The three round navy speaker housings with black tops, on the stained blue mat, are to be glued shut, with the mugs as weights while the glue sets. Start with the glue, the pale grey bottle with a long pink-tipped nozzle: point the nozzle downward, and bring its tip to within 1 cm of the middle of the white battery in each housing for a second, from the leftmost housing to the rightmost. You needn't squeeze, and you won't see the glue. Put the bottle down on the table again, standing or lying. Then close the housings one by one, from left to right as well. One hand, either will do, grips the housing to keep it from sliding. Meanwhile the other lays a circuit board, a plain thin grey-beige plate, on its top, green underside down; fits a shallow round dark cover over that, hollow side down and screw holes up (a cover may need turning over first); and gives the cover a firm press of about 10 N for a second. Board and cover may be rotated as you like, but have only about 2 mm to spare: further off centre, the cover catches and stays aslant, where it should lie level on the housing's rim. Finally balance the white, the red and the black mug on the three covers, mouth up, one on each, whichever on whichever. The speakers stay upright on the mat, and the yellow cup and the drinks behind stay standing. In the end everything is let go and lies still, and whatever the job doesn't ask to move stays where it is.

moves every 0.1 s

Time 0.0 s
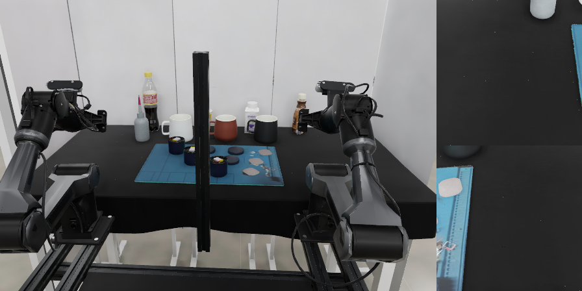C523 R569577461506548588599506490101 L413577464498551586600501502101

L499494512501500500485
L499488525503500501485
L499481546505500501492
L498476560507501502500
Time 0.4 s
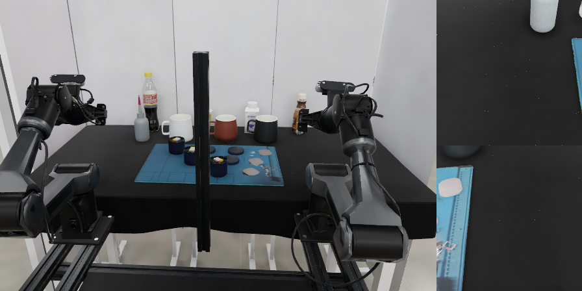C523 R569577461506548588599506490101 L413573473498549587600502501086

L499477572509502502500
L500479578510502502500
L503485583511503502500
L505491584511503502500
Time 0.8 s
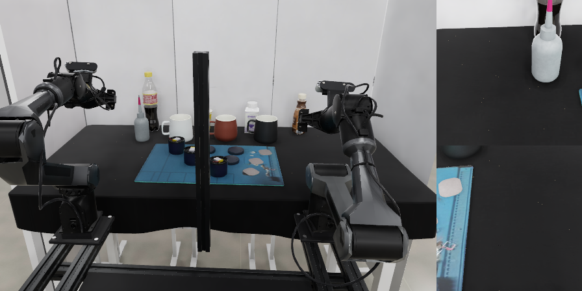C523 R569577461506548588599506490101 L413569498499543591600505499086

L507499583512504501500
L509505581512504500500
L511515577512505499500
L514522574513506499500
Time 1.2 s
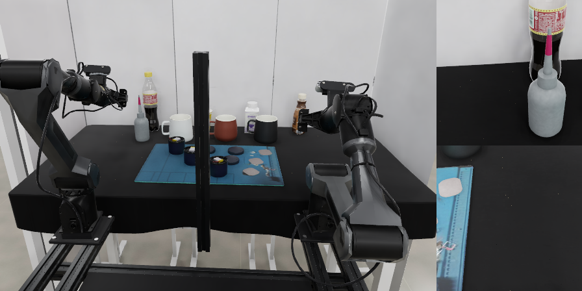C523 R569577461506548588599506490101 L416575524503535594600506495086

L517533567513507498500
L519541561513508497500
L520545550513508496500
L521549541513508495500
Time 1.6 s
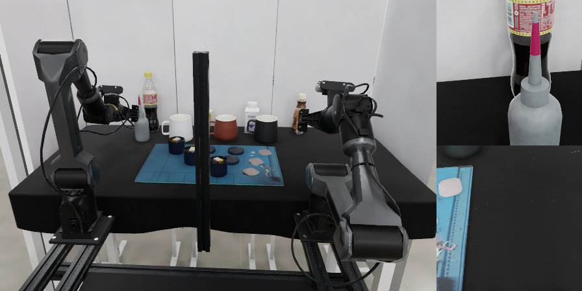C523 R569577461506548588599506490101 L421593543510525596599504488086

L518542528511506495500
L516535520510505495500
L511518512507504496500
L507505507505502498500
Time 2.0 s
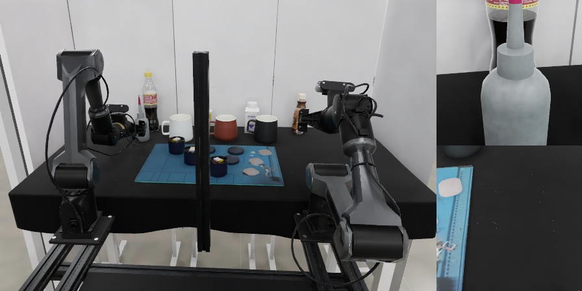C523 R569577461506548588599506490101 L425605548516518597599501484086

L504498504503501499500
L503497503
L503498502
L503498502
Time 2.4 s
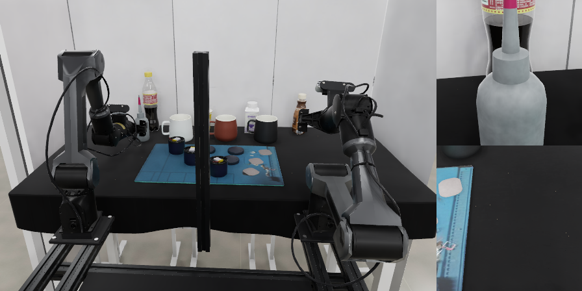C523 R569577461506548588599506490101 L426604549516516597599501483086

L502499502
hold
hold
hold
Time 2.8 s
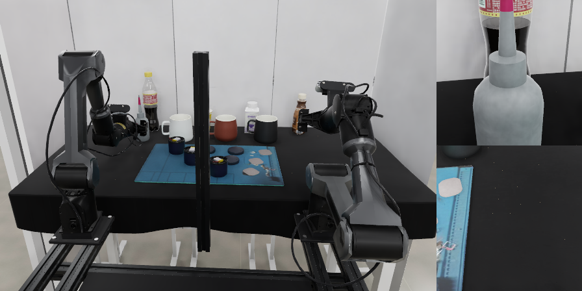C523 R569577461506548588599506490101 L426604549517516597599501483086

hold
L500503508
L501506516
L503510526
L504513531500500499500
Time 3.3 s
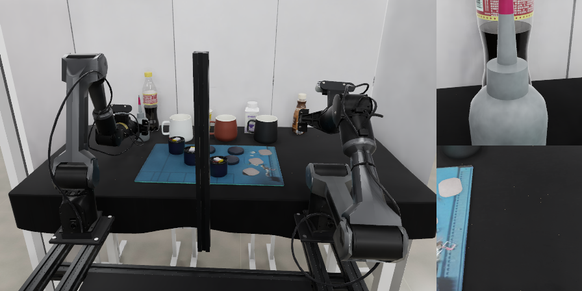C523 R569577461506548588599506490101 L427605555518514598598501482086

L504513533
L503513532
L502510525
L501508520
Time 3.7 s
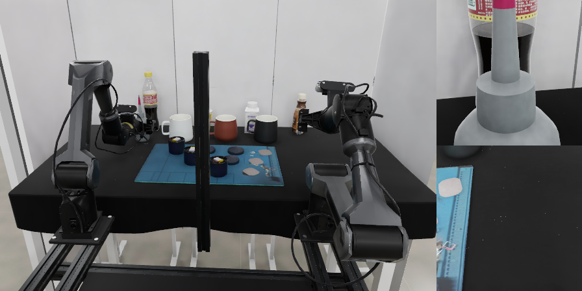C523 R569577461506548588599506490101 L429608565518513598598501482086

L500506511
L499505505
L498505501498499500460
L498505500498499500460
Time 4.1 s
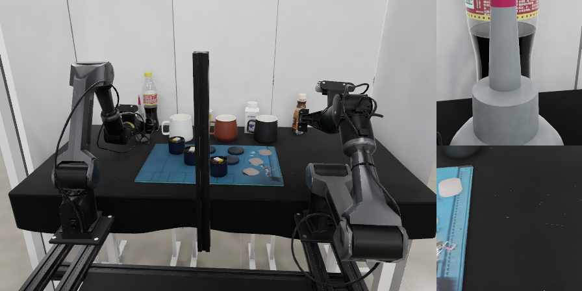C523 R569577461506548588599506490101 L429609567518513597598500482063

L498504500498499500469
L498503500498499500486
L498503500498499500487
L499503500499500500487
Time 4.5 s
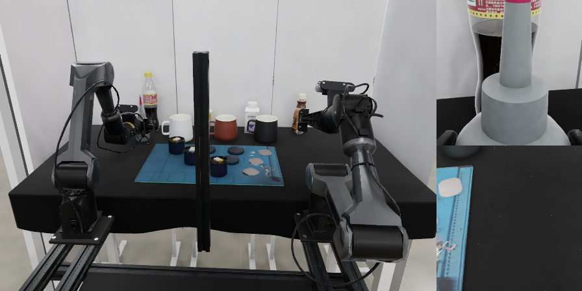C523 R569577461506548588599506490101 L429609568518513598598500482054

L499502499
L499502499
L499493500
L498485500
L494471501497497498490
L490456502496494496490
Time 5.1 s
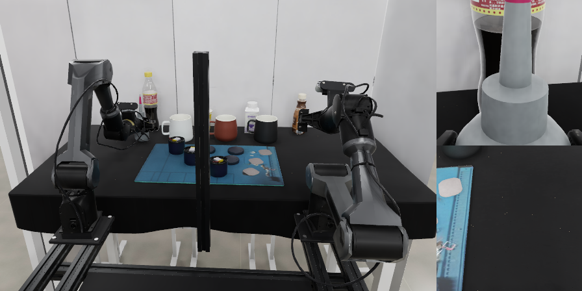C523 R569577461506548588599506490101 L428607567516520597599499484054

L485443503494490490490
L482435504492486484490
L485444501489484476490
L490456497486484470490
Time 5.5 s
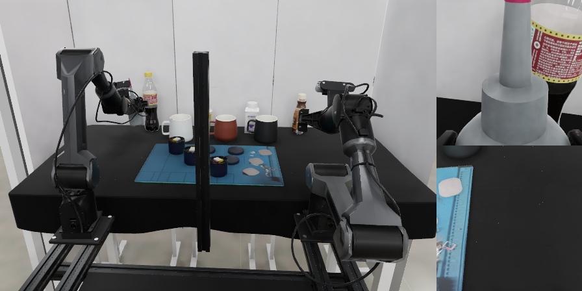C523 R569577461506548588599506490101 L422592568505533594598481502054

L499476494484484463490
L506489493483485459490
L515497492483485457490
L519499491484485456490
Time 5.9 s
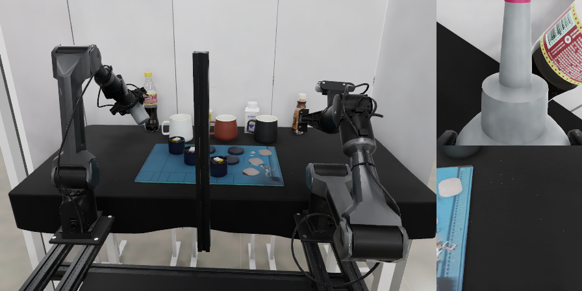C523 R569577461506548588599506490101 L424593565506553584578445529054

L525496490484485456490
L529492490484485456490
L534487488483486457490
L538484487482487457490
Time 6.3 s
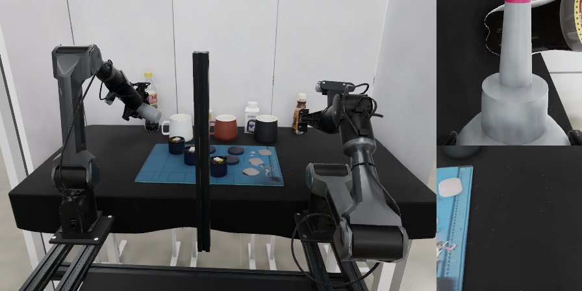C523 R569577461506548588599506490101 L434596560521566572538427557054

L543479484480489457490
L546475483480490457490
L549468480478491457490
L551464478477493457490
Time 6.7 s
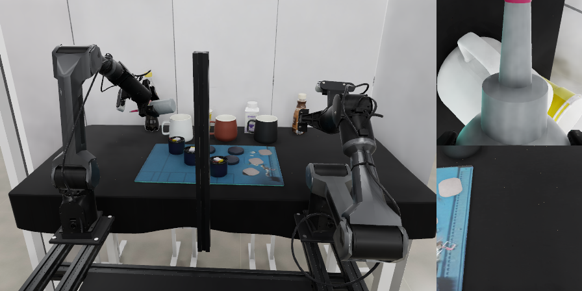C523 R569577461506548588599506490101 L448591554546569556496438578054

L552457475475495457490
L553453472475498458490
L552457471476501458490
L551464471476504457490
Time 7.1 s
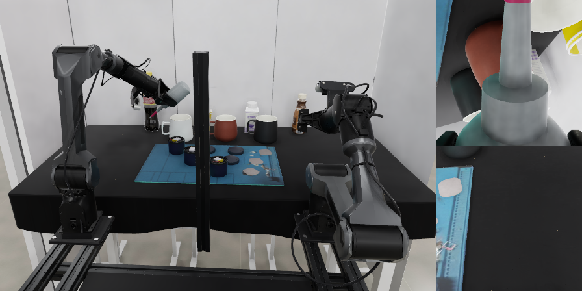C523 R569577461506548588599506490101 L465580545574555539472472592054

L544478476481505460490
L537493480484505464490
L526507488490504473490
L517511494495502481490
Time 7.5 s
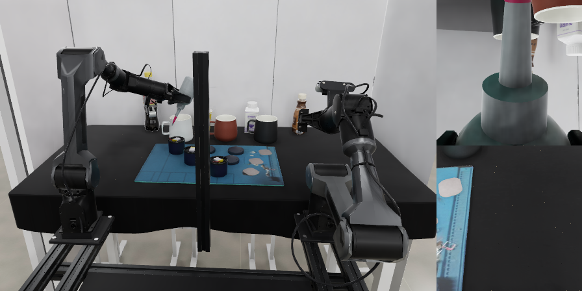C523 R569577461506548588599506490101 L476578539591530528471501596054

L509513498499501489490
L504513499501500495490
L503511499
L502510498
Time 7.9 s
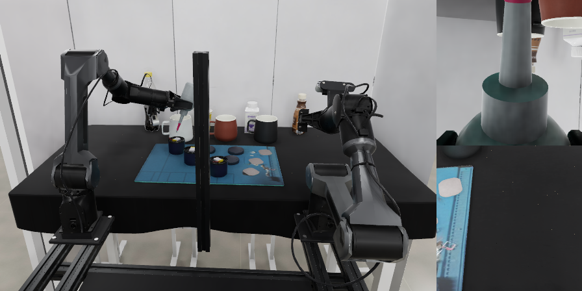C523 R569577461506548588599506490101 L477583539593525527471504596054

L502505499
L502502499
L502499499
L502499499
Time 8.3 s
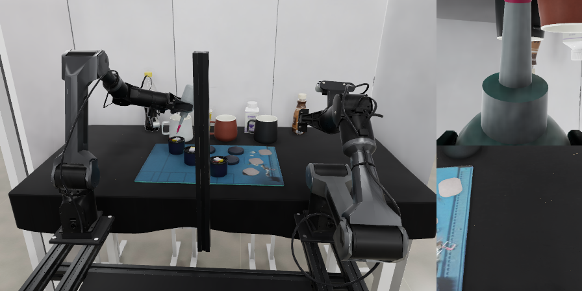C523 R569577461506548588599506490101 L477584539593525527471503596054

L502499499
L502499498
L501499498
hold
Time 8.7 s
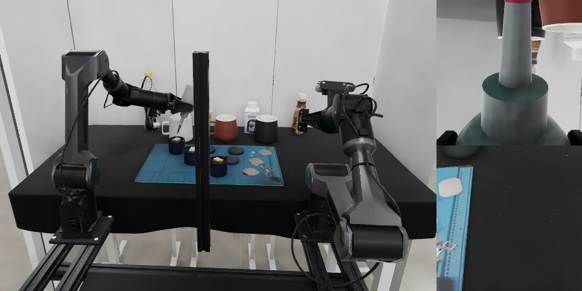C523 R569577461506548588599506490101 L477585538593524527471503596054

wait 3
L500501499
L500504498
L499505498
L499507498
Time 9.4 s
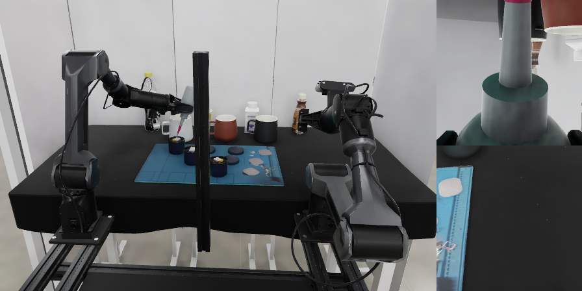C523 R569577461506548588599506490101 L477585538593524527471503596054

L499505499
L499504500
L499502500
L499502500
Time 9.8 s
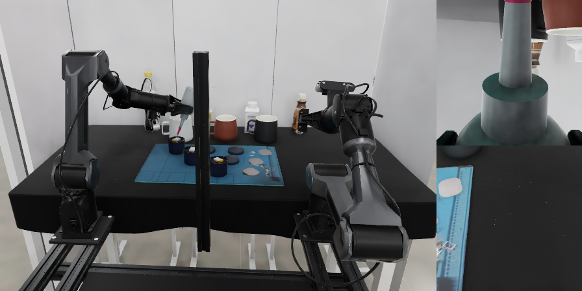C523 R569577461506548588599506490101 L477586537593524527471503596054

L499503501
L499502501
L499502501
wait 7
L502494498
L504489495499501500490
L510482486499503499490
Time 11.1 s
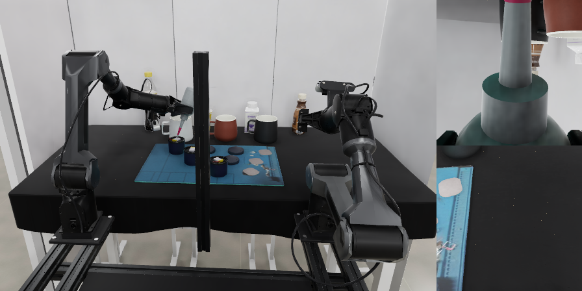C523 R569577461506548588599506490101 L478586537593524527471504596054

L518475476498505499490
L528478461498509499490
L534485450497511499490
L532499450496510500490
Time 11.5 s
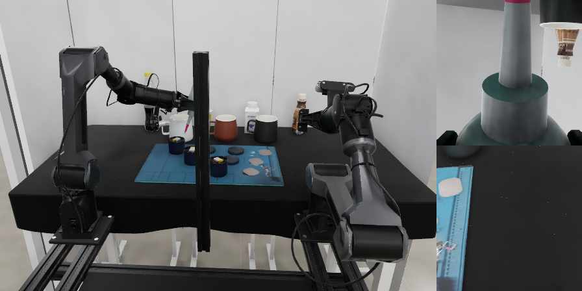C523 R569577461506548588599506490101 L486580526596523518480507598054

L527508455496509500490
L518513469498506500490
L512514480500504499490
L507510490
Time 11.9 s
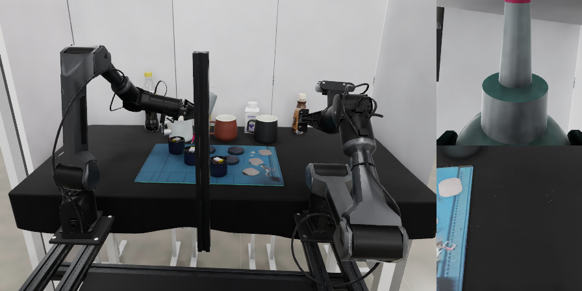C523 R569577461506548588599506490101 L492585516597523511486510599054

L504509495
L503506497
L502504497
L502502496
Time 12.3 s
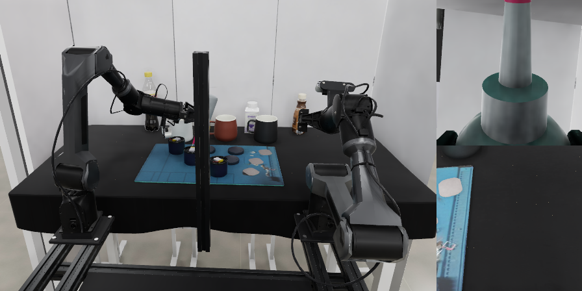C523 R569577461506548588599506490101 L492586515597522511486510599054

L502501496
L502501497
L502500497
L502500497
L502500498
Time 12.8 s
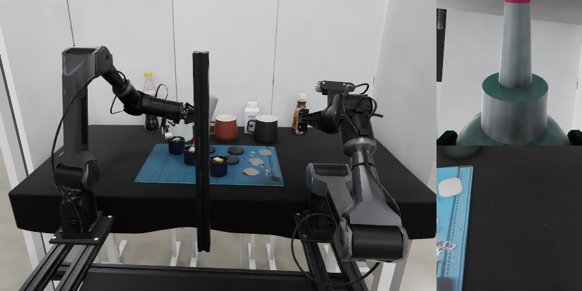C523 R569577461506548588599506490101 L492586515597522510487510599054

hold
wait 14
L502495498500501500490
L505489495500502500490
L515481484501506501490
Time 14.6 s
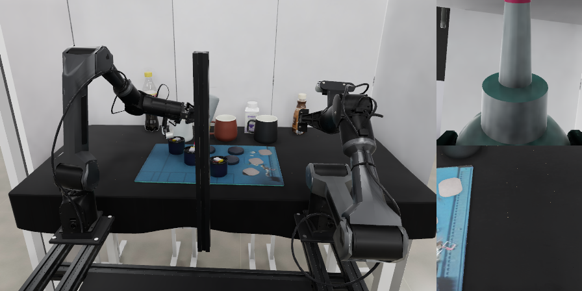C523 R569577461506548588599506490101 L494585513597522509489511599054

L524474475502510501490
L534478461503516501490
L540486452503520502490
L538499450503519502490
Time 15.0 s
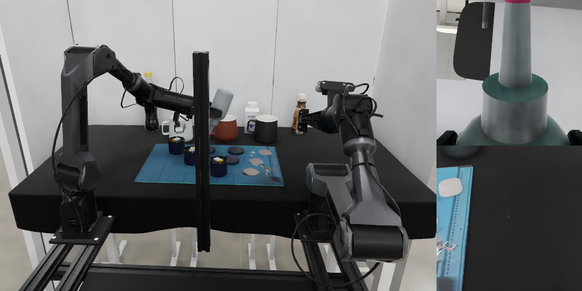C523 R569577461506548588599506490101 L505579501597522492506509599054

L534508452503518502490
L524516466503513501490
L516521477502510501490
L507518489502505501490
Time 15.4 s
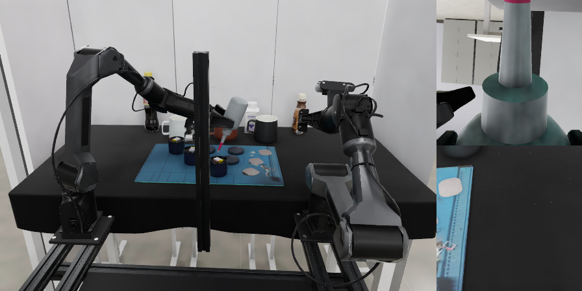C523 R569577461506548588599506490101 L513584489595524478521507598054

L503515496
L500509499
L500505500
L500503499
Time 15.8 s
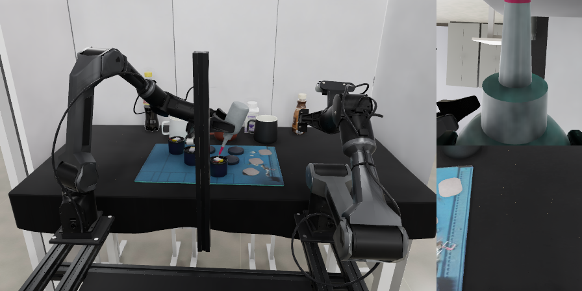C523 R569577461506548588599506490101 L514586489594524477522506597054

L500502499
L499502499
L499502500
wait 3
L500501501
L499502502
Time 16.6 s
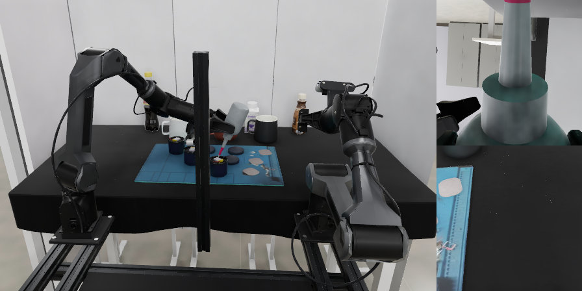C523 R569577461506548588599506490101 L514587488594524477522506597054

L499502502
L499501502
L499500502
L499499502
L499499502
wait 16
L499491501501500501490
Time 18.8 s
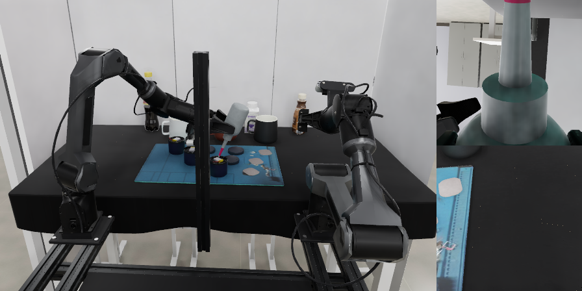C523 R569577461506548588599506490101 L514587489594524477522506597054

L498482502502500502490
L491474511507498507490
L484469519513496513490
L474478536522492520490
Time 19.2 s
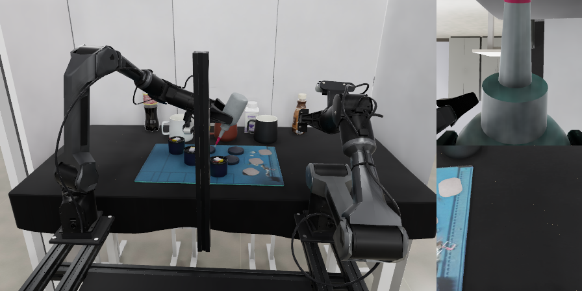C523 R569577461506548588599506490101 L511579492592533479522500598054

L466490549529488524490
L458508561534486525490
L454519567537486524490
L450525569539488524490
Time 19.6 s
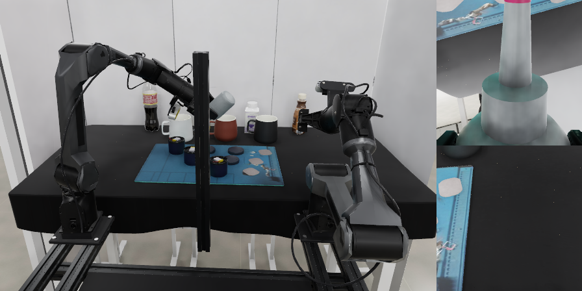C523 R569577461506548588599506490101 L499582509581558504516472595054

L448526570541491524490
L443522569543494526490
L439520567543495528490
L434516563542498531490
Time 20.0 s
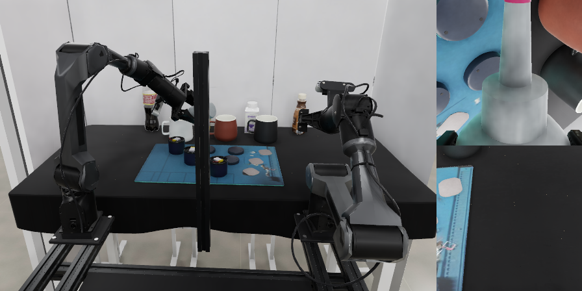C523 R569577461506548588599506490101 L482590530563569535524439576054

L431510562542499534490
L430503558542501536490
L431497556542503538490
L432490551540505540490
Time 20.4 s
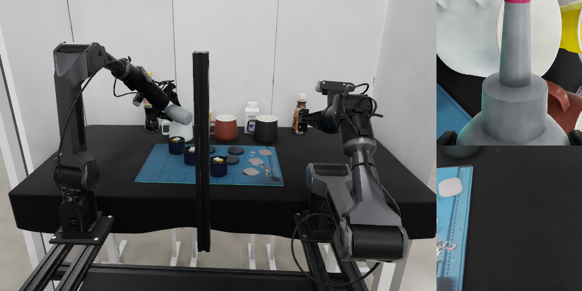C523 R569577461506548588599506490101 L460593547539567563551427545054

L433485547539505542490
L437480540538506544490
L441475536537507545490
L448477531535508544490
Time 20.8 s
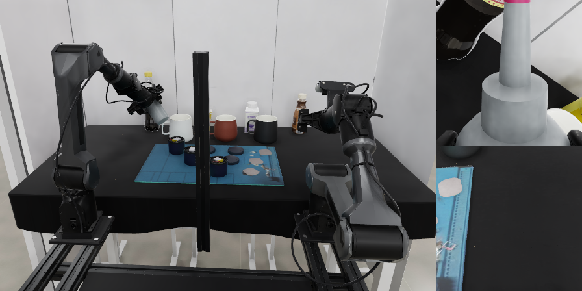C523 R569577461506548588599506490101 L440590560518553583583447516054

L454479528534508544490
L467494522532509539490
L479506517531511535490
L492520511527512526490
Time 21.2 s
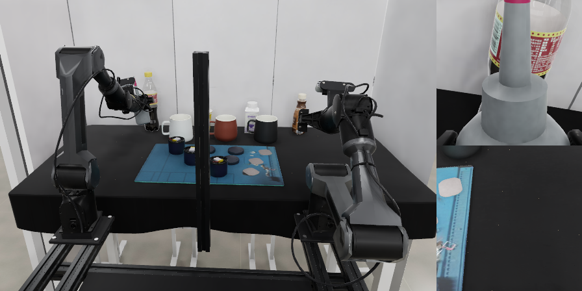C523 R569577461506548588599506490101 L428593567509532594599483496054

L501528506524513520490
L506527502519510512490
L507524499515508507490
L507516499511505503490
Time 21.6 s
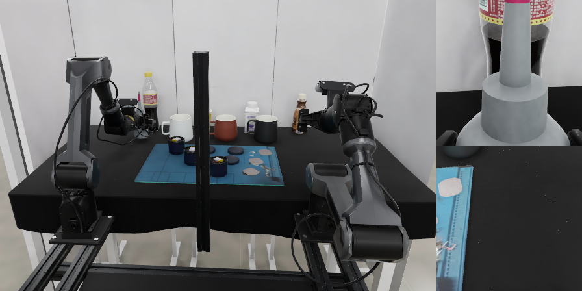C523 R569577461506548588599506490101 L428607568514521597599498486054

L505511499508504501490
L505503499507503500490
L504504499505503500490
L505503498503502501490
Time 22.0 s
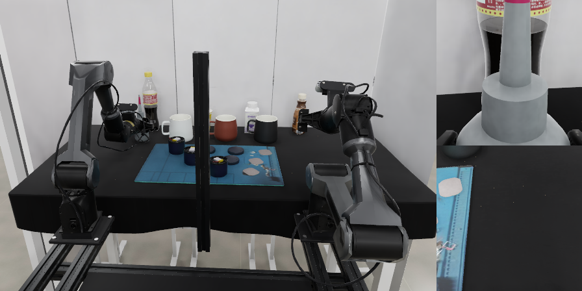C523 R569577461506548588599506490101 L428609568516516597599499485054

L505503498502502501490
L504502498502502501531
L504502498502502501531
L504501498502502501521
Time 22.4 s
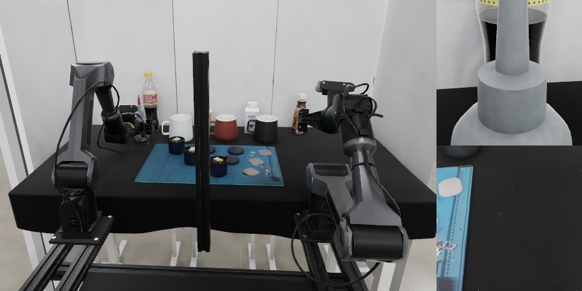C523 R569577461506548588599506490101 L428611568516517597599499484082

L505497498503502500500
L504495498503502500500
L503496498
L501499499
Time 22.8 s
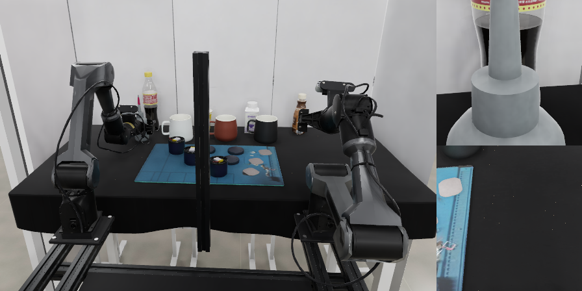C523 R569577461506548588599506490101 L429610568517515597599500483083

L501499499
hold
hold
hold
hold
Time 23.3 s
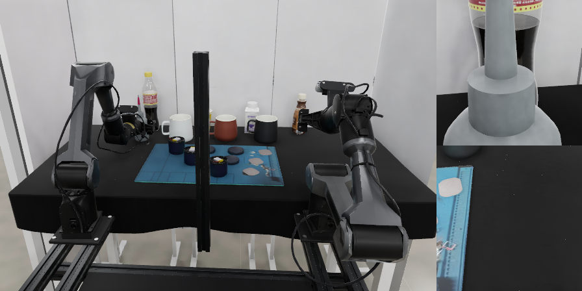C523 R569577461506548588599506490101 L429610567517515597598500483083

R498499512496498500461 L498497491
R496499523492496501461 L496494481
R492501540488492500476 L499487468500503500500
R489502552486489500494 L502479462501505500500
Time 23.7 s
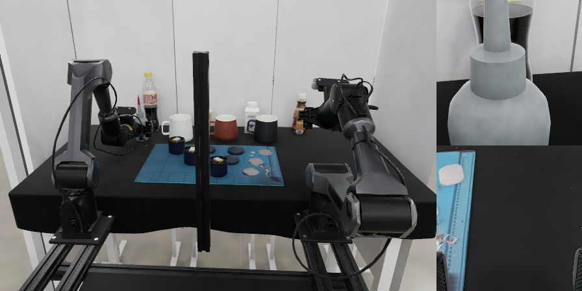C523 R568579468502558581600506494063 L429609560519517597598500481083

R479507560484487499500 L517478460500514501500
R471512564483487499500 L530479461499522501500
R466522561484488497500 L544491460497533503500
R463530557485488495500 L552503458494540506500
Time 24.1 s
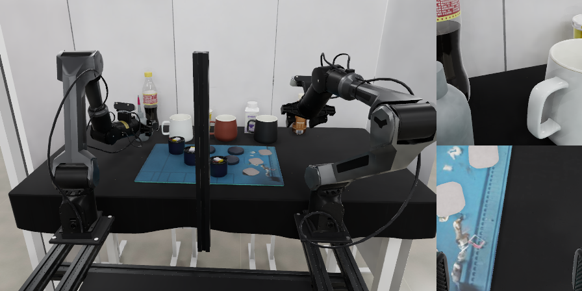C523 R558585487490575565599505509063 L438604547543518588590501456083

R460537548487488495500 L550519453491541508500
R457542543487487495500 L545530448490541509500
R458544534489488495500 L532531453491533508500
R460545528490489495500 L523531459492527506500
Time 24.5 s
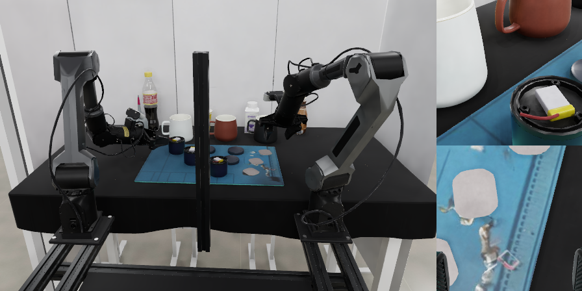C523 R545601500487587548597502522063 L453612530574531559562502421083

R467540520492491496500 L513518477495516503500
R472531515494492497500 L505508491497507501500
R483517510497495498500
R491507507500497499500 L499500503
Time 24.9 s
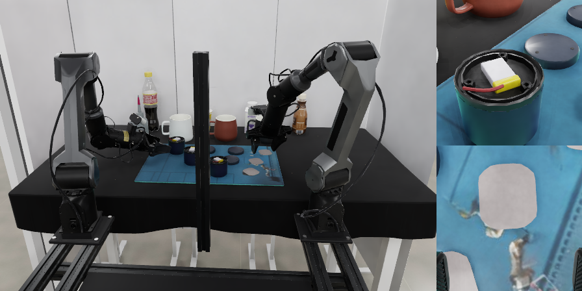C523 R537612503487591540596500530063 L455616525580534550553500415083

R497500505 L499500503
R498498504 L499500503
R499499503 L499500503
R499499503 L499500502
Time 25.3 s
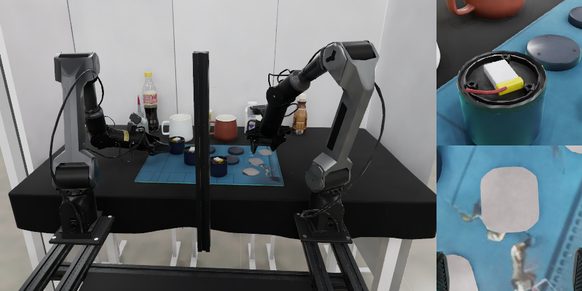C523 R537612503487590541595500530063 L455615526580534550553500415083

R499499503
R499499502
hold
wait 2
R498505506 L504504504
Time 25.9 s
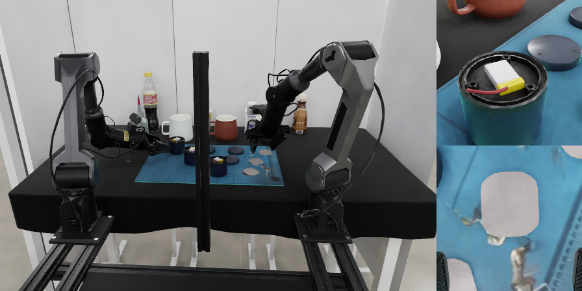C523 R537612504487590541595500531063 L455616526580534550553500415083

R496510511 L508508508
R494517518500499500500 L514512514
R494521522 L520514517501499500500
R495523522501498500500 L522513517
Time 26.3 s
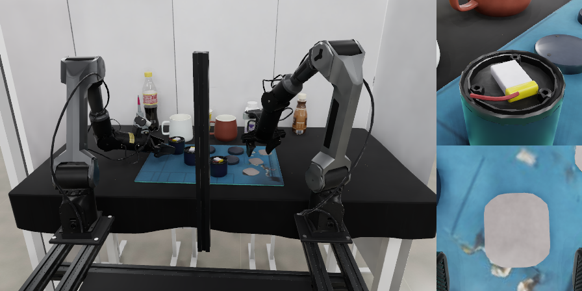C523 R534618509486590540595500532063 L459619530580533551554498416083

R496524520 L521511516
R498521514 L517507513
R500518510 L514505510
R502514506 L509503505
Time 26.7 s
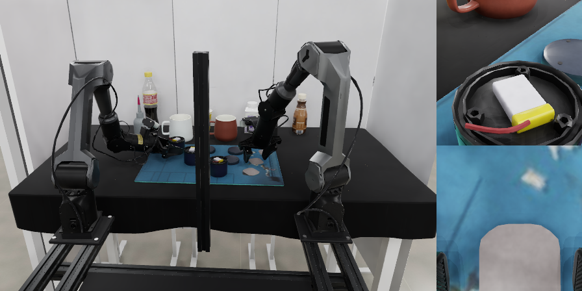C523 R532625514486590541594500534063 L464622534579533551555499416083

R503511503 L505502502
R504507501 L503501501
R504505499 L502501500
R504505499 L502501500
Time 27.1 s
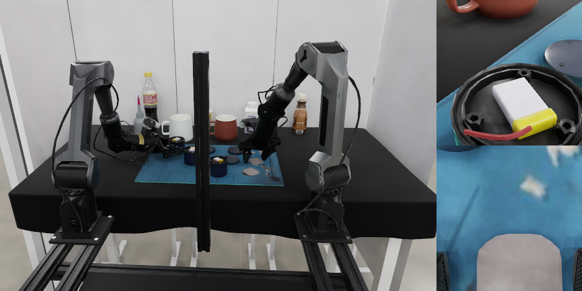C523 R532626515485590542594500533062 L465622535579533551555499416083

R504505499 L502501500
R504505498 L502501500
R504505498
R504505498
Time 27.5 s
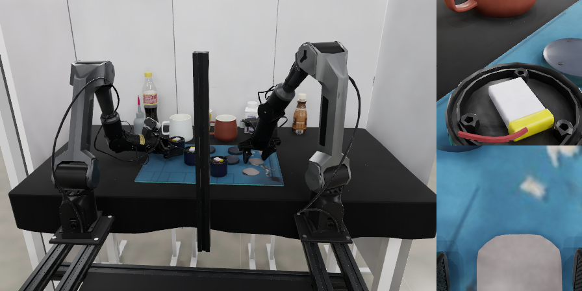C523 R532626515485590542594500533062 L465622535579534551555499416083

R504505498
R504505498
R504505498
R504505498
R504505498
R504505498
R504505498499500500464 L500499500500499500460
R504505498499500500464 L500500500500499500460
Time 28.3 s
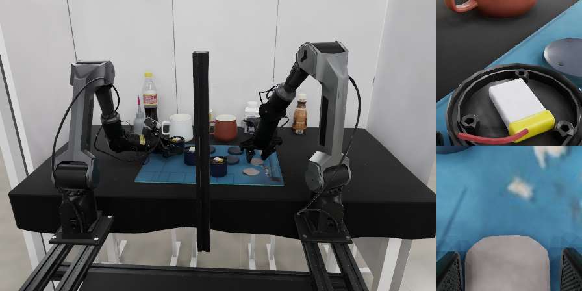C523 R534626515486590542595499532046 L465622535579534551555500416064

R501505497499499500478 L500500500500500500475
R499505496499499500485 L499500499500500500486
R499505496498500500485 L499500500500500500486
R499505496498500500485 L499500500500500500486
R499504496
R499504496
R498498497
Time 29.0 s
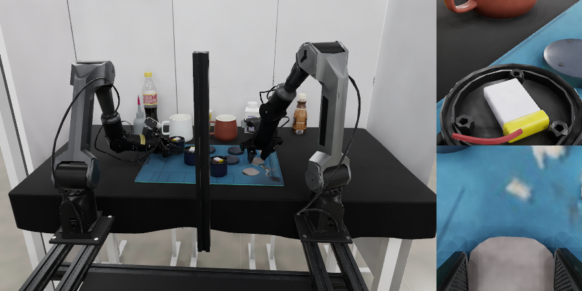C523 R534626516486590542594499534042 L465622535579534552555500416059

R497491498
R488482504499496500490
R481474511499493499490
R466469520500487498490
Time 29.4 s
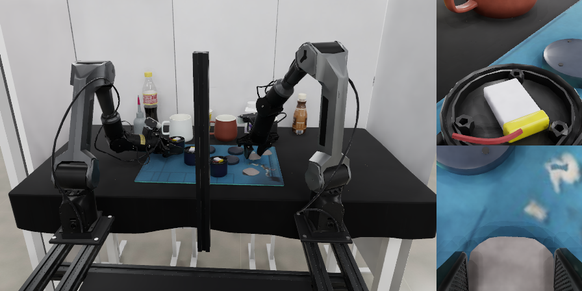C523 R529621518484590541592499538042 L465622535579534552555500416059

R455469525499483497490
R443473525498478497490
R436475523497475498490
R431476517498472499490
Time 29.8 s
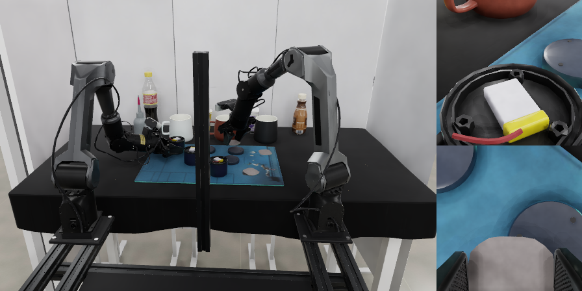C523 R510613529477590536580497560042 L465622535579534552555500416059

R429477511498471499490
R429478503498470500490
R430479498498469501490
R439485494498473502490
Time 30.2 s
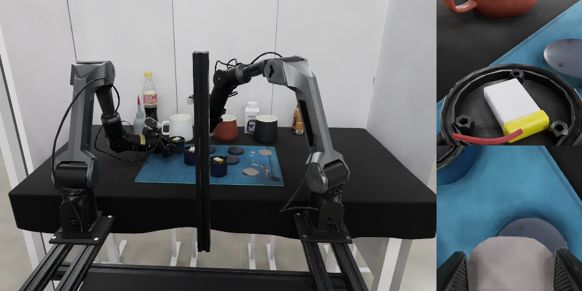C523 R486608533466590526556498582042 L465622535579534552555500416059

R447490493499477502490
R463496494499485501490
R475499496499491501490
R487499496499496501490
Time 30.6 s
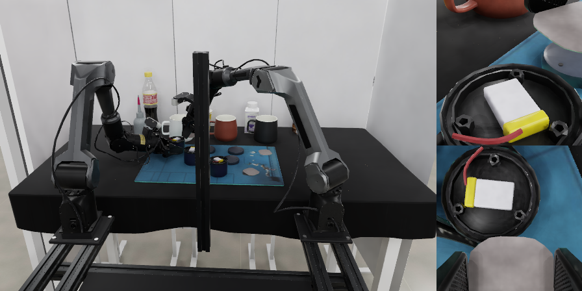C523 R474610533462590520543498590042 L465622535579534552555500416059

R494497496
R496496495
R496496495
R496497495
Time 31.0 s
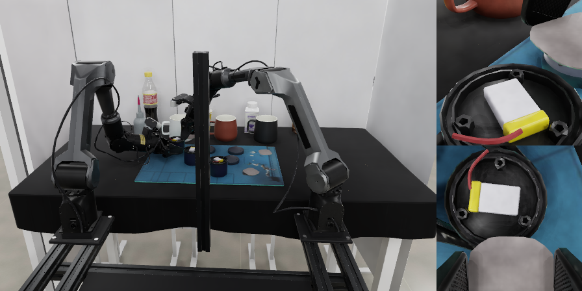C523 R473610533461590519542498591042 L465622535579534552555500416059

R497498496
R498498495
R498497495
R498496495
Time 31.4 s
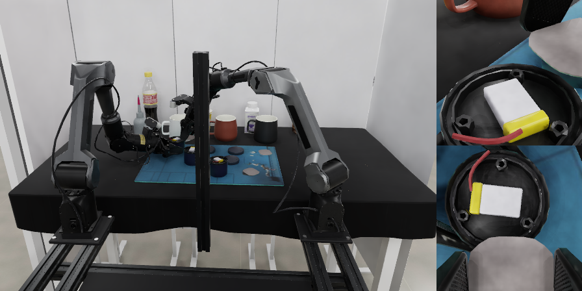C523 R473611533461590519542499591042 L465622535579534552555500416059

R498495495
R498495495
R499496496
R499496497
R500496498
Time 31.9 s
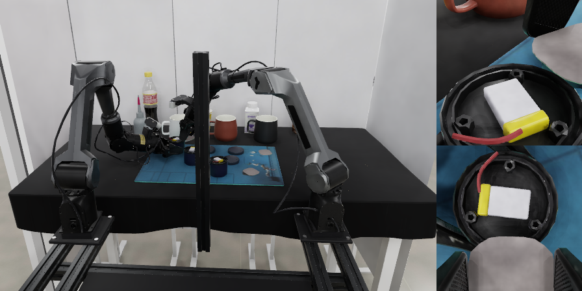C523 R472611532461590519542499591042 L465622535579534552555500416059

R500496499
R501497499
R501498499
hold
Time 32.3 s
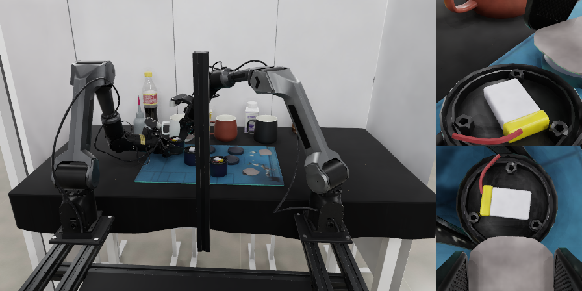C523 R472610532460590519541499591042 L465622535579534552555500416059

hold
hold
hold
R494500503
R488499505
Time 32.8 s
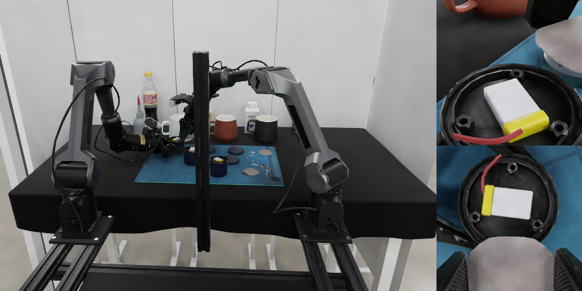C523 R472610532460590518541499591042 L465622535579534552555500416059

R481499508
R478501510
R481503512
R484504514
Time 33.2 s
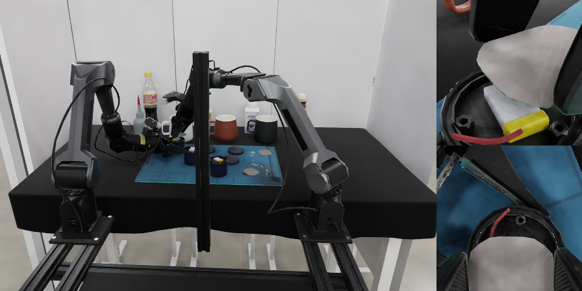C523 R464609534459589518540501591042 L465622535579534552555500416059

R491506511
R497507506
R500507503
R500507503
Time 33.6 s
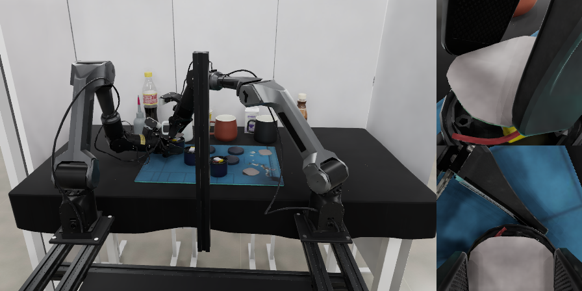C523 R463610535459590517540501591042 L465622535579534552555500416059

R499508503
R499509503
R499509503
R499508503
R500507503
R500506504
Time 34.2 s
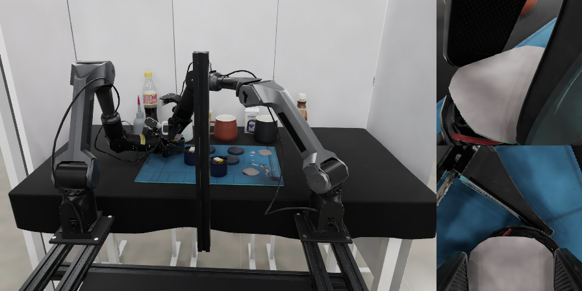C523 R462611535459590517540501592042 L465622535579534551555500416059

R501506504
R501505504
R500505504
R500504502
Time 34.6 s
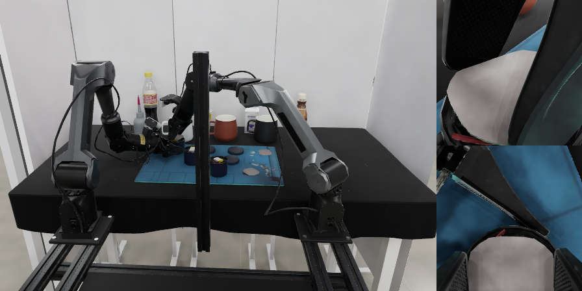C523 R462612535460590518541500591042 L465622535579534551555500416059

R500502501
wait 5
R499500500
hold
R500501500
R500502501
hold
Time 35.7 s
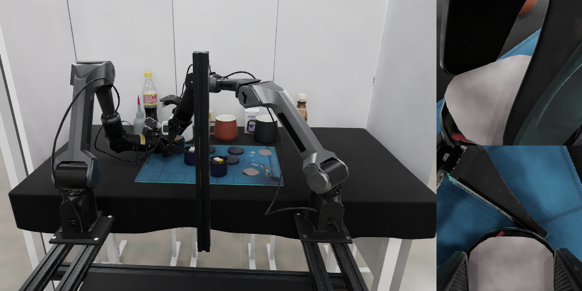C523 R462612536460590518541500591042 L465622535579534551555500416059

hold
hold
hold
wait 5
R500500500500500500517
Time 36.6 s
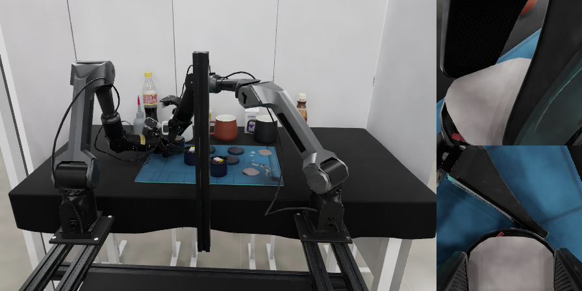C523 R462613536460590518541500591044 L465622535579534551555500416059

R500499500500500500517
R500499500500500500512
hold
R504492499
R507485499500499500500
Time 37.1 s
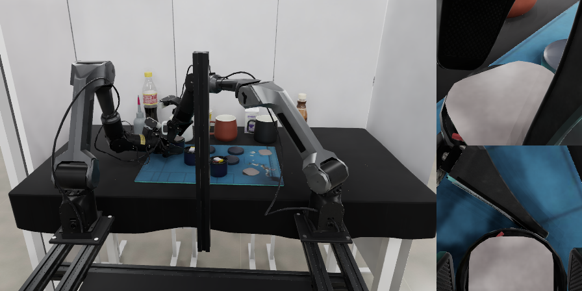C523 R462613536460590518541500591057 L465622535579534551555500416059

R520477500499496499519
R533470501499493498519
R553474503500488498509
R566482503499485498500
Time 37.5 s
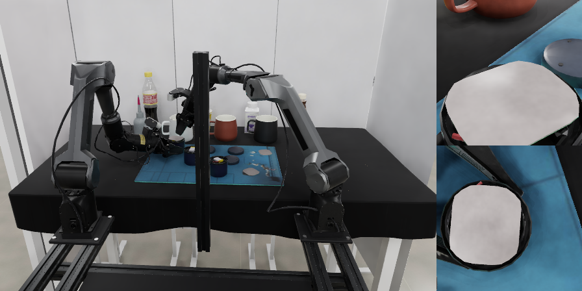C523 R474606537461591515534499594075 L465622535579534551555500416059

R570499500500484499500
R569512496500484500500
R554519494500487502500
R540520495501490503500
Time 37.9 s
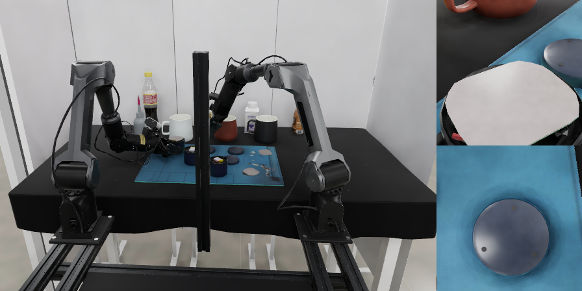C523 R496610536460592506519501598075 L465622535579534551555500416059

R521510497502494503500
R508500499502497503500
R500494500502498502500
R498493499
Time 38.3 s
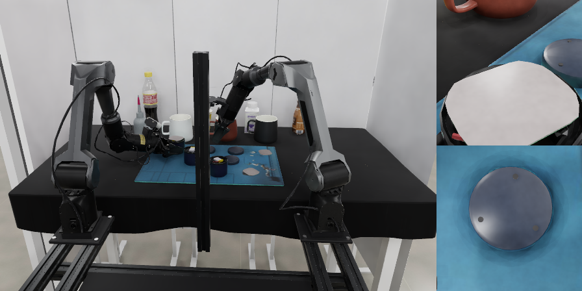C523 R500613535459591506514500599075 L465622535579534551555500416059

R499494499
R499494499
R499495499
R499497499
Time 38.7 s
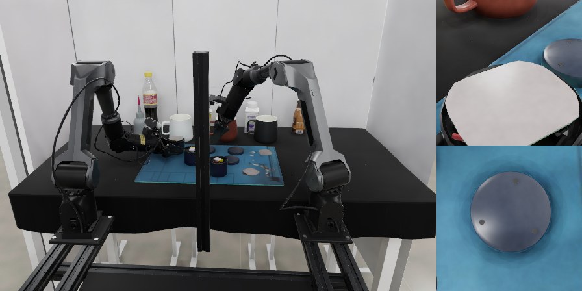C523 R499612535458590506514499599075 L465622535579534551555500416059

R500499500
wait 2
R496505501
R492510501
R486517503
R482523504
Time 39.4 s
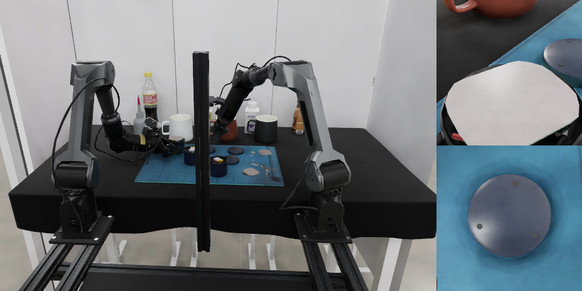C523 R498614535458590506514500599075 L465622535579534551555500416059

R478526504500501501500
R478525505
R482522505
R486519504
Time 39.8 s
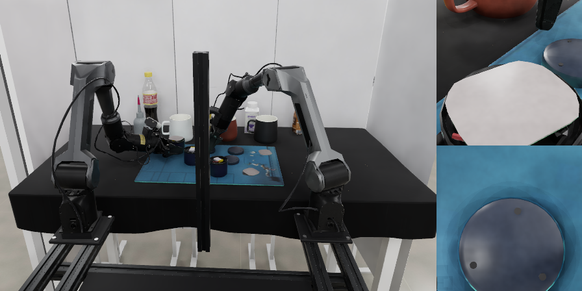C523 R493622536457590506514500599075 L465622535579534551555500416059

R490515503
R492512503
R494508502
R495505501
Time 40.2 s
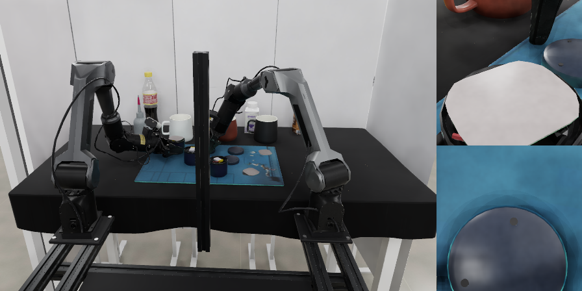C523 R492625537457590507515500599075 L465622535579534551555500416059

R495503501
R495503500
R496503500
R496503500
R496502501
R497501501
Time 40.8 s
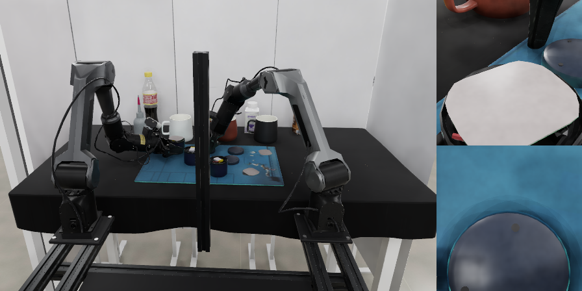C523 R491626537457590507515500599075 L465622535579534551555500416059

hold
hold
hold
hold
R500500500500500500469
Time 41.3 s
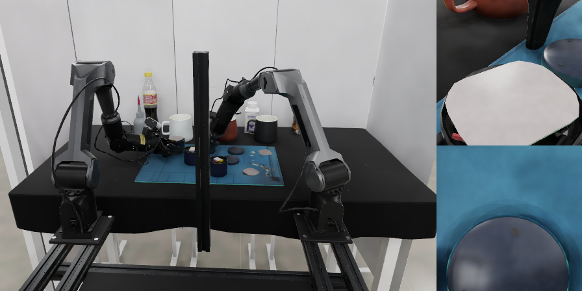C523 R491626537457590507515500599069 L465622535579534551555500416059

R500500500500500500469
R501500500499500500482
R501500499499500500486
R501500499499500500486
R501500499499500500486
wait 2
R500492500
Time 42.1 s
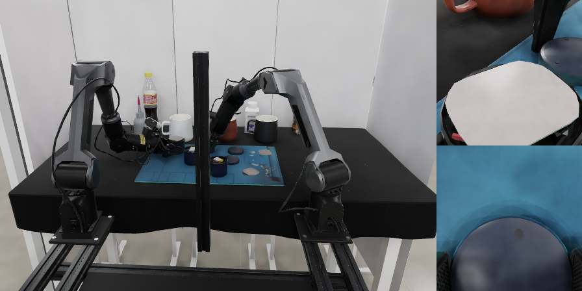C523 R490626537457590507515499599059 L465622535579534551555500416059

R499483499
R496465498500502500490
R494450498501503500490
R485437495501506499490
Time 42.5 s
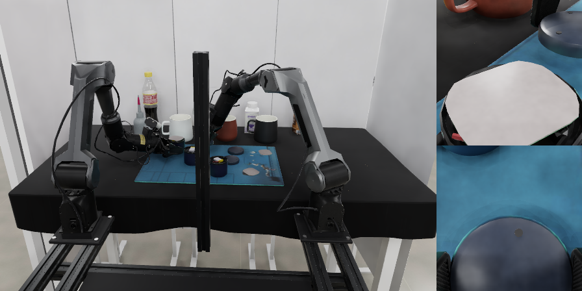C523 R488616537456590507518502598059 L465622535579534551555500416059

R477431491501510499490
R470448488501514499490
R467465486501516499490
R469491491501515500490
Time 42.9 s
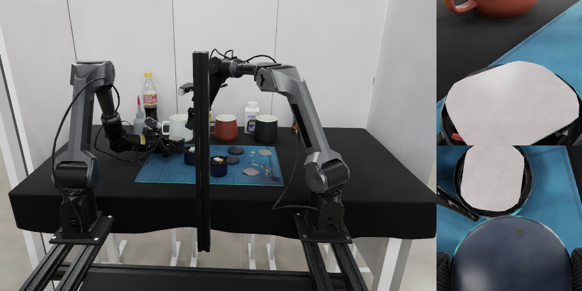C523 R478601533458590512532502595059 L465622535579534551555500416059

R472509495501513500490
R480518502502508500490
R485520507503505500490
R492513507503502500490
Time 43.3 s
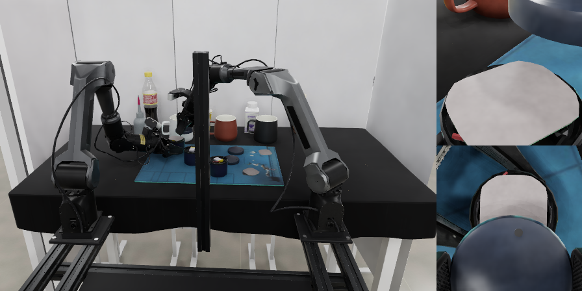C523 R471606532460590515541503591059 L465622535579534551555500416059

R496507505
R498503503
R499503502
R499504501
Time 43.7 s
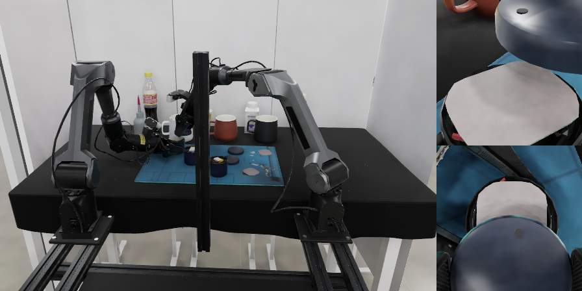C523 R470607532459590516541502591059 L465622535579534551555500416059

R499506501
R499504501
R500503501
R500502501
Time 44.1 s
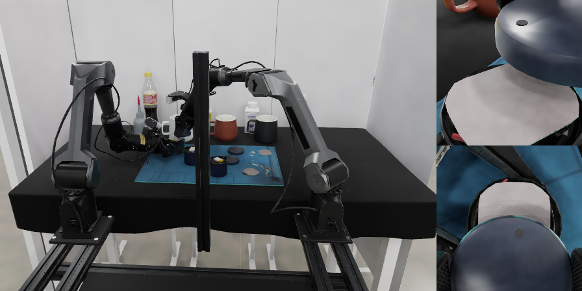C523 R469608532459590517541502591059 L465622535579534551555500416059

R501502501
hold
R501502501
R500500501
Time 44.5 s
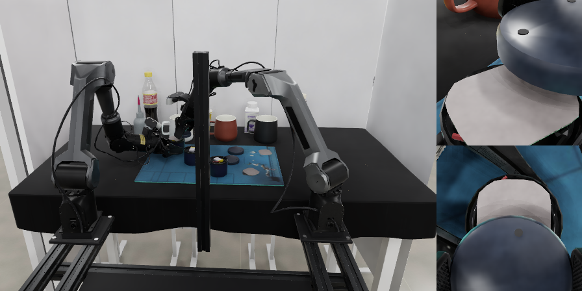C523 R470609532460590517541501591059 L465622535579534551555500416059

hold
R500498501
R500498501
hold
R497498502
R493498504
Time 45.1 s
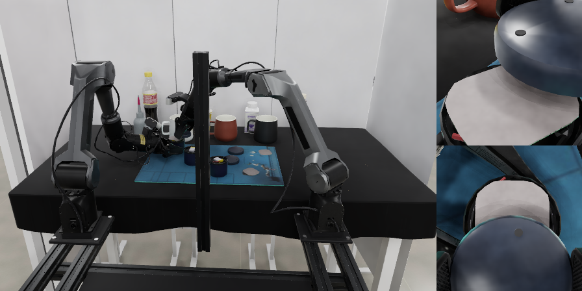C523 R469608533460590518541500591059 L465622535579534551555500416059

R490498506
R488500505
R490504505
R492506506
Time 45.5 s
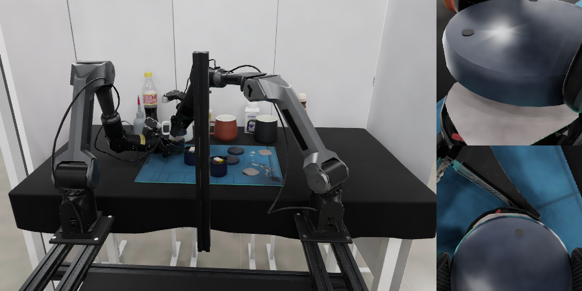C523 R465608535459589519541499591059 L465622535579534551555500416059

R495506504
R498506501
R499506499
R499505499
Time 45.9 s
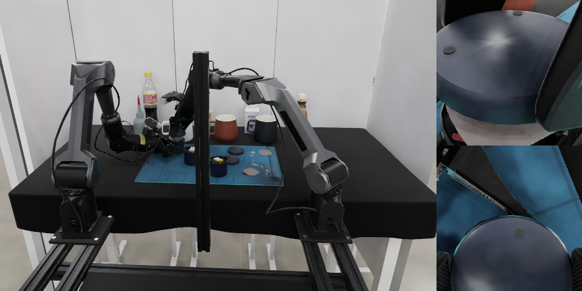C523 R464609536459589519541500591059 L465622535579534551555500416059

R499506498
R499507498
R499507498
R499506499
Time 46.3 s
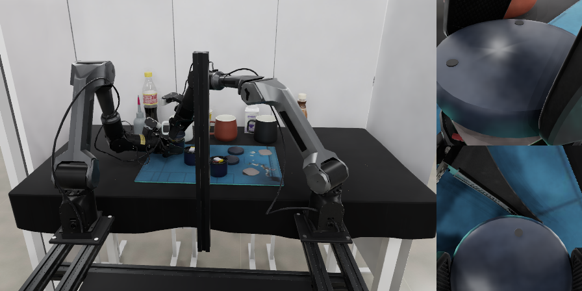C523 R464610536459590518541500591059 L465622535579534551555500416059

R499504499
R500504499
R500504499
R500504500
R500503500
R500502500
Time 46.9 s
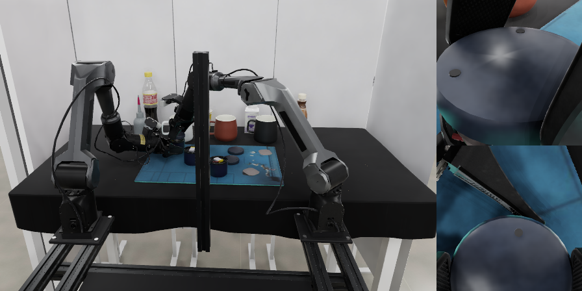C523 R464611535460590518541500591059 L465622535579534551555500416059

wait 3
R500500500
hold
R500501500
hold
R499502500
R499502500
R500502500
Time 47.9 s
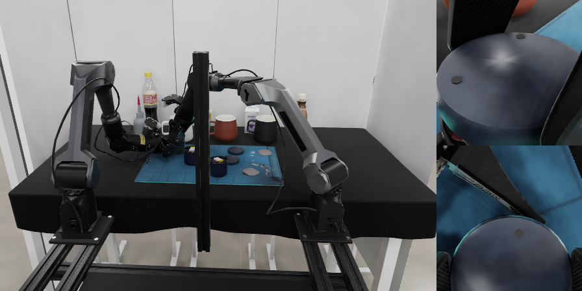C523 R464612535460590518541500591059 L465622535579534551555500416059

R499502500
R499502500
R500502500
R500503499
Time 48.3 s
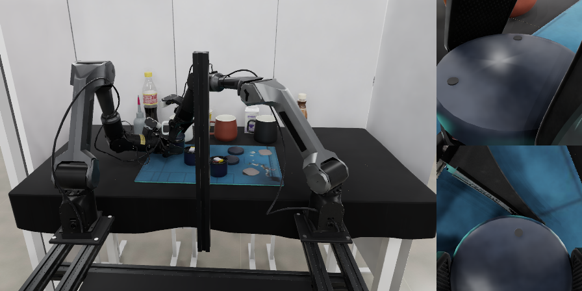C523 R464612535460590518541500591059 L465622535579534551555500416059

R500503499
R500503500
R500503500
R500503500
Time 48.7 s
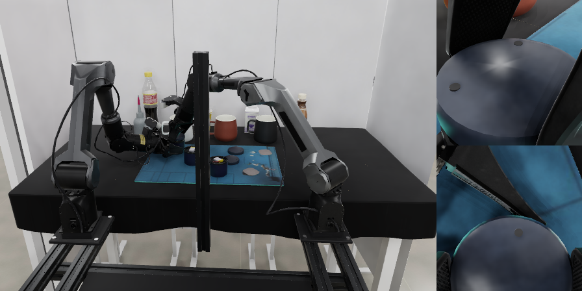C523 R464613535460590518541500591059 L465622535579534551555500416059

R500503500
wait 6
R500501500
R500502500
hold
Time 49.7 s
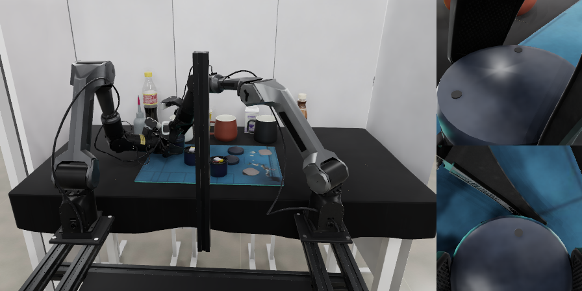C523 R464613535460590518541500591059 L465622535579534551555500416059

hold
R501502500
R501502500
R501503500
R501503500
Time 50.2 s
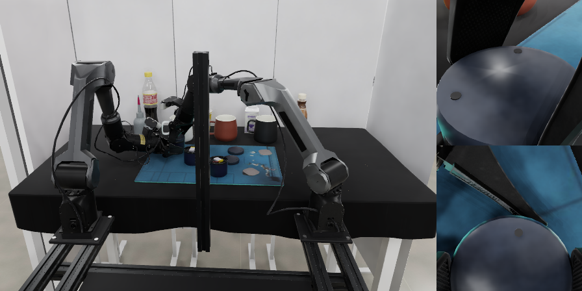C523 R464613535460590518541500591059 L465622535579534551555500416059

R501503500
R501503500
R501503500
R501503500
R501503500
R500502500
R500502500
R500502500
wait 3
R500501500500500500514
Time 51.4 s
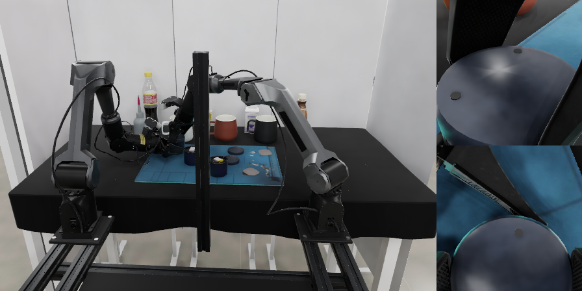C523 R464614535460590519541499591060 L465622535579534551555500416059

R500500500500500500514
R500500500500500500510
R500495500
R499481501
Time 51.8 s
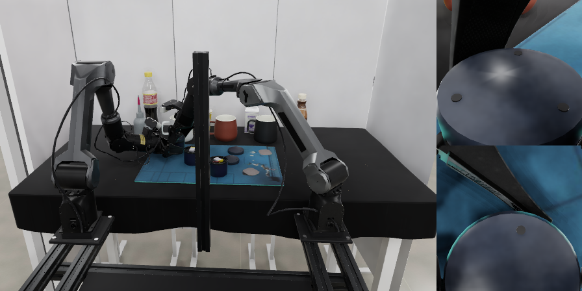C523 R464616535461590517541500591071 L465622535579534551555500416059

R499471501
R499473501
R500480501
R501487501
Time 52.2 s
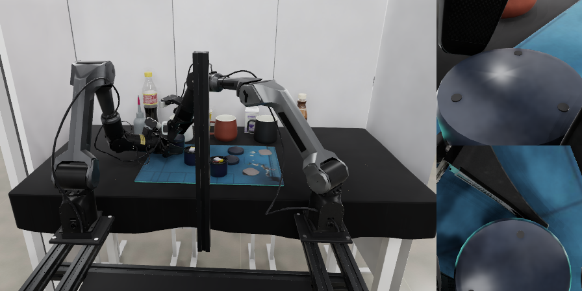C523 R463612535460590517540500592071 L465622535579534551555500416059

R501489501
R500490501
R500490501
R500491501
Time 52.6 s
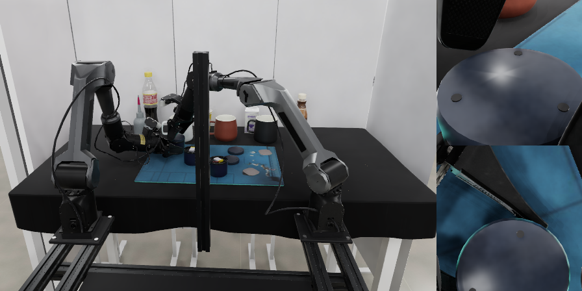C523 R463611535460590517541500591071 L465622535579534551555500416059

R500493501
R500496500
hold
hold
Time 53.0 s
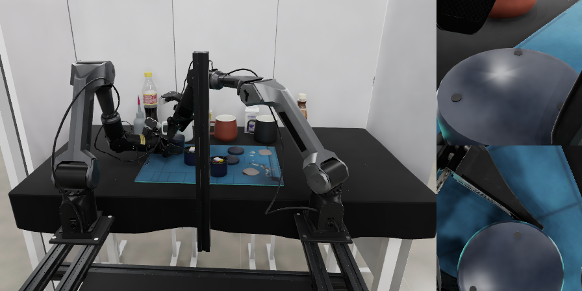C523 R463609536460590518541500591071 L465622535579534551555500416059

hold
hold
hold
R500502500499500499465
R500502500499500500465
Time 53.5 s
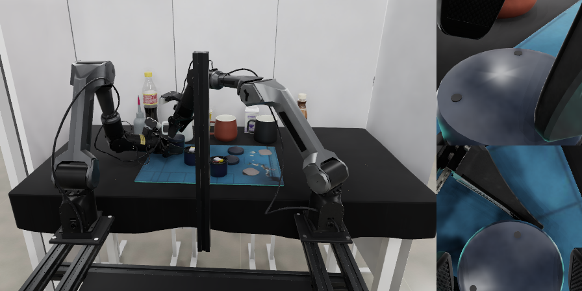C523 R463609536460590518541500591050 L465622535579534551555500416059

R500504500500500500478
R500507500500500500495
R500509500
R499509501
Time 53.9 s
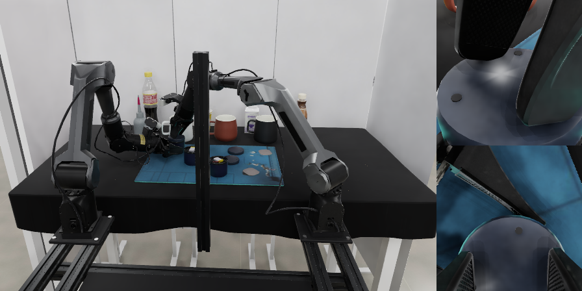C523 R464611535460590518541500591036 L465622535579534551555500416059

R498512502
R498517502
R500526500
R501534499
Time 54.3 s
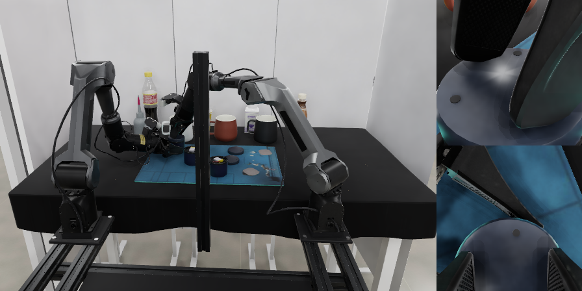C523 R464611536459589520541499591036 L465622535579534551555500416059

R502540498
R503546496498500498500
R503545496497500497500
R503544496496500496500
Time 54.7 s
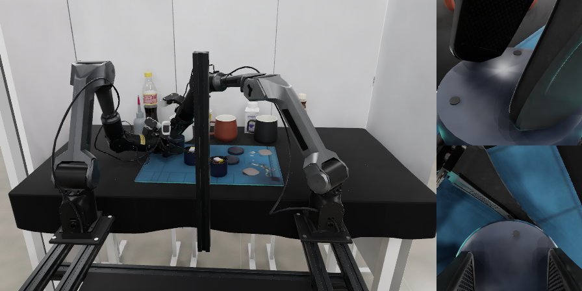C523 R463611536456587523542497591036 L465622535579534551555500416059

R504543497495499495500
R504543497495499495500
R504543496495499495500
R503543496495499495500
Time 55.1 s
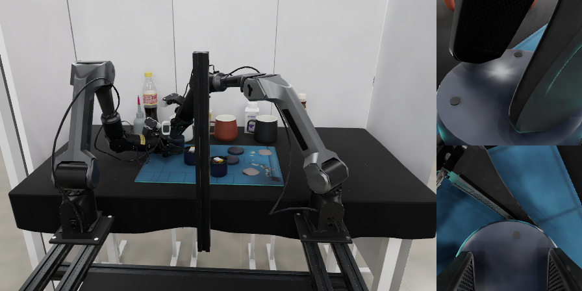C523 R463611536456587523541497591036 L465622535579534551555500416059

R503543496495500495500
R504543496495500495500
R504543496494500495500
R504543496494500495500
R501527498494500495500
R499511500495500495500
R500504499495500495500
R502496499496500496500
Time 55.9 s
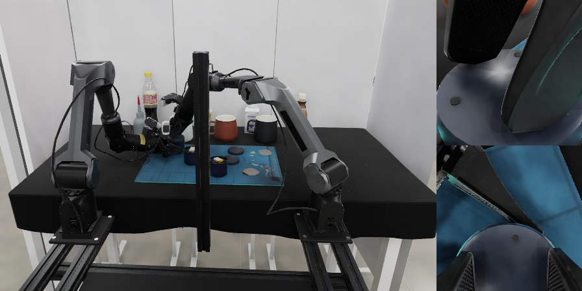C523 R463611536458589520541499591036 L465622535579534551555500416059

R502494498497500497536
R502491498498500498536
R501494499499500499522
R500499500499500499505
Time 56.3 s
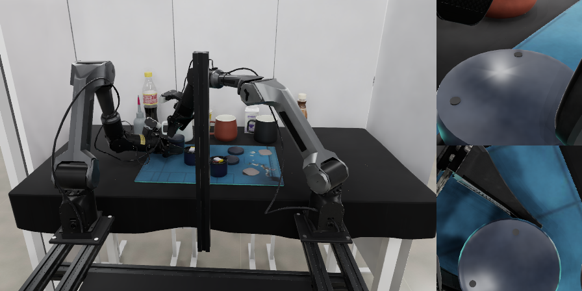C523 R464608536460590518541500591071 L465622535579534551555500416059

hold
R499502500
R500504500
R499504500
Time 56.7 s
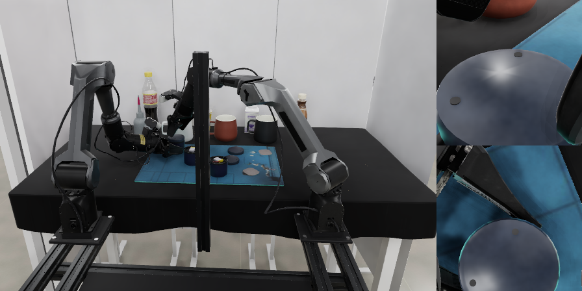C523 R464608536460590518541500591072 L465622535579534551555500416059

R499503500
hold
hold
hold
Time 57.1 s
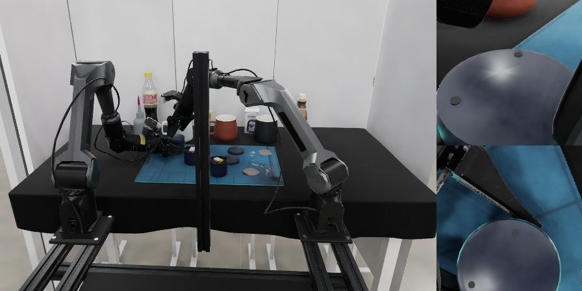C523 R464608536460590518541500591072 L465622535579534551555500416059

hold
R508496500500502500500 L500500500500500500526
R516492501499504500500 L500500500500500500526
R534490505498510499500 L500500500500500500518
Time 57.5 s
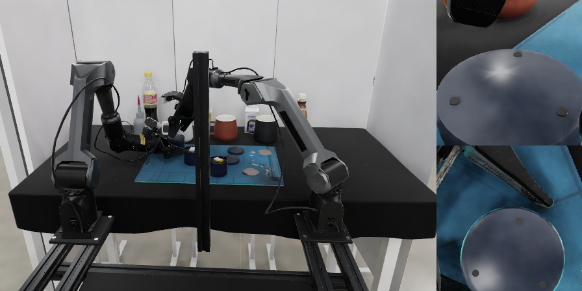C523 R466608534462591517543501590072 L465622535579534551555500416082

R548487511498515499500
R565491516497522498500 L494497495
R574496517497526497500 L488494491
R580501513496529497490 L480488484
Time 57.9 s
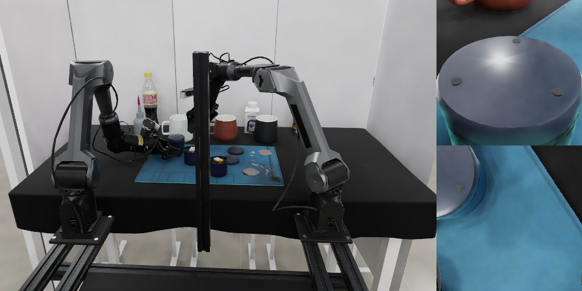C523 R486606538470593521563503578070 L463622533578535551555499417083

R581503508496529497490 L476480479
R581505500497529497494 L478474469501503499500
R580505494497528497500 L482470460501505499500
R579507487497528497500 L495472452500509499500
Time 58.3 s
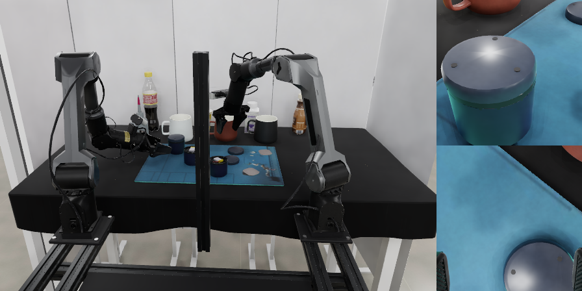C523 R513607536482596523584503554062 L455615523580535549552501415083

R578508482497528497500 L507476448500511498500
R573509477498526498500 L520489457500512498500
R568510474498525498500 L529500466500513498500
R556509476499521499500 L533510481500512499500
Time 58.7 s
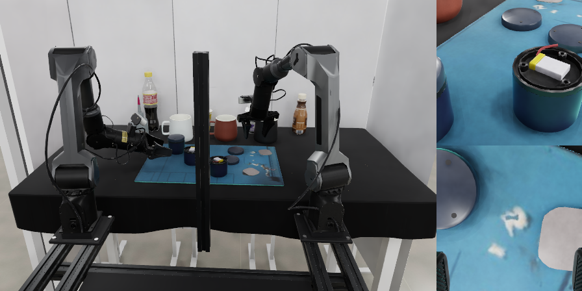C523 R536610528492597523596501527062 L461612509586535538540500409083

R545507479499517499500 L533516490500511499500
R527504488500510499500 L522513497500506499500
R514501495501505500500 L511505503
R506500499 L505499504
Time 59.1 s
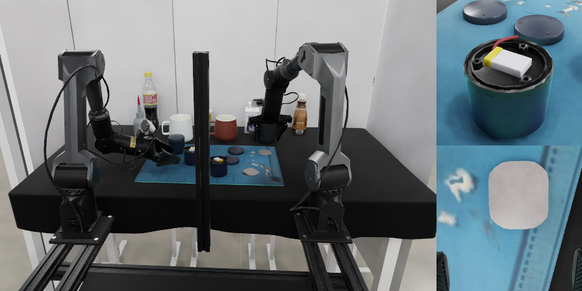C523 R544611524496597522599500517062 L467617506588536531533500406083

R504500499 L503497504
R503500499 L503497504
R503500499 L502497504
R502500500 L502498503
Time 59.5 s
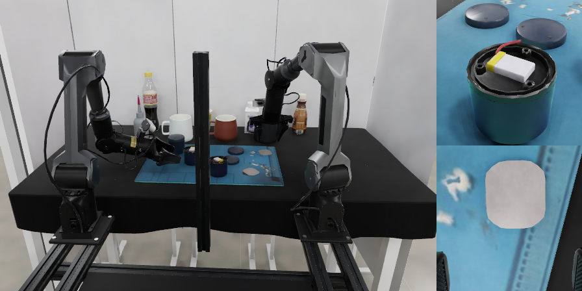C523 R545611523496597523599500516062 L467616507588535531533500406083

L501499501
hold
hold
hold
R500506504 L506504502
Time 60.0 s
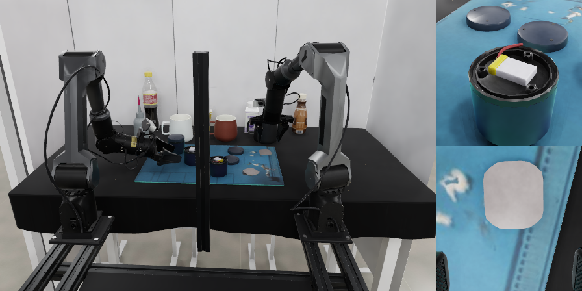C523 R545611524496597524599500516062 L468616507589534531534500406083

R499511509 L512507504
R498519515 L519511507
R498526520 L523513509
R497527521 L523513510
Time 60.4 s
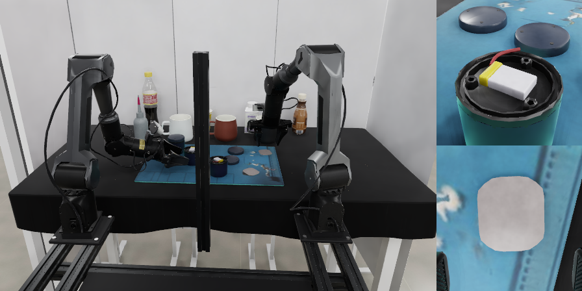C523 R545617527496597523599501515062 L475619509589533531533499406083

R497525521501499500500 L522511510
R497522515 L517508508
R498519512 L513507507
R498515508 L506506504
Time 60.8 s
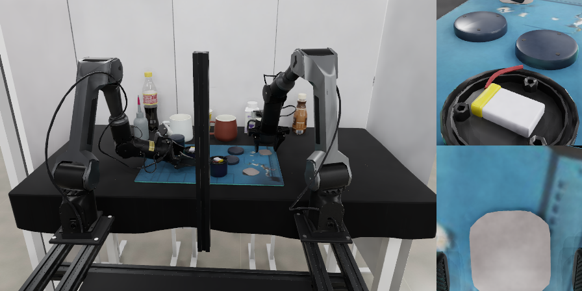C523 R544624531496597524599501515062 L481621511589532531533499406083

R499513505 L502505503
R499509503 L499504501
R500506502 L498504501
R500505500 L498504501
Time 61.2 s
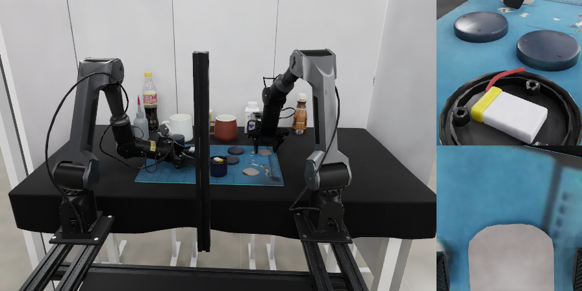C523 R544626532495597525599501515062 L481621512589533531533499406083

R500505500 L498504501
R500505500 L498503501
R500504500 L499502500
R500504500
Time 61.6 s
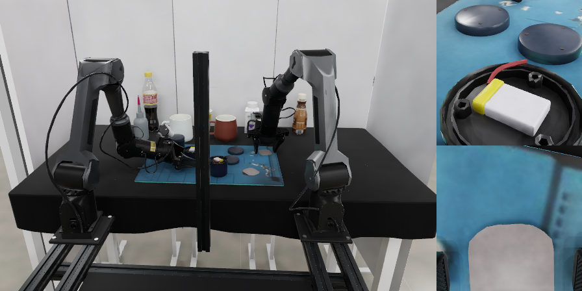C523 R544626532495597525599501515062 L481622512589534531534500406084

R500504500
R500504500
R500503500
R500503500
R500503500
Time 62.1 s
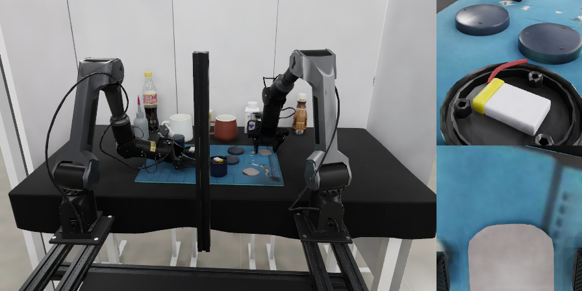C523 R544626532495597525599501515062 L481622512589534531534500406084

R500503500
R500503500
R500503500
R500503500
R500503500
R500503500
R500503500500499499464 L500500500500500500460
R500503500500499499464 L500500500500500500460
R497503499499500500477 L500500500500500500474
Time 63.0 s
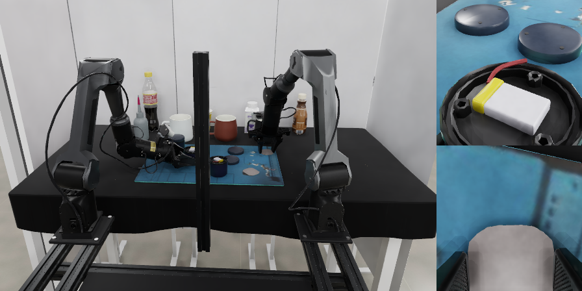C523 R545626533496597525599500516042 L481622512589534531533500406058

R497503499499500501485 L500500500500500499487
R497503499499500501485 L500500500500500499487
R497503498499500500485 L500499500500500500487
R496503498 L500500500
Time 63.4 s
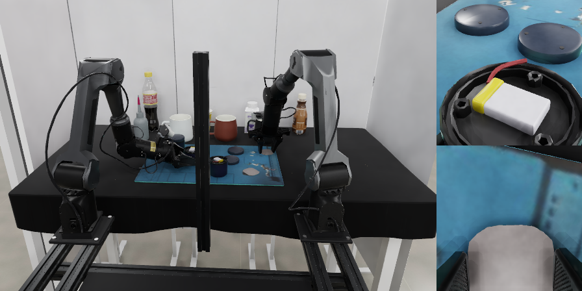C523 R545626533496597525599500516042 L481622512589534531533500406058

R496503498
R496496499499499501490
R495489498
R486482497499492500490
R478475496499486499490
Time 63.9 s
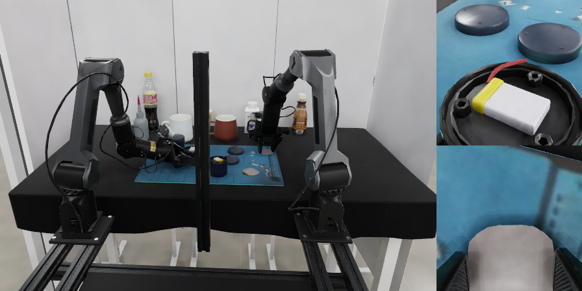C523 R544625532497597523598498521042 L481622512589534531533500406058

R464471494499476499490
R454470493499468499490
R447471489499462500490
R444473485499459500490
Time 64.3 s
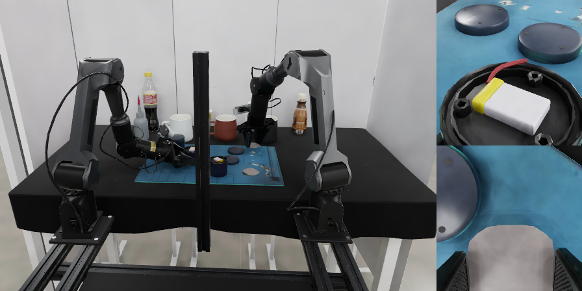C523 R530618531491598519584497555042 L481622512589534531533500406058

R443475481499458500490
R443476478499457501490
R445475475499457502490
R446475472500456502490
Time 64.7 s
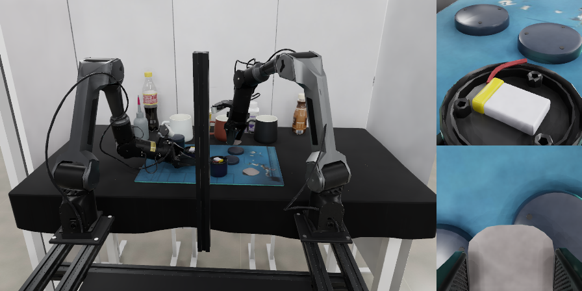C523 R512613526484598511548499588042 L481622512589534531533500406058

R448475469500458503490
R449476468500459503490
R455481471500466503490
R460486474500472503490
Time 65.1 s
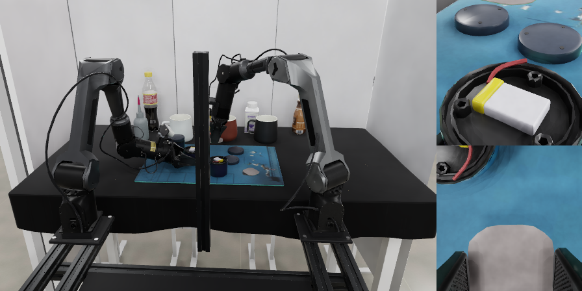C523 R497609518479598502506499600042 L481622512589534531533500406058

R470492481500482503490
R477496486500489503490
R486496491499495503490
R491494493499498502490
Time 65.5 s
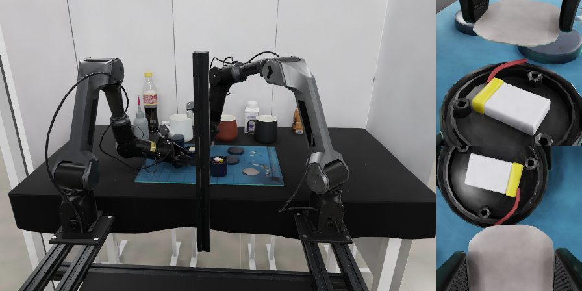C523 R491611515478598499493500600042 L481622512589534531533500406058

R494493494
R494493495
R495493495
R495494495
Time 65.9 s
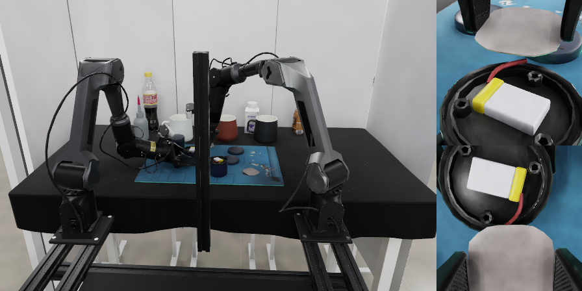C523 R490612515478598498492500600042 L481622512589534531533500406058

R495493495
R495493494
R495493494
R496493495
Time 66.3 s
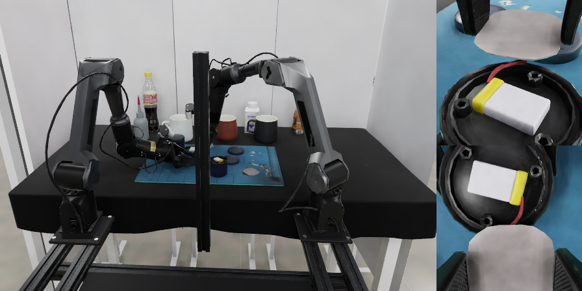C523 R490612515478598498492500600042 L481622512589534531533500406058

R496492495
R496492495
R496492495
R497493496
R498494497
R500494498
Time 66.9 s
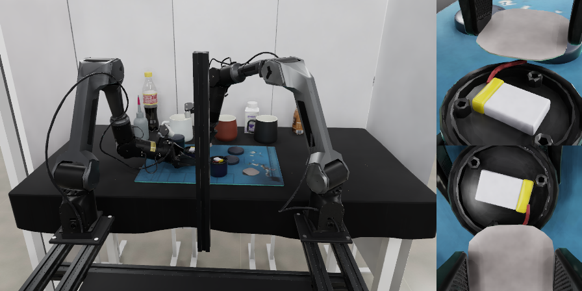C523 R489611514477597498492500600042 L481622512589534531533500406058

R500496499
hold
hold
hold
R494499499
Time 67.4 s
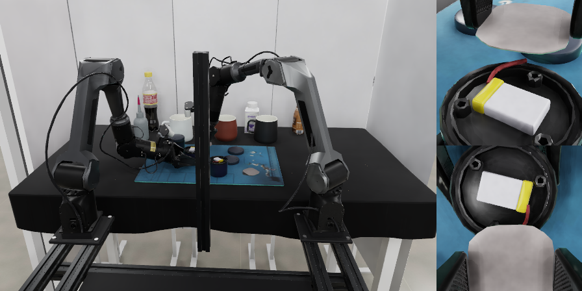C523 R489610514476597498492500600042 L481622512589534531533500406058

R488499498
R482498498
R479500498
R480502500
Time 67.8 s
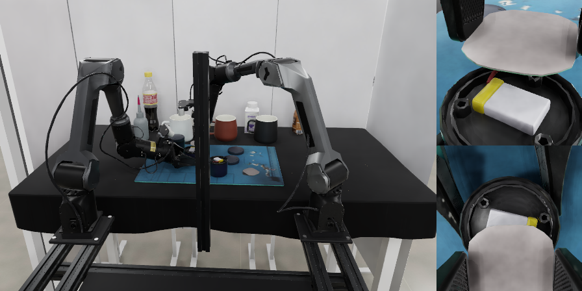C523 R483609512475597499493500600042 L481622512589534531533500406058

R483503502500500500490
R490505503
R496506503
R498506503
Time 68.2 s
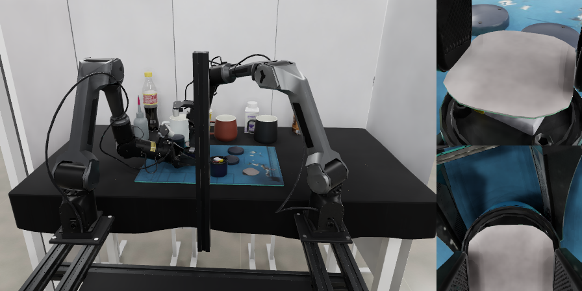C523 R480609512475597498493500600042 L481622512589534531533500406058

R499507502
R499507502
R498508502
R499508502
R499508502
R499507502
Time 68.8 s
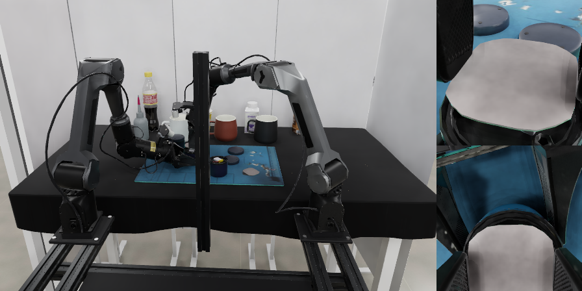C523 R479610512475597498492500600042 L481622512589534531533500406058

R499506502
R500506502
R500506503
R500505502
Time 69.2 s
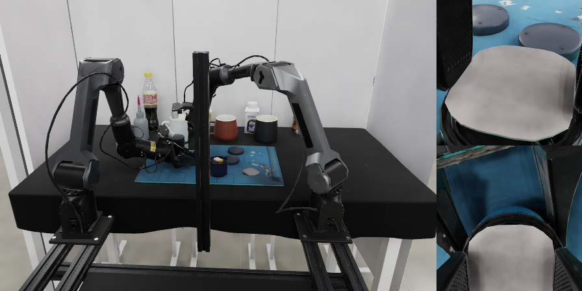C523 R479611512475597498492500600042 L481622512589534531533500406058

R501503502
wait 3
R500501501
R500502501
R500502501
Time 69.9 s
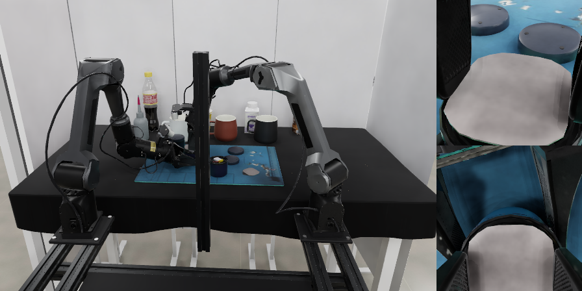C523 R479612512475597498493500600042 L481622512589534531533500406058

R500502500
hold
R501502500
hold
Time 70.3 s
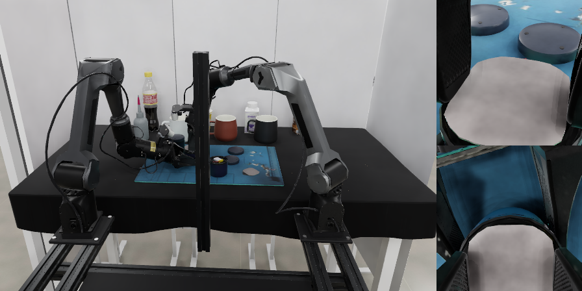C523 R479612512475597498493500600042 L481622512589534531533500406058

hold
hold
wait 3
R500500500500500500517
R500499500500500500517
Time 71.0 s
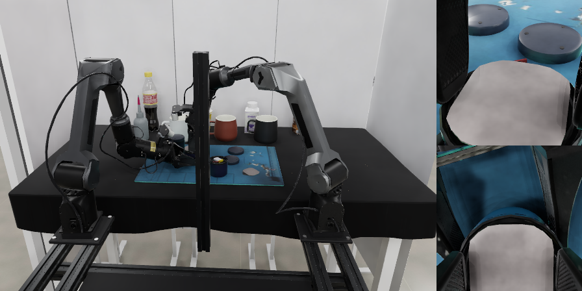C523 R479613512475597498493500600051 L481622512589534531533500406058

R500500500500500500512
hold
R503493501500501500500
R506487502500502500500
R516481508501508500519
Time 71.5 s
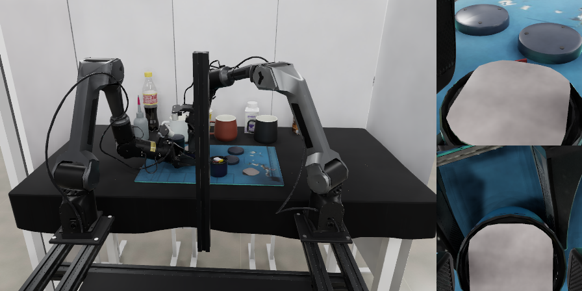C523 R479612512475597498494500600062 L481622512589534531533500406058

R526474514501514501519
R542475522501525503509
R554480527500532503500
R562491528500538504500
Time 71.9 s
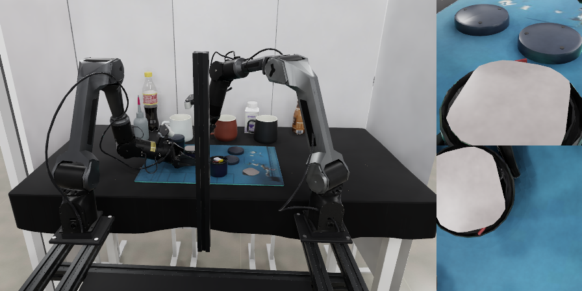C523 R493605518475597505520500598075 L481622512589534531533500406058

R565499530502541505500
R565508526503541506500
R564513522503540506500
R554513516503533506500
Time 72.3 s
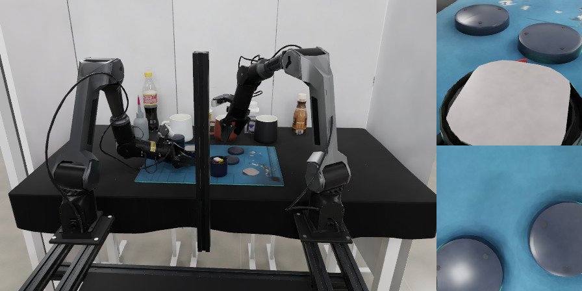C523 R514609525476595518561500579075 L481622512589534531533500406058

R544511512503527505500
R526504508503516503500
R511499505503508502500
R504496503502503501500
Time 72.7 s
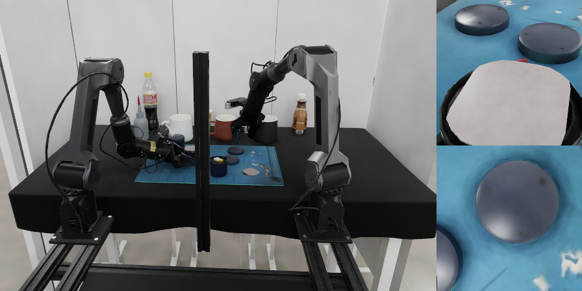C523 R522612527477594524574501567075 L481622512589534531533500406058

R502496502
R502496502
R502496502
R501496501
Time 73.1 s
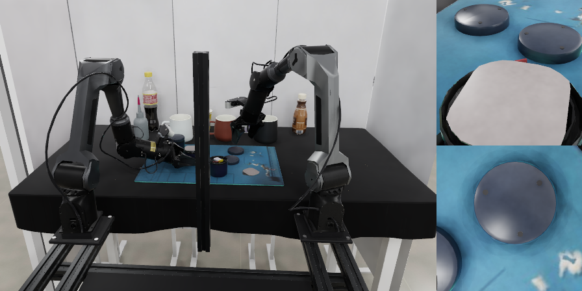C523 R523612527477594525574500567075 L481622512589534531533500406058

R501497501
hold
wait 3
R497505503
R495510507
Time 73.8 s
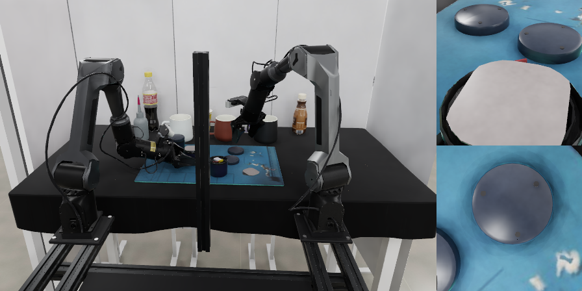C523 R523611528477594526575500566075 L481622512589534531533500406058

R491517511
R488523515
R486525516
R485526515
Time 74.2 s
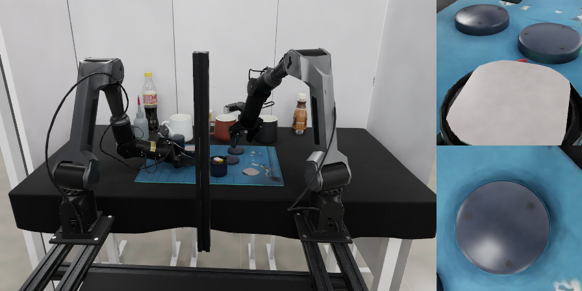C523 R521619532478594525575500566075 L481622512589534531533500406058

R486523511
R488520508
R491515506
R493511504
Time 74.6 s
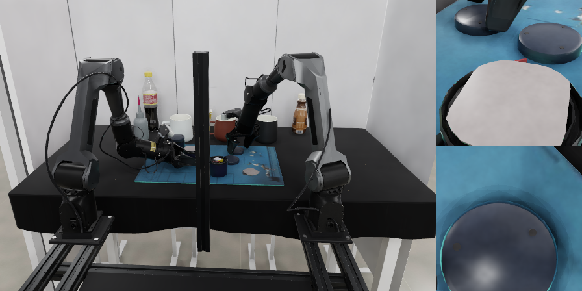C523 R519625534478594525575500566075 L481622512589534531533500406058

R493507502
R494504501
R494503500
R494503500
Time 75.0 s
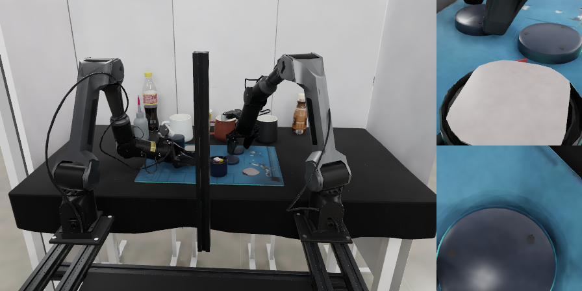C523 R519625535478594526575499566075 L481622512589534531533500406058

R494503500
R494503500
R495502500
R497501500
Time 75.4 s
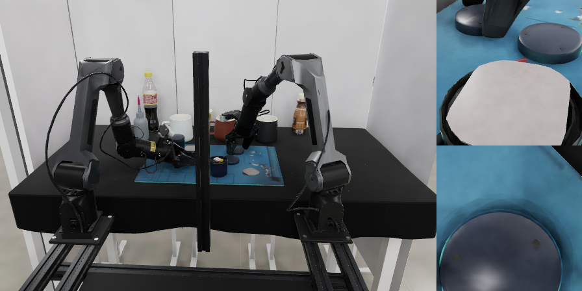C523 R519626535478594526575499566075 L481622512589534531533500406058

R498501500
hold
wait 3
R499501499500500500469
R499501499500500500469
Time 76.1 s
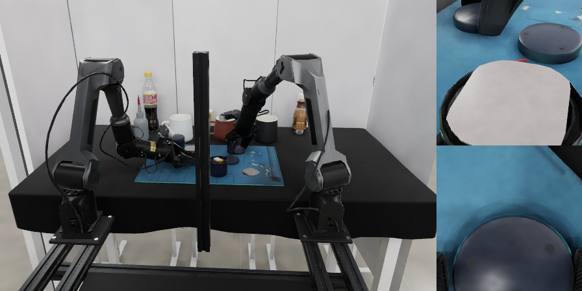C523 R518626535478594526575499566061 L481622512589534531533500406058

R500501499500500500482
R501501498499500500486
R501500498499500500486
R501501499500500500486
R501501499
hold
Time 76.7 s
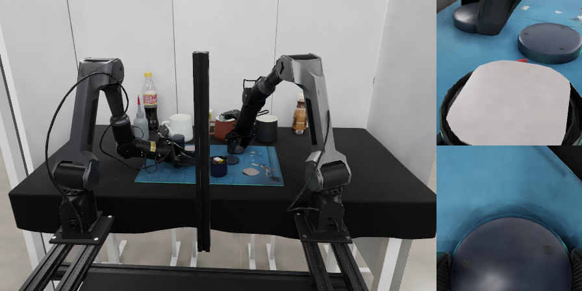C523 R518626535477594526575499566059 L481622512589534531533500406058

R500494498
R498487497499498500490
R490476493499492499490
R483464489500486499490
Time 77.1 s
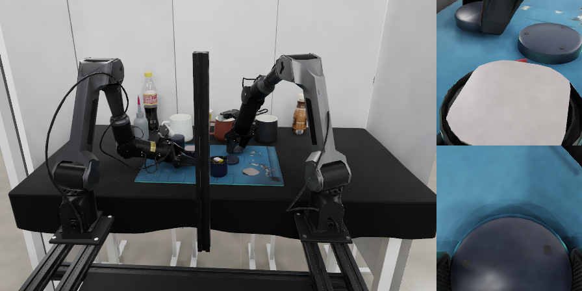C523 R516624533477595523572500570059 L481622512589534531533500406058

R472454484501476499490
R466451480501469499490
R461456473501463499490
R460462468501460499490
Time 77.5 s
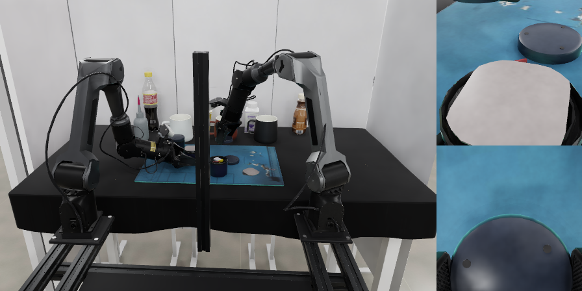C523 R504611527471595513544501590059 L481622512589534531533500406058

R462472466502460500490
R463478466502461500490
R468487471502468501490
R472494477501474501490
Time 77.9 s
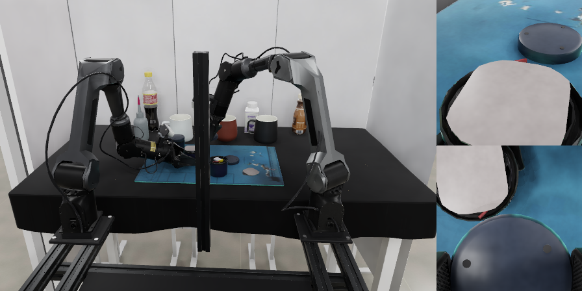C523 R492606516467594501504500600059 L481622512589534531533500406058

R479501486501484501490
R484504492500491500490
R491502497500496500490
R496500500
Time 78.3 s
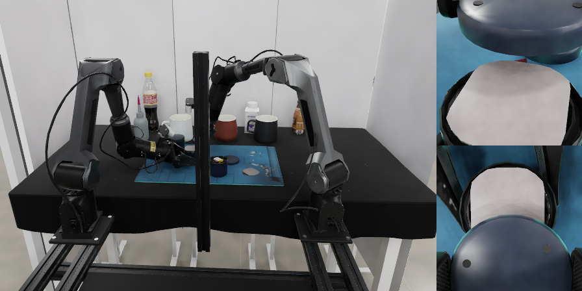C523 R486608513467594497492501600059 L481622512589534531533500406058

R499499501
R499500501
R499500501
R499501501
hold
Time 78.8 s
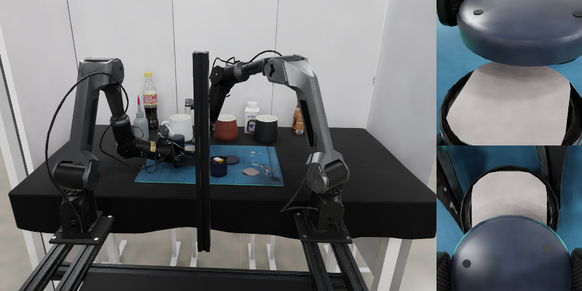C523 R486609513467594497492500600059 L481622512589534531533500406058

R500500500
hold
hold
hold
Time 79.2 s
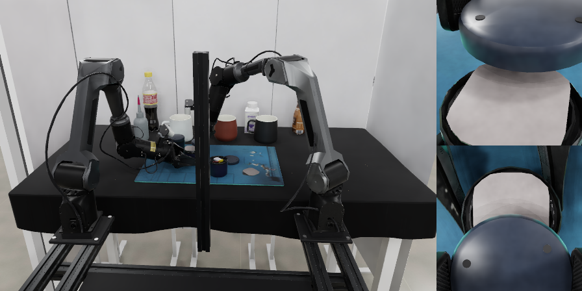C523 R486609513467594497492501600059 L481622512589534531533500406058

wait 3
R496499501
R492499500
R487498500
R484498500
R486499502
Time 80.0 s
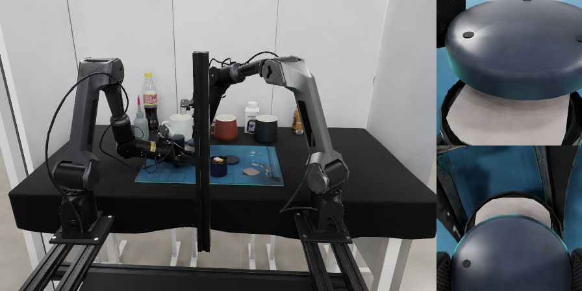C523 R482609512466594497492500600059 L481622512589534531533500406058

R489500503
R494502503
R498503502
R500503501
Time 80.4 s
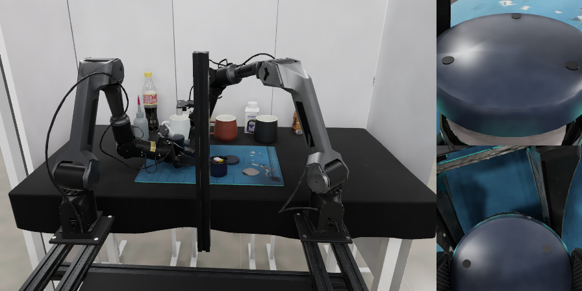C523 R479610512465594497492500600059 L481622512589534531533500406058

R500503501
R500504501
R500505501
R500505501
R500504501
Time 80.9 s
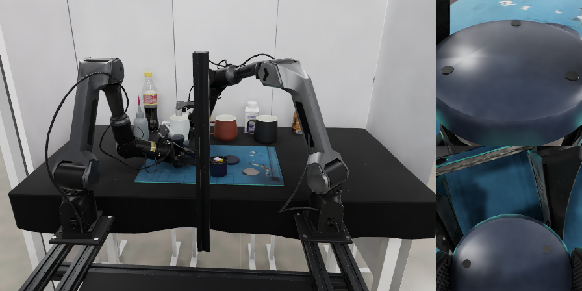C523 R479610512465594497492500600059 L481622512589534531533500406058

R501503500
R501503501
R501503501
R501503501
R501502501
hold
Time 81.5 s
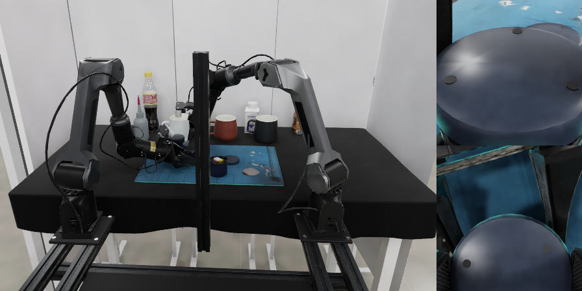C523 R479611512466594497492500600059 L481622512589534531533500406058

hold
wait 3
R500501500
hold
R500502500
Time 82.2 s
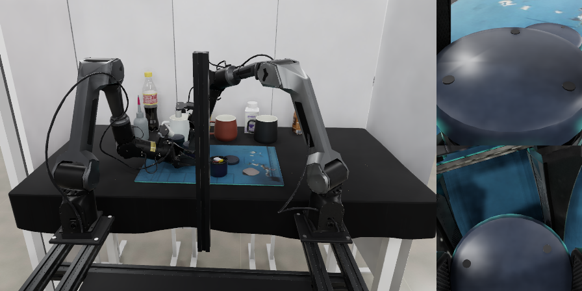C523 R479611512466594497492500600059 L481622512589534531533500406058

R500502500
R501503500
R501503500
R501503500
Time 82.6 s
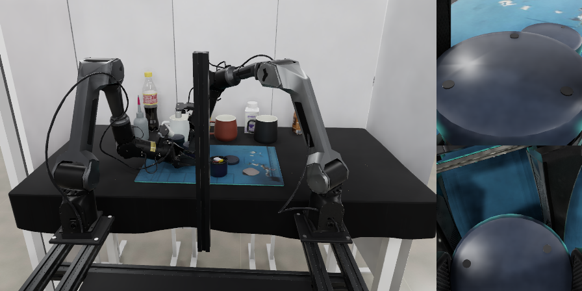C523 R479612512466594497492500600059 L481622512589534531533500406058

R501502500
R501502500
R501503500
R501503500
R501503500
R501502500
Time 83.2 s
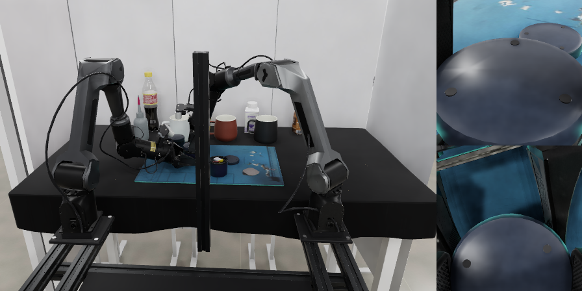C523 R479613512466594497492500600059 L481622512589534531533500406058

R501502500
R500502500
hold
hold
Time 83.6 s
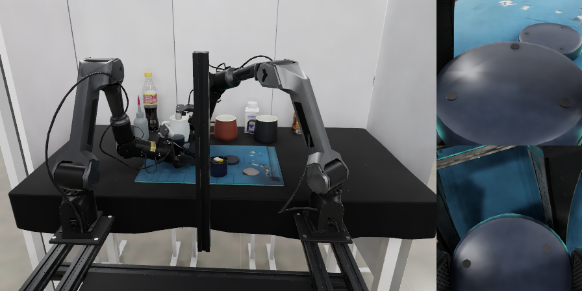C523 R479613512467594497492500600059 L481622512589534531533500406058

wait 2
R500501500
hold
R500502500
hold
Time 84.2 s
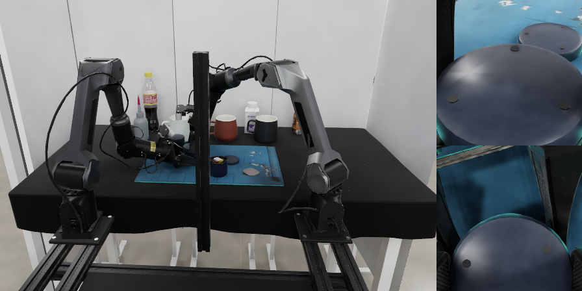C523 R479613512467594497492500600059 L481622512589534531533500406058

R500502500
hold
R500502500
R500502500
R500502500
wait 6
R500501500500501501514
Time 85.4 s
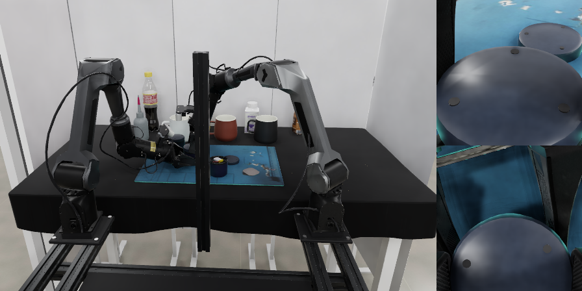C523 R479614512466594497492500600060 L481622512589534531533500406058

R500500500500501501514
R500500500500500500510
R499497499
R500486499
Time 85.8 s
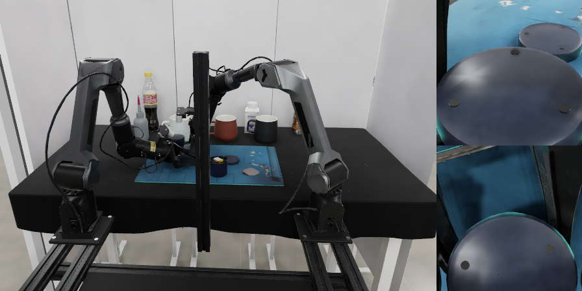C523 R479615512466594498492500600071 L481622512589534531533500406058

R501476500
R501478500
R501483500
R501489501
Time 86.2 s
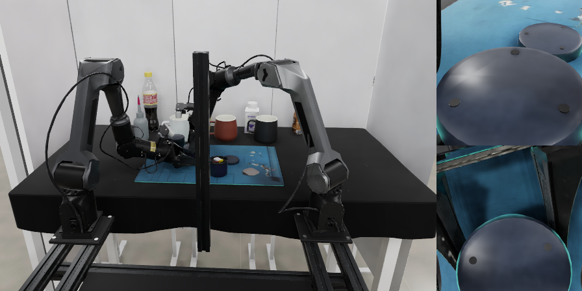C523 R479612512466594496491501600071 L481622512589534531533500406058

R501491501
R501492501
R501492501
R501493501
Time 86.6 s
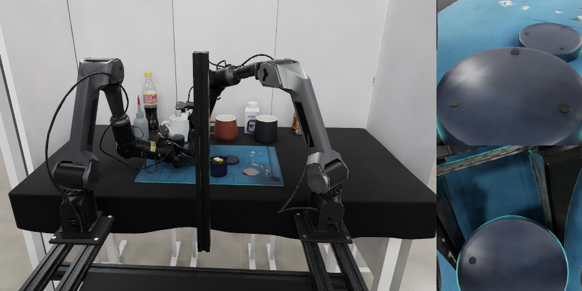C523 R478610512466594497492500600071 L481622512589534531533500406058

R501495501
R501497501
hold
hold
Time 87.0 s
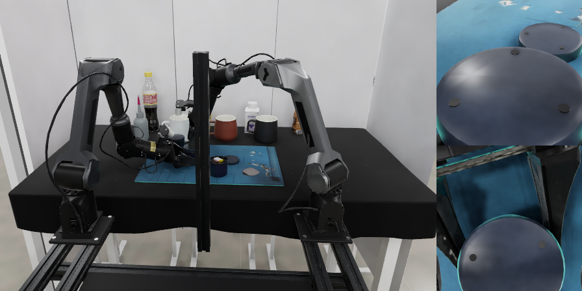C523 R479609512466594497492500600071 L481622512589534531533500406058

hold
hold
R500501500500500500465
R500501500500500500465
R500503500500500500478
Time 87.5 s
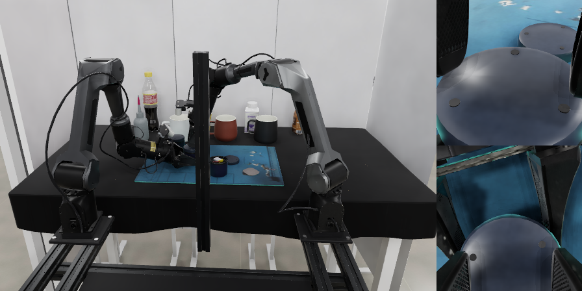C523 R479609512466594497492500600039 L481622512589534531533500406058

R500505500
R500508500
R501511499
R501515500
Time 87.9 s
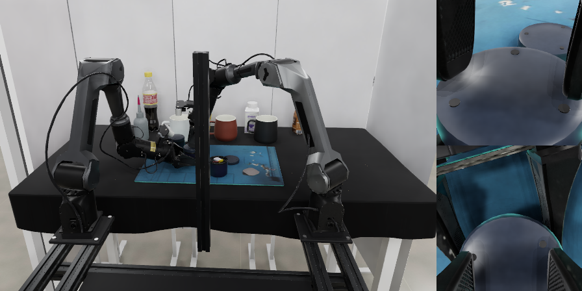C523 R479610512466594497492500600037 L481622512589534531533500406058

R500517500
R500520500
R500525500
R501529499
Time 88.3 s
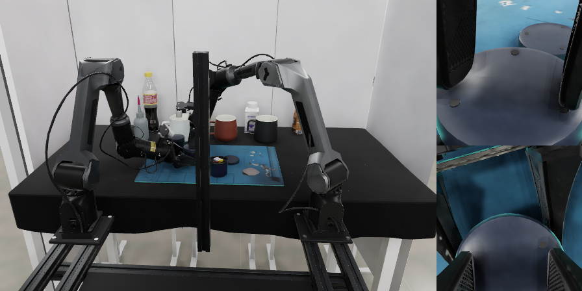C523 R479611512465594499492498600036 L481622512589534531533500406058

R501532499
R501531499
R501531499
R501531499498501498500
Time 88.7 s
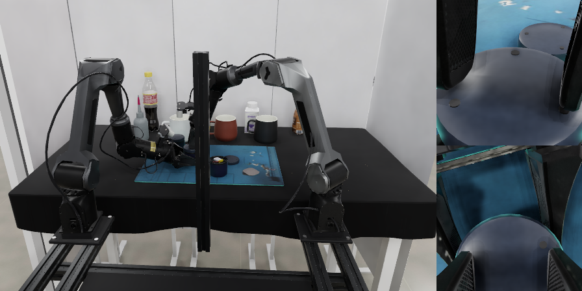C523 R479611512464593500491497600036 L481622512589534531533500406058

R501531499498500498500
R501530499498500498500
R501530499497500497500
R501531499497501497500
R501530499497501497500
R501530499497500497500
R501530499497500497500
R501513499498501497500
R500495499497501497500
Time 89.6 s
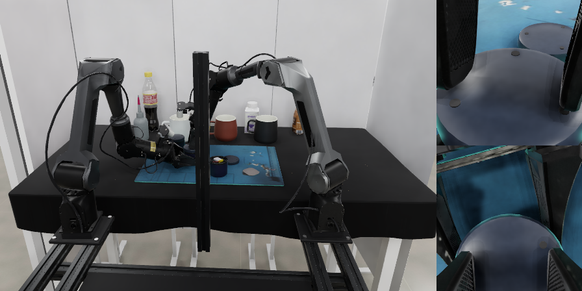C523 R479611512464593500492497600036 L481622512589534531534500406058

R501492499497500497536
R501491499498500498536
R501496498498500499522
hold
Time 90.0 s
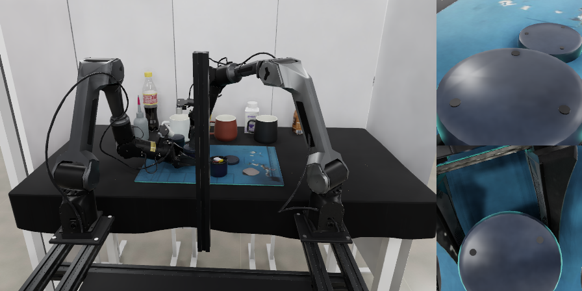C523 R479608512466594498492499600071 L481622512589534531534500406058

hold
R499502499
R499502499
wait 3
R509498500500498499500 L500500500500500500527
R517494501501497498500 L500500500500500500527
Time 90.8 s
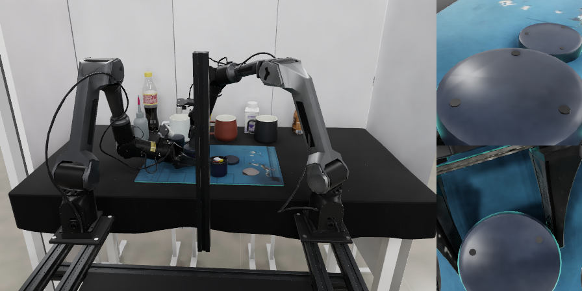C523 R479608512466594498492499600071 L481622512589534531534500406074

R535494501502493497500 L500500500500500500518
R550495500502490495500
R566502497503485494500 L493497498
R575507494503482493500 L486494495
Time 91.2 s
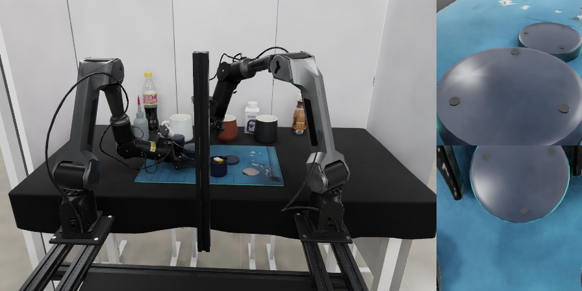C523 R495606512469595496481498598071 L480622512588535532534499406083

R579511487503479493500 L477487489
R579513481502478493500 L470480485
R573513475501478494500 L471471476501500499500
R568513472500478495500 L473464468
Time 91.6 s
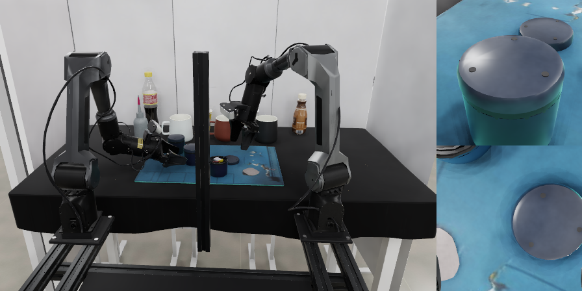C523 R520609507476597492460498592071 L470617507587536533536500407083

R555511472499481497500 L484459461501498497500
R545510474499484498500 L493458458502497497500
R527506483499490498500 L505465460502494497500
R514504490499494499500 L513473464502493498500
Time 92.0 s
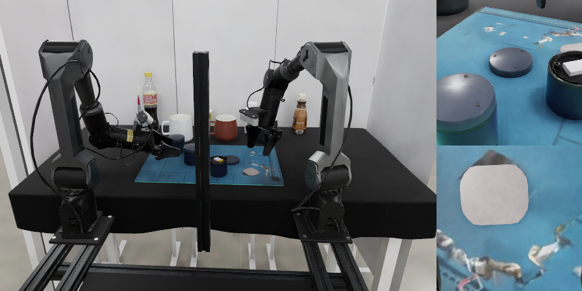C523 R532611501479597488447499585071 L469604493587533537538502408083

R506502494 L519485470500491500500
R505502495 L520493474498489501500
R504502495 L522505480496489501500
R504502495 L524513485495490501500
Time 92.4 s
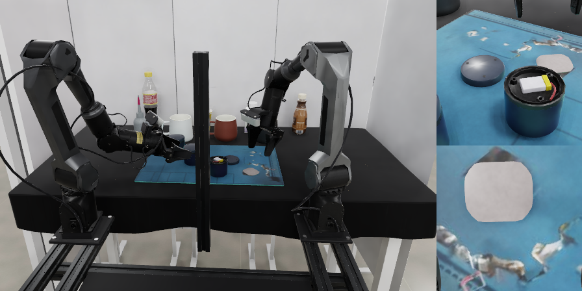C523 R533611500479597488446499584071 L477603484583534543546500411083

R503501496 L528523494496491502500
R502501497 L531532501496493503500
L530532507499494503500
L529525511502495502500
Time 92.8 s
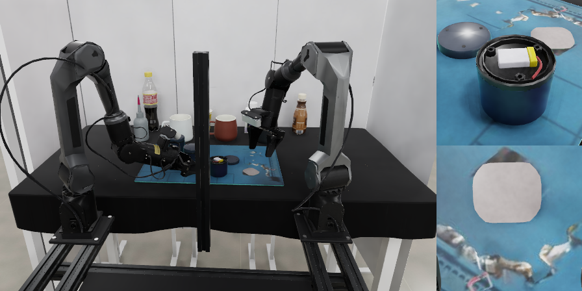C523 R534612499479597487445500584071 L486615482578542547553498415083

L519512509503497500500
L510502506503498499500
L505496503503499498500
L505495502503500498500
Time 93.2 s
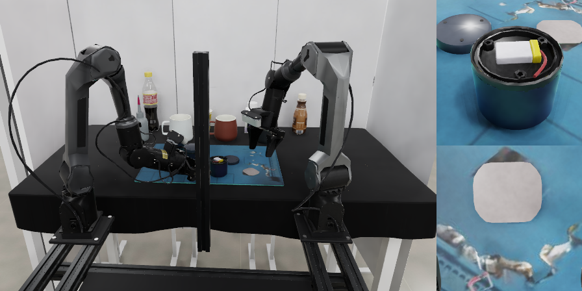C523 R534612499479597487445500584071 L489618484576543549555499416083

L504495502502500498500
L504495502502500498500
L503496501
L502497501
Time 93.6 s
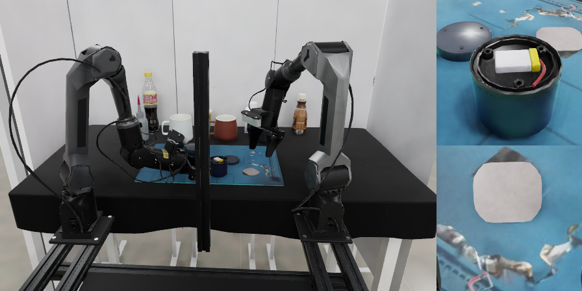C523 R534612499479597487445500584071 L490617484576541550555500416083

hold
hold
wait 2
R496505498 L505504503
R492511495 L511507506
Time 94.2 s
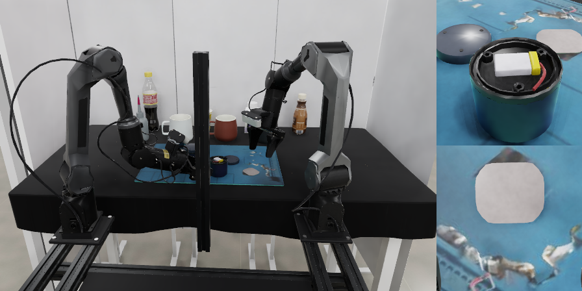C523 R534612498480597487445500584071 L491617485576541550555500416083

R486519493500501500500 L517510510500501499500
R481525492 L522512513
R481528492 L522510514
R482529493 L521508513
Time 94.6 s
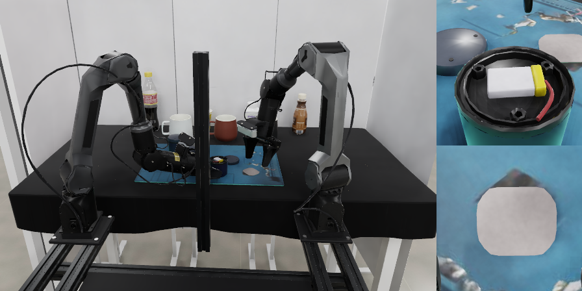C523 R530619495481597487444500583071 L498620489577540550555500416083

R485525496 L516506510
R488522498500503501500 L512506508
R491517499500503501500 L506506504
R492514500 L502506501
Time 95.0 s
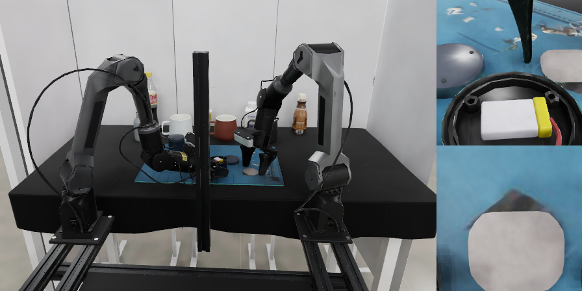C523 R528625494481597488445500584071 L502621492577538551555500416083

R493510500 L499505499
R494506500 L498504499
R494506499 L498504499
R494506499 L498504499
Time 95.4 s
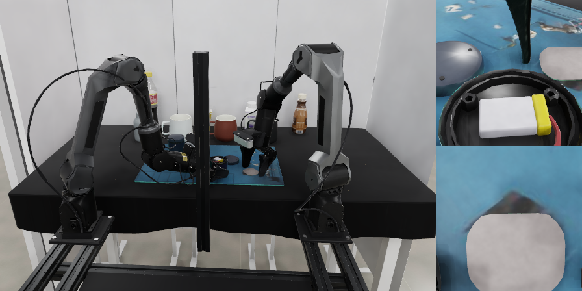C523 R528626494481597488445500584071 L502622491577539550554500416083

R494506499 L499503499
R494506499 L499502499
R494506499
R495506499
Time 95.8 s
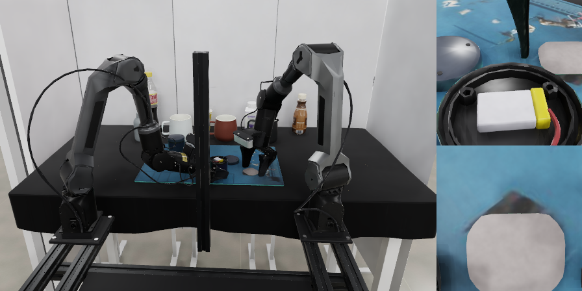C523 R528626494481597488445500584071 L502622491577540549554500416083

R495506499
R494506499
R494506499
R494506499
R495506499
R494506499499501501461 L500500500500500500460
R494506499499501501461 L500500500500500500460
R496506497498501501474 L500500500501500500475
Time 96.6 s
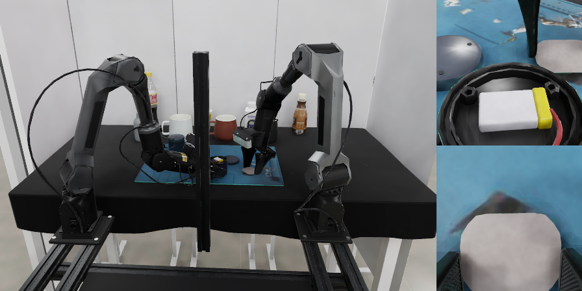C523 R527626496480597490446497584048 L502622491577540550554500416059

R498505495497501500485 L500500500501500500486
R498505495497500500485 L500500500500500500486
R498505496498500500485 L500500501500500500486
R498505496
R498505495 L500501500
R497498496
R497490496
R492476497498503500490
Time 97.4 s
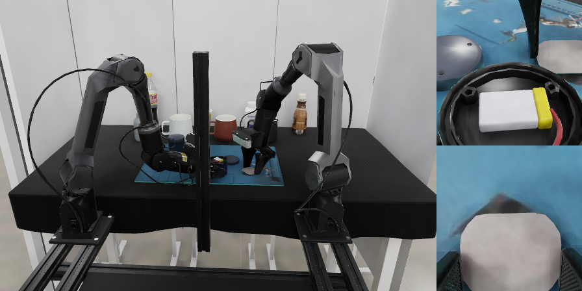C523 R527625494480597488447499585048 L502622491577540550554500416059

R487461499498504500490
R477450507501508501490
R471445511503511501490
R468456509503512501490
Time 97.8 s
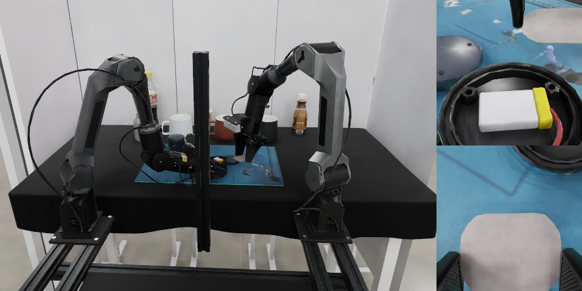C523 R519613495479597487455502589048 L502622491577540549554500416059

R467467506502512501490
R474482504503509501490
R480492503503506500490
R489497504503503500490
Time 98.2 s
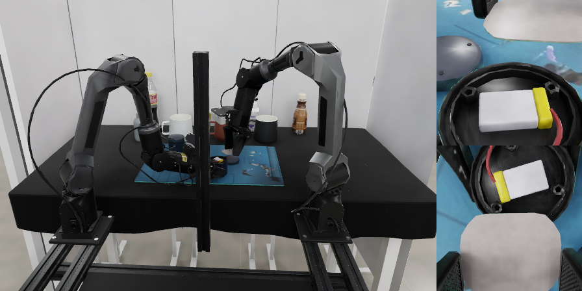C523 R511609494478597488463503593048 L502622491577540549554500416059

R493498507503501501490
R496497508504501501490
R496497508504500501490
R497497508505500501490
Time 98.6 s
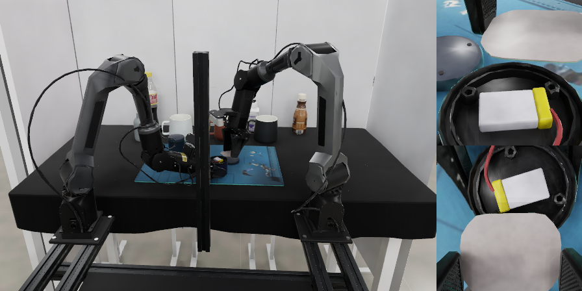C523 R510610494479597488464504593048 L502622491577540549554500416059

R497498507504500501490
R498497506504500501490
R499497505503500501490
R499496505503500501490
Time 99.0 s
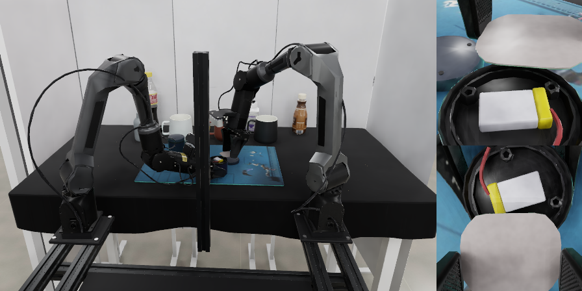C523 R509611494478597489464503593048 L502622491577540549554500416059

R499496505503500501490
R499496505503500501490
R499496505503500500490
R499496504503500500490
R500496504
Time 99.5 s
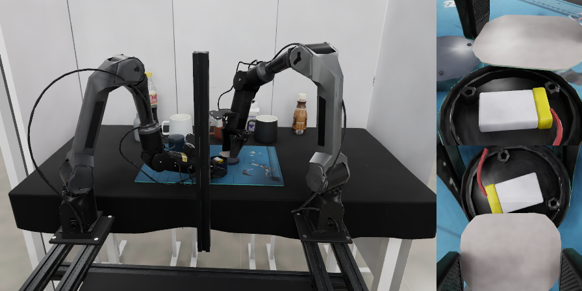C523 R509611494478597489464502593048 L502622491577540549554500416059

R500496503
R499496503
R499496502
R499497502
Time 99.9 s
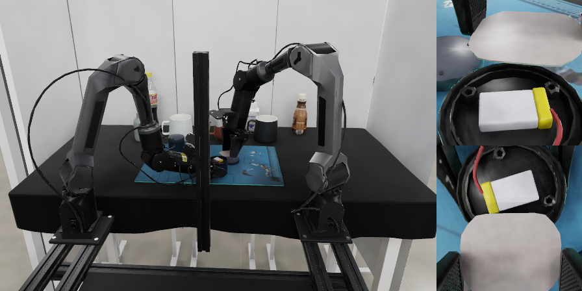C523 R509611495478597490464501593048 L502622491577540549554500416059

R499498501
hold
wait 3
R496500498
R492499497
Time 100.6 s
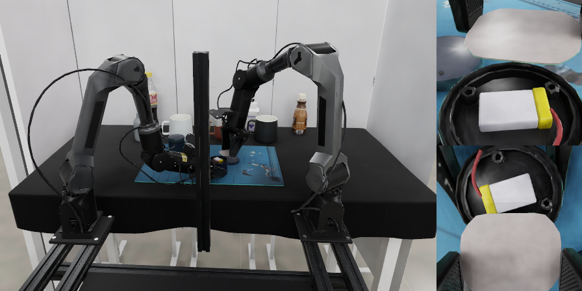C523 R508610495478597491464500593048 L502622491577540549554500416059

R487499495
R485500494
R487502496
R489504498
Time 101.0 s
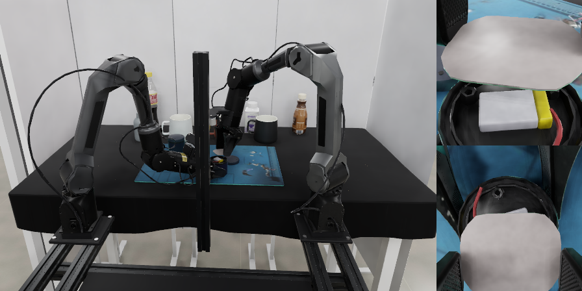C523 R504609493477597492463499593048 L502622491577540549554500416059

R493507499
R496508499
R498509499
R499509499
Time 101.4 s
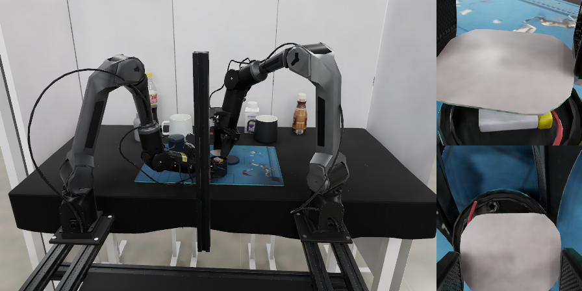C523 R502609493477597492464499593048 L502622491577540549554500416059

R500509498
R500510497
R501510496
R501510496
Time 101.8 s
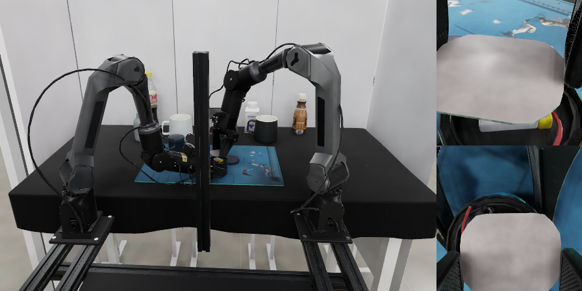C523 R501610494476597493464497593048 L502622491577540549554500416059

R502509496
R503509496
R503508496
R503508496
R502507497
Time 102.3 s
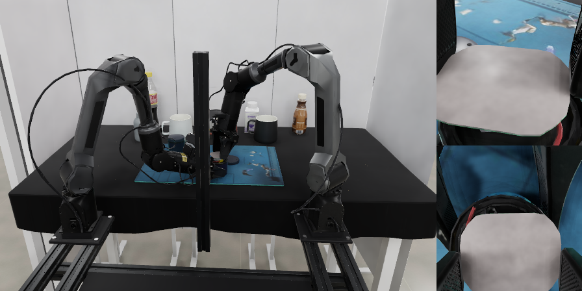C523 R502611493478597492464499593048 L502622491577540549554500416059

R501504498
R501502499
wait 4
R500500500
R500501499
R500501498
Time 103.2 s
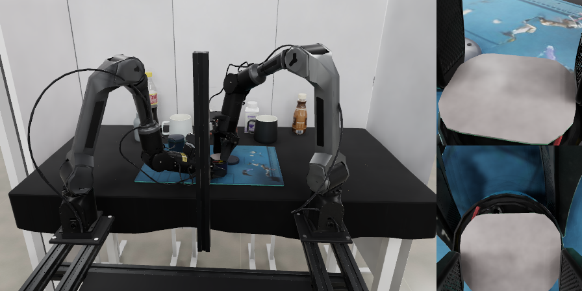C523 R502612492478597491464500593048 L502622491577540549554500416059

R499502498
hold
R499501500
hold
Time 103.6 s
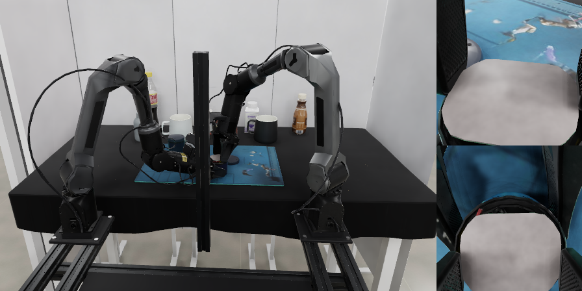C523 R502613492478597492463500593048 L502622491577540549554500416059

R500502500
hold
hold
hold
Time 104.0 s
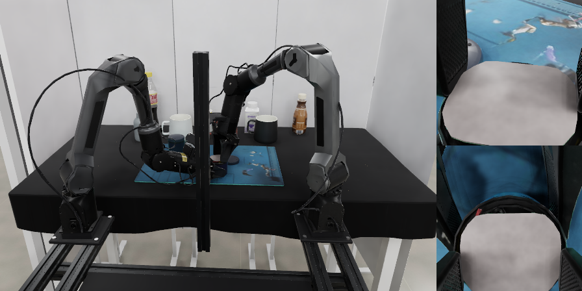C523 R502613492478597492464500593048 L502622491577540549554500416059

hold
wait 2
R500500500500500501517
R500500500500500501517
R500499500500500500512
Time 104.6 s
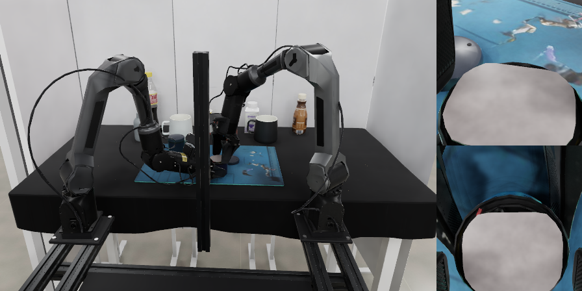C523 R502614492478597492464500593063 L502622491577540549554500416059

hold
R501493501
R503488503500502501500
R508485510500506501500
R513483517500511501500
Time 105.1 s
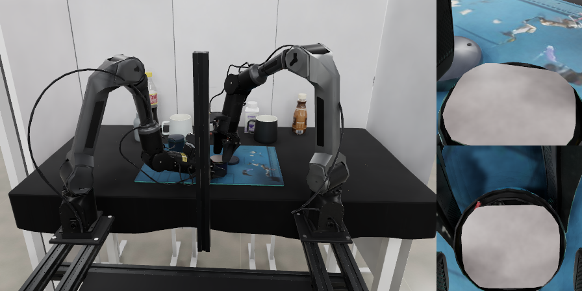C523 R503612493478597492466500594063 L502622491577540549554500416059

R521486528500520501513
R528490536501526501513
R532495540501530501506
R534498543502531501500
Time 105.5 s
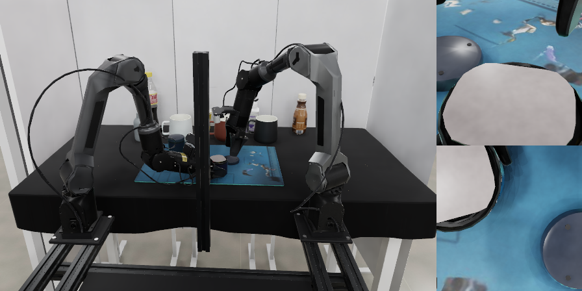C523 R512611503476597496493502600075 L502622491577540549554500416059

R530500538502527501500
R526501533502523501500
R516500522502515500500
R508498513502508500500
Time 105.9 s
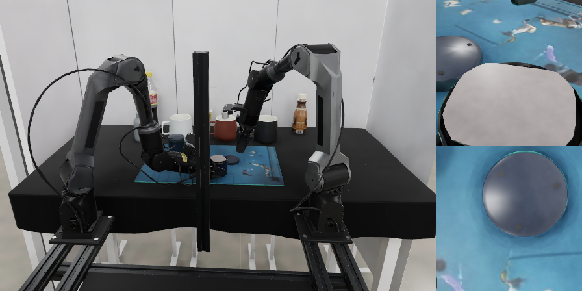C523 R520612511476597502516502599075 L502622491577540549554500416059

R503497508502503500500
R502497506
R502497506
R502497506
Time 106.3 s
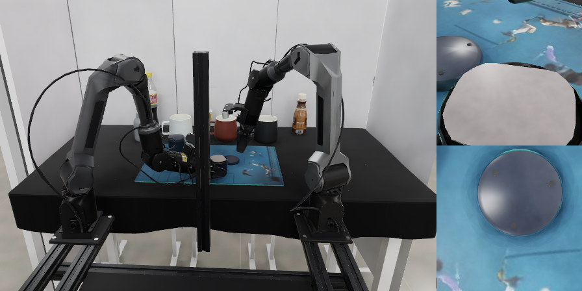C523 R520612511476597503517501598075 L502622491577540549554500416059

R501497505
R501498503
hold
hold
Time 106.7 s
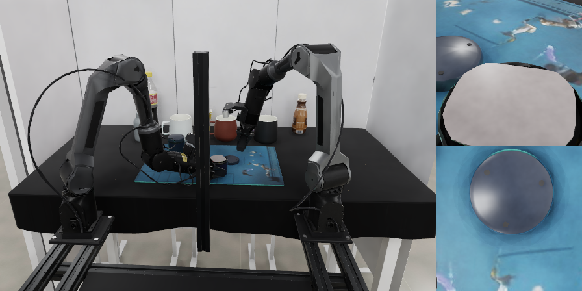C523 R520611512476597504518500598075 L502622491577540549554500416059

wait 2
R496505501
R492510502
R486517503
R482521503
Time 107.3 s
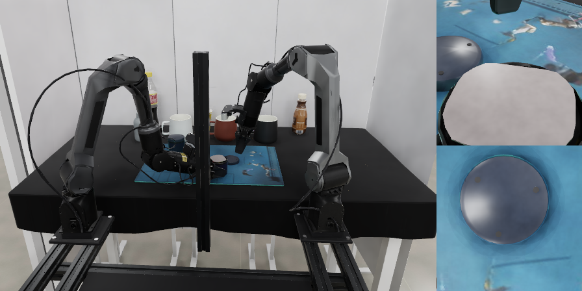C523 R519615514476597505519500598075 L502622491577540549554500416059

R479524502
R480525502
R483522502
R487518501
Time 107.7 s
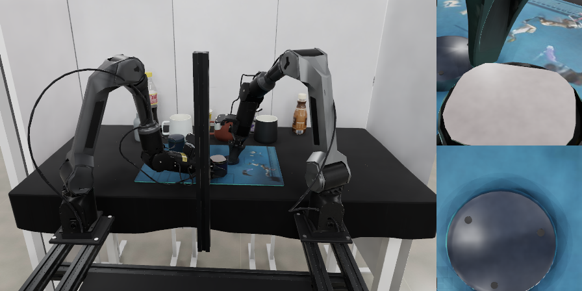C523 R514623515477597505519499598075 L502622491577540549554500416059

R491513500
R493510498
R495506497
R495504496
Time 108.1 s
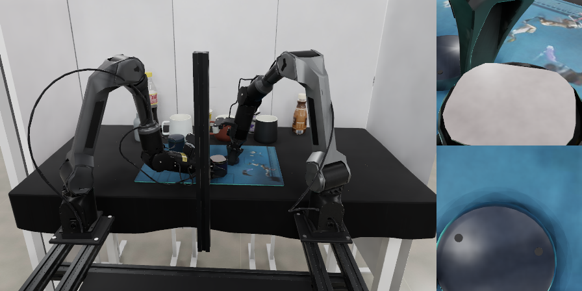C523 R513625516477597506519498598075 L502622491577540549554500416059

R496503495
R496503495
R497503495
R496502495
R497502495
R498502496
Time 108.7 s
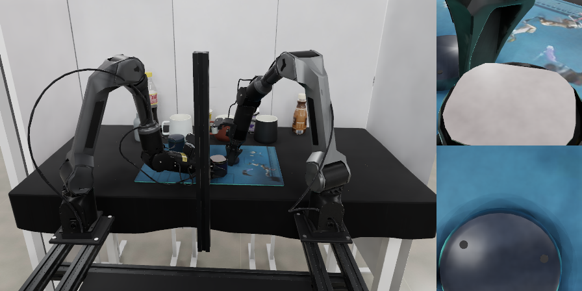C523 R512626516477597506518499598075 L502622491577540549554500416059

R500502497
R500501498
hold
hold
R500501499499500500468
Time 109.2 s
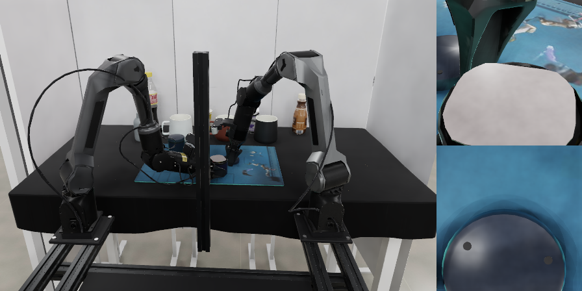C523 R512626515476597505518499598069 L502622491577540549554500416059

R500501499499500500468
R501501498499500500481
R501501498499500500486
R501501498499500500486
R501501499499500500486
R501500499
hold
R500493499500499500490
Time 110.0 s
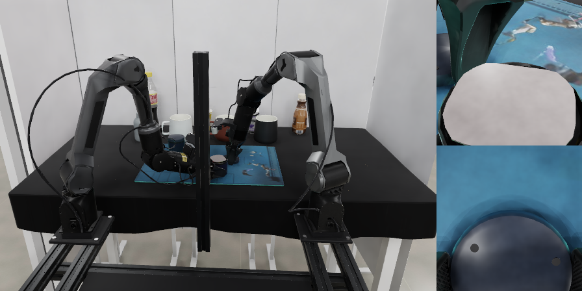C523 R512626516476597506518499598059 L502622491577540549554500416059

R500485498
R499468493500494500490
R497452490501490500490
R495440485503483500490
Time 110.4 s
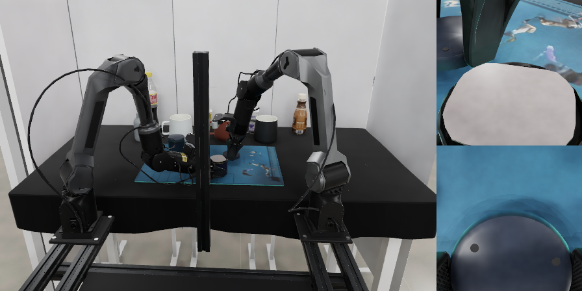C523 R511618511476597500513503599059 L502622491577540549554500416059

R496436480504478500490
R498450472504472499490
R499464468504469499490
R497485470504471499490
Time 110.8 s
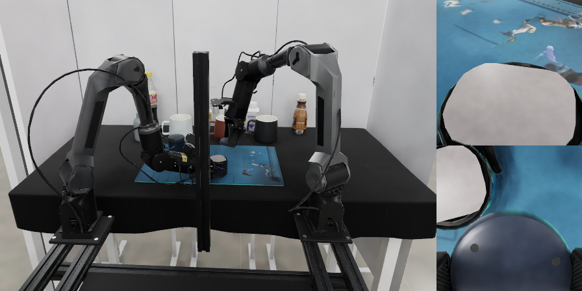C523 R509604502476597494484502599059 L502622491577540549554500416059

R496500473503475499490
R495508481503483499490
R493508489503490500490
R493503497504495501490
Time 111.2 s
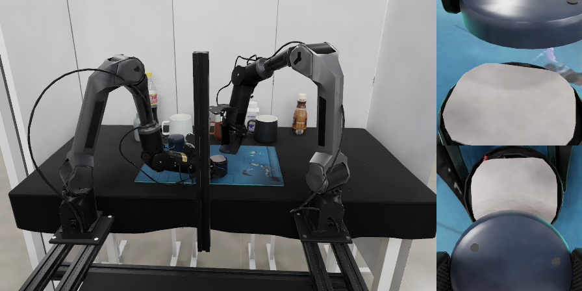C523 R508608494479597489465504594059 L502622491577540549554500416059

R494500502504498502490
R496499504503499502490
R497500504503500501490
R497500504503500501490
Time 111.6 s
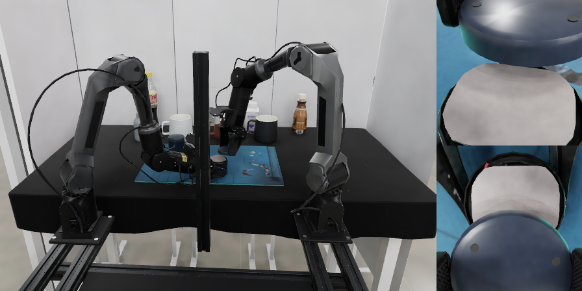C523 R508609494479597489464502593059 L502622491577540549554500416059

R497501503503500501490
R497500503
R497499503
R497498504
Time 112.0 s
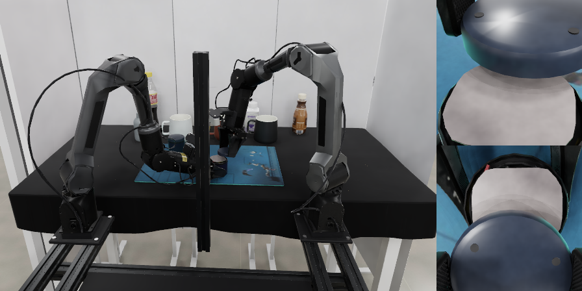C523 R507609493478597490464502593059 L502622491577540549554500416059

R497497504
R498497504
R498497503
R499497503
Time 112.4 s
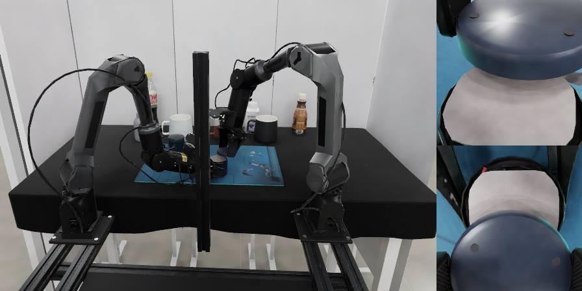C523 R507609494478597490464501593059 L502622491577540549554500416059

R499498502
R499498502
R500498502
R500498502
R500498502
R500498501
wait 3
R497499499
R493499497
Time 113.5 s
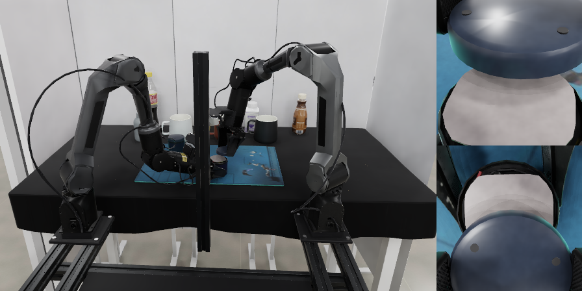C523 R506609494477597491464500593059 L502622491577540549554500416059

R489500495
R487501494
R489503496
R490506498
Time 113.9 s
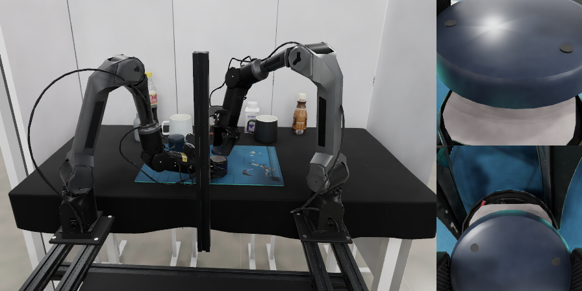C523 R502608492477597492464499593059 L502622491577540549554500416059

R494508499
R496508500
R498508500
R499509499
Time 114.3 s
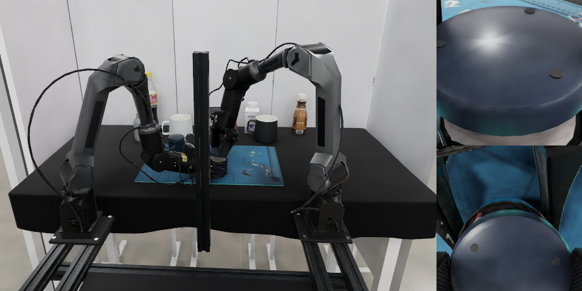C523 R501609492477597492464499593059 L502622491577540549554500416059

R499509499
R500510498
R500510497
R501509496
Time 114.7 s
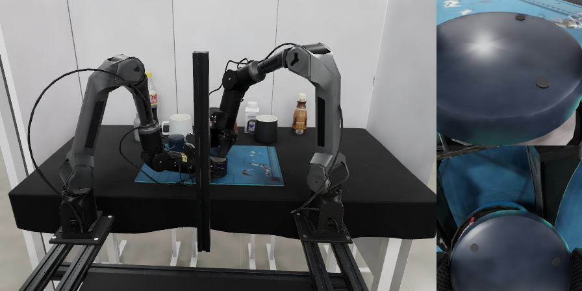C523 R500609493476597493464498593059 L502622491577540549554500416059

R502509496
R502508496
R502508496
R502508497
R502507497
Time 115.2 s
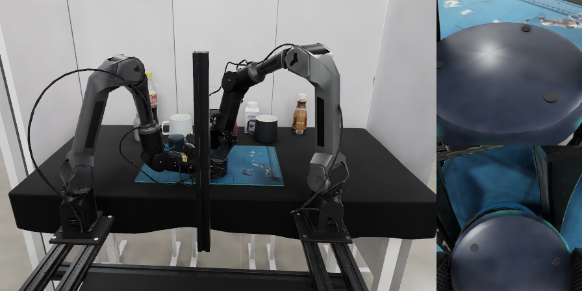C523 R500611492477597492464499593059 L502622491577540549554500416059

R501504498
R500502499
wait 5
R500501500
hold
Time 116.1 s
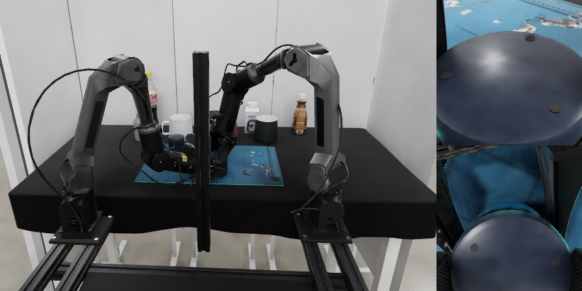C523 R500612492478597492464500593059 L502622491577540549554500416059

R500501500
R501502500
R501502500
R500502500
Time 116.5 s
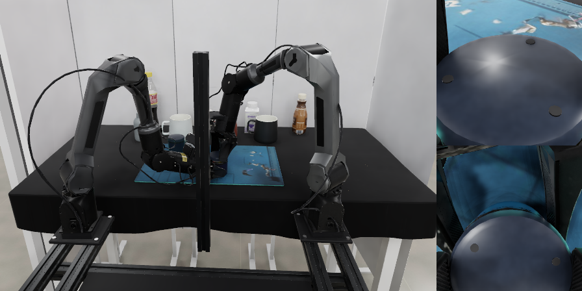C523 R500612492478597492464500593059 L502622491577540549554500416059

R500502501
R500502501
R501502500
R501502500
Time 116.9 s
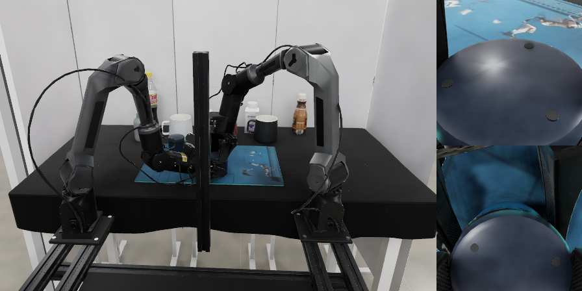C523 R500613492478597492464500593059 L502622491577540549554500416059

R501502500
hold
R500502501
hold
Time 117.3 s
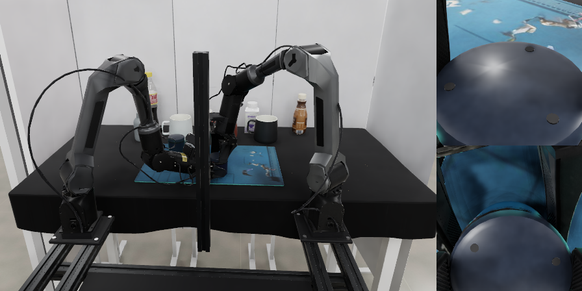C523 R500613492478597492464500593059 L502622491577540549554500416059

hold
hold
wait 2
R501500500
R501499499
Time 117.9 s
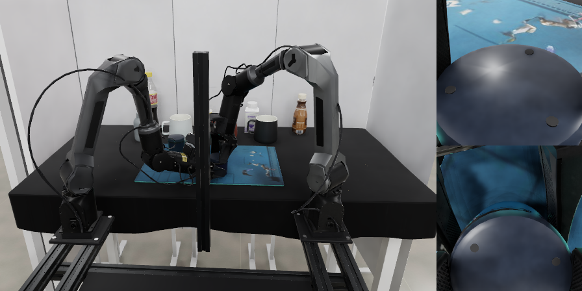C523 R501613492478597492464500593059 L502622491577540549554500416059

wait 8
R500500500
hold
R500501500
hold
hold
hold
hold
hold
R500501500500500500514
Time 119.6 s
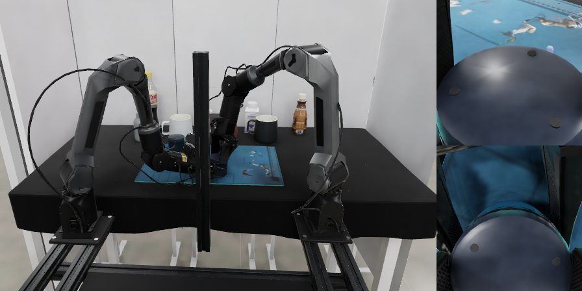C523 R501614492478597492464500593060 L502622491577540549554500416059

R500500500500500500514
R500500500500500500510
hold
R499491501
R498482501
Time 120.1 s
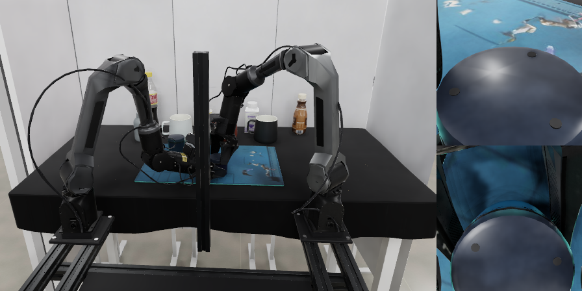C523 R501613492478597492464500593071 L502622491577540549554500416059

R498483501
R499488501
R500494500
R500496500
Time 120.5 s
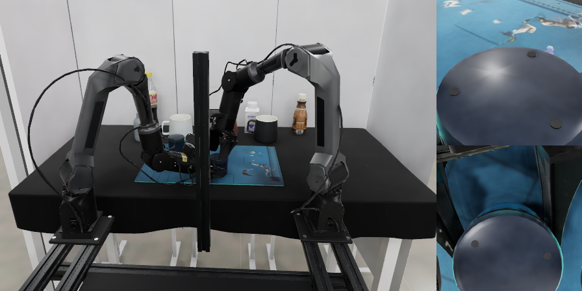C523 R500610492477597492464499593071 L502622491577540549554500416059

R500496501
R500498500
hold
hold
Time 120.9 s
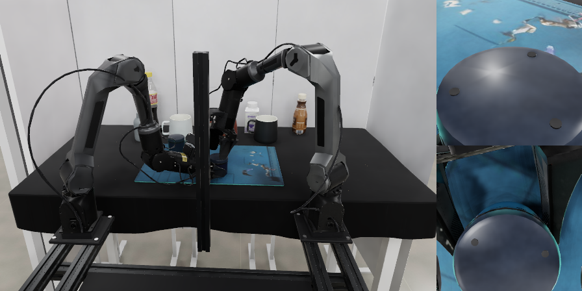C523 R500609492477597492464499593071 L502622491577540549554500416059

hold
hold
R500500500500500500465
R500501500500500500465
R500503500500500500478
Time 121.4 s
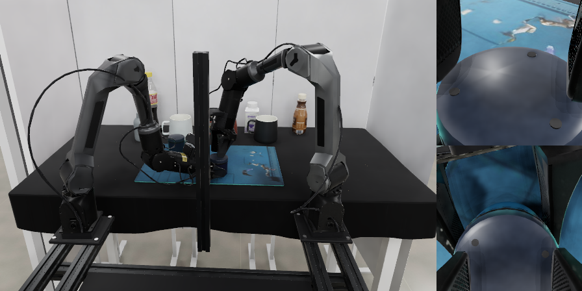C523 R500609492477597492464499593039 L502622491577540549554500416059

R500505500
R500508501
R500511500
R501512500
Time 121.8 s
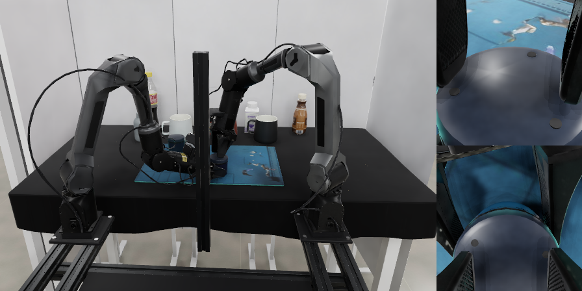C523 R500610492477597492464499593036 L502622491577540549554500416059

R501513500
R501515500
R500518500
R500519500
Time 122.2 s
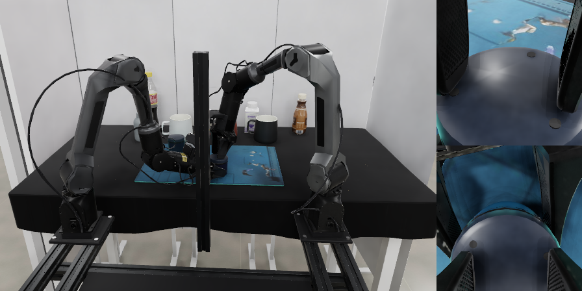C523 R500611492477597493464498593036 L502622491577540549554500416059

R500521500
R501521500
R501520500
R500520500
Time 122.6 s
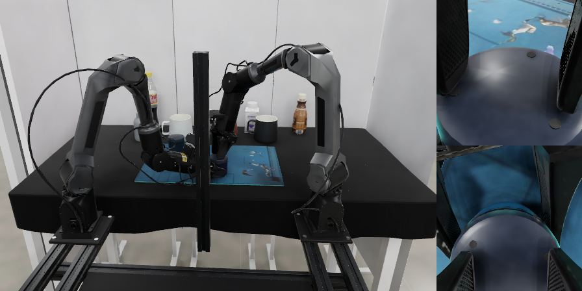C523 R500611492477597493464498593036 L502622491577540549554500416059

R500520500
R501520500
R501520500
R500520500
R500520500
R501520500
R501520500
R501508500
R501496499
R501494499498500499536
R500491500498500499536
R500493500499500500522
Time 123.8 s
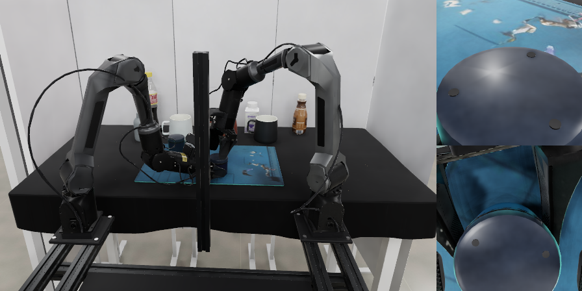C523 R500609492477597492464499593069 L502622491577540549554500416059

R501497500499500500505
hold
hold
hold
hold
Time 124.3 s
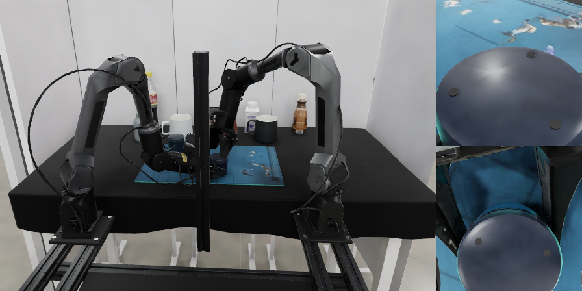C523 R500609492477597492464500593072 L502622491577540549554500416059

R503494508500504501500 L500499500501500500526
R507489514500507502500 L500499500500500500526
R514485530501516506529 L500498500501500500518
R518484543501523509529 L501496501
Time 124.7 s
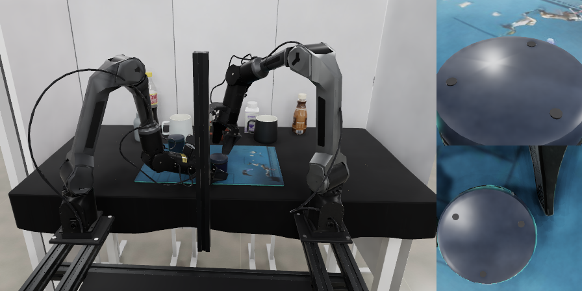C523 R503606497474597495472498596091 L502623491577542549554500416083

R523485558501532514516 L494492497
R526486567502537516500 L487489493
R532487572503540517500 L476483488501499499500
R538488573504540517500 L470476486501498498500
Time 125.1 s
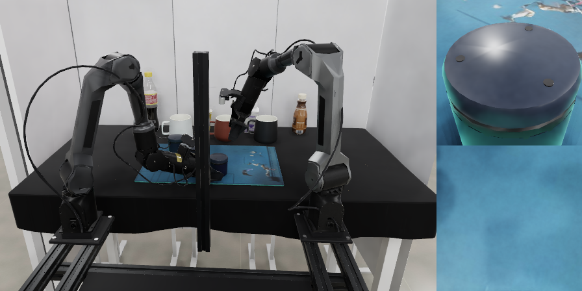C523 R514601518461591510512494599100 L497622488576543549554500416084

R545489570504539517500 L462467492500495498506
R550489567504538516500 L455462500499491499506
R556489562505537515500 L445460509497486502500
R561488558505537514500 L438460514496483503500
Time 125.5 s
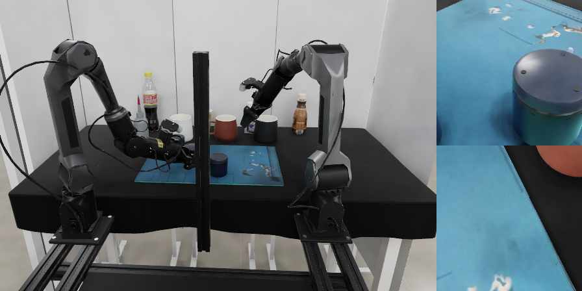C523 R531597538456584533552494585100 L482608489571542556562499422089

R563489551506535513500 L433462518494480504500
R563489546506533512500 L432464519493478504500
R554491536505527510500 L431466521492476504500
R546493529504522509500 L432463523492474504500
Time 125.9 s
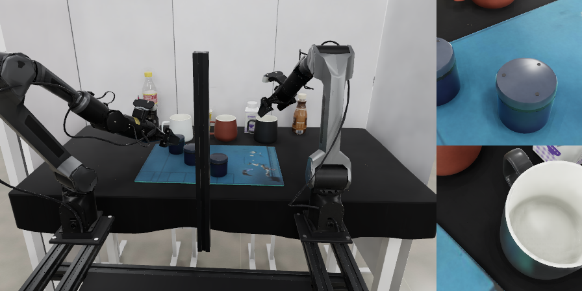C523 R550593551461577551578497563100 L459596497552550569581498441089

R528496519503514506500 L430461518492473504500
R514499511502508504500 L429461511493473503500
R505501507501504502500 L427461498493472503500
R503502505501503501500 L426461488493471503500
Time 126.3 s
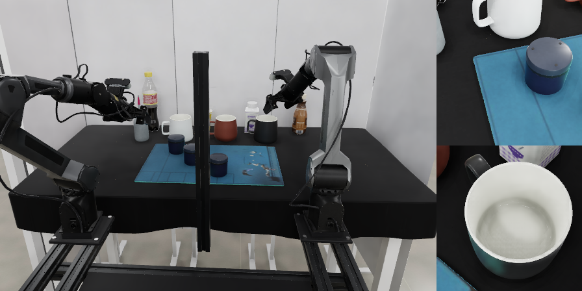C523 R555593554463575555582499557100 L435583501526557578595498470089

R503502505 L430464476493472503500
R503502505 L436467468494473502500
R502502503 L450473467495477501500
R501502502 L463478469496482501500
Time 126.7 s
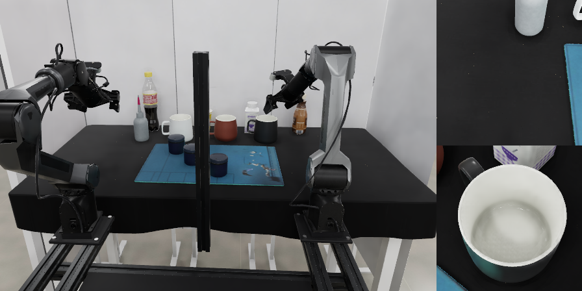C523 R555593555464574557583499555100 L415573492501563578600499499089

L480486480498489500500
L490492489499495500500
L497495496
L499495498
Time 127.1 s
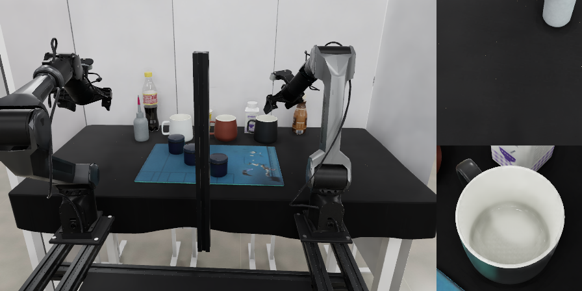C523 R555593555464574557584499555100 L411571488495565576600500507089

L502495499
L502495499
L502496499
L501497500
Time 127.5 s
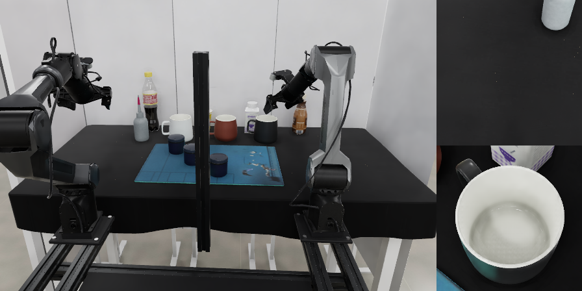C523 R555593555464574557584499555100 L411570488495564577600500507089

hold
hold
hold
hold
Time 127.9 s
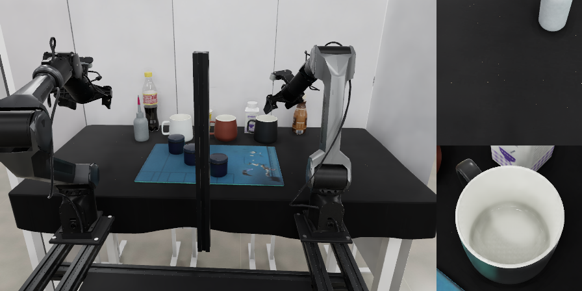C523 R555593555464574557584499555100 L411570488496564577600500506089

hold
R498506503
R496511507
R492519513
R488523517
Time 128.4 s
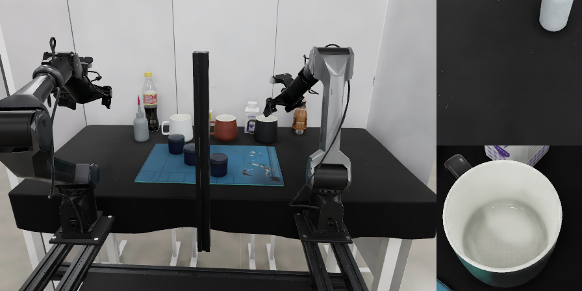C523 R555598557465575556585500553100 L411570488495564577600500506089

R485524520
R484521522502498500500
R485517521
R486515518
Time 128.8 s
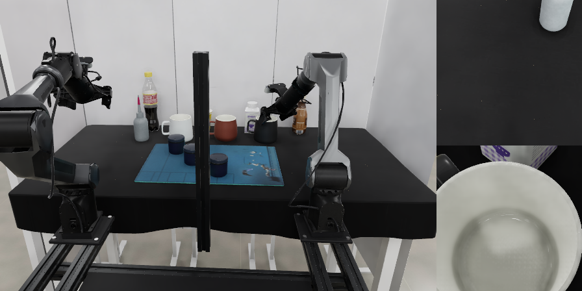C523 R552607563464575556585501553100 L411570488495564577600500506089

R488510515
R489507512
R491501508
R493497506
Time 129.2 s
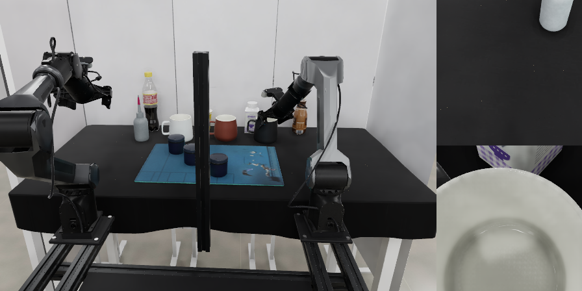C523 R550611565464575556585501553100 L411570488495564577600500506089

R495495504
R495494503
R495495503502498500462
R495495503502498500462
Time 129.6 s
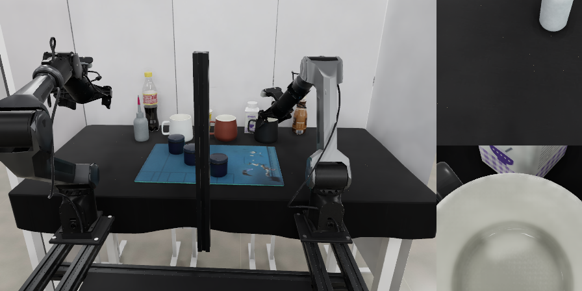C523 R549611566464574556585501553088 L411570488495564577600500506089

R497496502501498499475
R498496502501499499475
R498496501501499500475
R499497501
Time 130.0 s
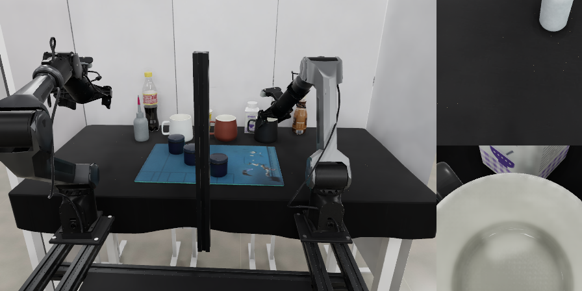C523 R549611566464574556584501554087 L411570488495564577600500506089

R499497501
R499494500
R499491500
R500482498
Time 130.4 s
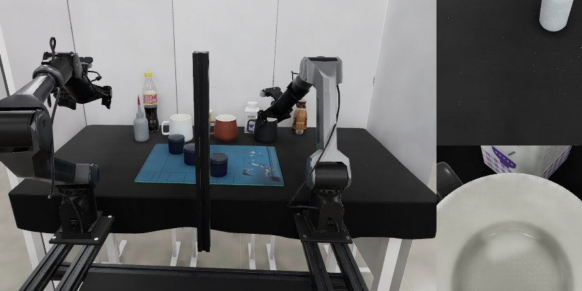C523 R549611566463575555584500555087 L411570488495564577600500506089

R500472496502500500490
R500457492
R499444490503501501490
R494438485503500501490
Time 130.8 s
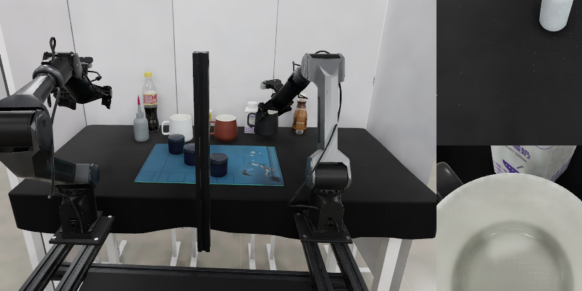C523 R548601564463575555583500555087 L411570488495564577600500506089

R489438481502498501490
R478446474501493500490
R469453469500490500490
R460462462500486500490
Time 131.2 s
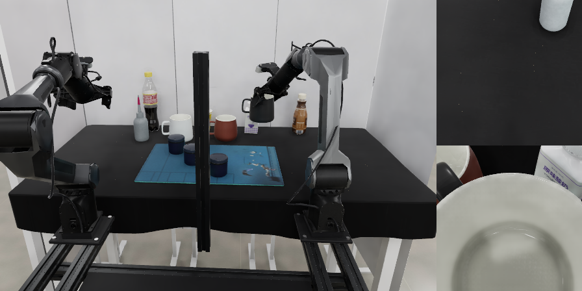C523 R540586556459575551578500563087 L411570488495564577600500506089

R454468457501483500490
R453476453501481500490
R453483449501480500490
R455489445500480500490
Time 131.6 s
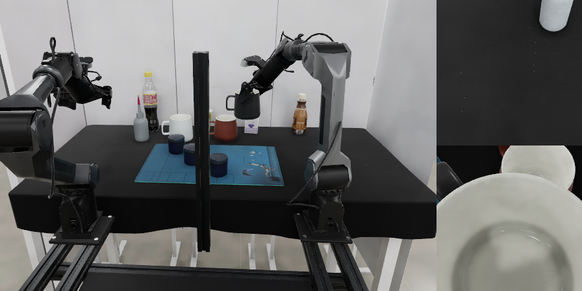C523 R525579541450576541562499579087 L411570488495564577600500506089

R456490443500479501490
R459490441500479502490
R461491439500478502490
R465494437500478502490
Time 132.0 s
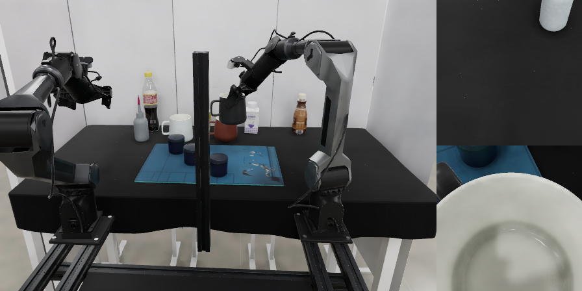C523 R511577522441577526540499592087 L411570488495564577600500506089

R467497435500478503490
R472504436500479503490
R475509437500480503490
R481515448500483503490
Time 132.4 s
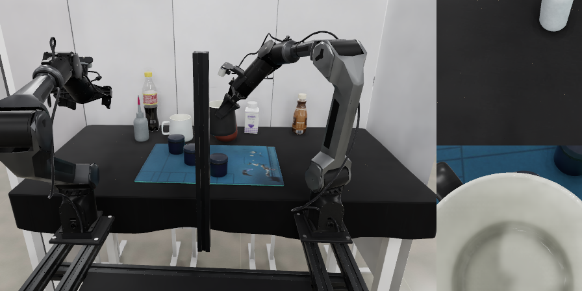C523 R502580501436576510516500599087 L411570488495564577600500506089

R485520458500486503490
R491522475501492503490
R494523487501497503490
R497519496501500503490
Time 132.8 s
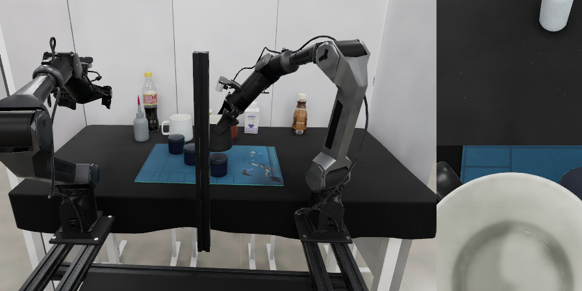C523 R499588492435576503504500600087 L411570488495564577600500506089

R498515499500501503490
R498508500
R498504500499502502490
R499502500499502502490
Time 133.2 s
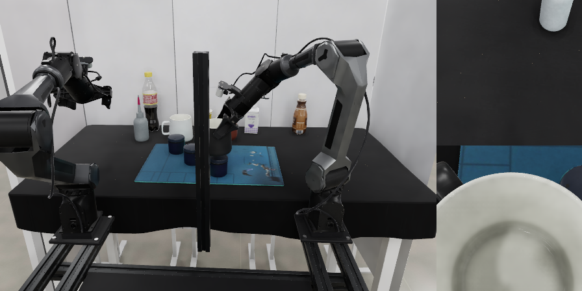C523 R499591492434575504504498600087 L411570488496564577600500506089

R499501500498502501490
hold
R499500499498502501490
R501502498
R503503498
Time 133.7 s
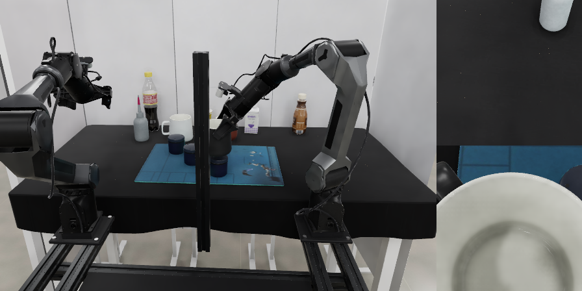C523 R499591492434575504505499600087 L411570488496564577600500506089

R505504497
R505503498
R504502499
R503500501
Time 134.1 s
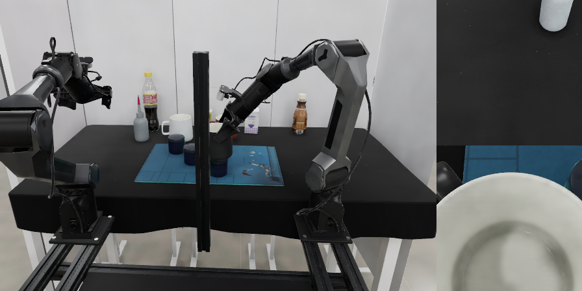C523 R500594491434575502505501600087 L411570488496564577600500506089

R503500502
R503500502
R502501502
R502501502
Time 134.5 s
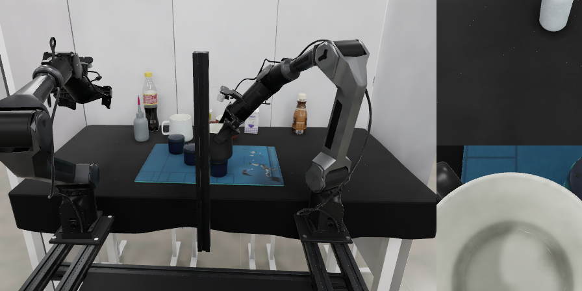C523 R500594491434575503505500600087 L411570488496564577600500506089

R502502501
R502502501
R502504501
R503504501
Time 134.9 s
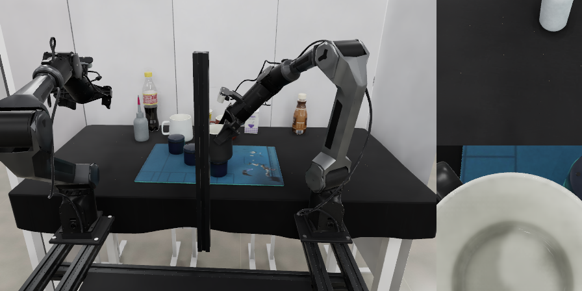C523 R500595491433574503505500600087 L411570488496564577600500506089

R502503501
R503503501
R503502501499500499514
R503502501499500499514
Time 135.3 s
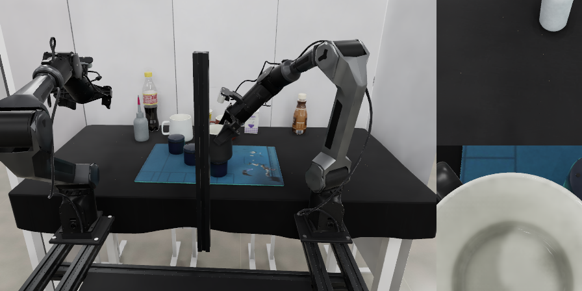C523 R500595491433574504505500600094 L411570488496564577600500506089

R503502501499500499511
R503503501
R502503500
R502502500
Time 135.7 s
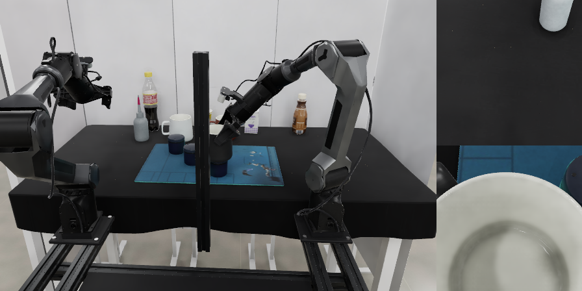C523 R500595491433574504506499600100 L411570488496564577600500506089

R502503500
R501502499
R501502499
R500502499
hold
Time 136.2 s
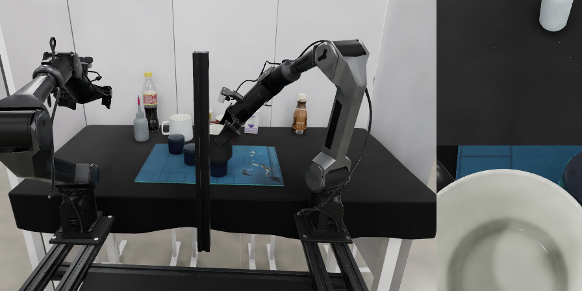C523 R500595492433574504506500600100 L411570488496564577600500506089

hold
hold
hold
R504492499 L506497512499504500511
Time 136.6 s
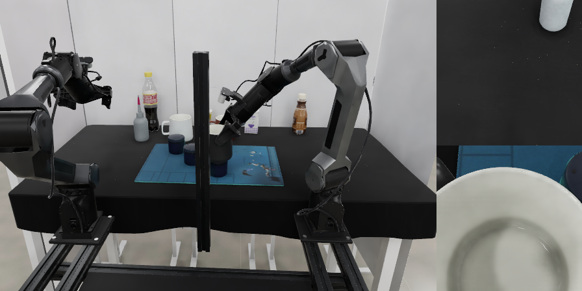C523 R500595492433574504505500600100 L411570488496564577600500506092

R507484498 L511493524499507501511
R516471500501503501500 L521490543498513501506
R523461503503505501500 L529488557497516501500
R535453508506512501500 L535491567497519501500
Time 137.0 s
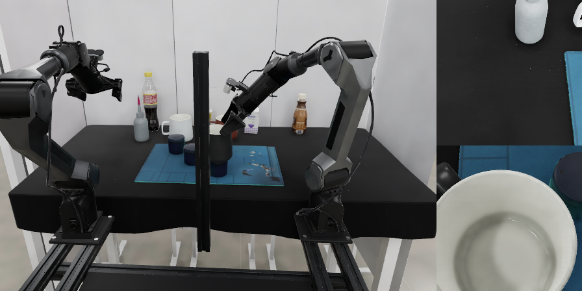C523 R505586492433574507509499600100 L417566502505567574600501493100

R543450511509518501500 L539496571497519500500
R554449513512526502500 L542504571498519501500
R561448514514532502500 L544510570498519500500
R564458510512536502500 L546518567498518501500
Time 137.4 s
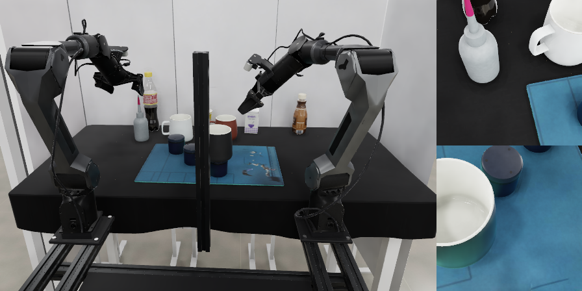C523 R523570497438570535537487592100 L430569525519571567596501472100

R564469505508538501500 L547522565499517500500
R563488500501541502490 L549529560499516500500
R561505497496543503490 L549533557500515501500
R560516493493545504494 L549537551500513501500
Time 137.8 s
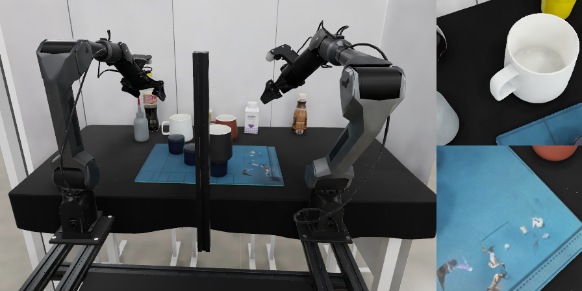C523 R543566496459570559573487567091 L445579545530573561590500455100

R560520491493546505500 L547539546500512501500
R560518489496547506500 L540534536500510500500
R559514487500547507500 L533529528500508500500
R557506484505544507500 L521516516500505500500
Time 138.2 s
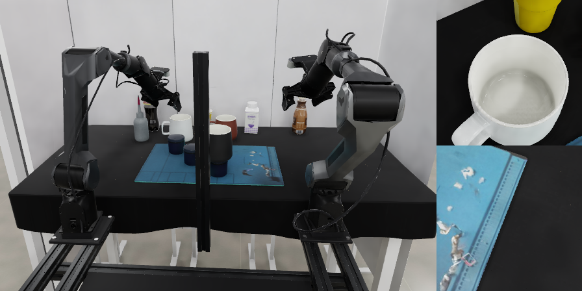C523 R562572491489573568598495522091 L457591557536575556584500446100

R555500482509542506500 L512507508
R545495483510535504500 L506501502
R536492485511529503500 L505499500
R523495492508518502500 L505500500
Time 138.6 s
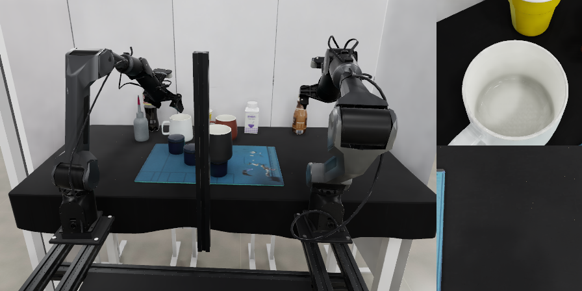C523 R576570485513566574599500483091 L458592558536575556584500445100

R512497497505508501500 L505500500
R505498500503502499500 L504500500
R501498501 L502500500
R499498502503499500500
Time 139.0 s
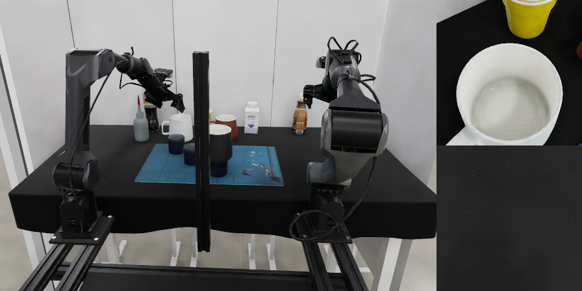C523 R579570484517565574597500478091 L459592558537574556583500445100

R499498502503500500500
R499499502
hold
hold
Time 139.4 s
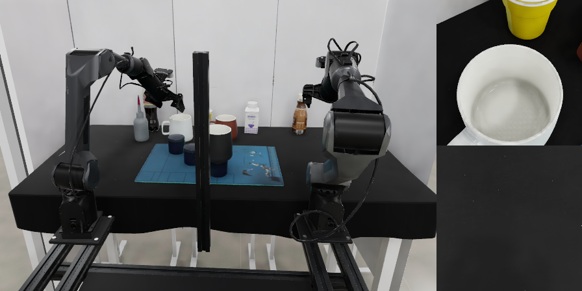C523 R578569484516564575598501478091 L459592558537574556583500445100

hold
hold
hold
hold
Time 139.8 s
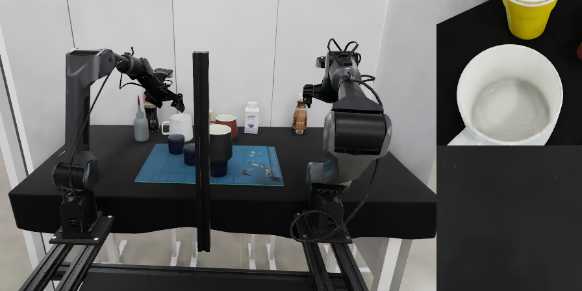C523 R578569484517564575597501478091 L459592558537574556583500445100

hold
hold
L502505504499503501500
L504510509498507502500
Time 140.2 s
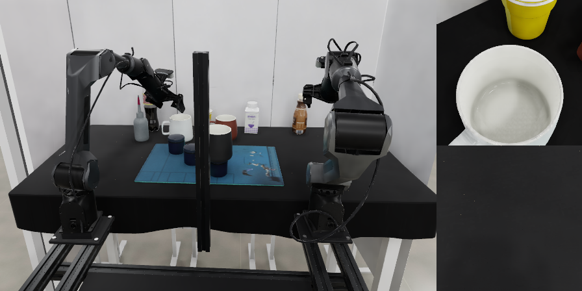C523 R578569484517564575597501478091 L460593559537574556582501443100

L508517514496511503500
L509522516494514504500
L509525517494513504500
L508526516494512504500
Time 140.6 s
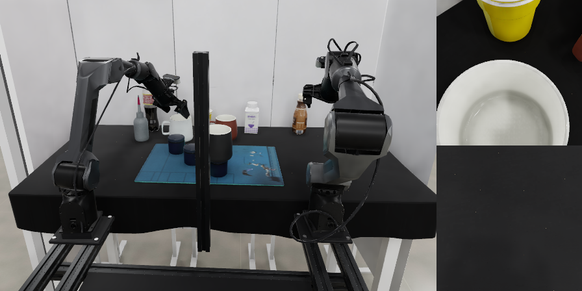C523 R578569484517564575597501478091 L465600565542578547573501432100

L507524513496508503500
L506521510497505502500
L504516508498502501500
L503511506
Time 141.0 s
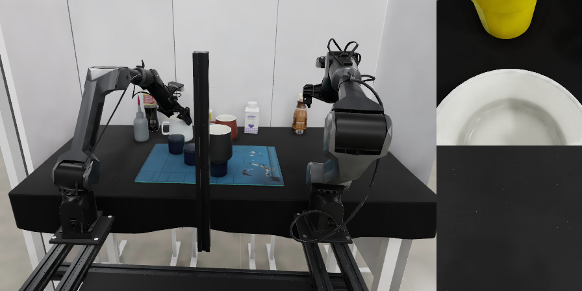C523 R578569484517564575597501478091 L467608569542580543570501429100

L502505503
hold
hold
L500498498
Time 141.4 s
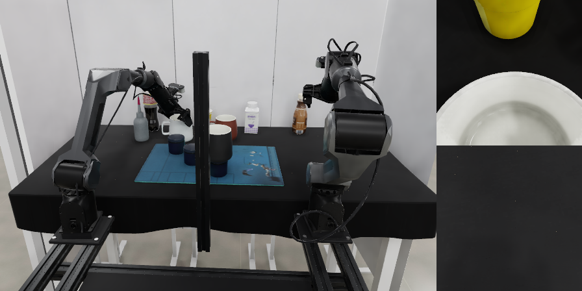C523 R578569484517564575597501478091 L467609570542580542570501429100

L500498498499501500462
L500499498499501500462
L500499498499501500476
L500499499500500500477
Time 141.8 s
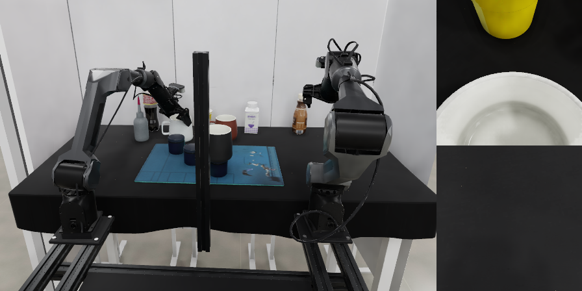C523 R578569484517564575597501478091 L467609570542580542569501428086

L499499499500500500477
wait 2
L500497499
L500494499
L500484499
L499474500
L499458501
L499444504504499499490
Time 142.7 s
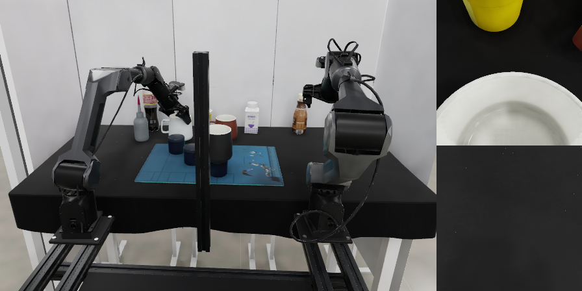C523 R578569484517564575597501478091 L467606568542583537568497427086

L503435500506499499490
L506431494506499499490
L513435481506500499490
L519439470505500498490
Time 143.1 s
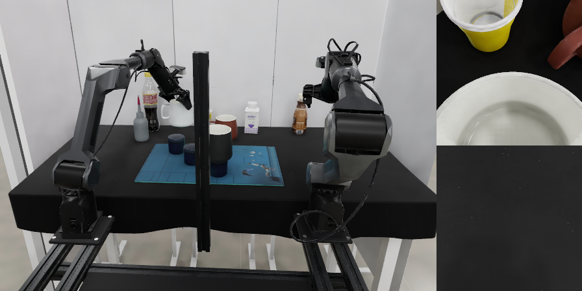C523 R578569484517564575597501478091 L469590564542583537568498427086

L524447458505501498490
L526455451504502498490
L524465446504502499490
L521471445505502498490
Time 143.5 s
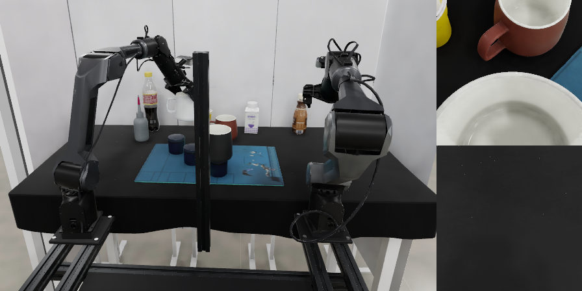C523 R578569484517564575597501478091 L477580545543584533565497424086

L516480444506501497490
L513487445507501497490
L509495448507502497490
L506500450507502497490
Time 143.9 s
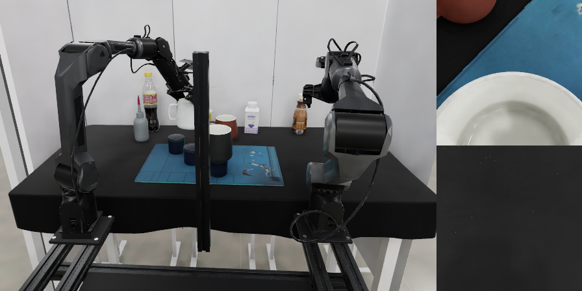C523 R578569484517564575597501478091 L481581523544585530561497421086

L503505461508501496490
L502508470508500496490
L502509487508500496490
L503510498508499496490
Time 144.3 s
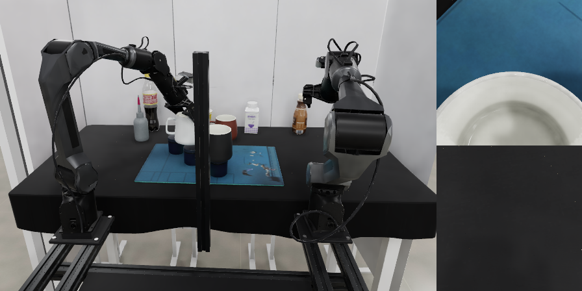C523 R578569484517564575597501478091 L480589511544585530560497420086

L503506506508499496490
L505503508508499495490
L506495509507499495490
L506491509506499495490
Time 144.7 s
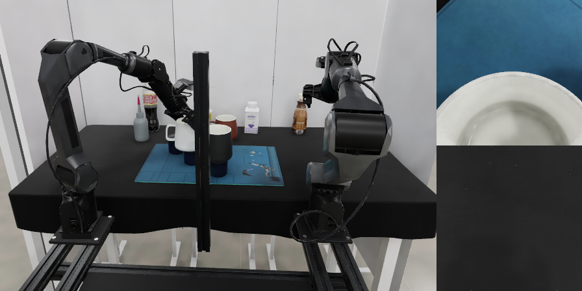C523 R578569484517564575597501478091 L480593510545583532560499420086

L505490507505499496490
L504490507505499497490
L504490508505499497490
L504490507505499497490
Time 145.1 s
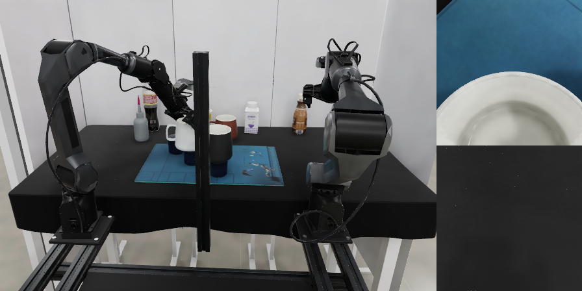C523 R578569484517564575597501478091 L480593511546583533560499420086

L504491507505499497490
L503493505504500498490
L501494503
L500496501
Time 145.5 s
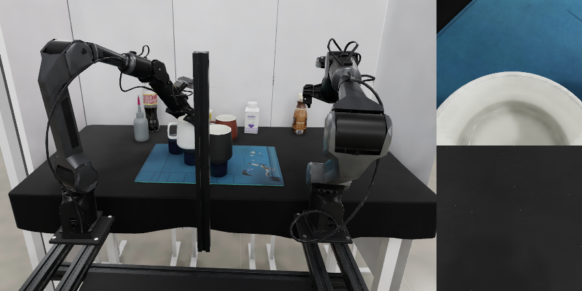C523 R578569484517564575597501478091 L481592512547581535560500420086

L500497500
L500498500
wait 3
L500501501
L501502501
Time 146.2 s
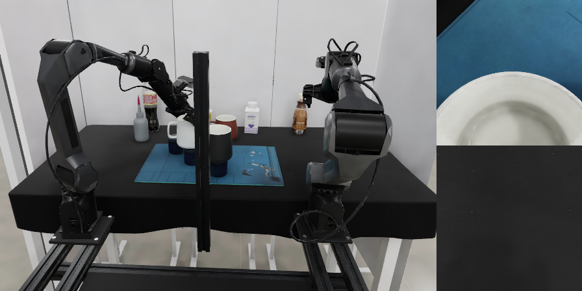C523 R578569484517564575597501478091 L481591512547581536560501420086

L501503501
L501505502
L500506501
L500508500
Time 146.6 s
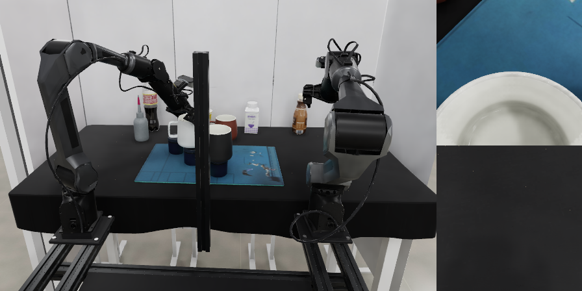C523 R578569484517564575597501478091 L481591513548580537560501420086

L500509500
L499510500
L499511500
L499512500497499501490
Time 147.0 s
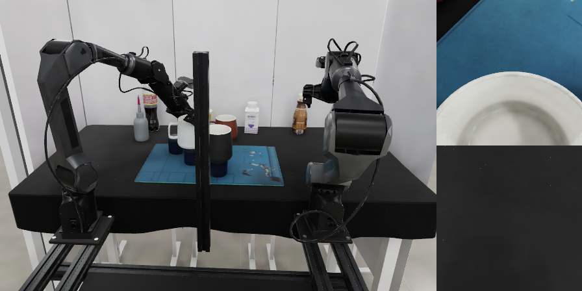C523 R578569484517564575597501478091 L481592513548580537559501420086

L499510500497499501490
L499509500
L499508500498499501515
L499508500498499501515
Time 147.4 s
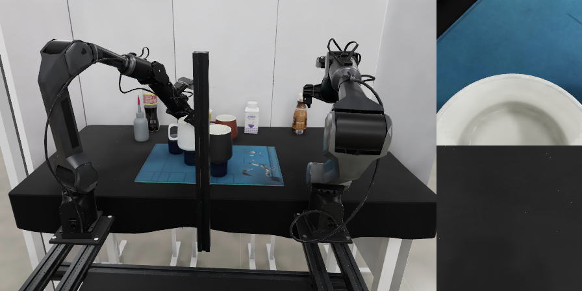C523 R578569484517564575597501478091 L481592513548579537560501420094

L499507500498499501512
L498508498497500502500
L498508497497500502500
L498507497497500502500
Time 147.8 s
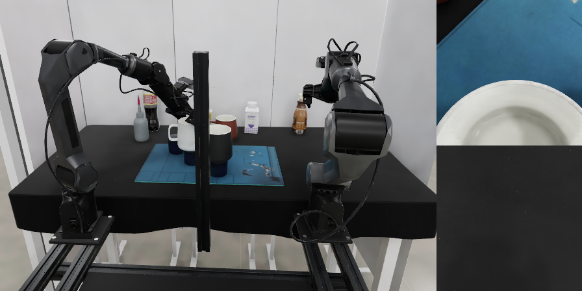C523 R578569484517564575597501478091 L482593513548579537560501420100

L498506497
L498505497
L499503498
L499502499
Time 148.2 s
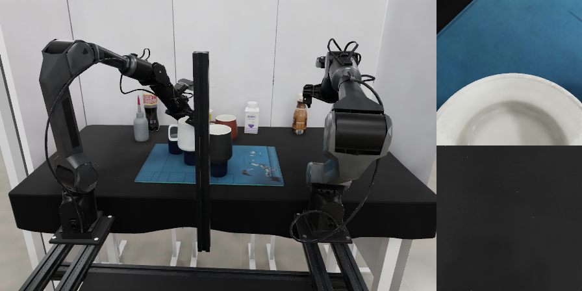C523 R578569484517564575597501478091 L481594513547580536560500420100

hold
hold
hold
R495495512499496500510 L497493499
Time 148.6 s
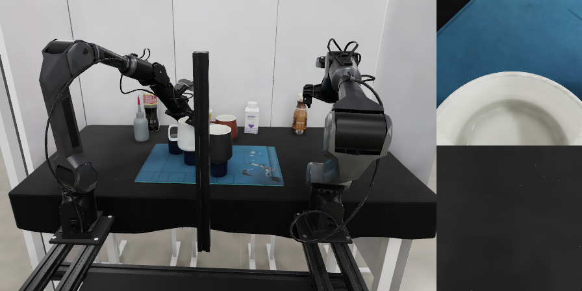C523 R578569485516564575598501478092 L481594512547581535560500420100

R491490524497492500510 L495485496
R483483544496486499506 L492472494
R477479559496482499500 L490459493
R468482569496480500500 L483452494502498498500
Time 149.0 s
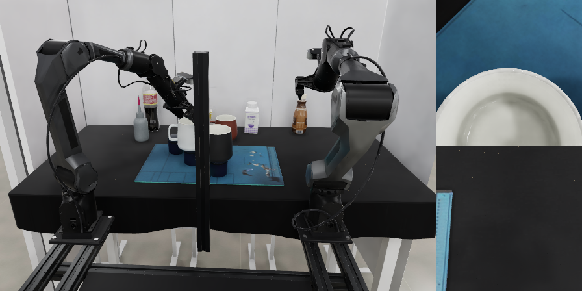C523 R573565498507568573600498493100 L479586511547582534560500420100

R463486573495479500500 L477451494502495498500
R458494573495480500500 L464457495503489498500
R455499572495480500500 L453462496504484498500
R451508568496480500500 L438471495505478498500
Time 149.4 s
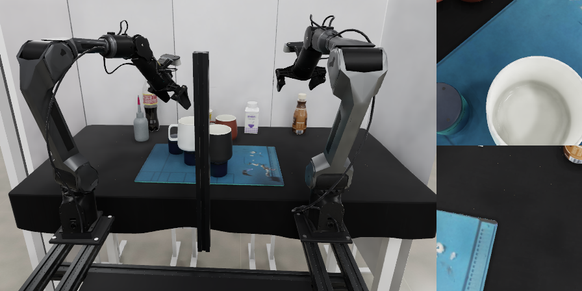C523 R560566523491574566599498516100 L468573510543579543570501428100

R448512565497481500500 L427479491505474497500
R445519560497482500500 L422487484505472497490
R443523557497482500500 L422491480506470497490
R441529552497483500500 L424495473508469497494
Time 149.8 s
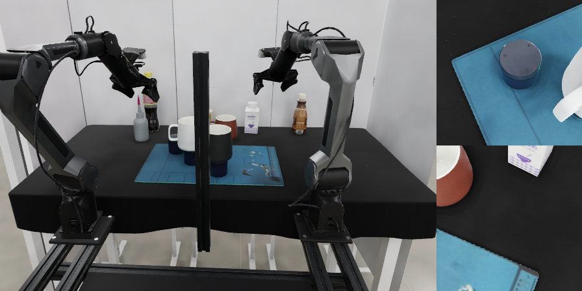C523 R543574543479578559593498536100 L442568505529575559589502454091

R440532547497483500500 L426498468508467497500
R441535540497484500500 L431502465509467497500
R443537535498485500500 L435504463510468497500
R452532527498488501500 L448506467508473497500
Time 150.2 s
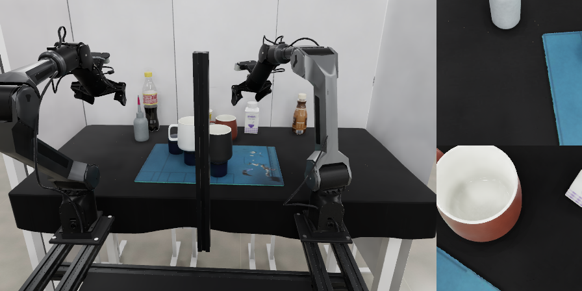C523 R525587556470581551585499552100 L419569494506568573600502491090

R460526521499490501500 L460506471508478498500
R475513513500494501500 L479503482505487499500
R487503507501497501500 L492502491503494499500
R494497504 L498500497
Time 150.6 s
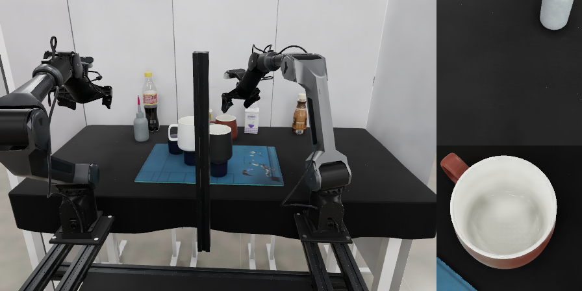C523 R517593559467582548582499558100 L411570488495564576600500506090

R497495503
R497496503
R497497502
R498498502
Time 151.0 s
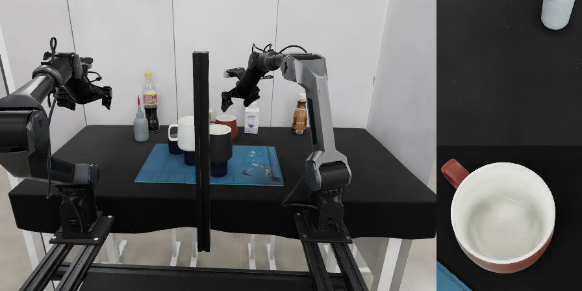C523 R517593560467581548582499558100 L411570488495564576600500507090

R498499501
hold
L500498501
L500498501
L500498501
hold
R497506503
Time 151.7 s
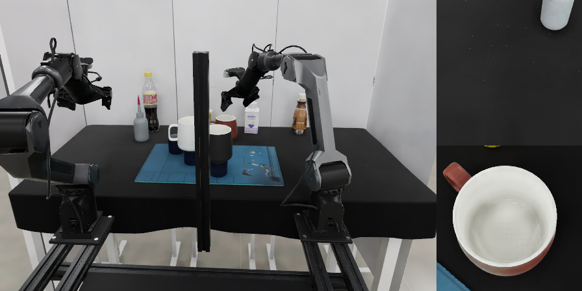C523 R516592560466581548582500558100 L411570488495564577600500506090

R495511506
R491520510
R489525513
R488527514
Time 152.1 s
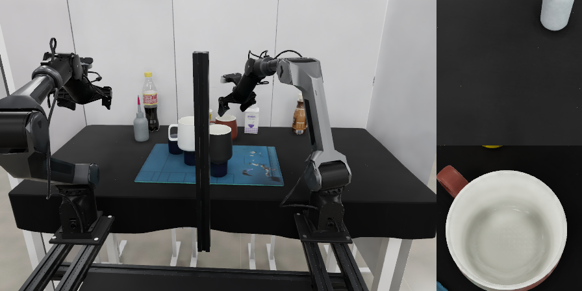C523 R514599563466581548581499558100 L411570488495564577600500506090

R487527515
R489524514
R490521513
R493516510
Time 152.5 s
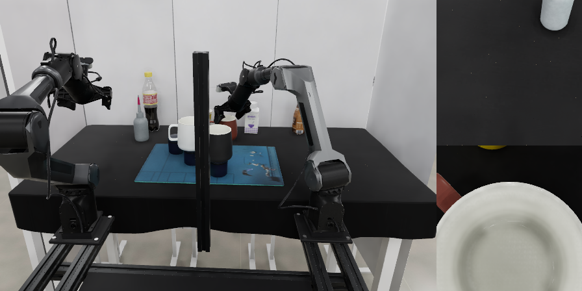C523 R510608568466581548581499559100 L411570488495564577600500506090

R495511508
R497506505
R499502503
R500499501
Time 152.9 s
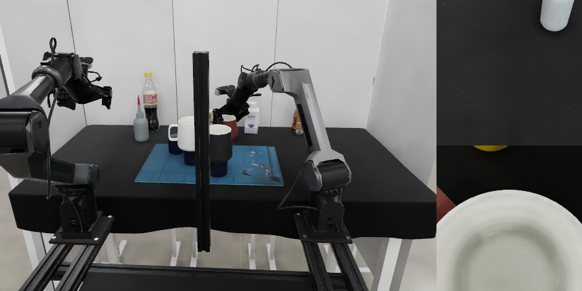C523 R509611569466581548581499559100 L411570488495564577600500506090

hold
R500499500500500501462
R500499500500500501462
R500499500500500501476
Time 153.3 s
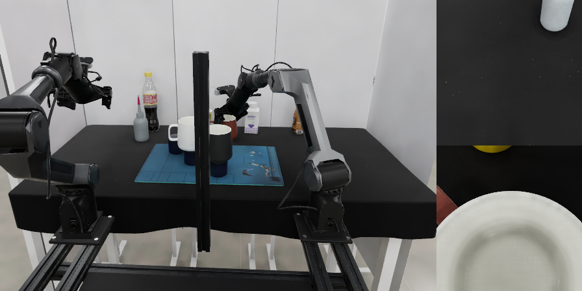C523 R509611569466581548581500559085 L411570488495564577600500506090

R501499500500500501477
R501499500500500501477
R501500500500500500477
hold
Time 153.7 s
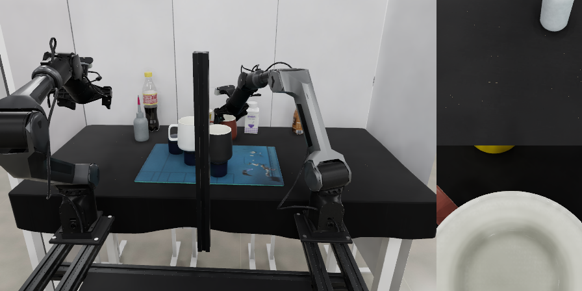C523 R508611569465581548581500559085 L411570488495564577600500506090

hold
R501496500
R500493500
R500482500501500500490
R500471500
R501455500
R501439501504500501490
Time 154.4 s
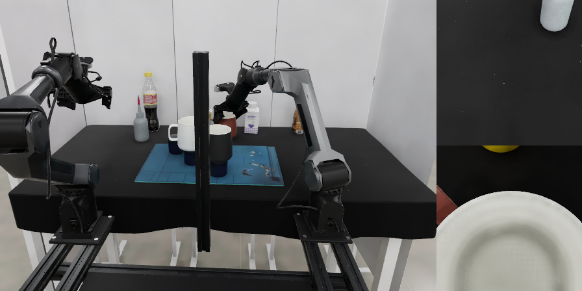C523 R508606568465582544581503559085 L411570488495564577600500506090

R494432497505499500490
R487431493505497500490
R472439484504494500490
R460448475504490500490
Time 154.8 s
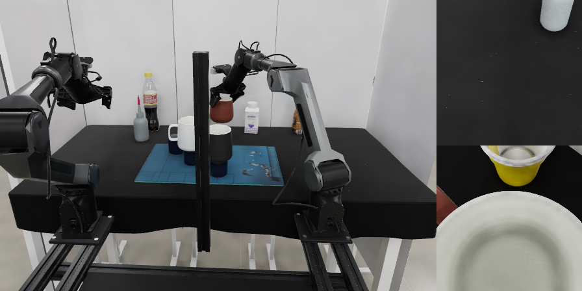C523 R503589566463581545578502562085 L411570488495564577600500506090

R449460467503488500490
R444467462503487500490
R445475460503487500490
R446481459503487500490
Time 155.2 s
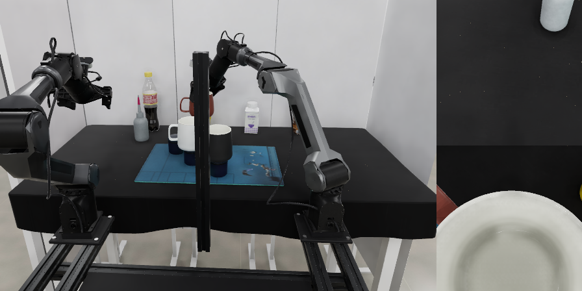C523 R483583553456581538568502574085 L411570488495564577600500506090

R449488458503487500490
R451491457504487500490
R459497463504489501490
R466501470504491501490
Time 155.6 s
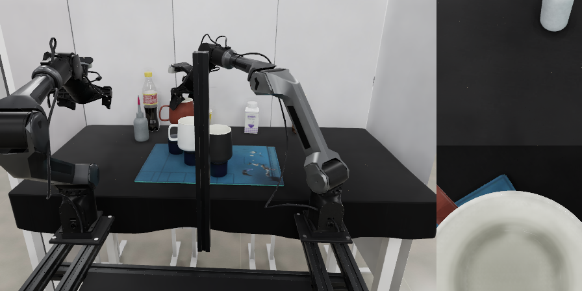C523 R467586539452583529556503583085 L411570488495564577600500506090

R479504484505495502490
R488506493506497502490
R495504501506499503490
R497501504506499503490
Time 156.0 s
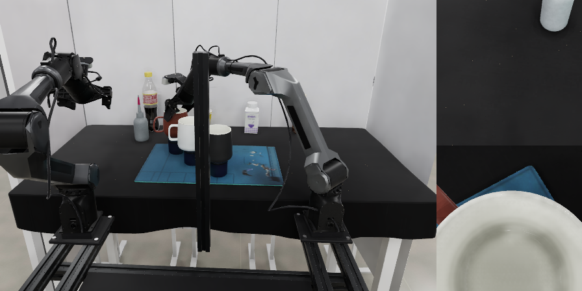C523 R464594535452583528553502585085 L411570488495564577600500506090

R498492504505500503490
R498484504505500503490
R499485503504500503490
R499484502504500503490
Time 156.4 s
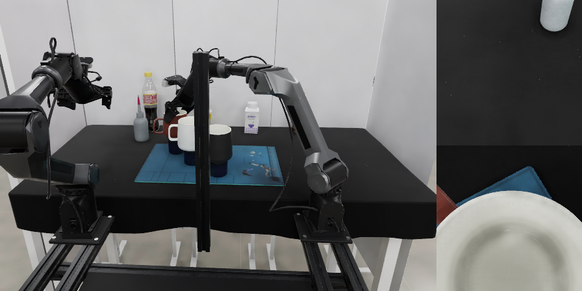C523 R463595535451582529553502585085 L411570488495564577600500506090

R499484503504500502490
R499484503504500502490
R499486502504500502490
R500487502503500502490
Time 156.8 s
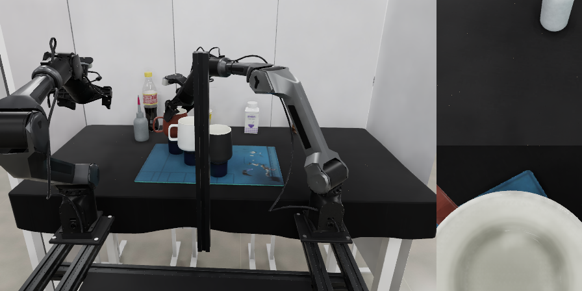C523 R463593535450581530553501585085 L411570488495564577600500506090

R499491502
R500496501
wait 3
R500502500
R501503500
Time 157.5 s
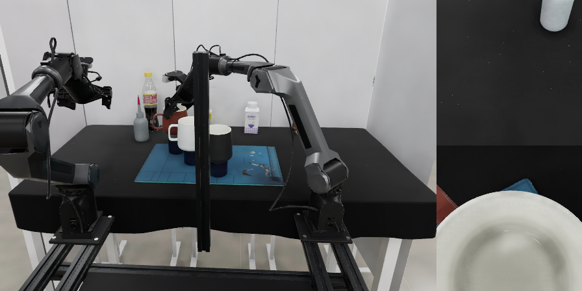C523 R463591536449580531553501585085 L411570488495564577600500506090

R501504499
R501506498
R501507498
R501507498
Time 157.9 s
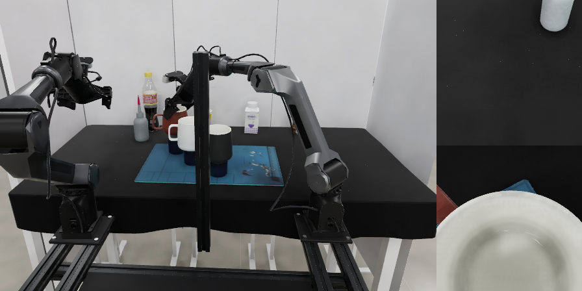C523 R463591536449580532553500585085 L411570488495564577600500506090

R501507498
R501508498
R501508498
R500507499
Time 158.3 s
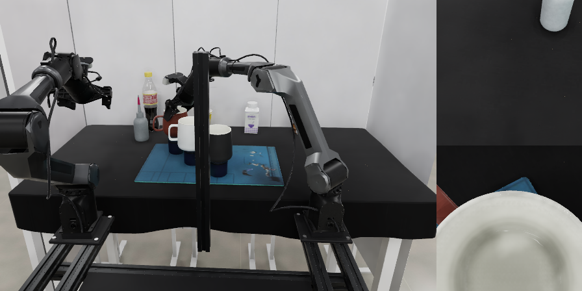C523 R463593536449580532553500585085 L411570488495564577600500506090

R500509498
R501511498498500499490
R501510498
R501508498
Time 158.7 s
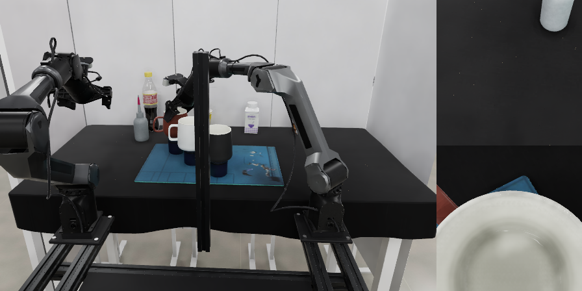C523 R463594536449580532553499585085 L411570488495564577600500506090

R500508497498500499516
R500507498498500499516
R500507498498500499513
R501511496497500498500
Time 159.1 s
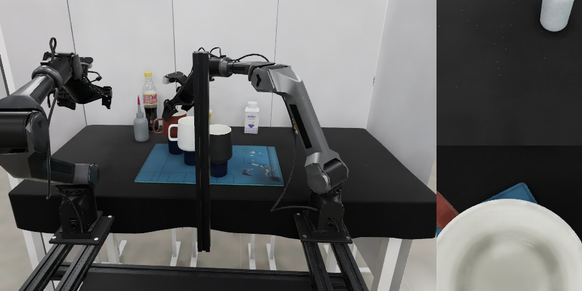C523 R463592536448579534553499585100 L411570488495564577600500506090

R501512496497500498500
R501511496497500498500
R501510497497500498500
R501509497
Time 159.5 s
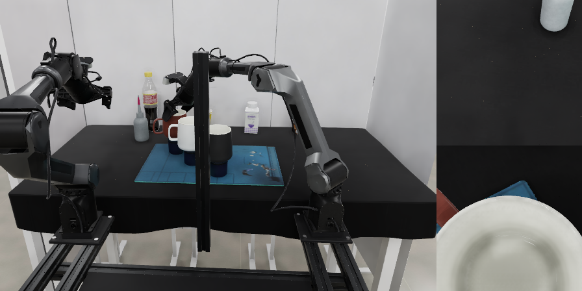C523 R463593536449579533553499585100 L411570488495564577600500506090

R501508497
R501506498
R500504499
hold
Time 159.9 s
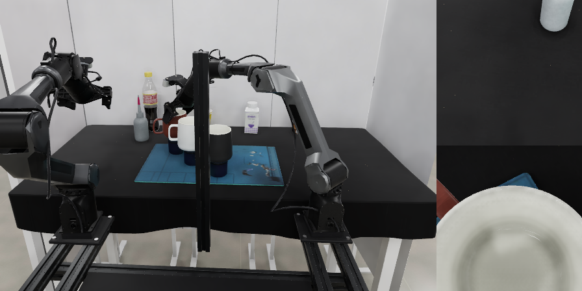C523 R463595535450580532553500585100 L411570488495564577600500506090

hold
hold
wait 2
R503491499
R506484497
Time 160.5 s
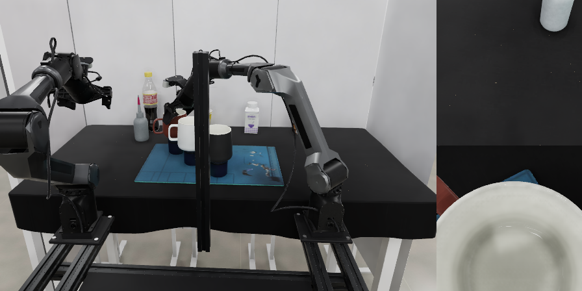C523 R464595535450581531553500585100 L411570488495564577600500506090

R511472493502500502500
R515460492504500504500
R521454489507500509500
R524455488509500513500
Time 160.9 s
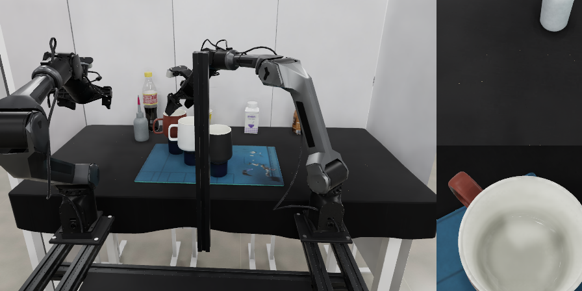C523 R468584530446578532552501585100 L411570488495564577600500506090

R525462491511500515500
R523467494512501516500
R515477499509501512500
R509486503506501507500
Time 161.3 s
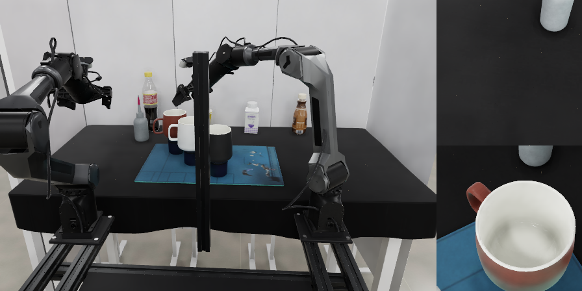C523 R473576527435566538552502585100 L411570488495564577600500506090

R505491504504501503500
R504494504503501501500
R504494505503501501500
R504494505503501501500
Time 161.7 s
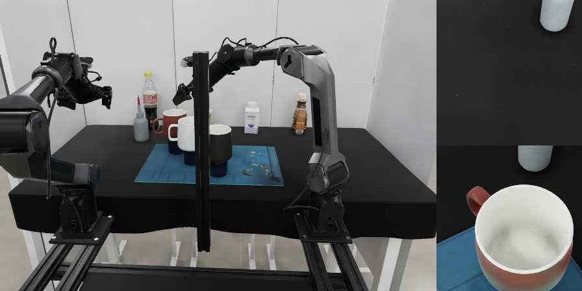C523 R473575527434565539552502585100 L411570488495564577600500506090

R504495504
R502497502
R501498501
hold
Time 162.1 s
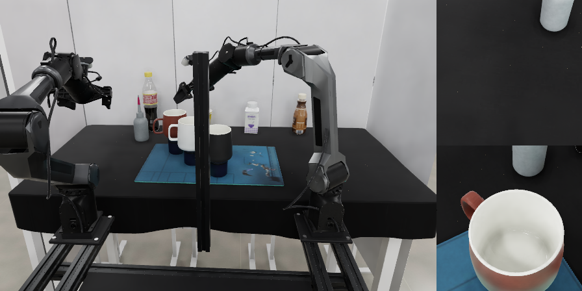C523 R474574528434564540552500585100 L411570488495564577600500506090

hold
hold
hold
hold
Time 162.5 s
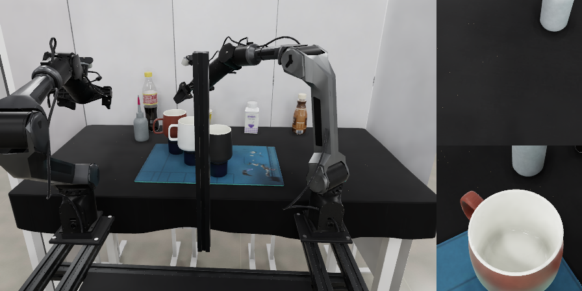C523 R474574528434564540553500585100 L411570488495564577600500506090

hold
hold
hold
hold
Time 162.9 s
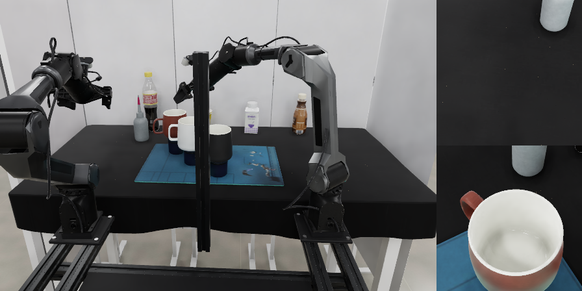C523 R474574528434564540553500585100 L411570488495564577600500506090

hold
hold
hold
hold
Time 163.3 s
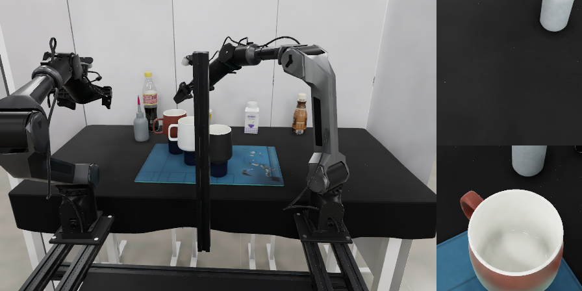C523 R474574528434564540553500585100 L411570488495564577600500506090

done
